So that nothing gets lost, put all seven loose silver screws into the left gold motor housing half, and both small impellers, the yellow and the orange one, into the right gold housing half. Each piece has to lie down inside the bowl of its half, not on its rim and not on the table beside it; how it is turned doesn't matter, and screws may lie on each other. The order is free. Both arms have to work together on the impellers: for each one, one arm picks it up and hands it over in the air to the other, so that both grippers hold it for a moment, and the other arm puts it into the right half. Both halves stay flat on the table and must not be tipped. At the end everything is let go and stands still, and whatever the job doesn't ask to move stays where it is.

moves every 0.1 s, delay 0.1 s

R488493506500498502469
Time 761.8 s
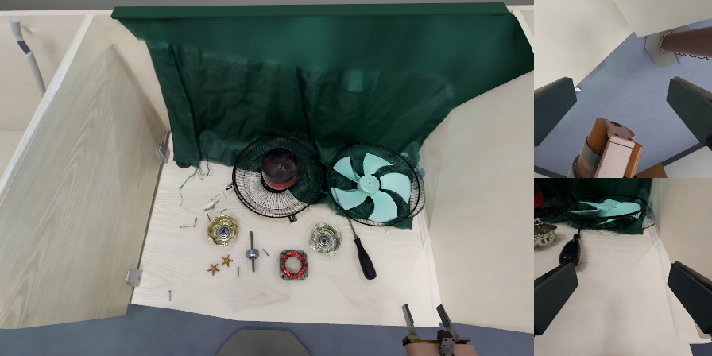C564 R594680246504538593600499496078e600652095 L367614247505600492574491434078e333611227

R475487513500495505469
R469482517500494506487
R469483517500493506500
R468483517500493506500
R469484517500493506500e500515526
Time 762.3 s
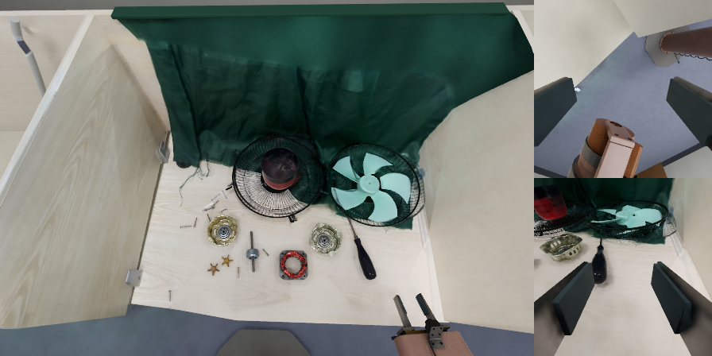C564 R580673253492539592600507506049e603658105 L367614247505600492574491434078e333611227

R468484517500493507500
R468485517500492508500
R467485516500492507500
R468486516500491507500
R467486517500491508500
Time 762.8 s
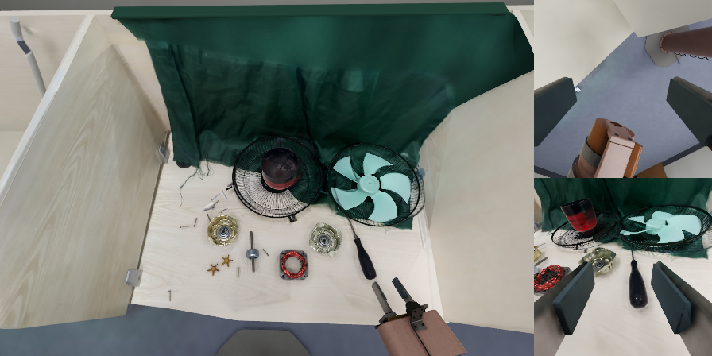C564 R564665261474537589596519520049e606664120 L367614247505600492574491434078e333611227

R468486517500491508500
R466487516500490509500
R466487516500490509500
R469489515499490508500
R469488515499490509500
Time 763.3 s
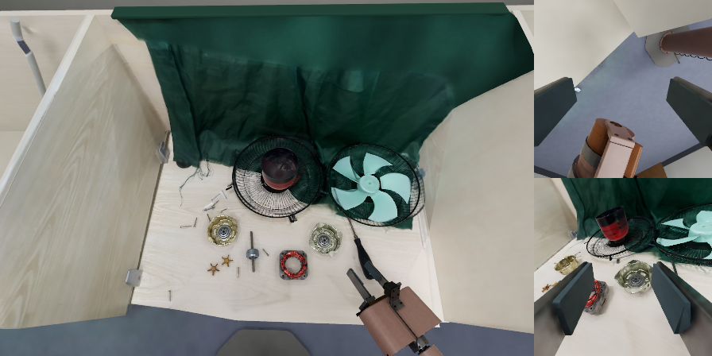C564 R550660269456533584588532534049e609668135 L367614247505600492574491434078e333611227

R467488515500489510500e500504533
R472490512500491509500
R472490512499491509500
R468488514499489510500
R474490512499491508500
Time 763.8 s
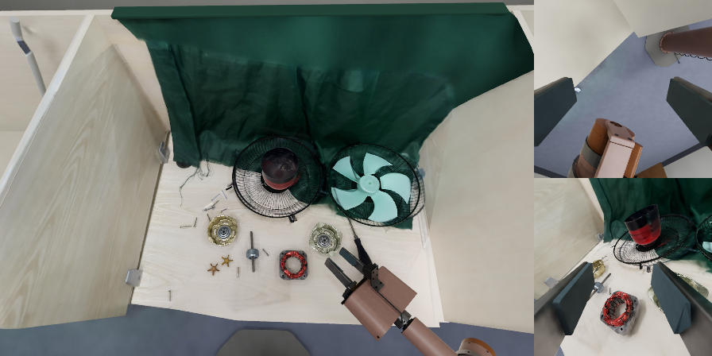C564 R534656276435525572573546550049e611669151 L367614247505600492574491434078e333611227

R474490511499490509500
R469489512499488511500
R476491510499492509500
R475491510499491509500
R469488511499488511500
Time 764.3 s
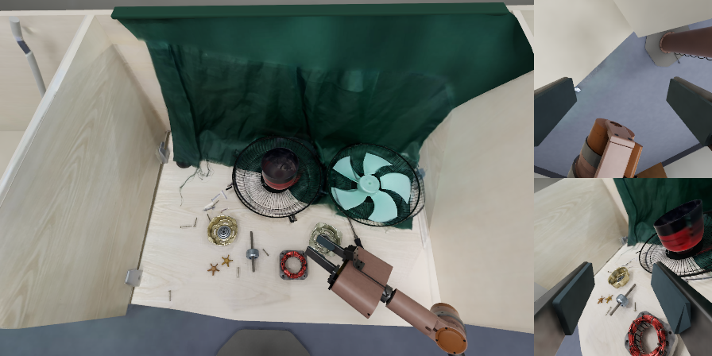C564 R523652281422516561558555560049e608669164 L367614247505600492574491434078e333611227

R478490509498492508500
R477490508499491508500
R471488509499488511500
R479489507498492509500
R482490505499493507500
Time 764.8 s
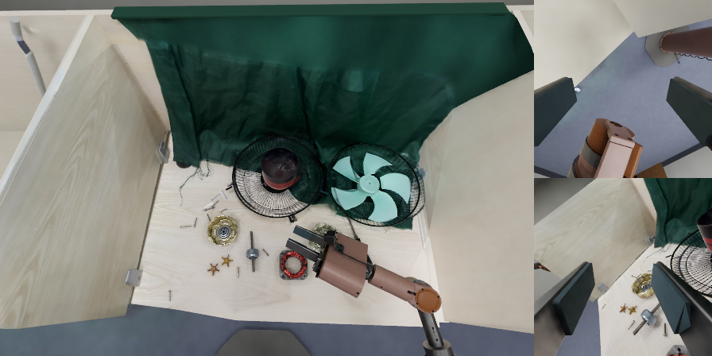C564 R510648285411504545537563568049e599669176 L367614247505600492574491434078e333611227

R480489504500491508500
R480488505499491508500
R487492504499495505500
R483487502499492507500
R476481500499488511500
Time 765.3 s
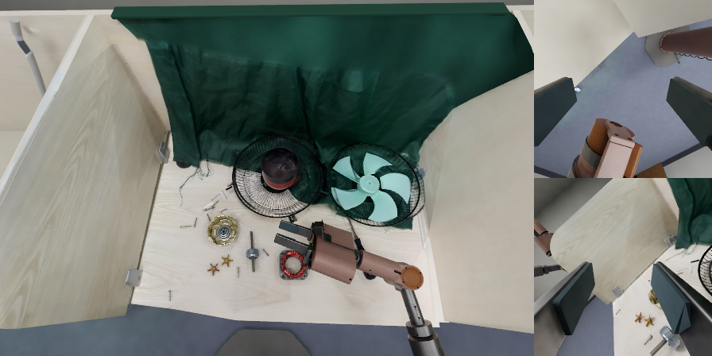C564 R503644287406494533521567571049e592668185 L367614247505600492574491434078e333611227

R483485502499492508500
R493494502499497503500
R498498500
R498498501
R498498501
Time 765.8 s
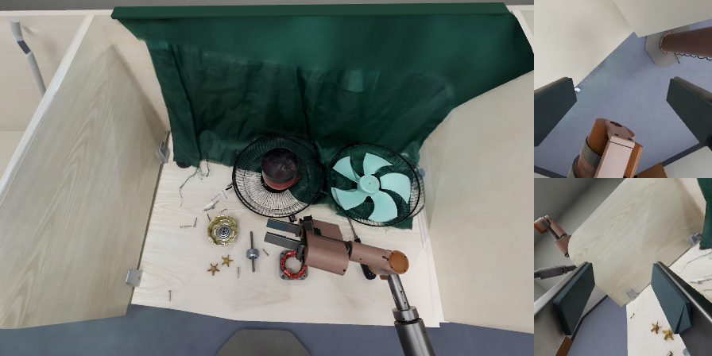C564 R497640287404487524509569572049e587666191 L367614247505600492574491434078e333611227

R499498500
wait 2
L501504500e500503499
L504514498497500498500e500511495
L507528495494500497500e500522489
L510541491492499496500e500532481
L512553486491499495500e500539474
L513562480489499494500e500545465
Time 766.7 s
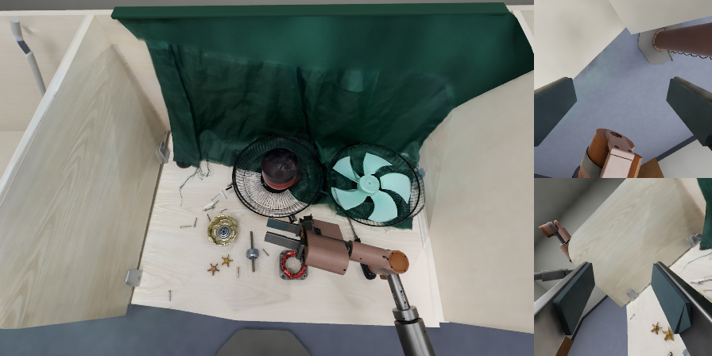C564 R497640287404487524509569572049e587665191 L371630244510598482574481435078e333623218

L514568474488498494500e500547458
L515572467487497494500e500546450
L514573459487497494500e499543443
L512571452487497495500e499538438
L511567447488497496500e500532435
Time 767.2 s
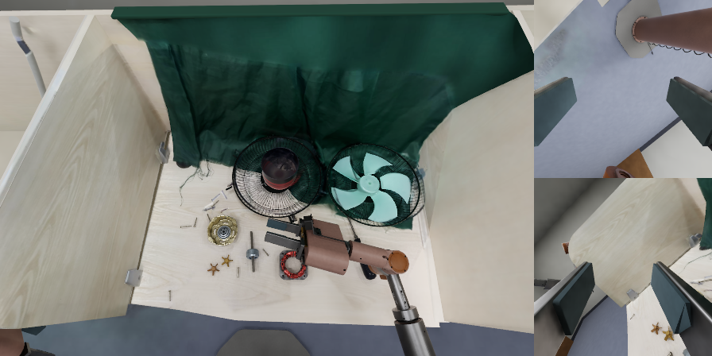C564 R497640287404487524509569572049e587665191 L377662229520591464573462443078e332642198

L509562444489497496500e500525434
L507555442490497497500e500518435
L506547443491497498500e500511440
L505538448492498498500e500506448
L503530456493499499500e500502458
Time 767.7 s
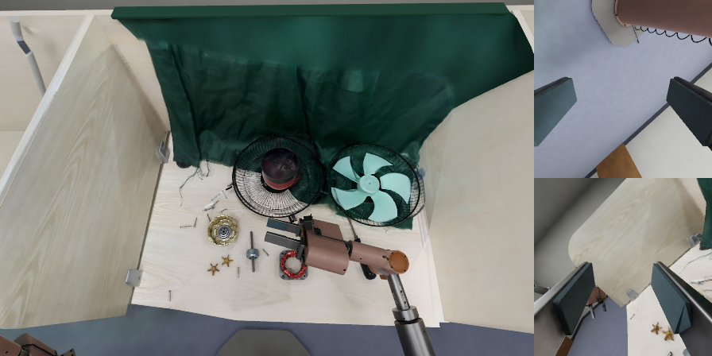C564 R497640287404487524509569572049e587665191 L380692199527582450573448455078e331653167

L501521466495499500500e500500468
L501512479e500499480
L500504491e500500492
hold
hold
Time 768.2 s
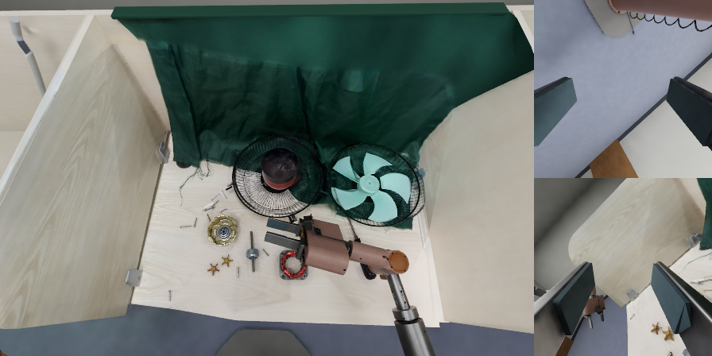C564 R497640287404487524509569572049e587665191 L380698190527580446573446458078e332654155

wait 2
L506503502500499499500e504503500
L524510506502497496500e513510498
L548517512505494492500e527519494
L571521518508491489500e541527491
L591519524510489486500e553530490
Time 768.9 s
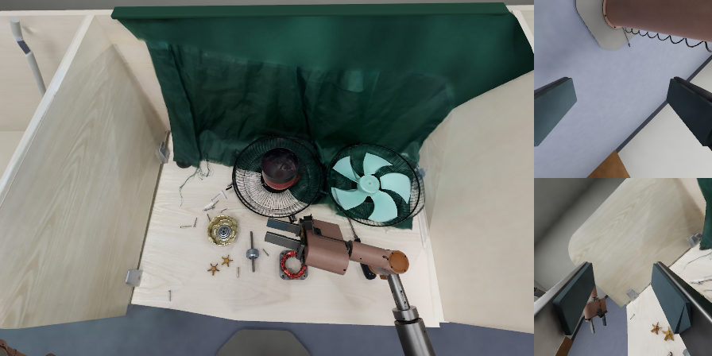C564 R497640287404487524509569572049e587665191 L397704195539580455571443460078e342660154

L607511531512487483500e564531489
L618499538514486480500e574528490
L621483544514484479500e580523491
L619466549514483479500e582517494
L611451551515483479500e582509496
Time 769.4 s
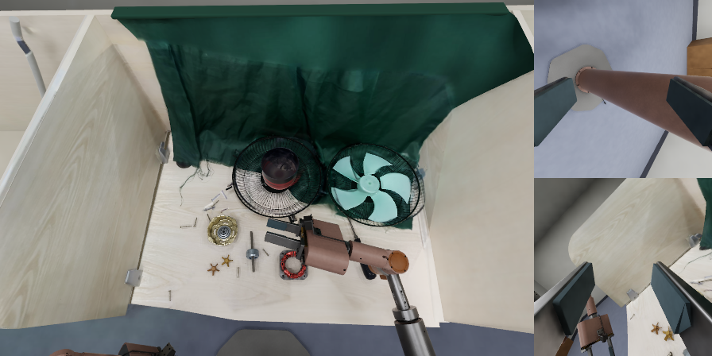C564 R497640287404487524509569572049e587665191 L455701214572568488560429462078e375672149

L597440551514484479500e577502497
L579435548512485481500e569497500
L560438542511487484500e558494501
L541449531508490488500e543493501
L523468518504494493500e526495500
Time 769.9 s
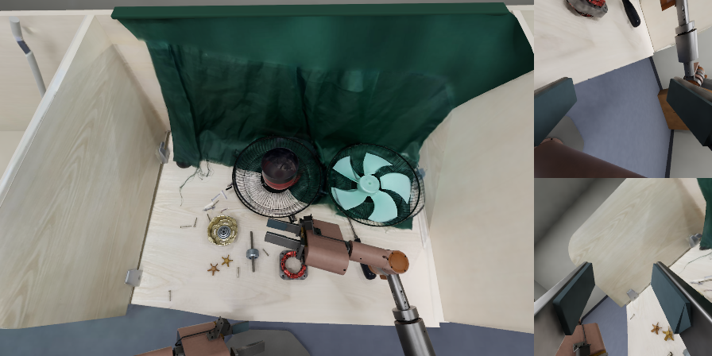C564 R497640287404487524509569572049e587665191 L492672235589542519546421460078e405672147

L509487507502498497500e511498500
L502497501
hold
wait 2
L499505502500501503500e497501506
L495517508503503513500e487505523
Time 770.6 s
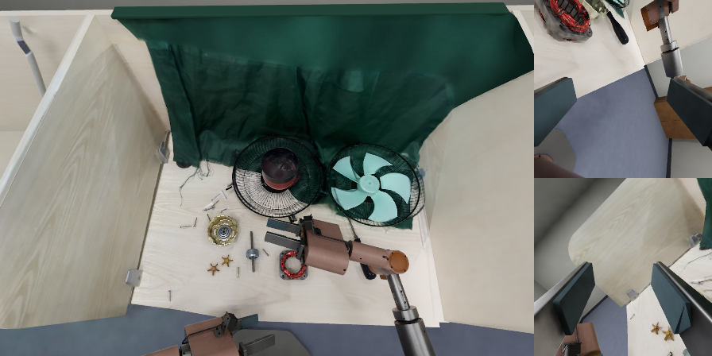C564 R497640287404487524509569572049e587665191 L495669237589540521545421460078e410672149

L484530519506504525500e475508545
L467538533510503534500e464506563
L449535550513500540500e458500574
L434522564516495541500e457492578
L428504569518491538500e460485572
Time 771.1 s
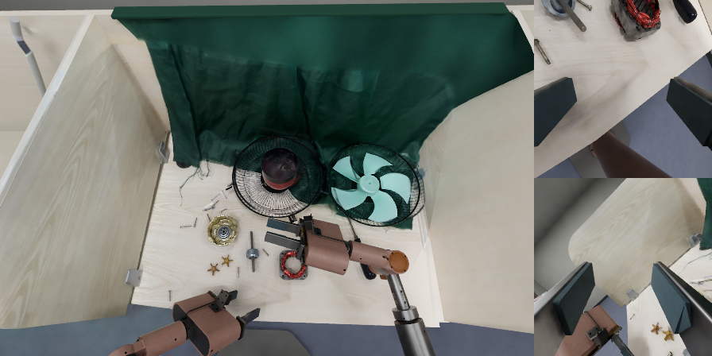C564 R497640287404487524509569572049e587665191 L476685257553578533580467450078e396672175

L435492560517490530500e467483557
L457490540511493518500e479487535
L482495516505497507500e491494515
L496499503
hold
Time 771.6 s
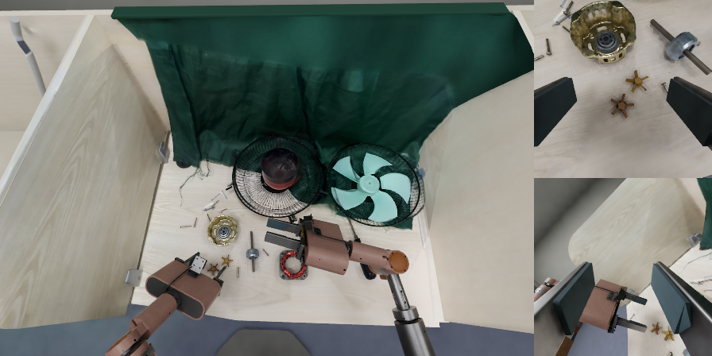C564 R497640287404487524509569572049e587665191 L458682275525582552590500456078e386667195

hold
hold
L501509500500501500500e492499501
L500530500500504501500e474498498
L497548497500506501500e461497495
L494544494499505501500e466497494
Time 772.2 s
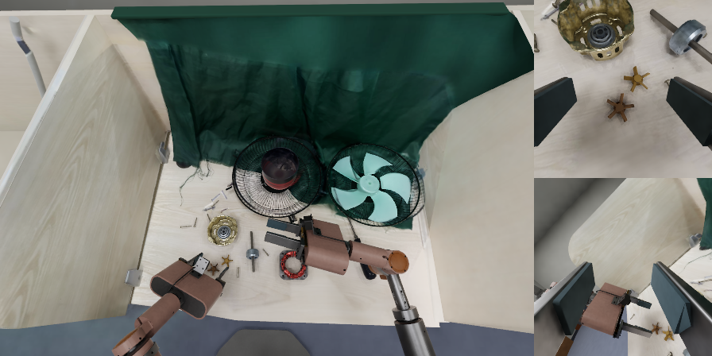C564 R497640287404487524509569572049e587665191 L458692275528581551588500452078e380667195

L495522496e483498497
L498505499
hold
hold
hold
L500501500500500500460
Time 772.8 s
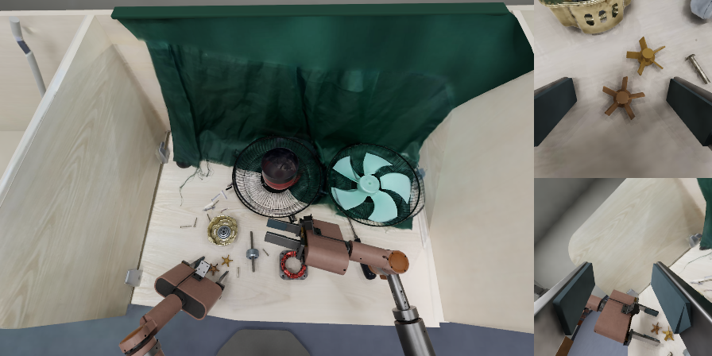C564 R497640287404487524509569572049e587665191 L457697274528582550587500451078e373666194

L500501500500500500460
L500500500500500500460
L500500500500500500460
L500500500500500500472
L500500500500500500479
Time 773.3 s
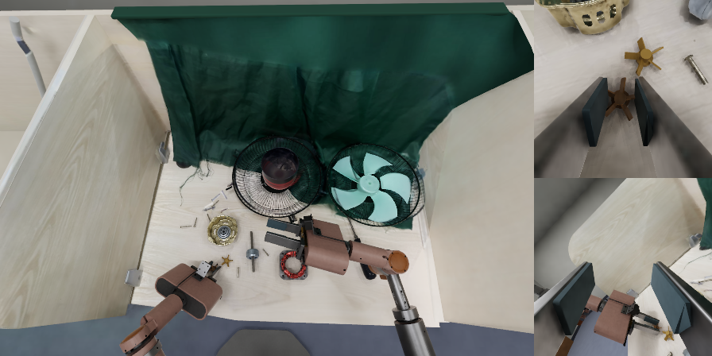C564 R497640287404487524509569572049e587665191 L457697274528582550587500450022e373666194

L500500500500500500479
L500500500500500500479
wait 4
L500495500e500499502
L500485500e500497508
L500483499e500496509
L501489501e500497506
L501497500
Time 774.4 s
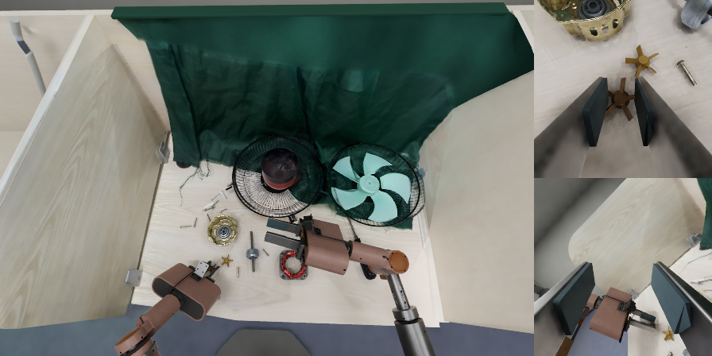C564 R497640287404487524509569572049e587665191 L457693273528582549587500450022e373665196

hold
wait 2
L503498500499499498490e501501499
L513496498497495491490e506503496
L526491497493491482490e513506491
L537485496489487474490e520508487
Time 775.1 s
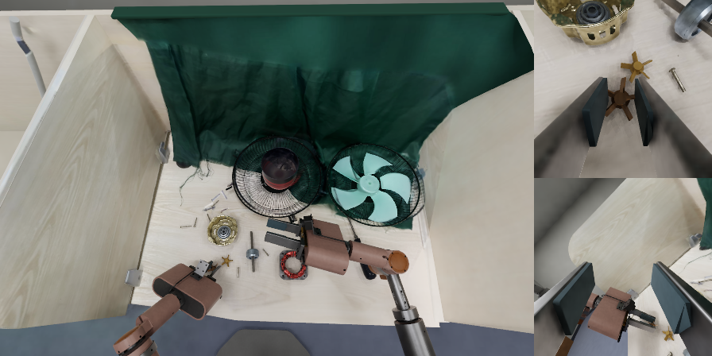C564 R497640287404487524509569572049e587665191 L462692273534581547589487457022e376666194

L543478497486483467490e525510483
L546470499483480461490e529510479
L544462502479477458490e533510476
L539456506477476456490e536508475
L531451511475476454490e537506474
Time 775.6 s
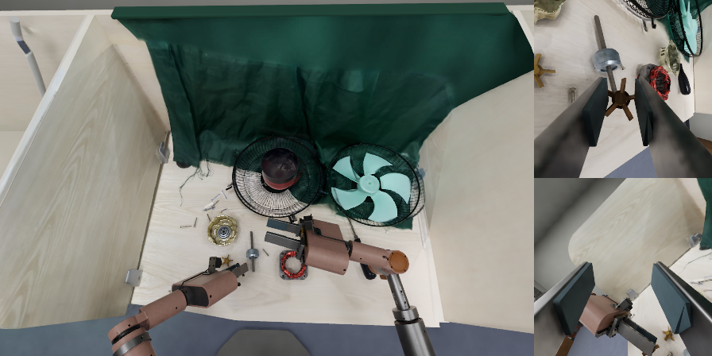C564 R497640287404487524509569572049e587665191 L484675272568560541564423507022e390671184

L520450515474477454490e536504473
L508451519475478456490e535502474
L498457520477480460490e533500476
L491464519479483464490e529499479
L487471517483486470490e524498483
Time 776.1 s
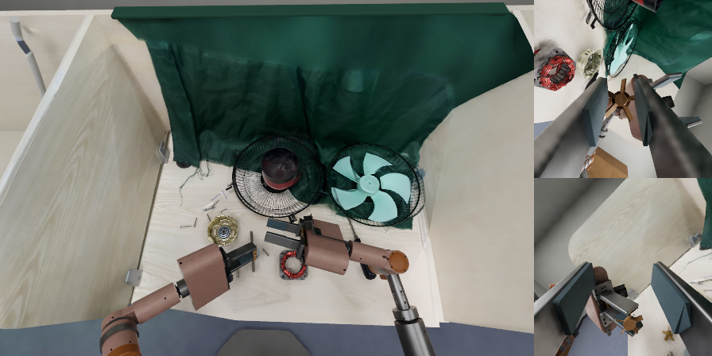C564 R497640287404487524509569572049e587665191 L489654280583526550493416554022e404672173

L487480514487490477490e518498487
L491488508492494486490e511498492
L496496503497497495490e505499496
hold
hold
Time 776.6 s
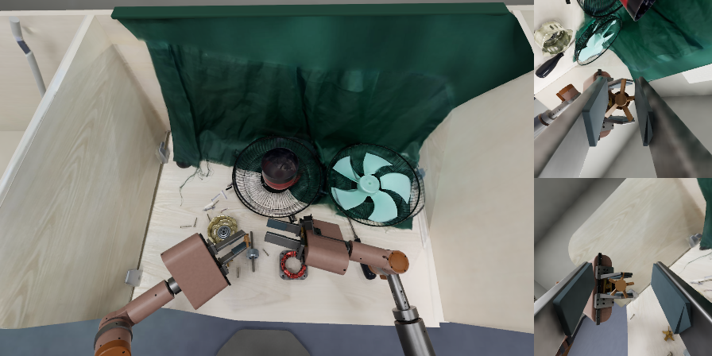C564 R497640287404487524509569572049e586666190 L485647284581512557464433565022e411671167

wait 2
R488504497501501500500e492502496
R465512490e478505489
R458513486501501501500e474505488
R475507490e485503493
R493502497
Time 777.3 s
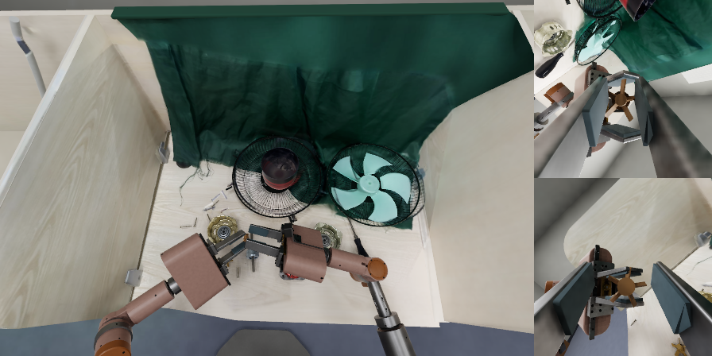C564 R485643284404485524509567574049e580667188 L485647284581512557464433565022e411671167

hold
hold
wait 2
R500501501e500499502
R501501502e500499503
R501501502e500499503
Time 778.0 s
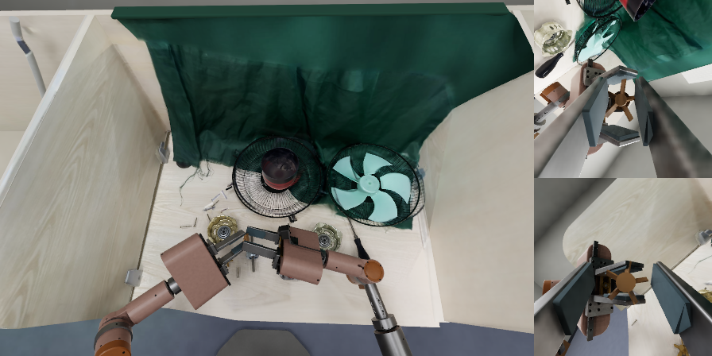C564 R485644284404485525509567573049e579667187 L485647284581512557464433565022e411671167

R501501502e500499502
hold
hold
hold
hold
R500500500500499500460
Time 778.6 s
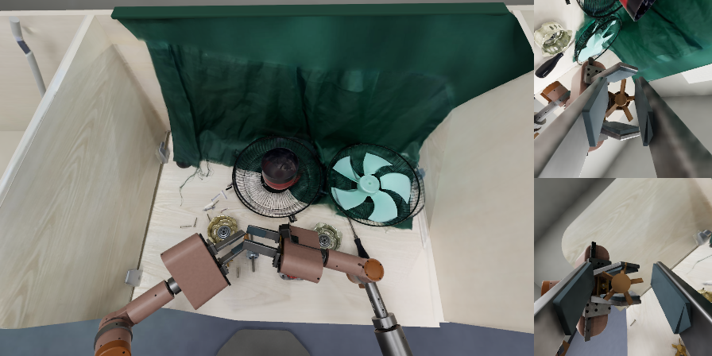C564 R485644284404485525509567573049e579667188 L485647284581512557464433565022e411671167

R500500500500500500460
R500500500501500500471
R500500499500500500479
R500500500500500500479
R500500500500500500479
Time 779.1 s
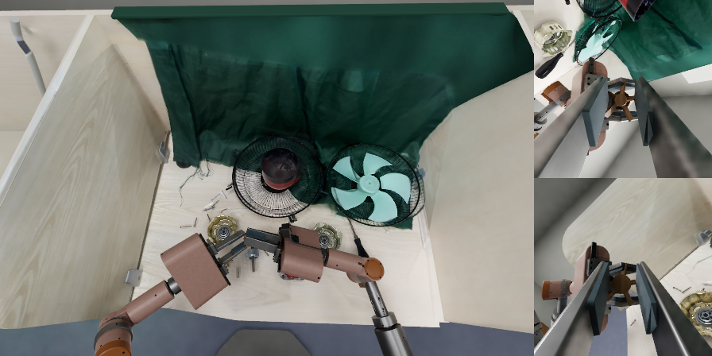C564 R485644284404485525509567574022e579667188 L485647284581512557464433565022e411671167

hold
hold
hold
hold
L500500500500500500529
L500500500500500500529
L500500500500500500519
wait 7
R507495501503499497490e501498504
R526488505508498492490e502495510
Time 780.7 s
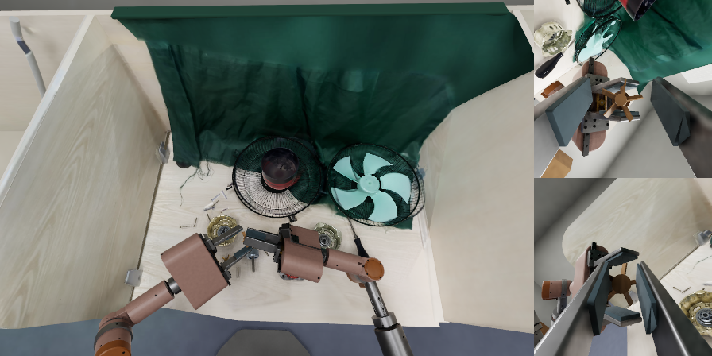C564 R486644284404486524509567574022e580667189 L485647284581512557464433565050e411671167

R542484511510499488490e502493514
R540488513507501490490e502494512
R521494507503501495490e501497506
R505498502
hold
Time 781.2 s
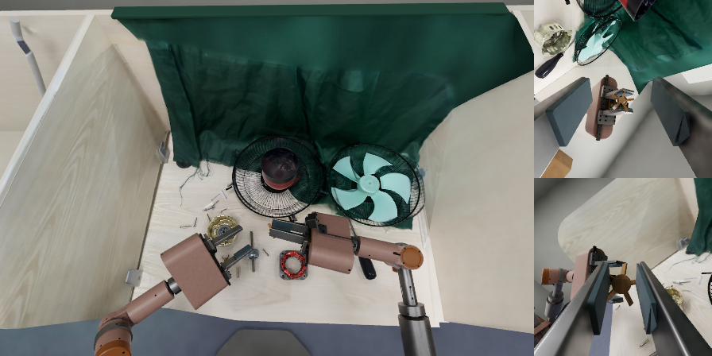C564 R500639288403497523517557580022e581665193 L485647284581512557464433565050e411671167

hold
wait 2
R501503500501500499490e500500500
R502510498503500495490e501500499
R505518497505500489490e503501498
R510526497506501484490e504501497
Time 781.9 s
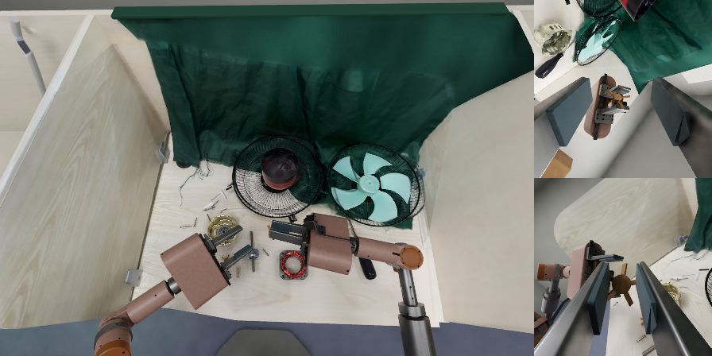C564 R500642287403502523520554582022e581665192 L485647284581512557464433565050e411671167

R516533499508502481490e505502496
R523539500508502478490e506502495
R530543502508503475490e507502495
R538544505507504473490e507502494
R545543506506505473490e507502494
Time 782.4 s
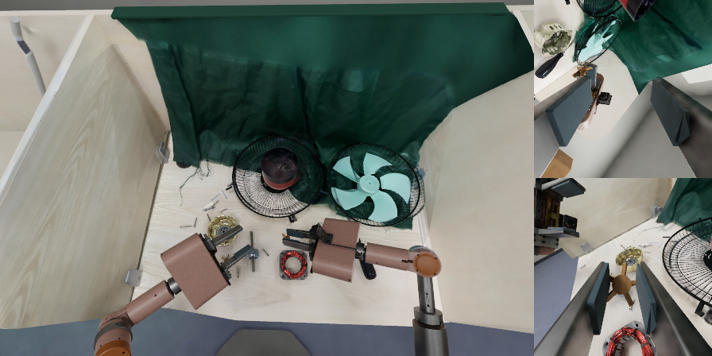C564 R511661287411537528540532586022e583666190 L485647284581512557464433565050e411671167

R550538507505506474490e507502494
R552534506504506476490e507502494
R551527505503506479490e506502495
R546521504501506482490e505501496
R535514502501505487490e504501497
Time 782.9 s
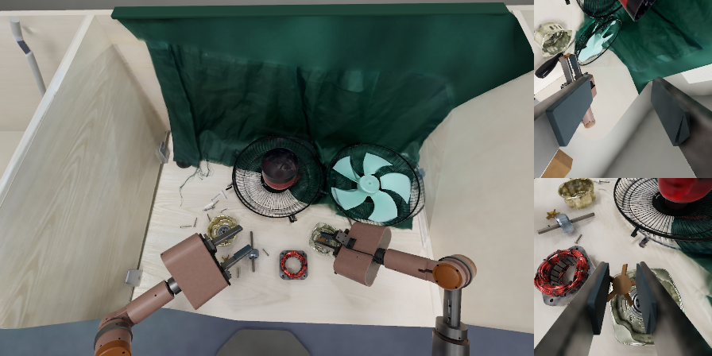C564 R538680289440570539558504581022e586667188 L485647284581512557464433565050e411671167

R521508501501503492490e502501498
R509503500500501497490e501500499
hold
hold
hold
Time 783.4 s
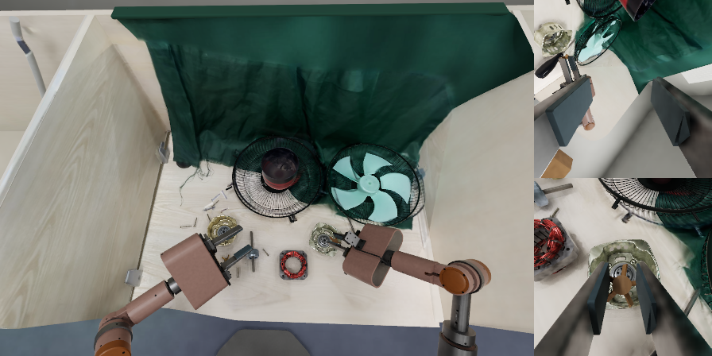C564 R543682289446574541561500580022e587667187 L485647284581512557464433565050e411671167

hold
R491512507e500500501
R477535517e500499503
R475542517e500499503
R486525507e500499502
R496507502
hold
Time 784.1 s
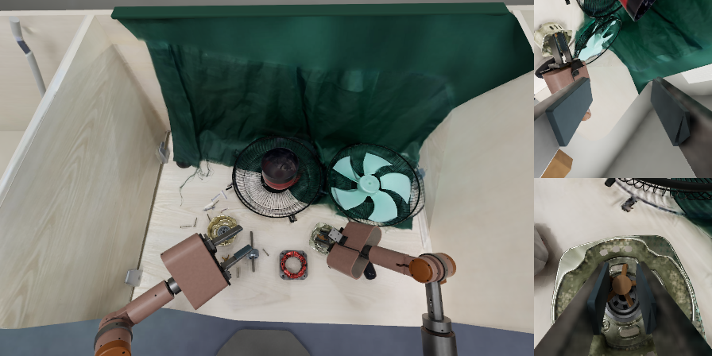C564 R537695294447574540561500580022e587667187 L485647284581512557464433565050e411671167

hold
hold
hold
R500500500500500500514
R500500500500500500510
hold
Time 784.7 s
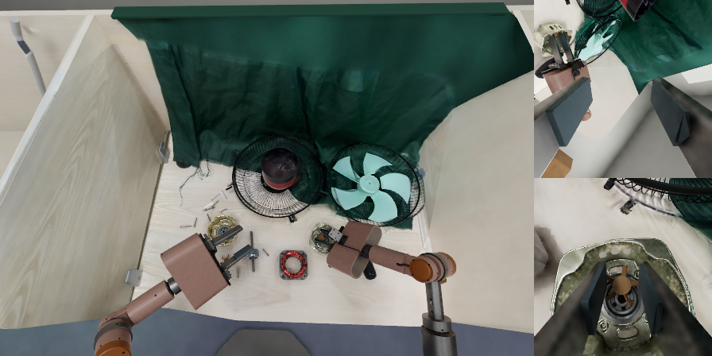C564 R537694295447574541561500580030e587667188 L485647284581512557464433565050e411671167

hold
hold
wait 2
R498478499498499507500
R495456499497499514500
R491449500497499517500
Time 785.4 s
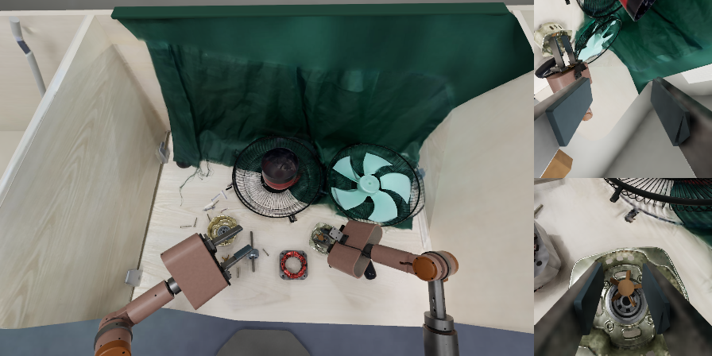C564 R535686294439569539559507580032e587666189 L485647284581512557464433565050e411671167

R488453498496499517500
R483458496495499517500
R480461496496499518500
R477466495496498518500
R477469495495498518500
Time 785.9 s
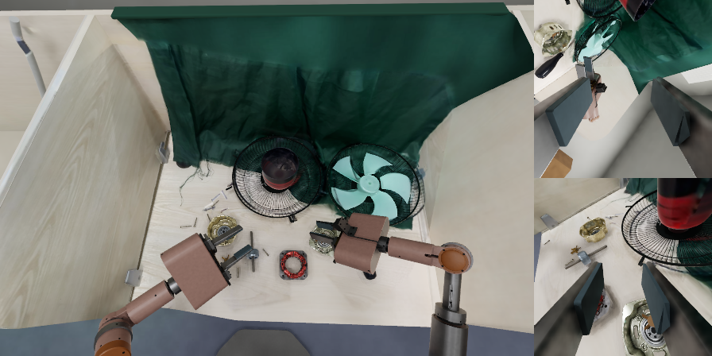C564 R528667293421551534553527580032e583664194 L485647284581512557464433565050e411671167

R475473494495499518500
R475475494495499518500
R474477494495499518500
R474479494495499518500
R475481493495498518500e489502492
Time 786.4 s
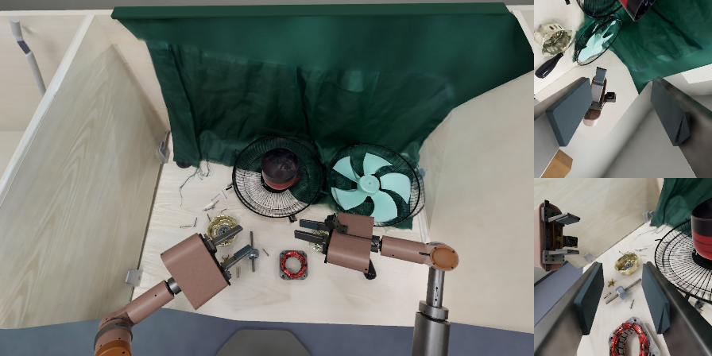C564 R515653290408526529538548579032e573663193 L485647284581512557464433565050e411671167

R475482493495498518500e492503492
R476484494495499517500
R477484494495499517500
R477482494495498518500
R479482495495498518500e489501492
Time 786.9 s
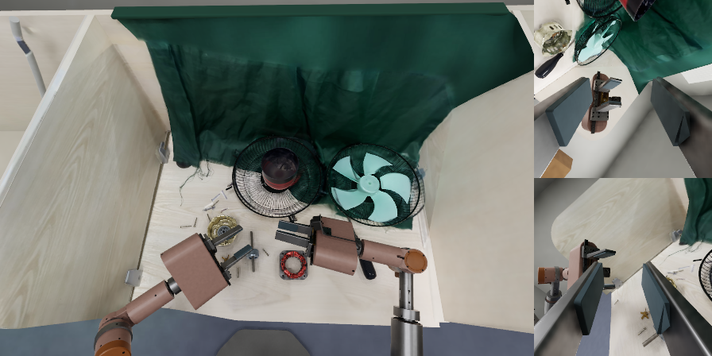C564 R502643288403497525518563576032e566664190 L485647284581512557464433565050e411671167

R488490497497499511500e499502494
R496499498
R500501500
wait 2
L505503498501502503500e497500504
L518513491504508513500e494500512
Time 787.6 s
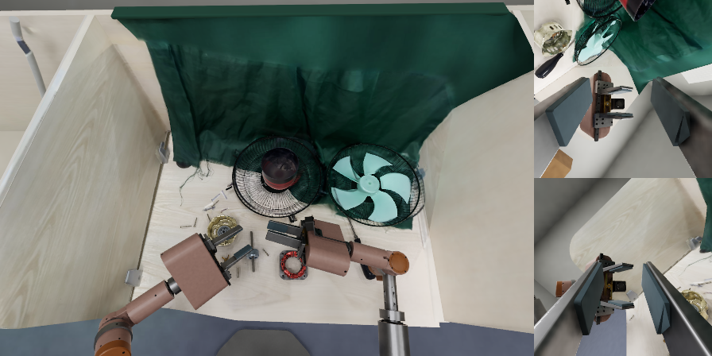C564 R498639287404485524508567574032e563664188 L485647284581512557464433565050e411671168

L532528482508515525500e491499522
L536544475513520536500e488498531
L528557472516524546500e484496537
L510564475518525553500e483493544
L486563485520524557500e482490546
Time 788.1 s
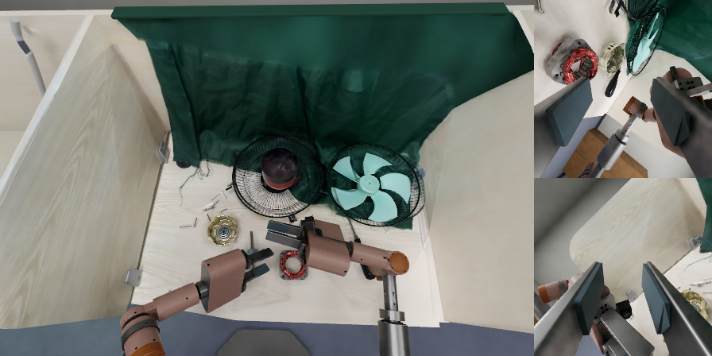C564 R498639287404485524508567574032e563664188 L498671272574556536540419544050e405669183

L463556497521522558500e481487545
L447540508521519556500e482485543
L440522516520514551500e484484538
L443506519517510544500e487485532
L454497516513506533500e490488524
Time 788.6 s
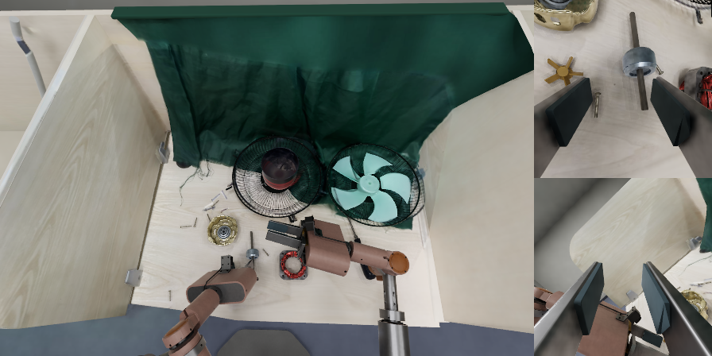C564 R498639287404485524508567574032e563664188 L473689276515585550598483500050e399663202

L472495511508503520500e494492515
L489498505503501508500e497497506
L498499501
hold
hold
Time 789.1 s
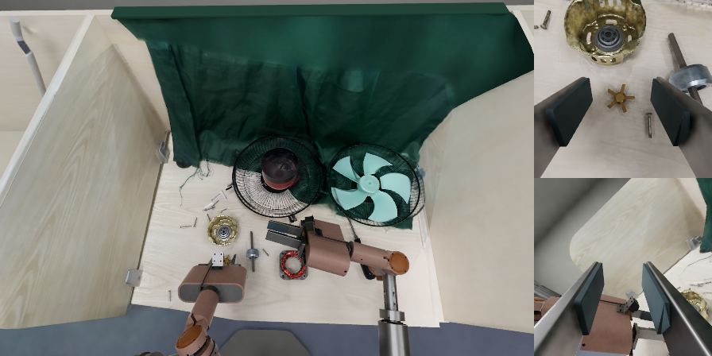C564 R498639287404485524508567574032e563664188 L466688279502583556600500497050e396661207

hold
L500507501500505500500e491502497
L500522503500515500500e476505492
L498531502500521500500e465507488
L496527500500516500500e470505489
L497513500500507500500e485502495
L498503499
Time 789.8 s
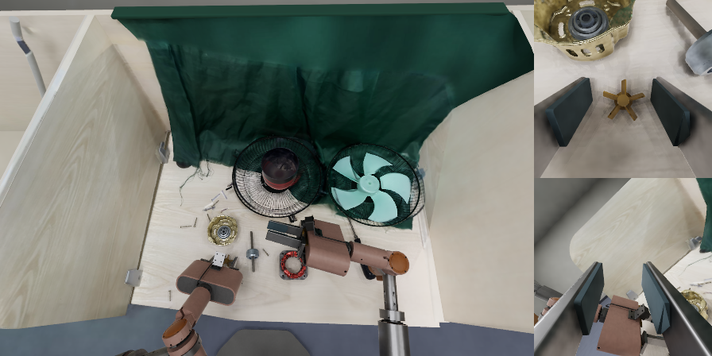C564 R498639287404485524508567574032e563664188 L466697280515582555596501473050e386663205

L499500500
hold
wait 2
R500500500500500500515 L500500500500500500460
R500500500500500500515 L500500500500500500460
R500500499500500500505 L500500500500500499469
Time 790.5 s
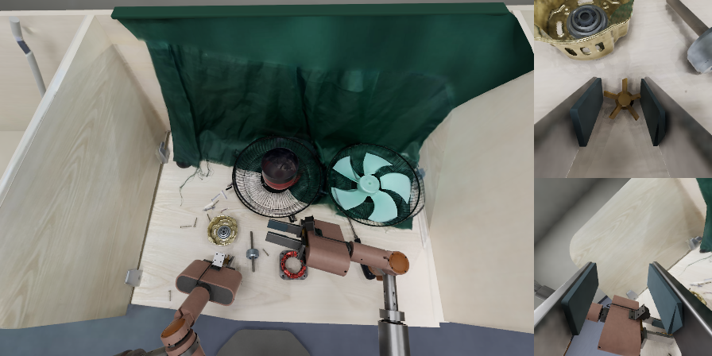C564 R498639287404485524508567574045e563664188 L466697280515582555596501472027e385663205

L500500500500500500479
L500500499500500500479
L501500500500500500479
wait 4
L500489500e500497505
L500470500e500490517
L500465501e500488520
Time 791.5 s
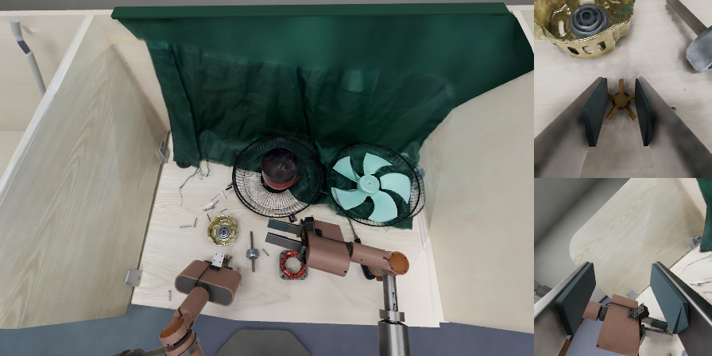C564 R498640287404485524508567574047e563664188 L466695280515583554596501472022e385662205

L501479501e500493511
L500494500
hold
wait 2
L505499499499499496490e502501498
L519496495495495486490e507506492
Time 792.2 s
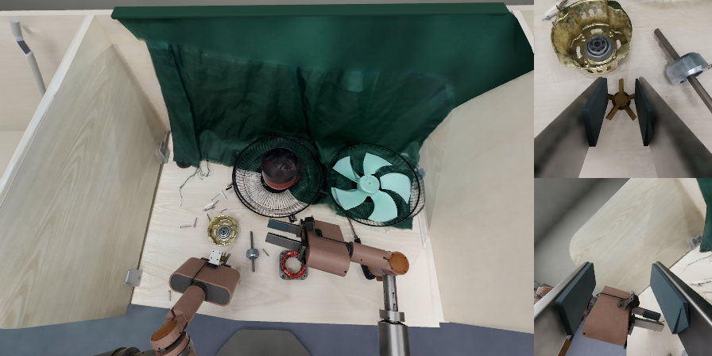C564 R498640287404485524508567574047e563664188 L466687280516582555596500472022e386660209

L536491490490489474490e514511483
L549482487485484462490e521515475
L553470488481479453490e525517467
L548458493477475448490e528517461
L537449501475474446490e531515458
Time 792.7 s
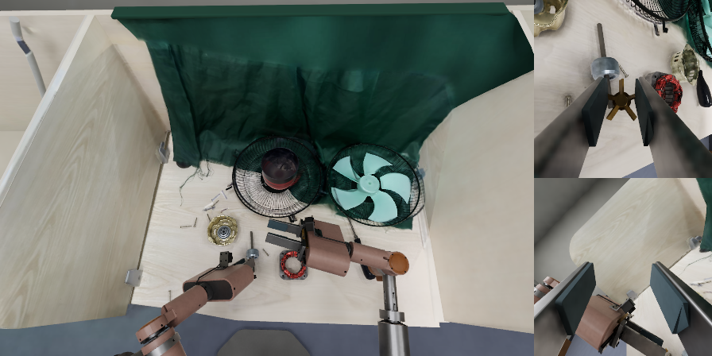C564 R498640287404485524508567574047e563664188 L489676274557571542574434514022e395666196

L521443510473472445490e531512456
L502444516473472447490e530509456
L486450520476475453490e528506459
L476460521480478460490e524503465
L475472518485483469490e518501473
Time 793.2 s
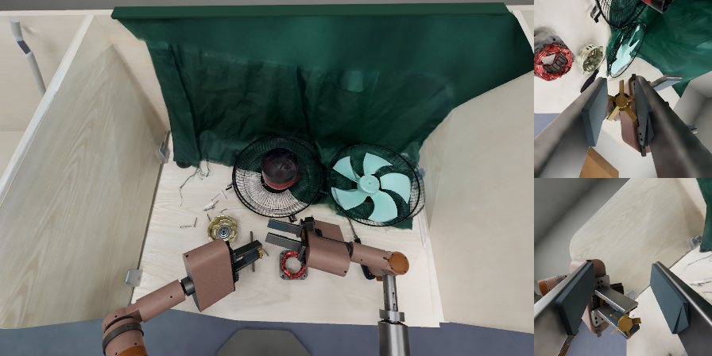C564 R498640287404485524508567574047e563664188 L491651280581532549491423563022e407671178

L482486510491490482490e511500483
L491495504497496493490e505500493
L498499501
hold
hold
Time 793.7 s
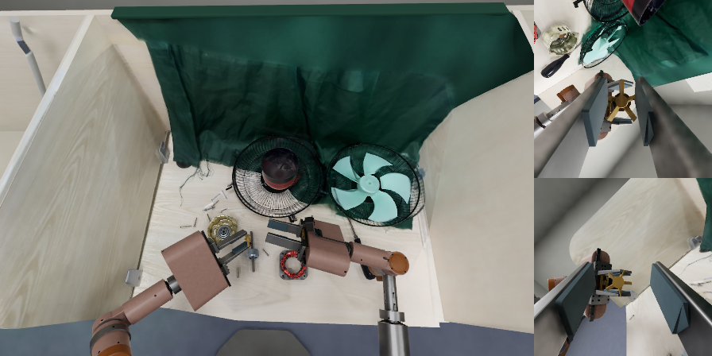C564 R498640287404485524508567574047e562664187 L486646284580520557467436569022e411671171

hold
R488502497498500501500e495501495
R466507491494500503500e486502487
R460508488493499504500e484502485
R476504492496499503500e490501492
R493501497
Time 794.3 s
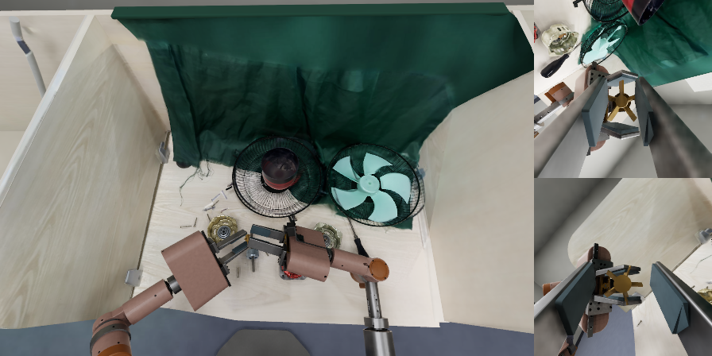C564 R486642284405483525505572569047e558665184 L486646284580520557467436569022e411671171

hold
hold
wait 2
R500500500500500500460
R500500500500500500460
R500500500500500500472
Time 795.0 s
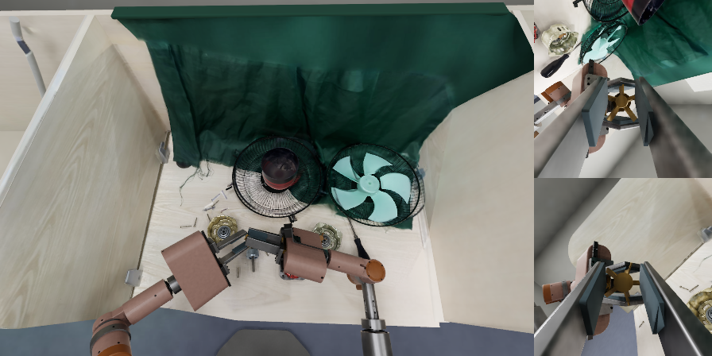C564 R486642284405483525505572569025e558665184 L486646284580519557467436569022e411671171

R500500500500500500480
R500500500500500500480
R501500500500500500480
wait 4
L500500500500500500529
L500500500500500500529
L500499500500500500518
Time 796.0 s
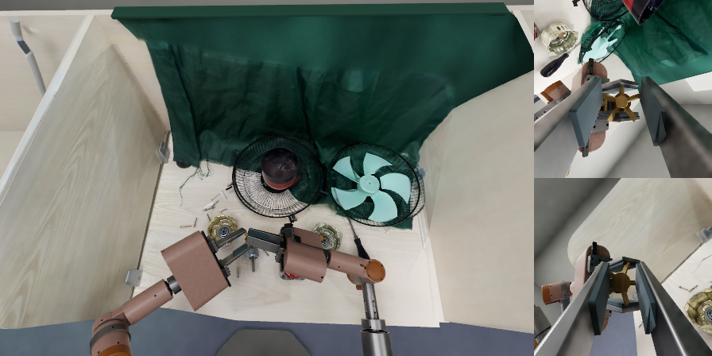C564 R486642284405483525505572569021e558665184 L486645284580519557467436569041e411671171

hold
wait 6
R507496502502499496490e502498507
R525490506504497488490e506493521
R543487512505497482490e509489531
R541489514504499485490e509489527
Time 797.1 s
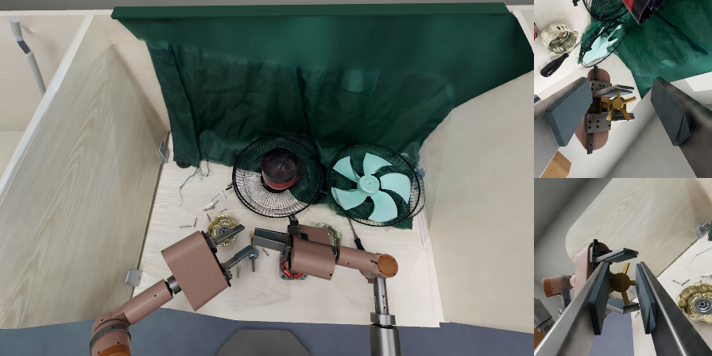C564 R493641285403493522511570571021e559664187 L486645284580519557467436569050e411671171

R521495508502501493490e504495513
R507498503
hold
hold
hold
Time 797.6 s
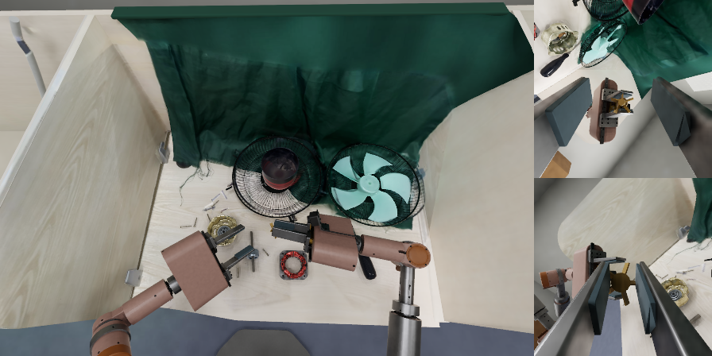C564 R501638288403502522518567572021e562661194 L486645284580519557467436569050e411671171

R499503500500500498490e501500501
R500512499500500493490e503501501
R501524498501500487490e506501500
R505535498501501480490e509502500
R511543498501502475490e512503500
R519548500502503471490e514504500
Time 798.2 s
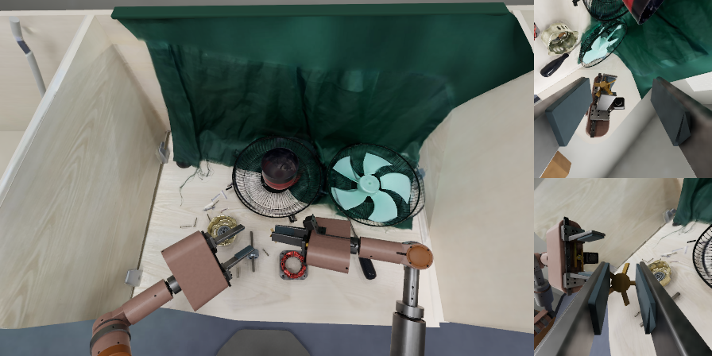C564 R503652287407528524536560572021e565662194 L486645284580519557467436569050e411671171

R528550502503504469490e516503500
R537548504503506468490e516504499
R545543506503507468490e517503499
R549536507504508469490e516503499
R551528507504508472490e515503499
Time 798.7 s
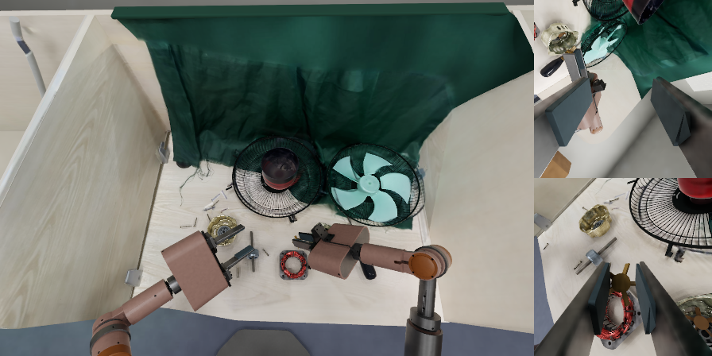C564 R520674288435569533567531567021e572664193 L486645284580519557467436569050e411671171

R548519507504508475490e514502499
R542512506504508480490e512502499
R532506504504506485490e509502498
R520503502502503491490e505501499
R508501501501501497490e502500500
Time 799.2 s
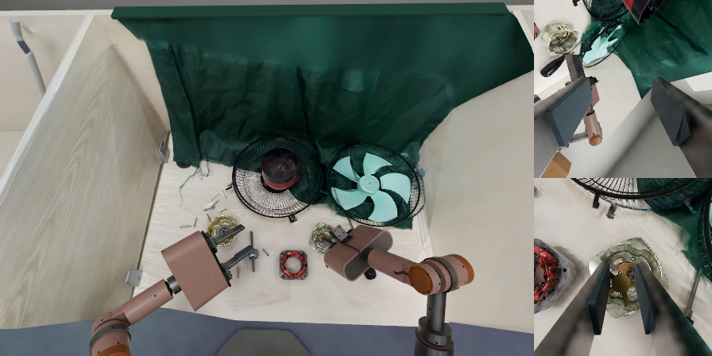C564 R541681290469585543581500558021e577665192 L486645284580519557467436569050e411671171

hold
hold
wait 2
R499512501e500502495
R499535501e500507484
R499542499e500508481
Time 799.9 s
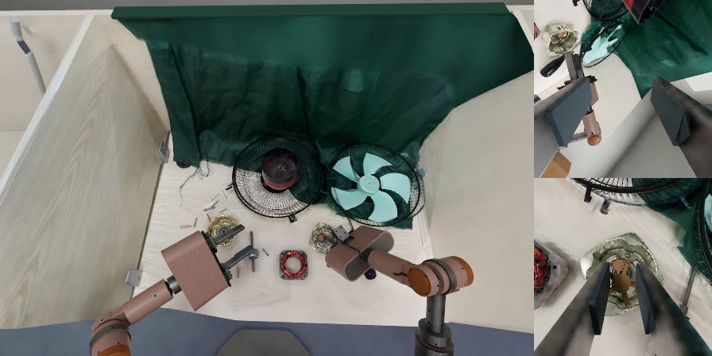C564 R541687291470584544582499558021e578665190 L486645284580519557467436569050e411671171

R500526498e500504490
R500507499
hold
hold
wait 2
R500500500500500500514 L500500500500500500471
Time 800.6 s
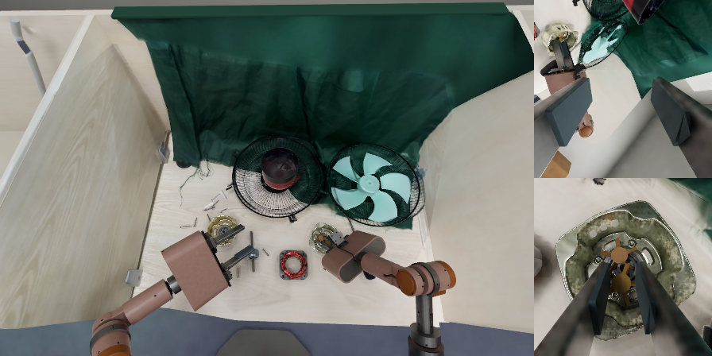C564 R541694290470585543582500558021e578667186 L486645284580519557467436569050e411671171

R500500500500500500511 L500501500500500500471
R500500500500500500506 L500500500500500500488
hold
hold
hold
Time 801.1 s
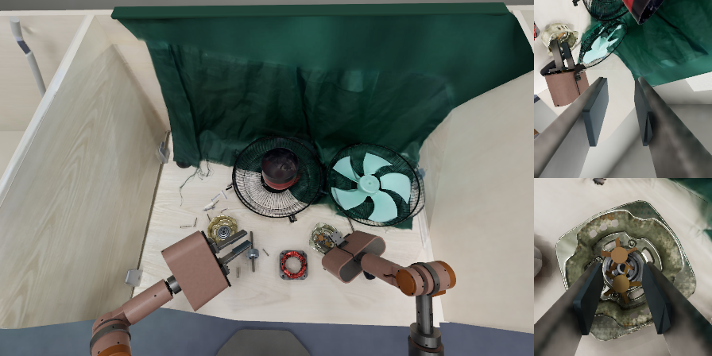C564 R541694290470585543582500558033e578667187 L486645284580519557467436569021e411671171

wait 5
R502478498
R504456496
R510449489
R515452482
R511472488
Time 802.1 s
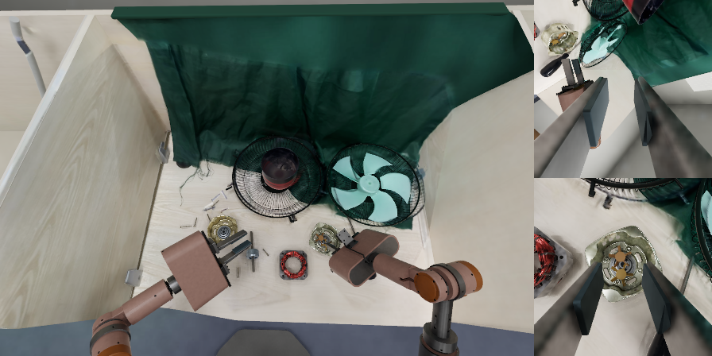C564 R544679286470585543581500558033e579665191 L486645284580519557467436569021e411671171

R504491497e507498504
Re505499502
hold
hold
hold
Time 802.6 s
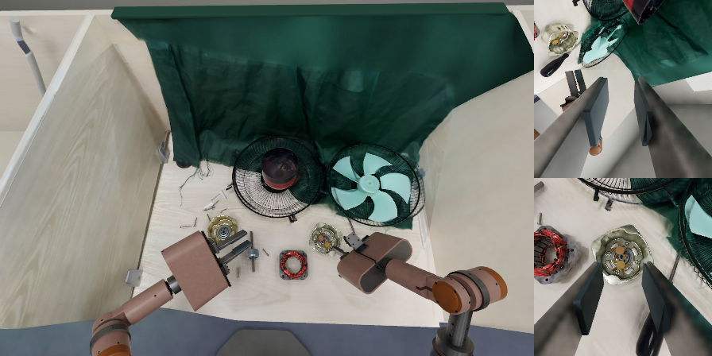C564 R546674284470585543582500558033e581665192 L486645284580519557467436569021e411671172

L504503498500502502500e500499503
L516510494501507508500e500498511
L530520488503514516500e500496522
L540530482505520523500e500493532
L540539477507525529500e499490540
L532546473508529534500e499486546
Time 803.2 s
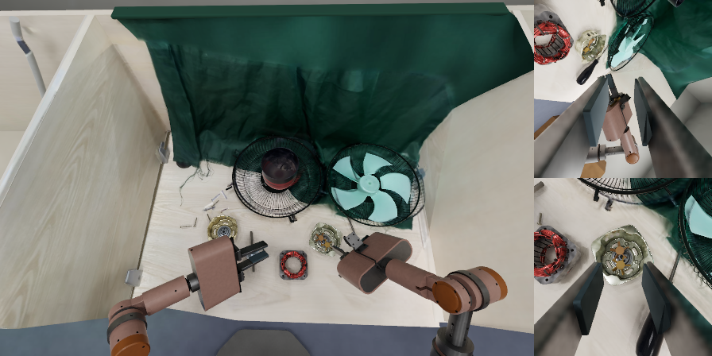C564 R546674284470585543582500558033e581665192 L498656277584538539501427568021e412668182

L518550473509531538500e499482550
L500550477509532541500e499478552
L480547484508531542500e499475551
L463538493507529542500e499472548
L452527500506526540500e499472543
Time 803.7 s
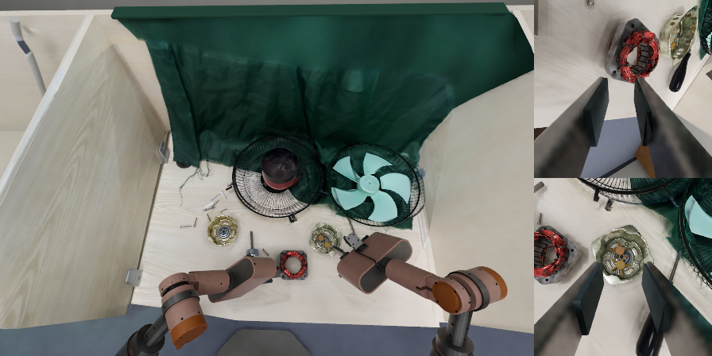C564 R546674284470585543582500558033e581665192 L497682265546589508585454527021e413657207

L447515506505522536500e499473536
L450505509503516530500e499477529
L460499509502511523500e500481522
L476497507501506514500e500488513
L490499503501502506500e500495505
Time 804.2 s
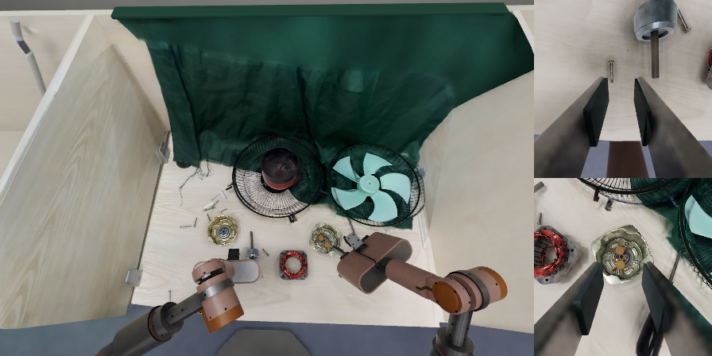C564 R546674284470585543582500558033e581665192 L476686268504600507600496500021e413647221

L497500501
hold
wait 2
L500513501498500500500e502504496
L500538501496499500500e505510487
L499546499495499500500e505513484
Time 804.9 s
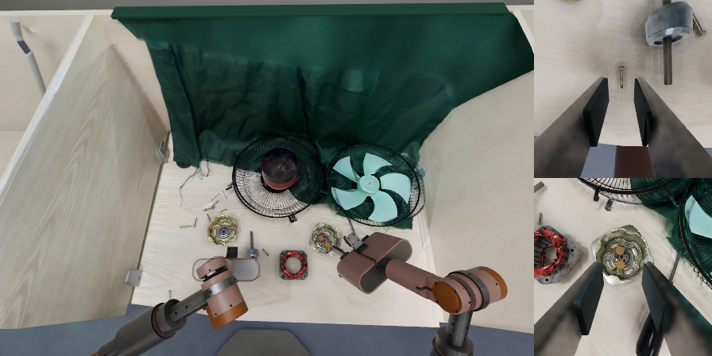C564 R546674284470585543582500558033e581665192 L475692270500600506600500499021e413647221

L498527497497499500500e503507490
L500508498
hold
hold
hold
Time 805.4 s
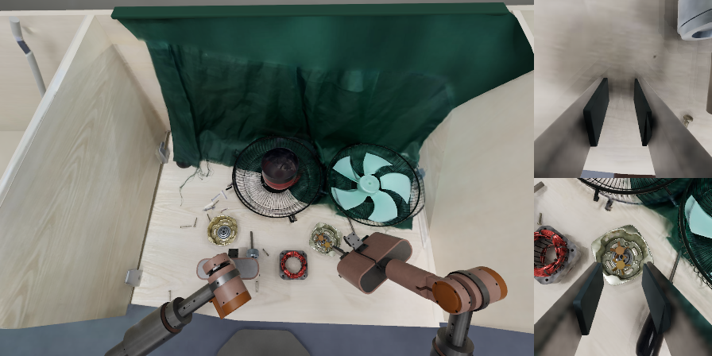C564 R546674284470585543582500558033e581665192 L474699269500600503600500500021e414650217

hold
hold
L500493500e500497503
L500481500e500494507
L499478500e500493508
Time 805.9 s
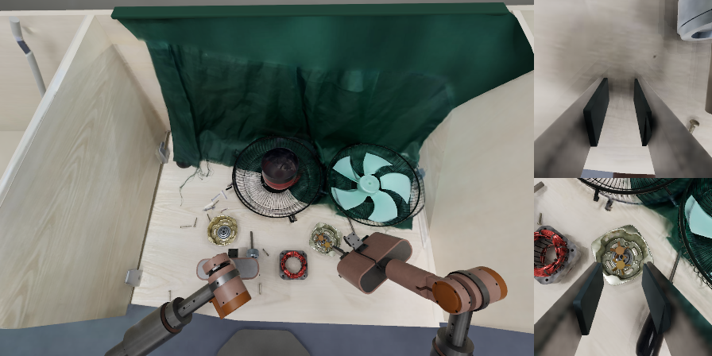C564 R546674284470585543582500558033e581665192 L473696269500600503600500501021e414649218

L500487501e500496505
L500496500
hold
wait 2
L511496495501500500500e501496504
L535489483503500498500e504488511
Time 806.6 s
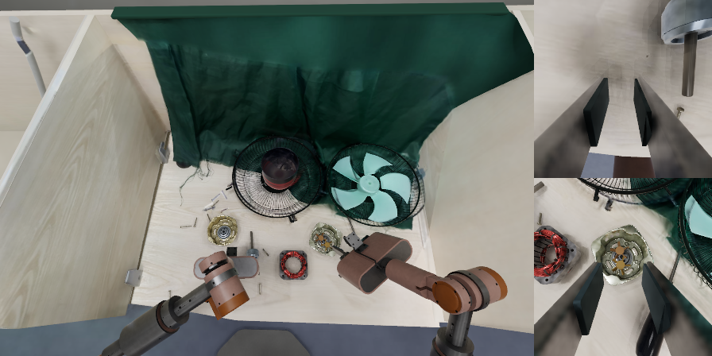C564 R546674284470585543582500558033e581665192 L475693269500600503600500502021e415647220

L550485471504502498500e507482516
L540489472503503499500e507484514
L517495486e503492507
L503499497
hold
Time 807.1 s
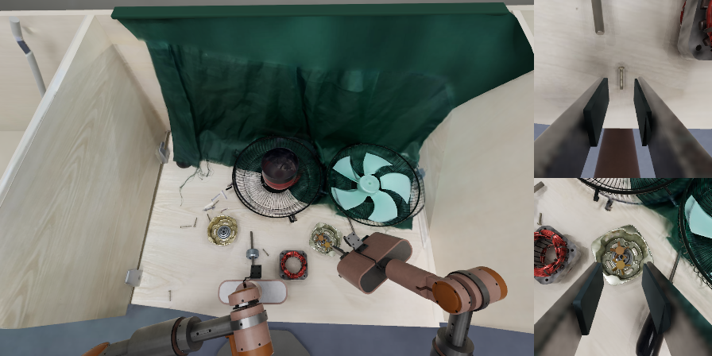C564 R546674284470585543582500558033e581665192 L490688258503600507600497499021e417642224

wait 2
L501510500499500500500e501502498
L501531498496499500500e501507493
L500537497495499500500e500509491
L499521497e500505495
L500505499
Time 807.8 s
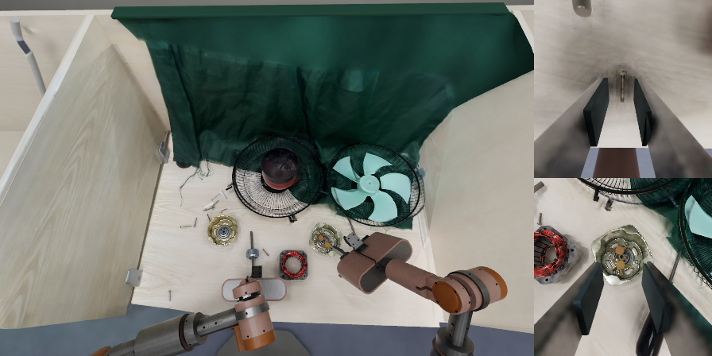C564 R546674284470585543582500558033e581665192 L490698258503600503600497500021e417644222

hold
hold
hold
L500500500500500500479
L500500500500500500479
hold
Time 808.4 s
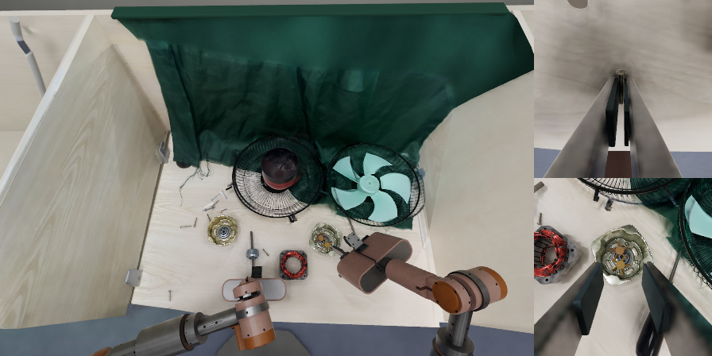C564 R546674284470585543582500558033e581665192 L490699258503600502600497501004e417644222

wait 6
L500490500e500496504
L500470500e500488512
L500465500e500485514
L500480501e500491508
L500494501
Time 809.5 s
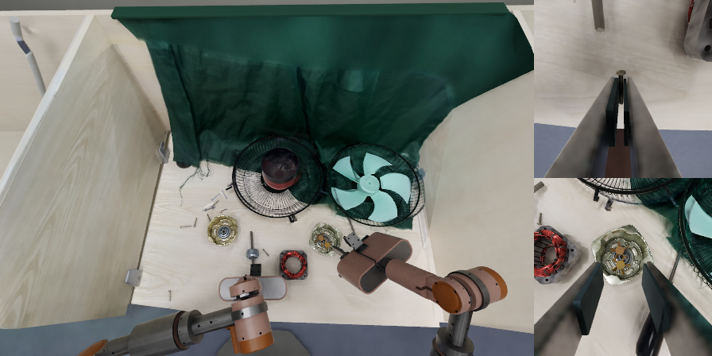C564 R546674284470585543582500558033e581665192 L490689258503600503600497501004e417641226

hold
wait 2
L499499506501499499497e499501499
L494495524503495497497e498504497
L485490545505489494497e497507494
L473489560507485493497e496511491
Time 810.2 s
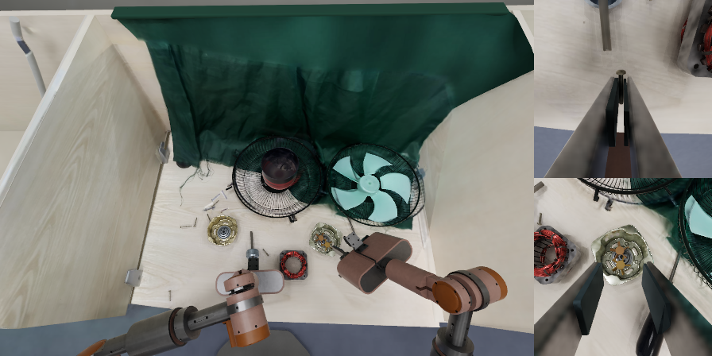C564 R546674284470585543582500558033e581665192 L489687265506600506600494505004e416641225

L459492565508482494497e495512489
L446497562508480496497e495513488
L440501552506482498497e496512488
L446504537504485499497e497510490
L464504521502490499497e498506493
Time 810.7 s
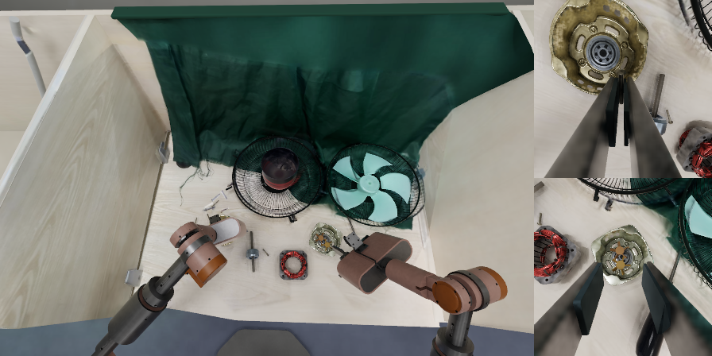C564 R546674284470585543582500558033e581665192 L463685297508597522592484535004e414647221

L485503507500496500497e499503497
L496501501
hold
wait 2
L502508501501502499497e500503496
L506523503502507498497e500508491
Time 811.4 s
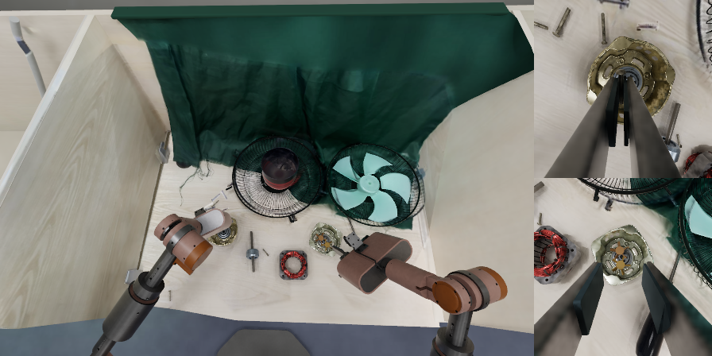C564 R546674284470585543582500558033e581665192 L459686299508597523591484537004e413648219

L507528502501508499497e500508490
L503517500500504499497e500504495
L500504500
hold
hold
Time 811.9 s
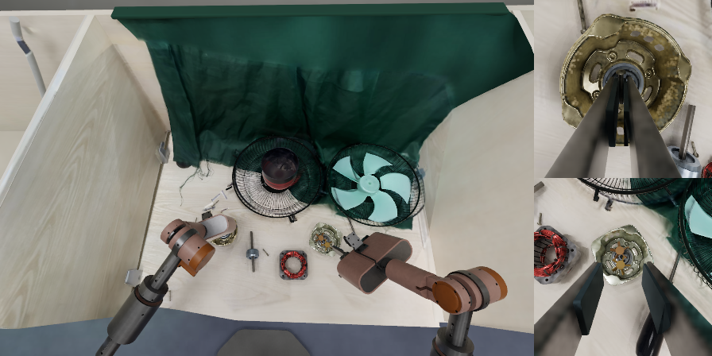C564 R546674284470585543582500558033e581665192 L461694299511597523594482530004e413651216

hold
hold
L500494500500500500518
L500488500500500500518
L500485500500500500508e486493513
L500485501e481491516
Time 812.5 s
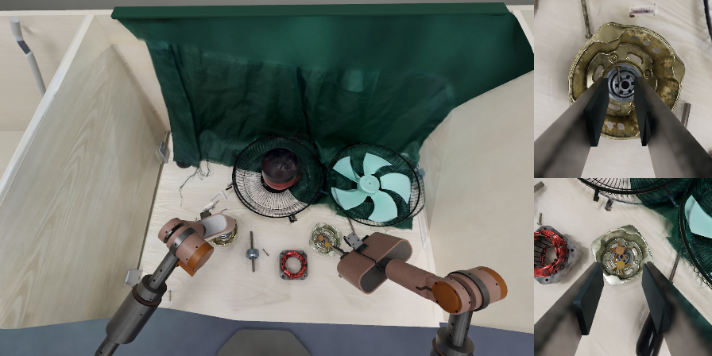C564 R546674284470585543582500558033e581665192 L462690299512597523593481530021e412650218

L498487502
L499493501
L500498500e495497504
Le495498504
hold
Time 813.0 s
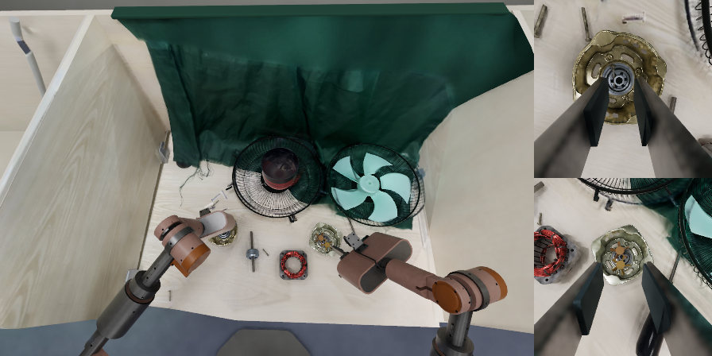C564 R546674284470585543582500558033e581665192 L461687299512597523594482530021e408648221

hold
hold
L496501494499501501500e498502498
L484503479497502502500e492510491
L469505459494504504500e485519481
L455507442491506505500e479526472
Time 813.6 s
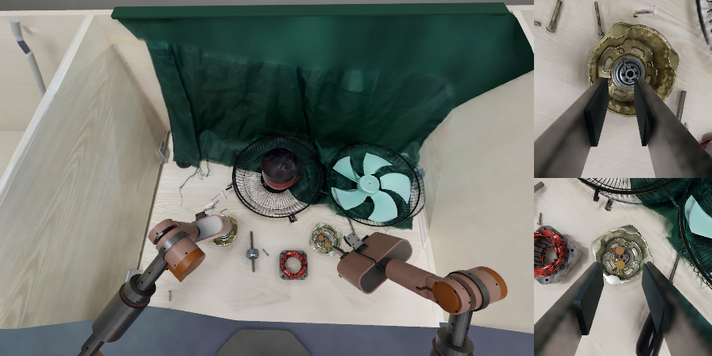C564 R546674284470585543582500558033e581665192 L457687294510597520595485528021e405650219

L448506431490507505500e475528466
L445504426490507505500e474528463
L448502429491507505500e476523464
L457500442493506504500e480517471
L473499463495504503500e487510482
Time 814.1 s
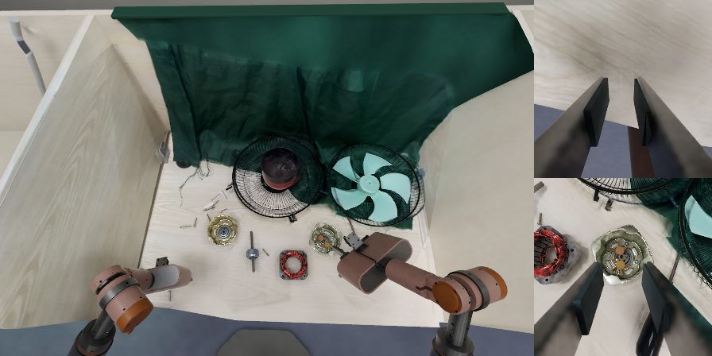C564 R546674284470585543582500558033e581665192 L430689261502600503599498517021e394662204

L489499485e495504493
L498500497
hold
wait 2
L501511500e500503493
L502532500e500509480
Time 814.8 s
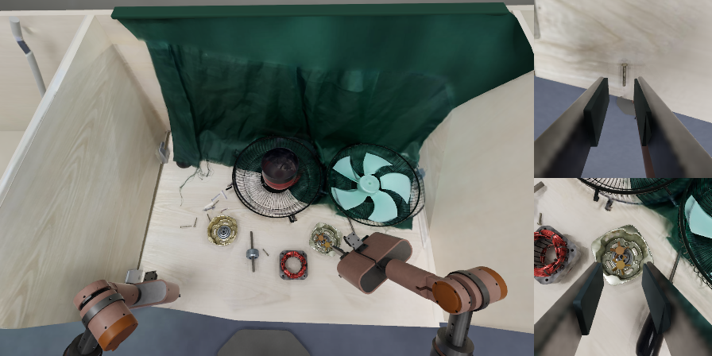C564 R546674284470585543582500558033e581665192 L426689254500600500599500514021e391665200

L502537498e500510477
L501521496e500506486
L500506498
hold
hold
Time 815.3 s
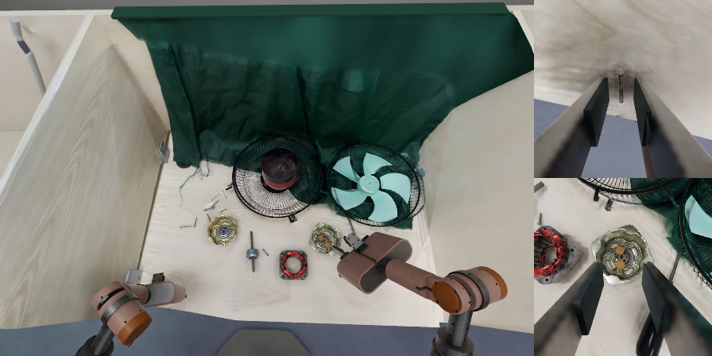C564 R546674284470585543582500558033e581665192 L426699254500600500599500514021e391667194

hold
L500500500501500500479
L500500500501500500479
hold
hold
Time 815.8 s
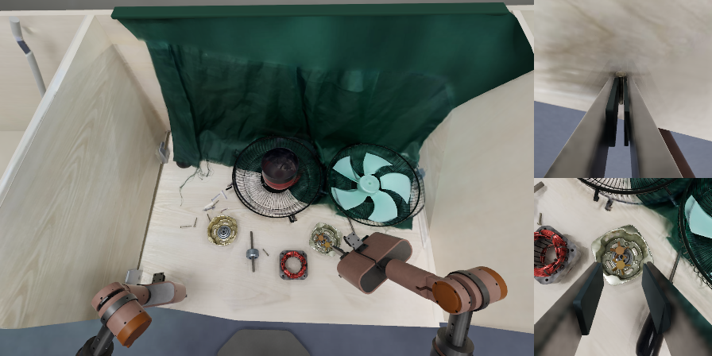C564 R546674284470585543582500558033e581665192 L426699254500600501599500514004e393666197

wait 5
L507497510501502499497e504497507
L526490536505507497497e515489524
L549478564509512495497e527478543
L565465581513515494497e536466554
L569456580514516495497e538460553
L561457566512514496497e534461544
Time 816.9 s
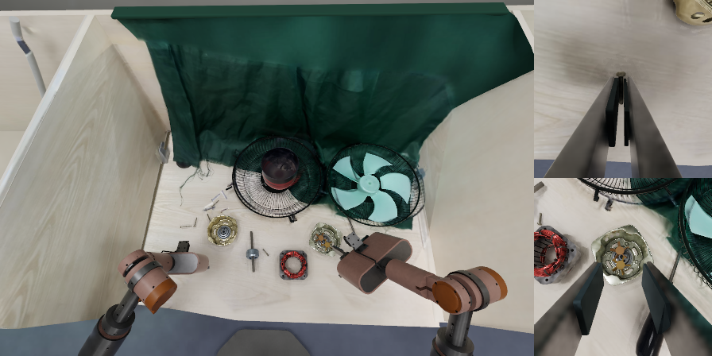C564 R546674284470585543582500558033e581665192 L446690279507599513600493496004e401658209

L541469542508510498497e523472528
L517486517503504500497e509487512
L503496504
hold
hold
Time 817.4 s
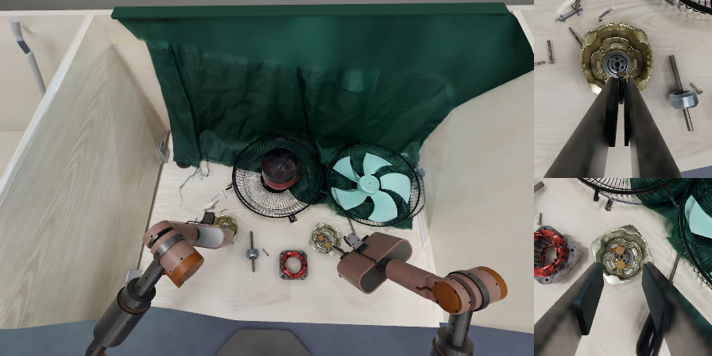C564 R546674284470585543582500558033e581665192 L462679293513597521598491483004e411648220

hold
L503509503501504500497e502502497
L508529511503513502497e506505492
L510544515503519503497e510506489
L508539510502516503497e509505491
L503519504501506502497e504503495
L501505501
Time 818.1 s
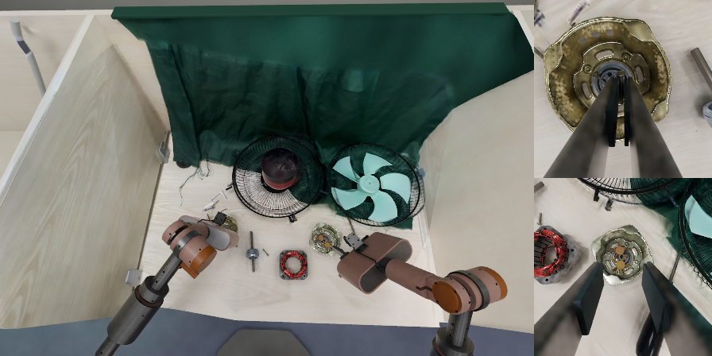C564 R546674284470585543582500558033e581665192 L464694298513597522592496461004e413650217

hold
hold
hold
L501493500500500499518
L500487500500500499518
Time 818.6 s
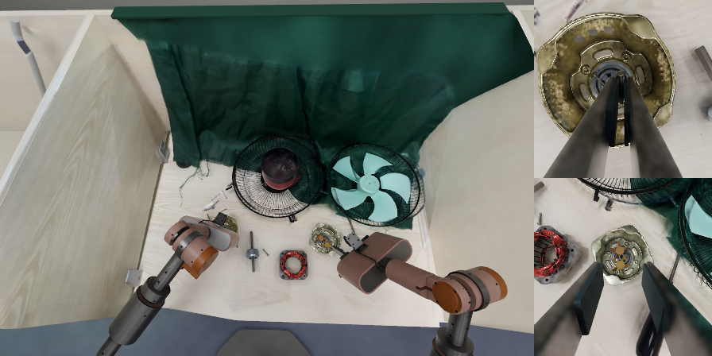C564 R546674284470585543582500558033e581665192 L464694298513597522592497461009e413650217

L500485500500500500507e486493513
L500485500e481491517
L498487502
L499493502
L500498500e495498504
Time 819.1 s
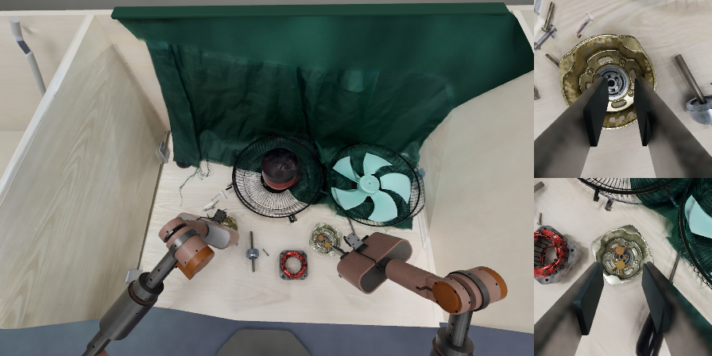C564 R546674284470585543582500558033e581665192 L465687298514596523592496461021e409648221

Le495499503
hold
hold
hold
L493499506500498500500e501499500
L474497517500492501500e505499500
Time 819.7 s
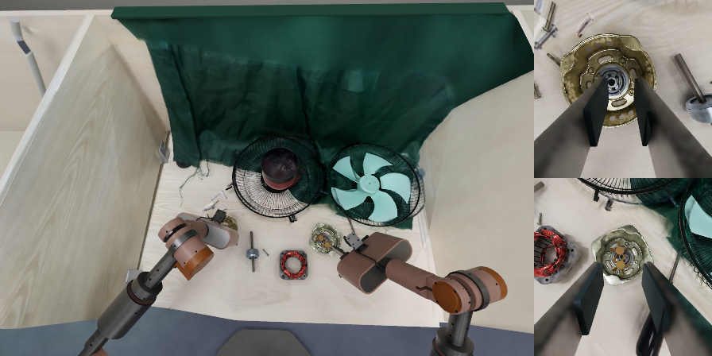C564 R546674284470585543582500558033e581665192 L464687299514597522592496461021e409647222

L452498526500486503500e509498499
L441502524498484503500e511498498
L446506515496485502500e511498498
L463506506497489502500e508498499
L485503501498495501500e503499499
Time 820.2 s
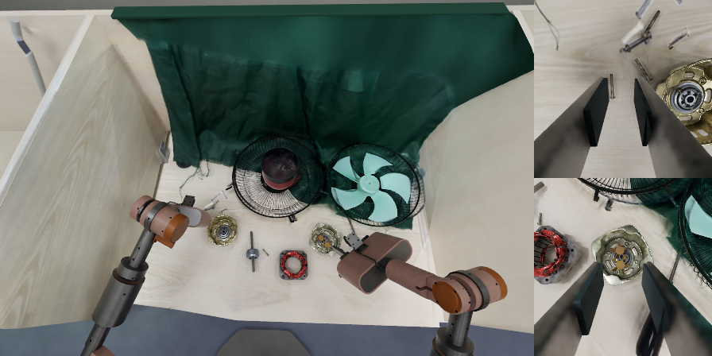C564 R546674284470585543582500558033e581665192 L441688309504597522599500483021e412646221

L498501500
hold
hold
hold
L501510500e499503497
L502530499499500500500e500506494
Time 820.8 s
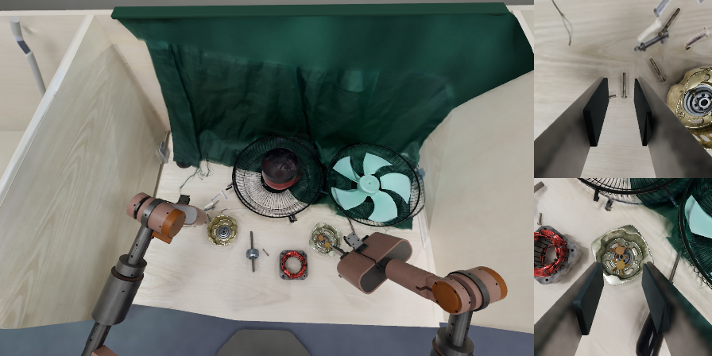C564 R546674284470585543582500558033e581665192 L439689309502598521599501485021e413646221

L502536498e500506493
L500522497e500503496
L500506499
L501503501
hold
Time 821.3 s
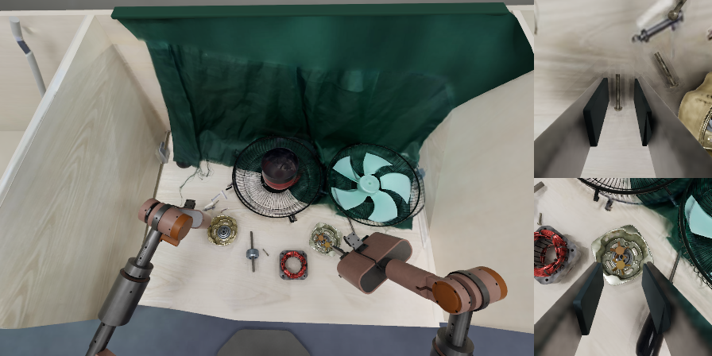C564 R546674284470585543582500558033e581665192 L440698309503598520599500485021e412648219

hold
hold
L500500500499499500479
L500500500499499500479
hold
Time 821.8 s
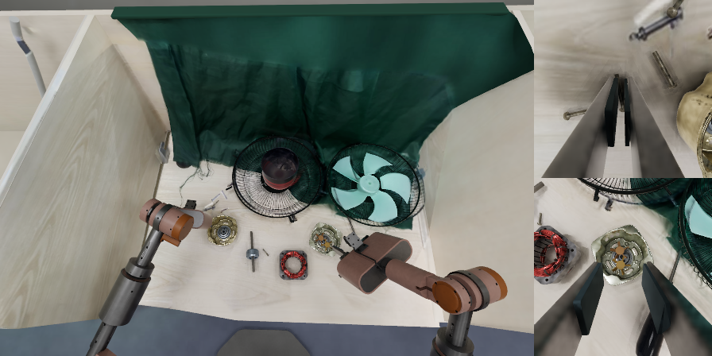C564 R546674284470585543582500558033e581665192 L440698309503598520599500486004e413648219

hold
hold
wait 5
L511487499502508500497e500499501
L536460494505525499497e501496504
L555441487507537500497e502493507
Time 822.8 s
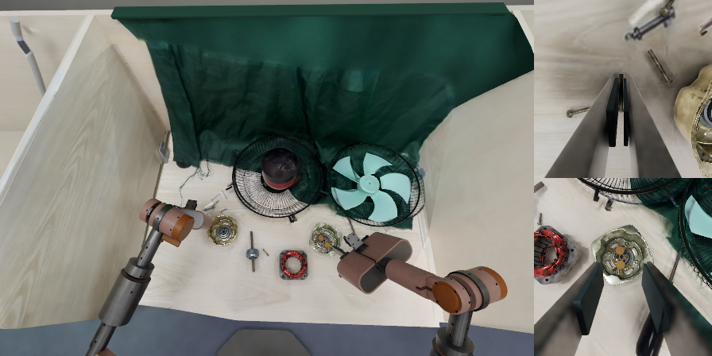C564 R546674284470585543582500558033e581665192 L443695308504598520597501476003e413647220

L547449486507531500497e502493507
L522476492504514500497e500497503
L508493498501503499497
hold
hold
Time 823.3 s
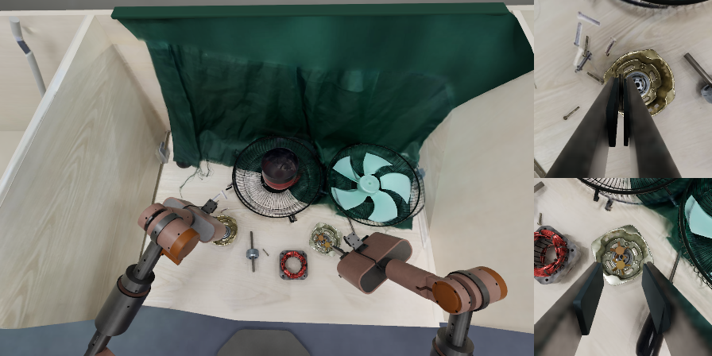C564 R546674284470585543582500558033e581665192 L458679303513596524583503445003e413646221

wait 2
L503515499500502500497e500505494
L509543497501507500497e500515483
L511551494501508500497e501518480
L505530494500503500497e500510488
L501508497
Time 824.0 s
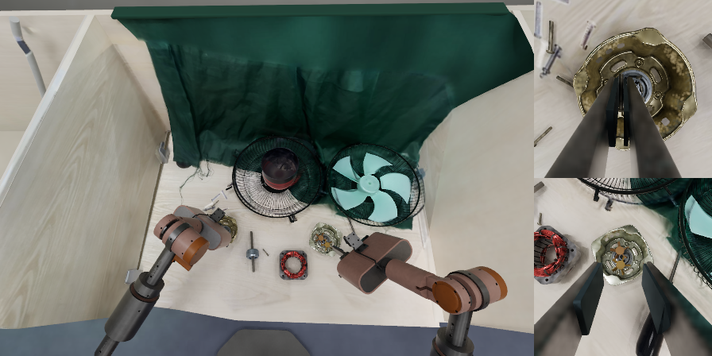C564 R546674284470585543582500558033e581665192 L461693302515596524579503439003e413650217

hold
hold
hold
hold
L501494501500500500518
L500488500500500500518
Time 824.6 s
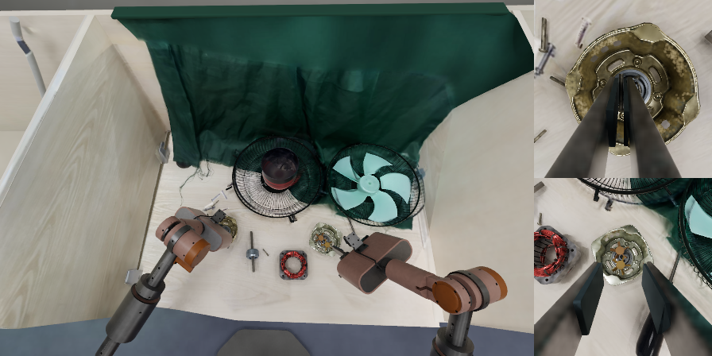C564 R546674284470585543582500558033e581665192 L461693302515596524579503439008e413650216

L500485500500500500508e485494513
L500485501e480492516
L498487502
L499492501
L500498500e494498503
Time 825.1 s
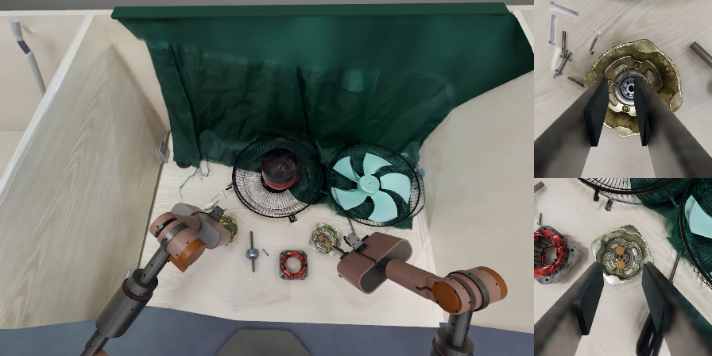C564 R546674284470585543582500558033e581665192 L461687302515596524579503439021e409648221

Le494499503
hold
hold
hold
L498499508501501499500e501498502
L493499527503503497500e505493506
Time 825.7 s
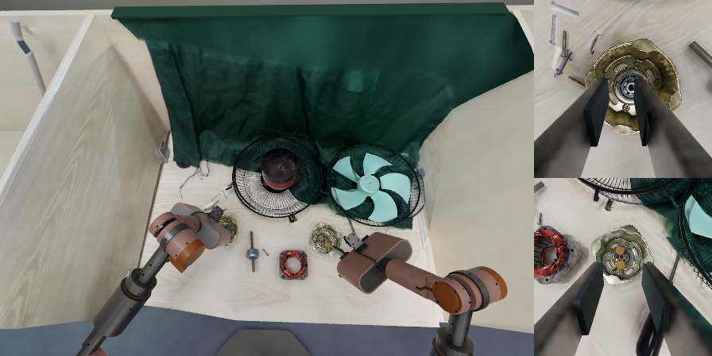C564 R546674284470585543582500558033e581665192 L461687302515596524579503439021e408647222

L488499545504505495500e510487510
L484502551504505494500e512483512
L488503543504504494500e513484510
L492503527503502496500e509490506
L497502510e504496503
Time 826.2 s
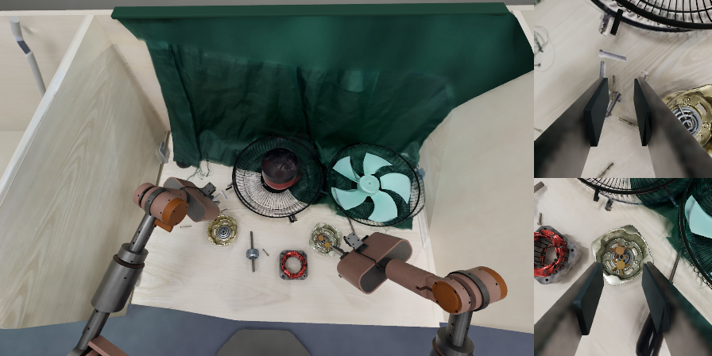C564 R546674284470585543582500558033e581665192 L455687323525592529573502432021e412642226

hold
hold
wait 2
L500510501500501499500e500502498
L498531502e500507493
L497536501501500499500e499509492
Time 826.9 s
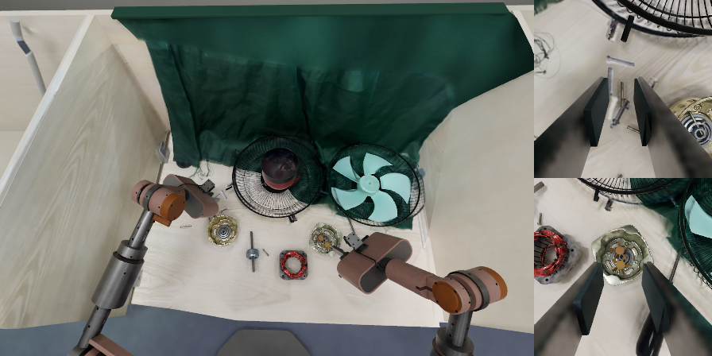C564 R546674284470585543582500558033e581665192 L455692325527591530572501431021e413641226

L499522498e499506494
L500506499
hold
hold
hold
L499500500500500500479
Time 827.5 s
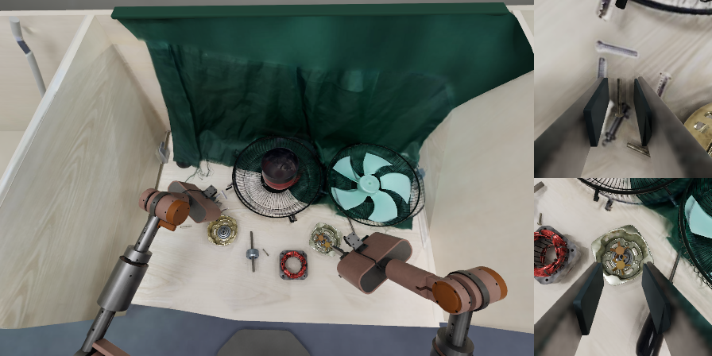C564 R546674284470585543582500558033e581665192 L455698325528591530572501431021e413643224

L499500500500500500479
hold
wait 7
L502495496500503501497e500499501
L507483487500509504497e500500500
L511470477500516507497e501500500
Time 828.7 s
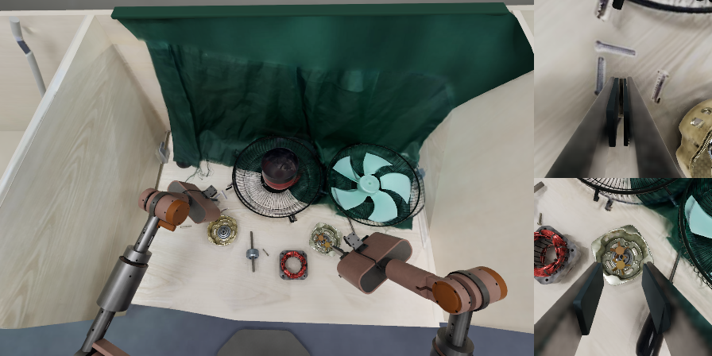C564 R546674284470585543582500558033e581665192 L455696323527592529569502428003e413644224

L513464470501520509497e501501499
L512466470501518508497e501502499
L508477478501512506497e501501499
L503490491501505503497e500501499
L501498498
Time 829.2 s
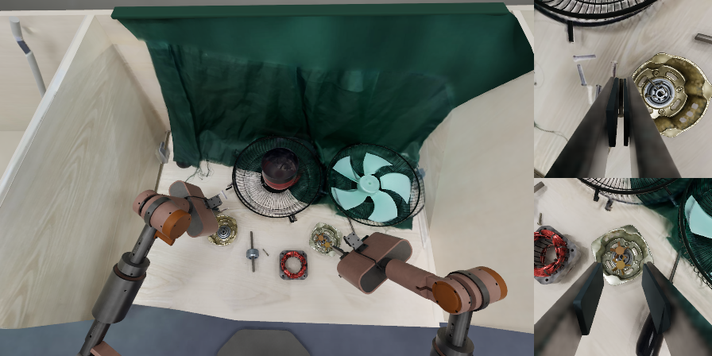C564 R546674284470585543582500558033e581665192 L459682311523594524547511413003e413644223

hold
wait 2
L505512487500508503497e501507492
L515533461500522509497e502521478
L518538453500524509497e502524474
L511522472499512504497e501514484
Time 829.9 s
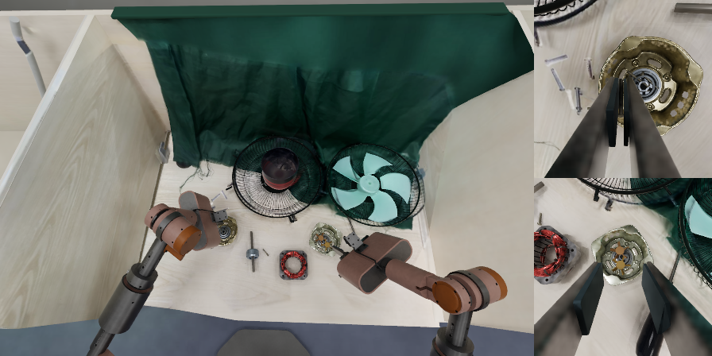C564 R546674284470585543582500558033e581665192 L462690301519596520528515405003e413648220

L503506492499503501497
hold
hold
hold
hold
L500494500500500500518
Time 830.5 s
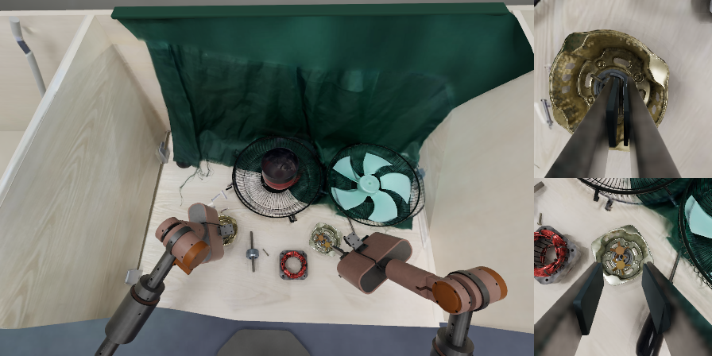C564 R546674284470585543582500558033e581665192 L464693297519597518521514403003e412650217

L500488500500500500518
L500484501501500500508e485494512
L500484501e480493515
L498487501
L498493501
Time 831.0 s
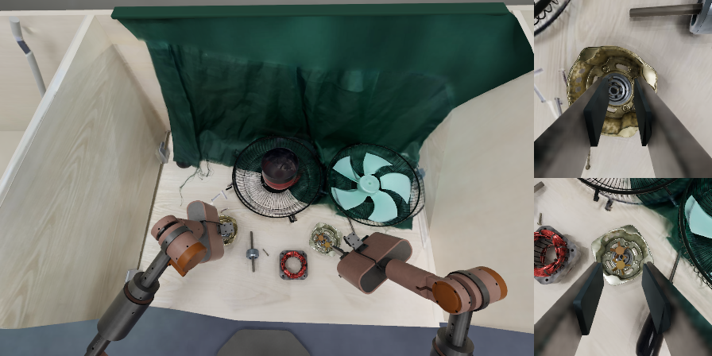C564 R546674284470585543582500558033e581665192 L465687297519596519521515403021e409649220

Le494498504
Le494498503
hold
hold
hold
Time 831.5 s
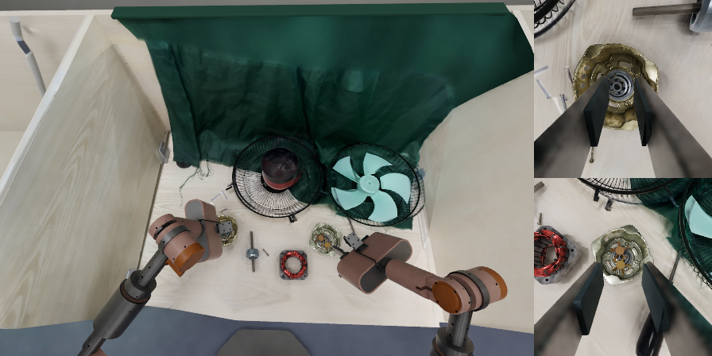C564 R546674284470585543582500558033e581665192 L464686297518596519521515403021e408648222

L495500503e501498501
L481500511499501503500e502496504
L463500518497501506500e505491507
L450499520496502507500e507489509
L446501516494503506500e507488509
L449504509492503505500e508488509
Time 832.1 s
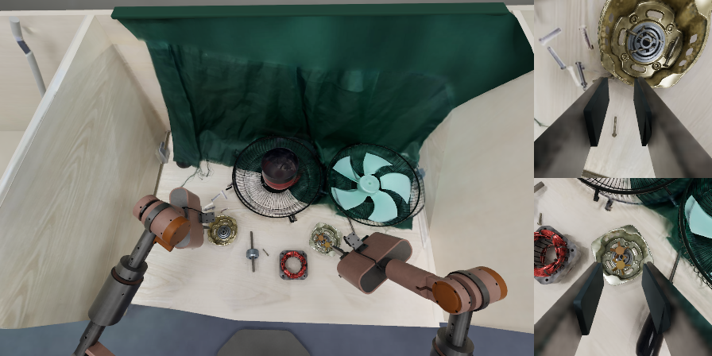C564 R546674284470585543582500558033e581665192 L448686304511598514515513402021e409645224

L457505502491504503500e508488508
L469505497492504501500e507490506
L482503496495502500500e504494503
L494501498e501498501
hold
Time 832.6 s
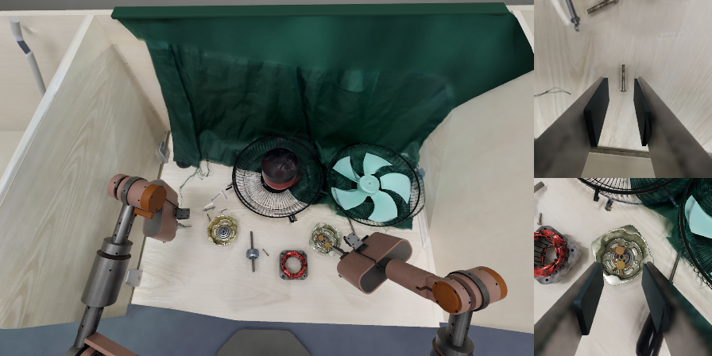C564 R546674284470585543582500558033e581665192 L431688305507600503508502400021e412640227

hold
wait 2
L500511500e500503498
L501531500500499497500e500509492
L501536499500499496500e500510491
L500522497e500506494
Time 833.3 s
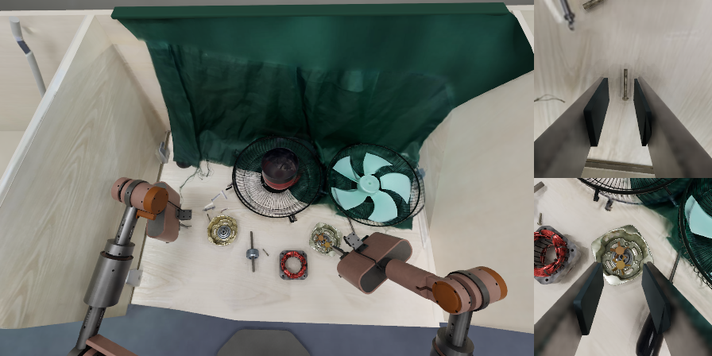C564 R546674284470585543582500558033e581665192 L432695305510599503508502400021e412642225

L500506499
hold
hold
hold
L500500500500500500479
L500500500500500500479
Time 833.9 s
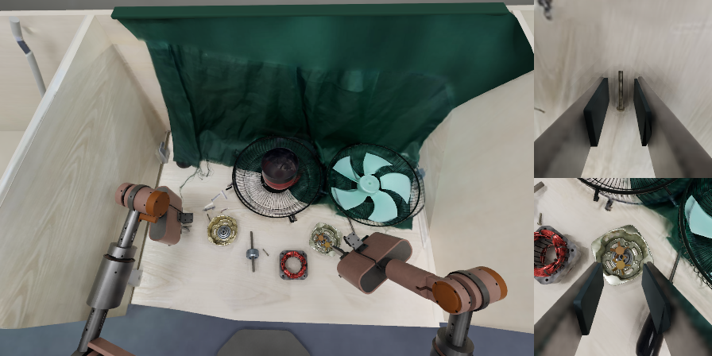C564 R546674284470585543582500558033e581665192 L432698305511599502509501400012e412643224

hold
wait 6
L506493501502505501497e500500500
L521478502507518502497e500502499
L541463500512532503497e501504497
L555456492514539503497e502504496
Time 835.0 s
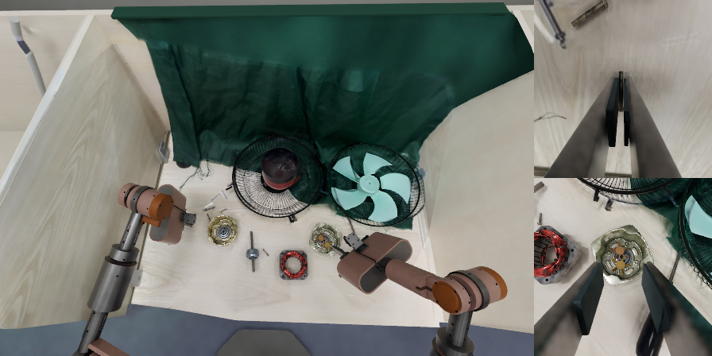C564 R546674284470585543582500558033e581665192 L437693305509599507490508401004e412644224

L555461484513537503497e502505496
L539475485509526502497e501504497
L517490492504511501497e501501499
L504497498
hold
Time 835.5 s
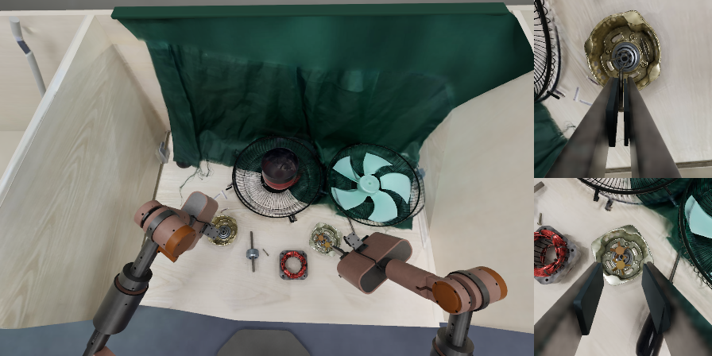C564 R546674284470585543582500558033e581665192 L456679299513598518448522418004e413646222

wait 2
L505514499501503500497e501505495
L514540495502509501497e501516482
L515548491502511501497e501519479
L508528493501506500497e500511487
L502507497
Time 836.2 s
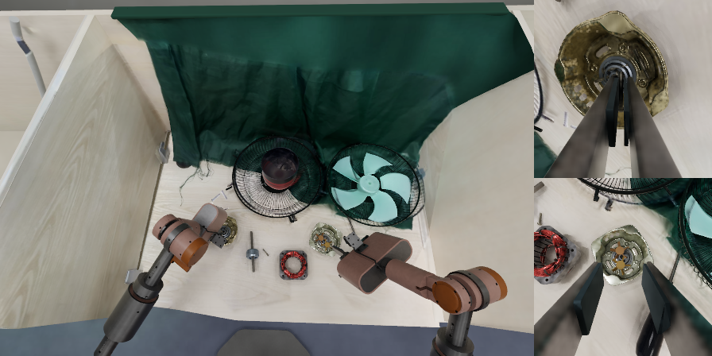C564 R546674284470585543582500558033e581665192 L460694297514597518439523424004e413650217

hold
hold
hold
hold
L500494501500500500518
L500488500500500500518
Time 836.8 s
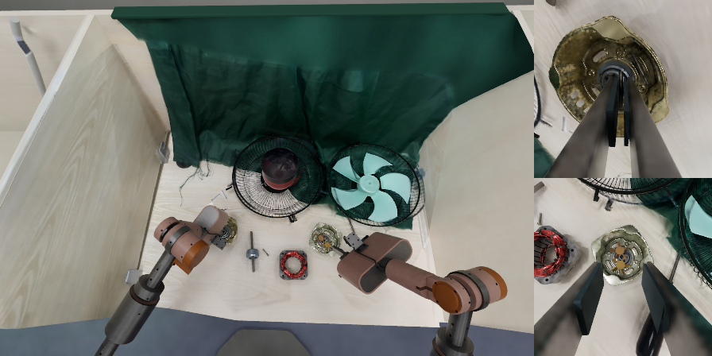C564 R546674284470585543582500558033e581665192 L460693297514597519439523424008e413651216

L500485500500500500507e486494512
L500485501e480493515
L498487502
L499493501
L500498500e494498503
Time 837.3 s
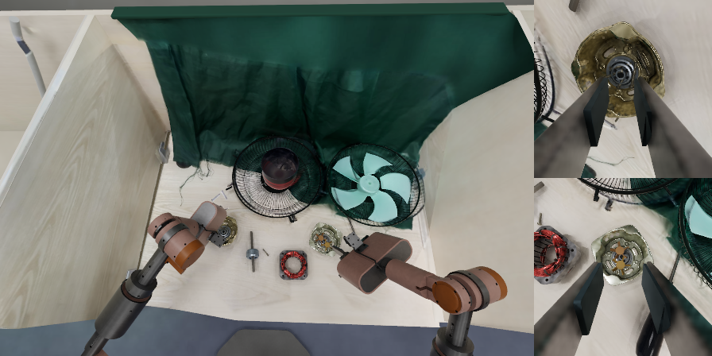C564 R546674284470585543582500558033e581665192 L460687298514597519439524424021e409648221

Le494499503
hold
hold
hold
L498500503501501501500e500499501
L493501511503505504500e503497503
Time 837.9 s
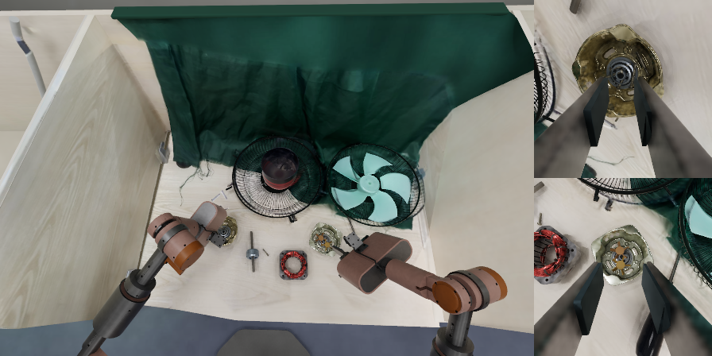C564 R546674284470585543582500558033e581665192 L460686297514597519439523425021e408647222

L487502520504510508500e506493506
L482503526504514511500e508490508
L480502529504516512500e509488509
L479502527503516513500e509488508
L480501523503515512500e508489507
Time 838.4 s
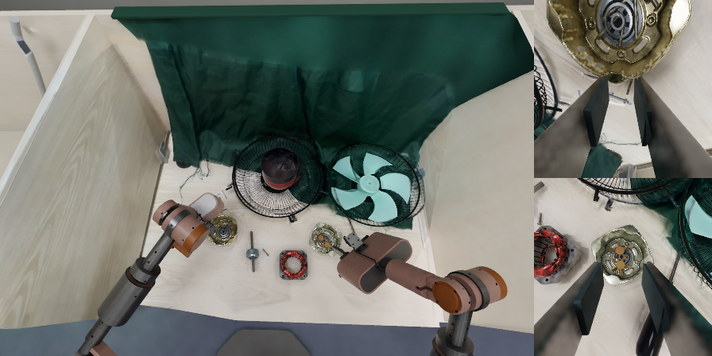C564 R546674284470585543582500558033e581665192 L451688310501597525417514446021e411643225

L484501518502512510500e507492505
L490501511500507506500e505494504
L497500504500503502500e502497502
hold
hold
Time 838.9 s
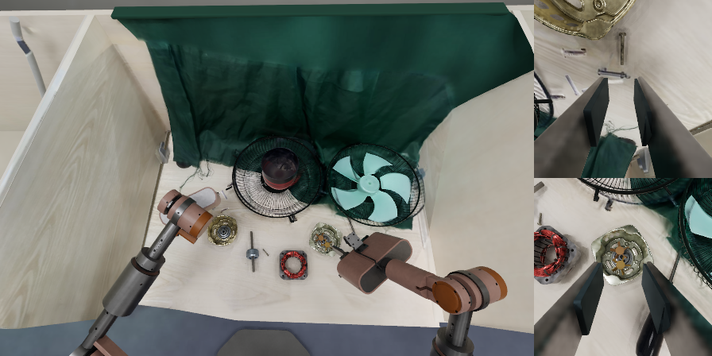C564 R546674284470585543582500558033e581665192 L447688316495596527410507457021e413641227

hold
hold
L501511499499500500500e500500500
L504531496496501500500e500502498
L504537493495501499500e500503497
L502521495e500503498
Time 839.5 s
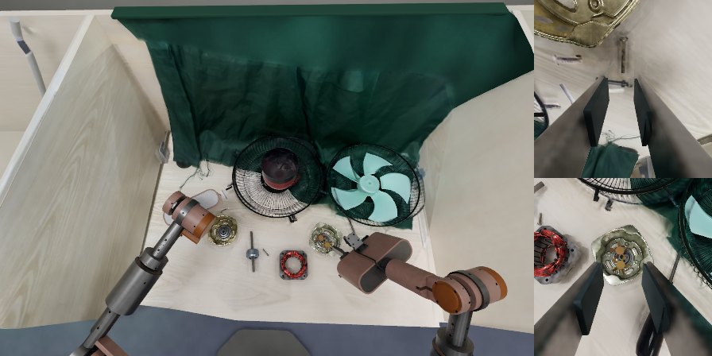C564 R546674284470585543582500558033e581665192 L447695315495597525410506458021e413641226

L501505499
hold
hold
hold
L500501500500500500479
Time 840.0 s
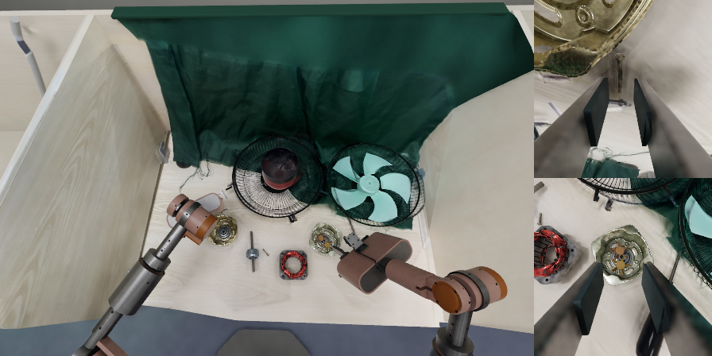C564 R546674284470585543582500558033e581665192 L448698314495597523409506458021e413641226

L500500500500500500479
hold
hold
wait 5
L498490502501500500497e500500500
L495470506503500499497e499498502
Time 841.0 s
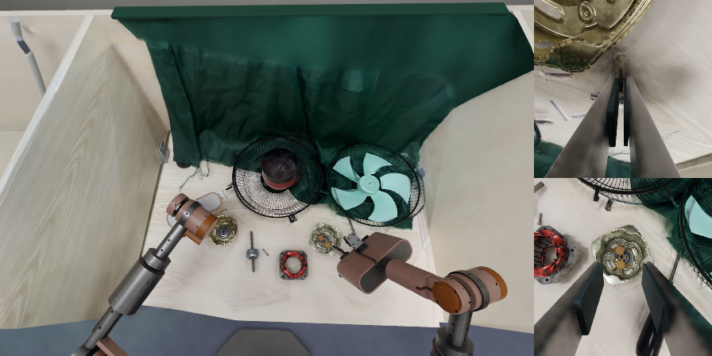C564 R546674284470585543582500558033e581665192 L448697314495597523409506458003e413641226

L494465507503500499497e499497503
L496479505e500498502
L498494501
L500500500
hold
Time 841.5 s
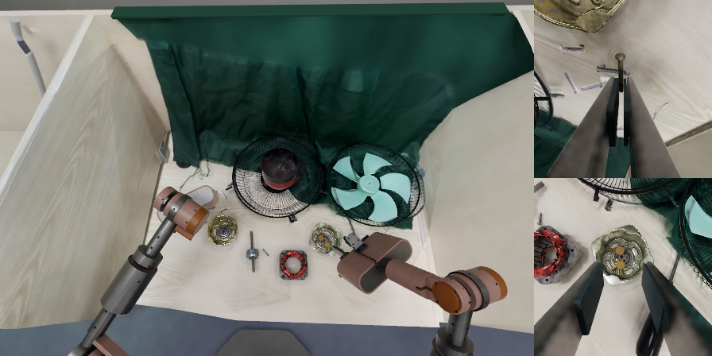C564 R546674284470585543582500558033e581665192 L446688316496597526410508458003e413641226

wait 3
L502500499501499499497e499503498
L507498495502495498497e499506495
L513497491504489497497e500508493
L520495487505486496497e501510490
L524495483505485494497e502512489
L526494480505485493497e501512488
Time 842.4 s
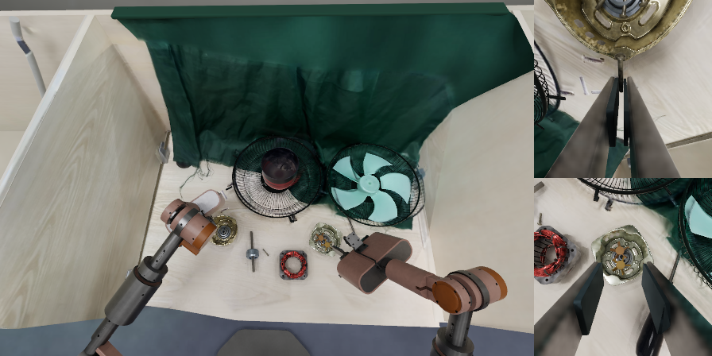C564 R546674284470585543582500558033e581665192 L454686311498595531422518441003e414644223

L524495480504487493497e501511489
L520496483503490495497e501508491
L513498489502494497497e501505494
L506499495e500502497
L501500498
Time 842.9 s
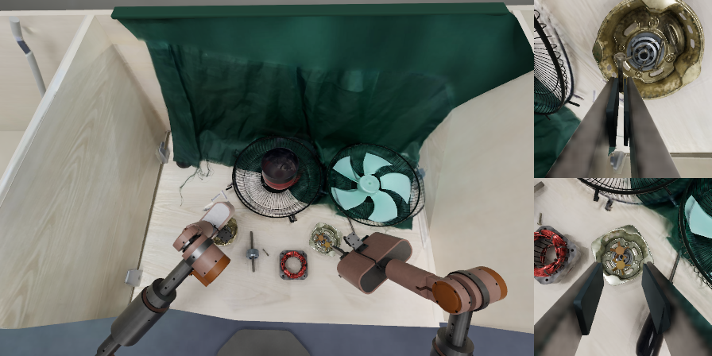C564 R546674284470585543582500558033e581665192 L462684304500593536433527430003e414648219

hold
hold
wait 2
L500508501e500502497
L501523501e500507492
L501528499e500508491
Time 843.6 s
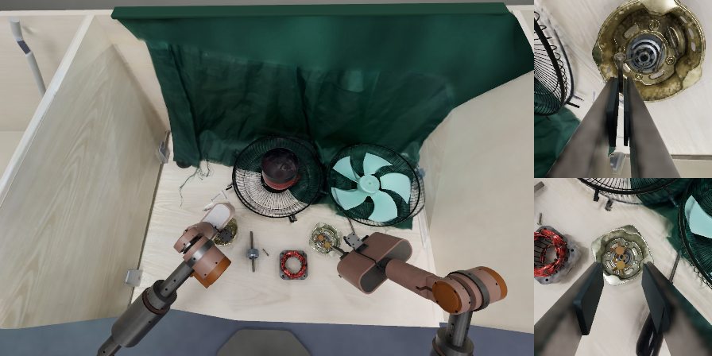C564 R546674284470585543582500558033e581665192 L462686304501593536433527430003e414648219

L500517498e500505494
L500505500
hold
hold
hold
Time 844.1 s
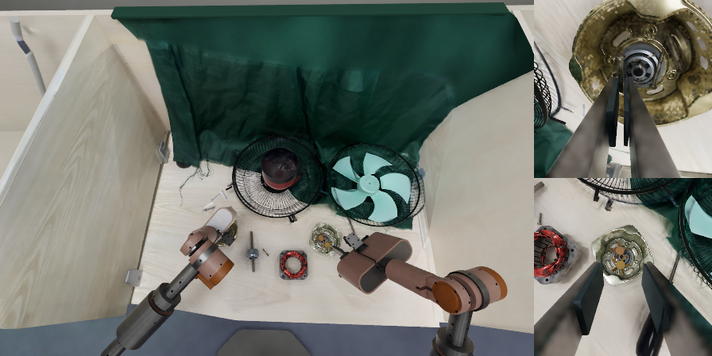C564 R546674284470585543582500558033e581665192 L462693303500594535434527430003e414650216

hold
L500499500500500500518
L500499500500500500518
L500500500500500500508
hold
hold
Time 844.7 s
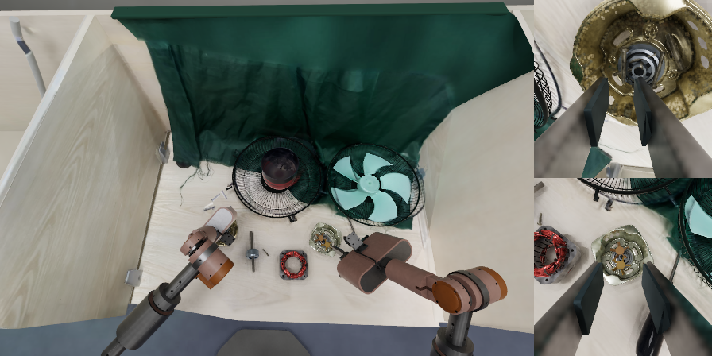C564 R546674284470585543582500558033e581665192 L462693303500593535434527430020e414650217

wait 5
L500487500e500496504
L500464500e500489513
L500458501e500486515
L501476502e500492509
L500493501
hold
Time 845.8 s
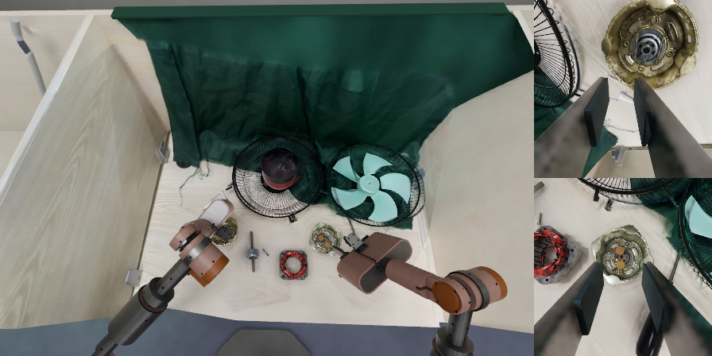C564 R546674284470585543582500558033e581665192 L462680304500593536434527430020e414646221

hold
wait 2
L504500500499500499500e501498501
L514501498498501497500e501495505
L527503495497502496500e500491509
L537504493495503494500e501486514
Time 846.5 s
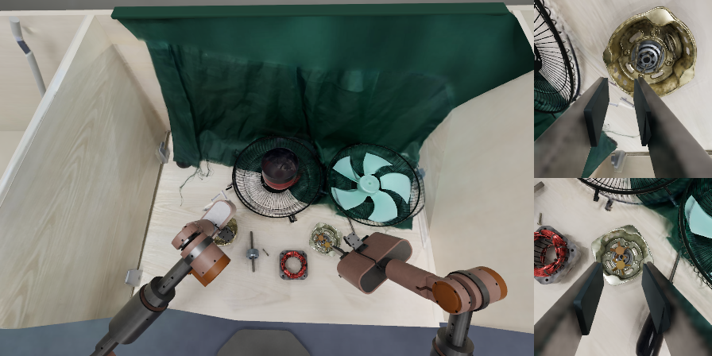C564 R546674284470585543582500558033e581665192 L466681303503594534434527430020e414645222

L543505489493503493500e502481517
L545506485491501493500e502478519
L544507480489500494500e502474521
L539508478488498495500e502472521
L533508478487496495500e502471520
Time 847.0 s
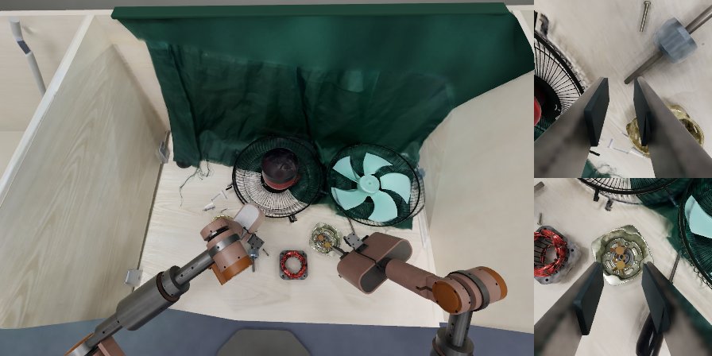C564 R546674284470585543582500558033e581665192 L489685293516598516438522425020e415633232

L526508479487494496500e502471518
L519506481487491498500e502471517
L513504484488490499500e503472515
L508502489489490499500e502476512
L505501493491491499500e502480509
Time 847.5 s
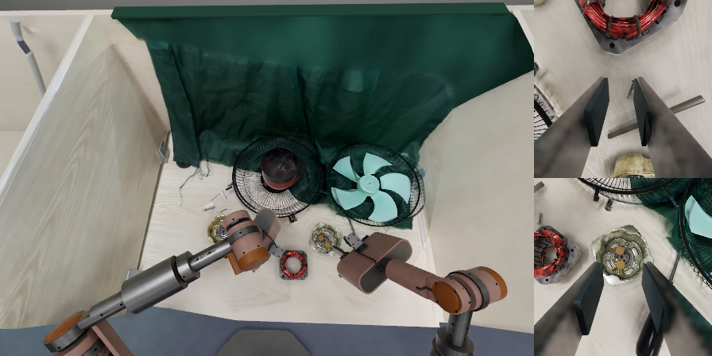C564 R546674284470585543582500558033e581665192 L499688283520598497450507413020e417621239

L503500496494492500500e501484507
L501500498497495500500e501490504
Le500496502
hold
hold
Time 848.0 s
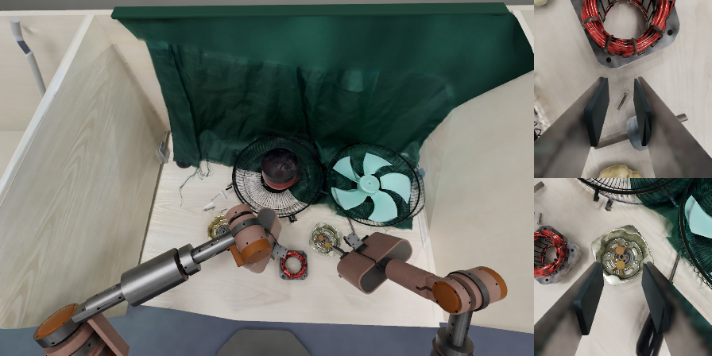C564 R546674284470585543582500558033e581665192 L501688281521597491459501409020e417616242

hold
hold
L499502500e501501499
L498507500500502500500e500504498
L498508499501503500500e500505498
L499505499e500504498
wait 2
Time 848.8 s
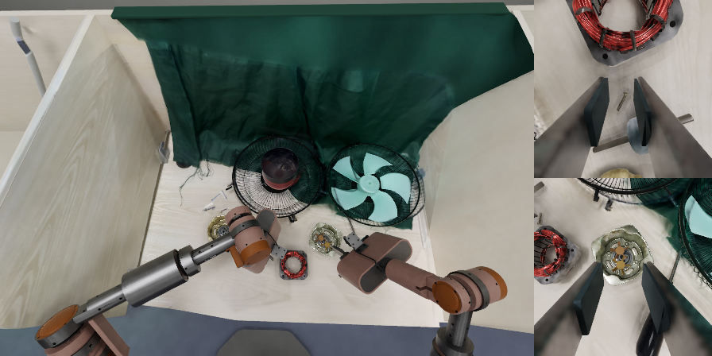C564 R546674284470585543582500558033e581665192 L500690281521597492457501410020e417617241

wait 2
L498509500501502500500e501505497
L494525499502507501500e502515492
L494529497502508501500e503518490
L496517497500504501500e502510494
L499504499
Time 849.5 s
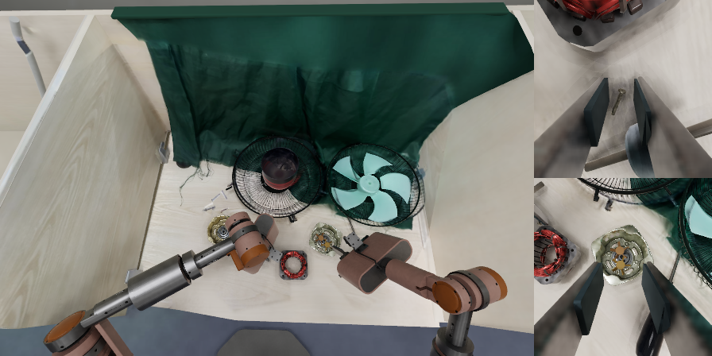C564 R546674284470585543582500558033e581665192 L497698281519598492449503414021e417622239

hold
hold
hold
L500501500500500500479
L500500500500500500479
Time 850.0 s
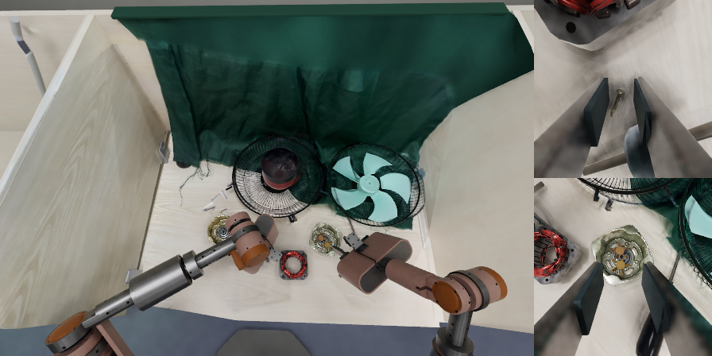C564 R546674284470585543582500558033e581665192 L497698281518598492449503414005e417622238

hold
hold
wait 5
L501499500501500499496e498504499
L503495501502499498496e498509496
L505490503504499497496e498516491
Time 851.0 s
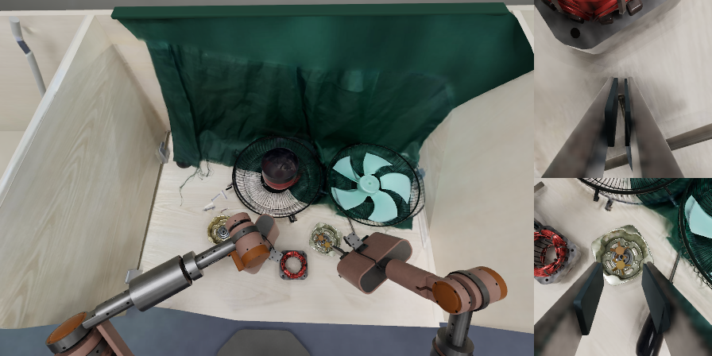C564 R546674284470585543582500558033e581665192 L498698281519598493449504414005e417624238

L504484508506497496496e498523487
L499479514508493495496e497528483
L489476521510490494496e496531479
L476475526510486495496e495533476
L462476529509481496496e497531475
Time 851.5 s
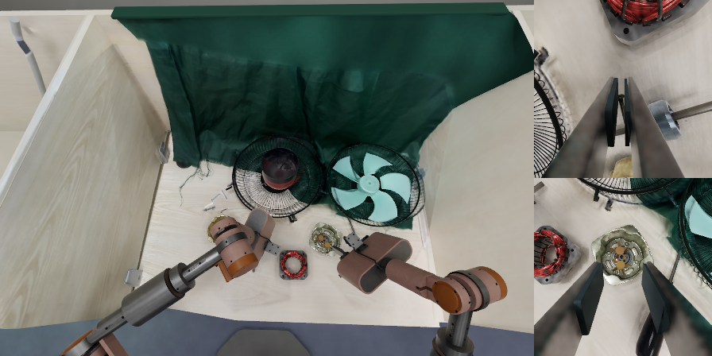C564 R546674284470585543582500558033e581665192 L495687290527596511462521410005e415637229

L450479529509479497496e497529474
L442484525508478498496e497527474
L442489518505479499496e498522477
L450493511503483500496e499516482
L468497506502489500496e499510489
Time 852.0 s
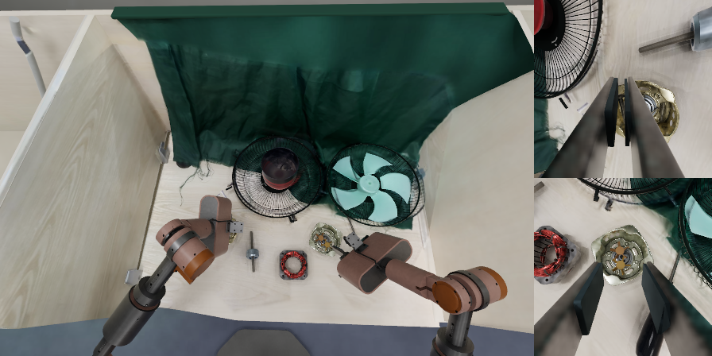C564 R546674284470585543582500558033e581665192 L471679302523593530493532406005e414648219

L487499502501496500496e499505495
L496500500
hold
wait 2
L500513501e500505494
L502539499e499513484
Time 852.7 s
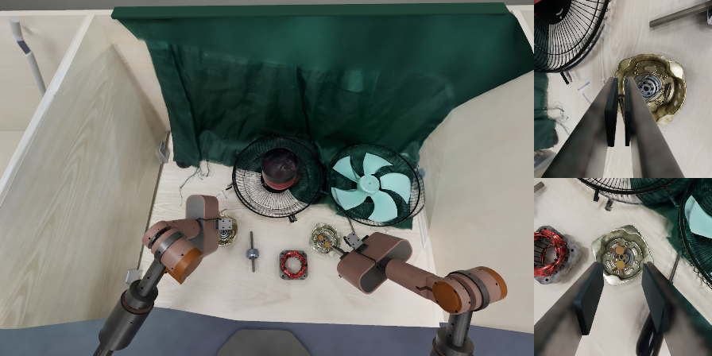C564 R546674284470585543582500558033e581665192 L466679303521592533499534406005e414651216

L502547496e499515481
L500528496e500509489
L499508499
hold
hold
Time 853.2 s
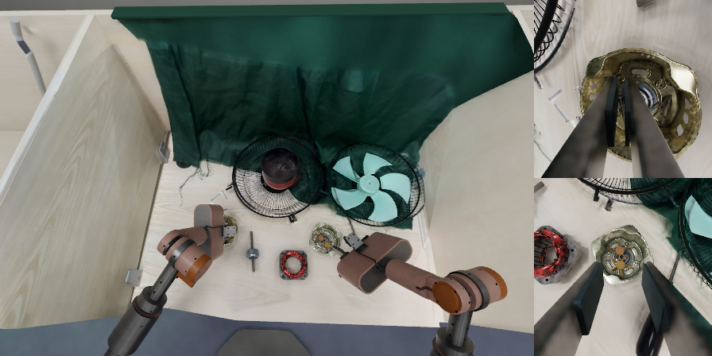C564 R546674284470585543582500558033e581665192 L466693302521592532499533406005e413654211

hold
L500499500500500500514
L500500500500500500512
hold
hold
hold
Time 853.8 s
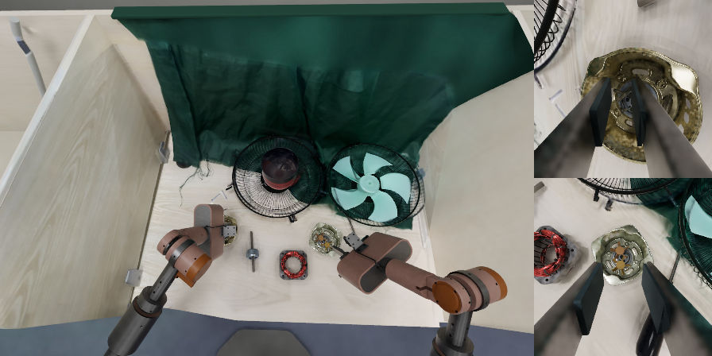C564 R546674284470585543582500558033e581665192 L466693302521592532499533406016e413654212

hold
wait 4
L503482499e500496506
L506451495e500487517
L507443494e500485520
L505467497e500491511
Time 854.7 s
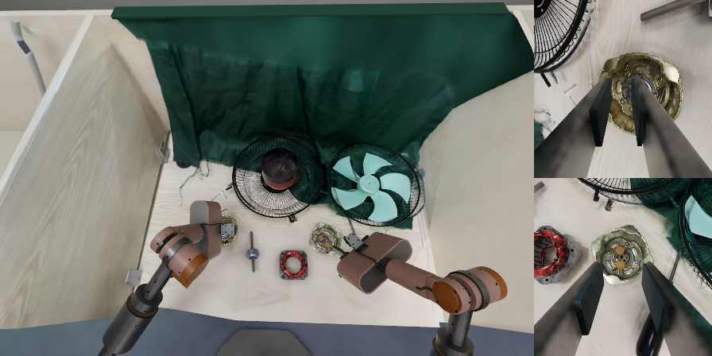C564 R546674284470585543582500558033e581665192 L467678301520592533500534406016e413652215

L502491499
hold
hold
hold
L500500500500500500540
L500500500500500500540
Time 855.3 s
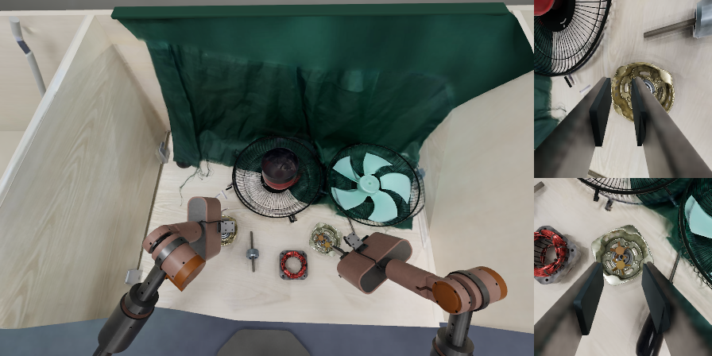C564 R546674284470585543582500558033e581665192 L467676300520592533499534406035e414650217

L500501500500500500525
hold
hold
hold
hold
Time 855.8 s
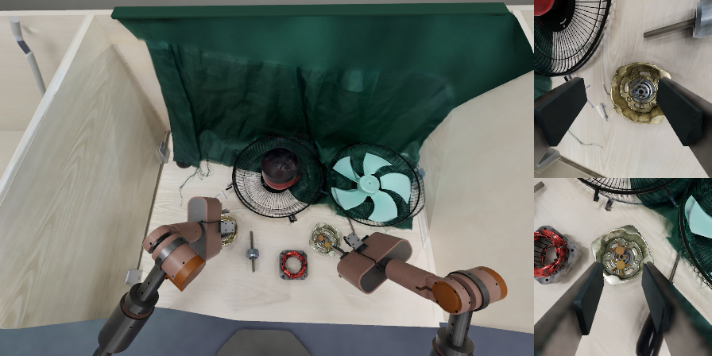C564 R546674284470585543582500558033e581665192 L468676300520592533499534406060e414650217

hold
hold
hold
hold
hold
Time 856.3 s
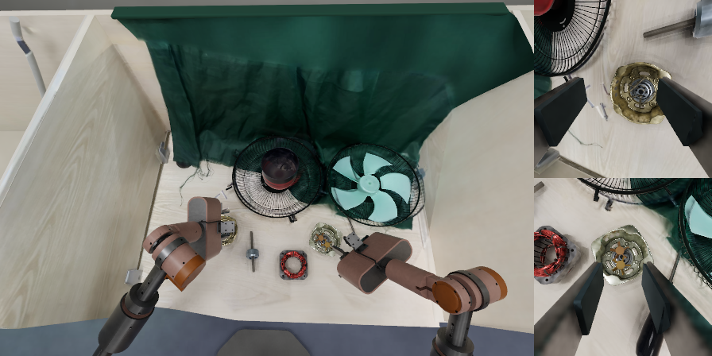C564 R546674284470585543582500558033e581665192 L468676300520592533499534406060e414650217

hold
hold
hold
hold
hold
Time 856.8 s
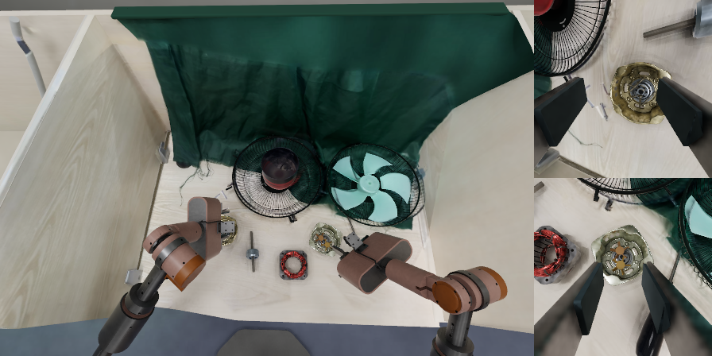C564 R546674284470585543582500558033e581665192 L468676300520592533499534406060e414650217

done
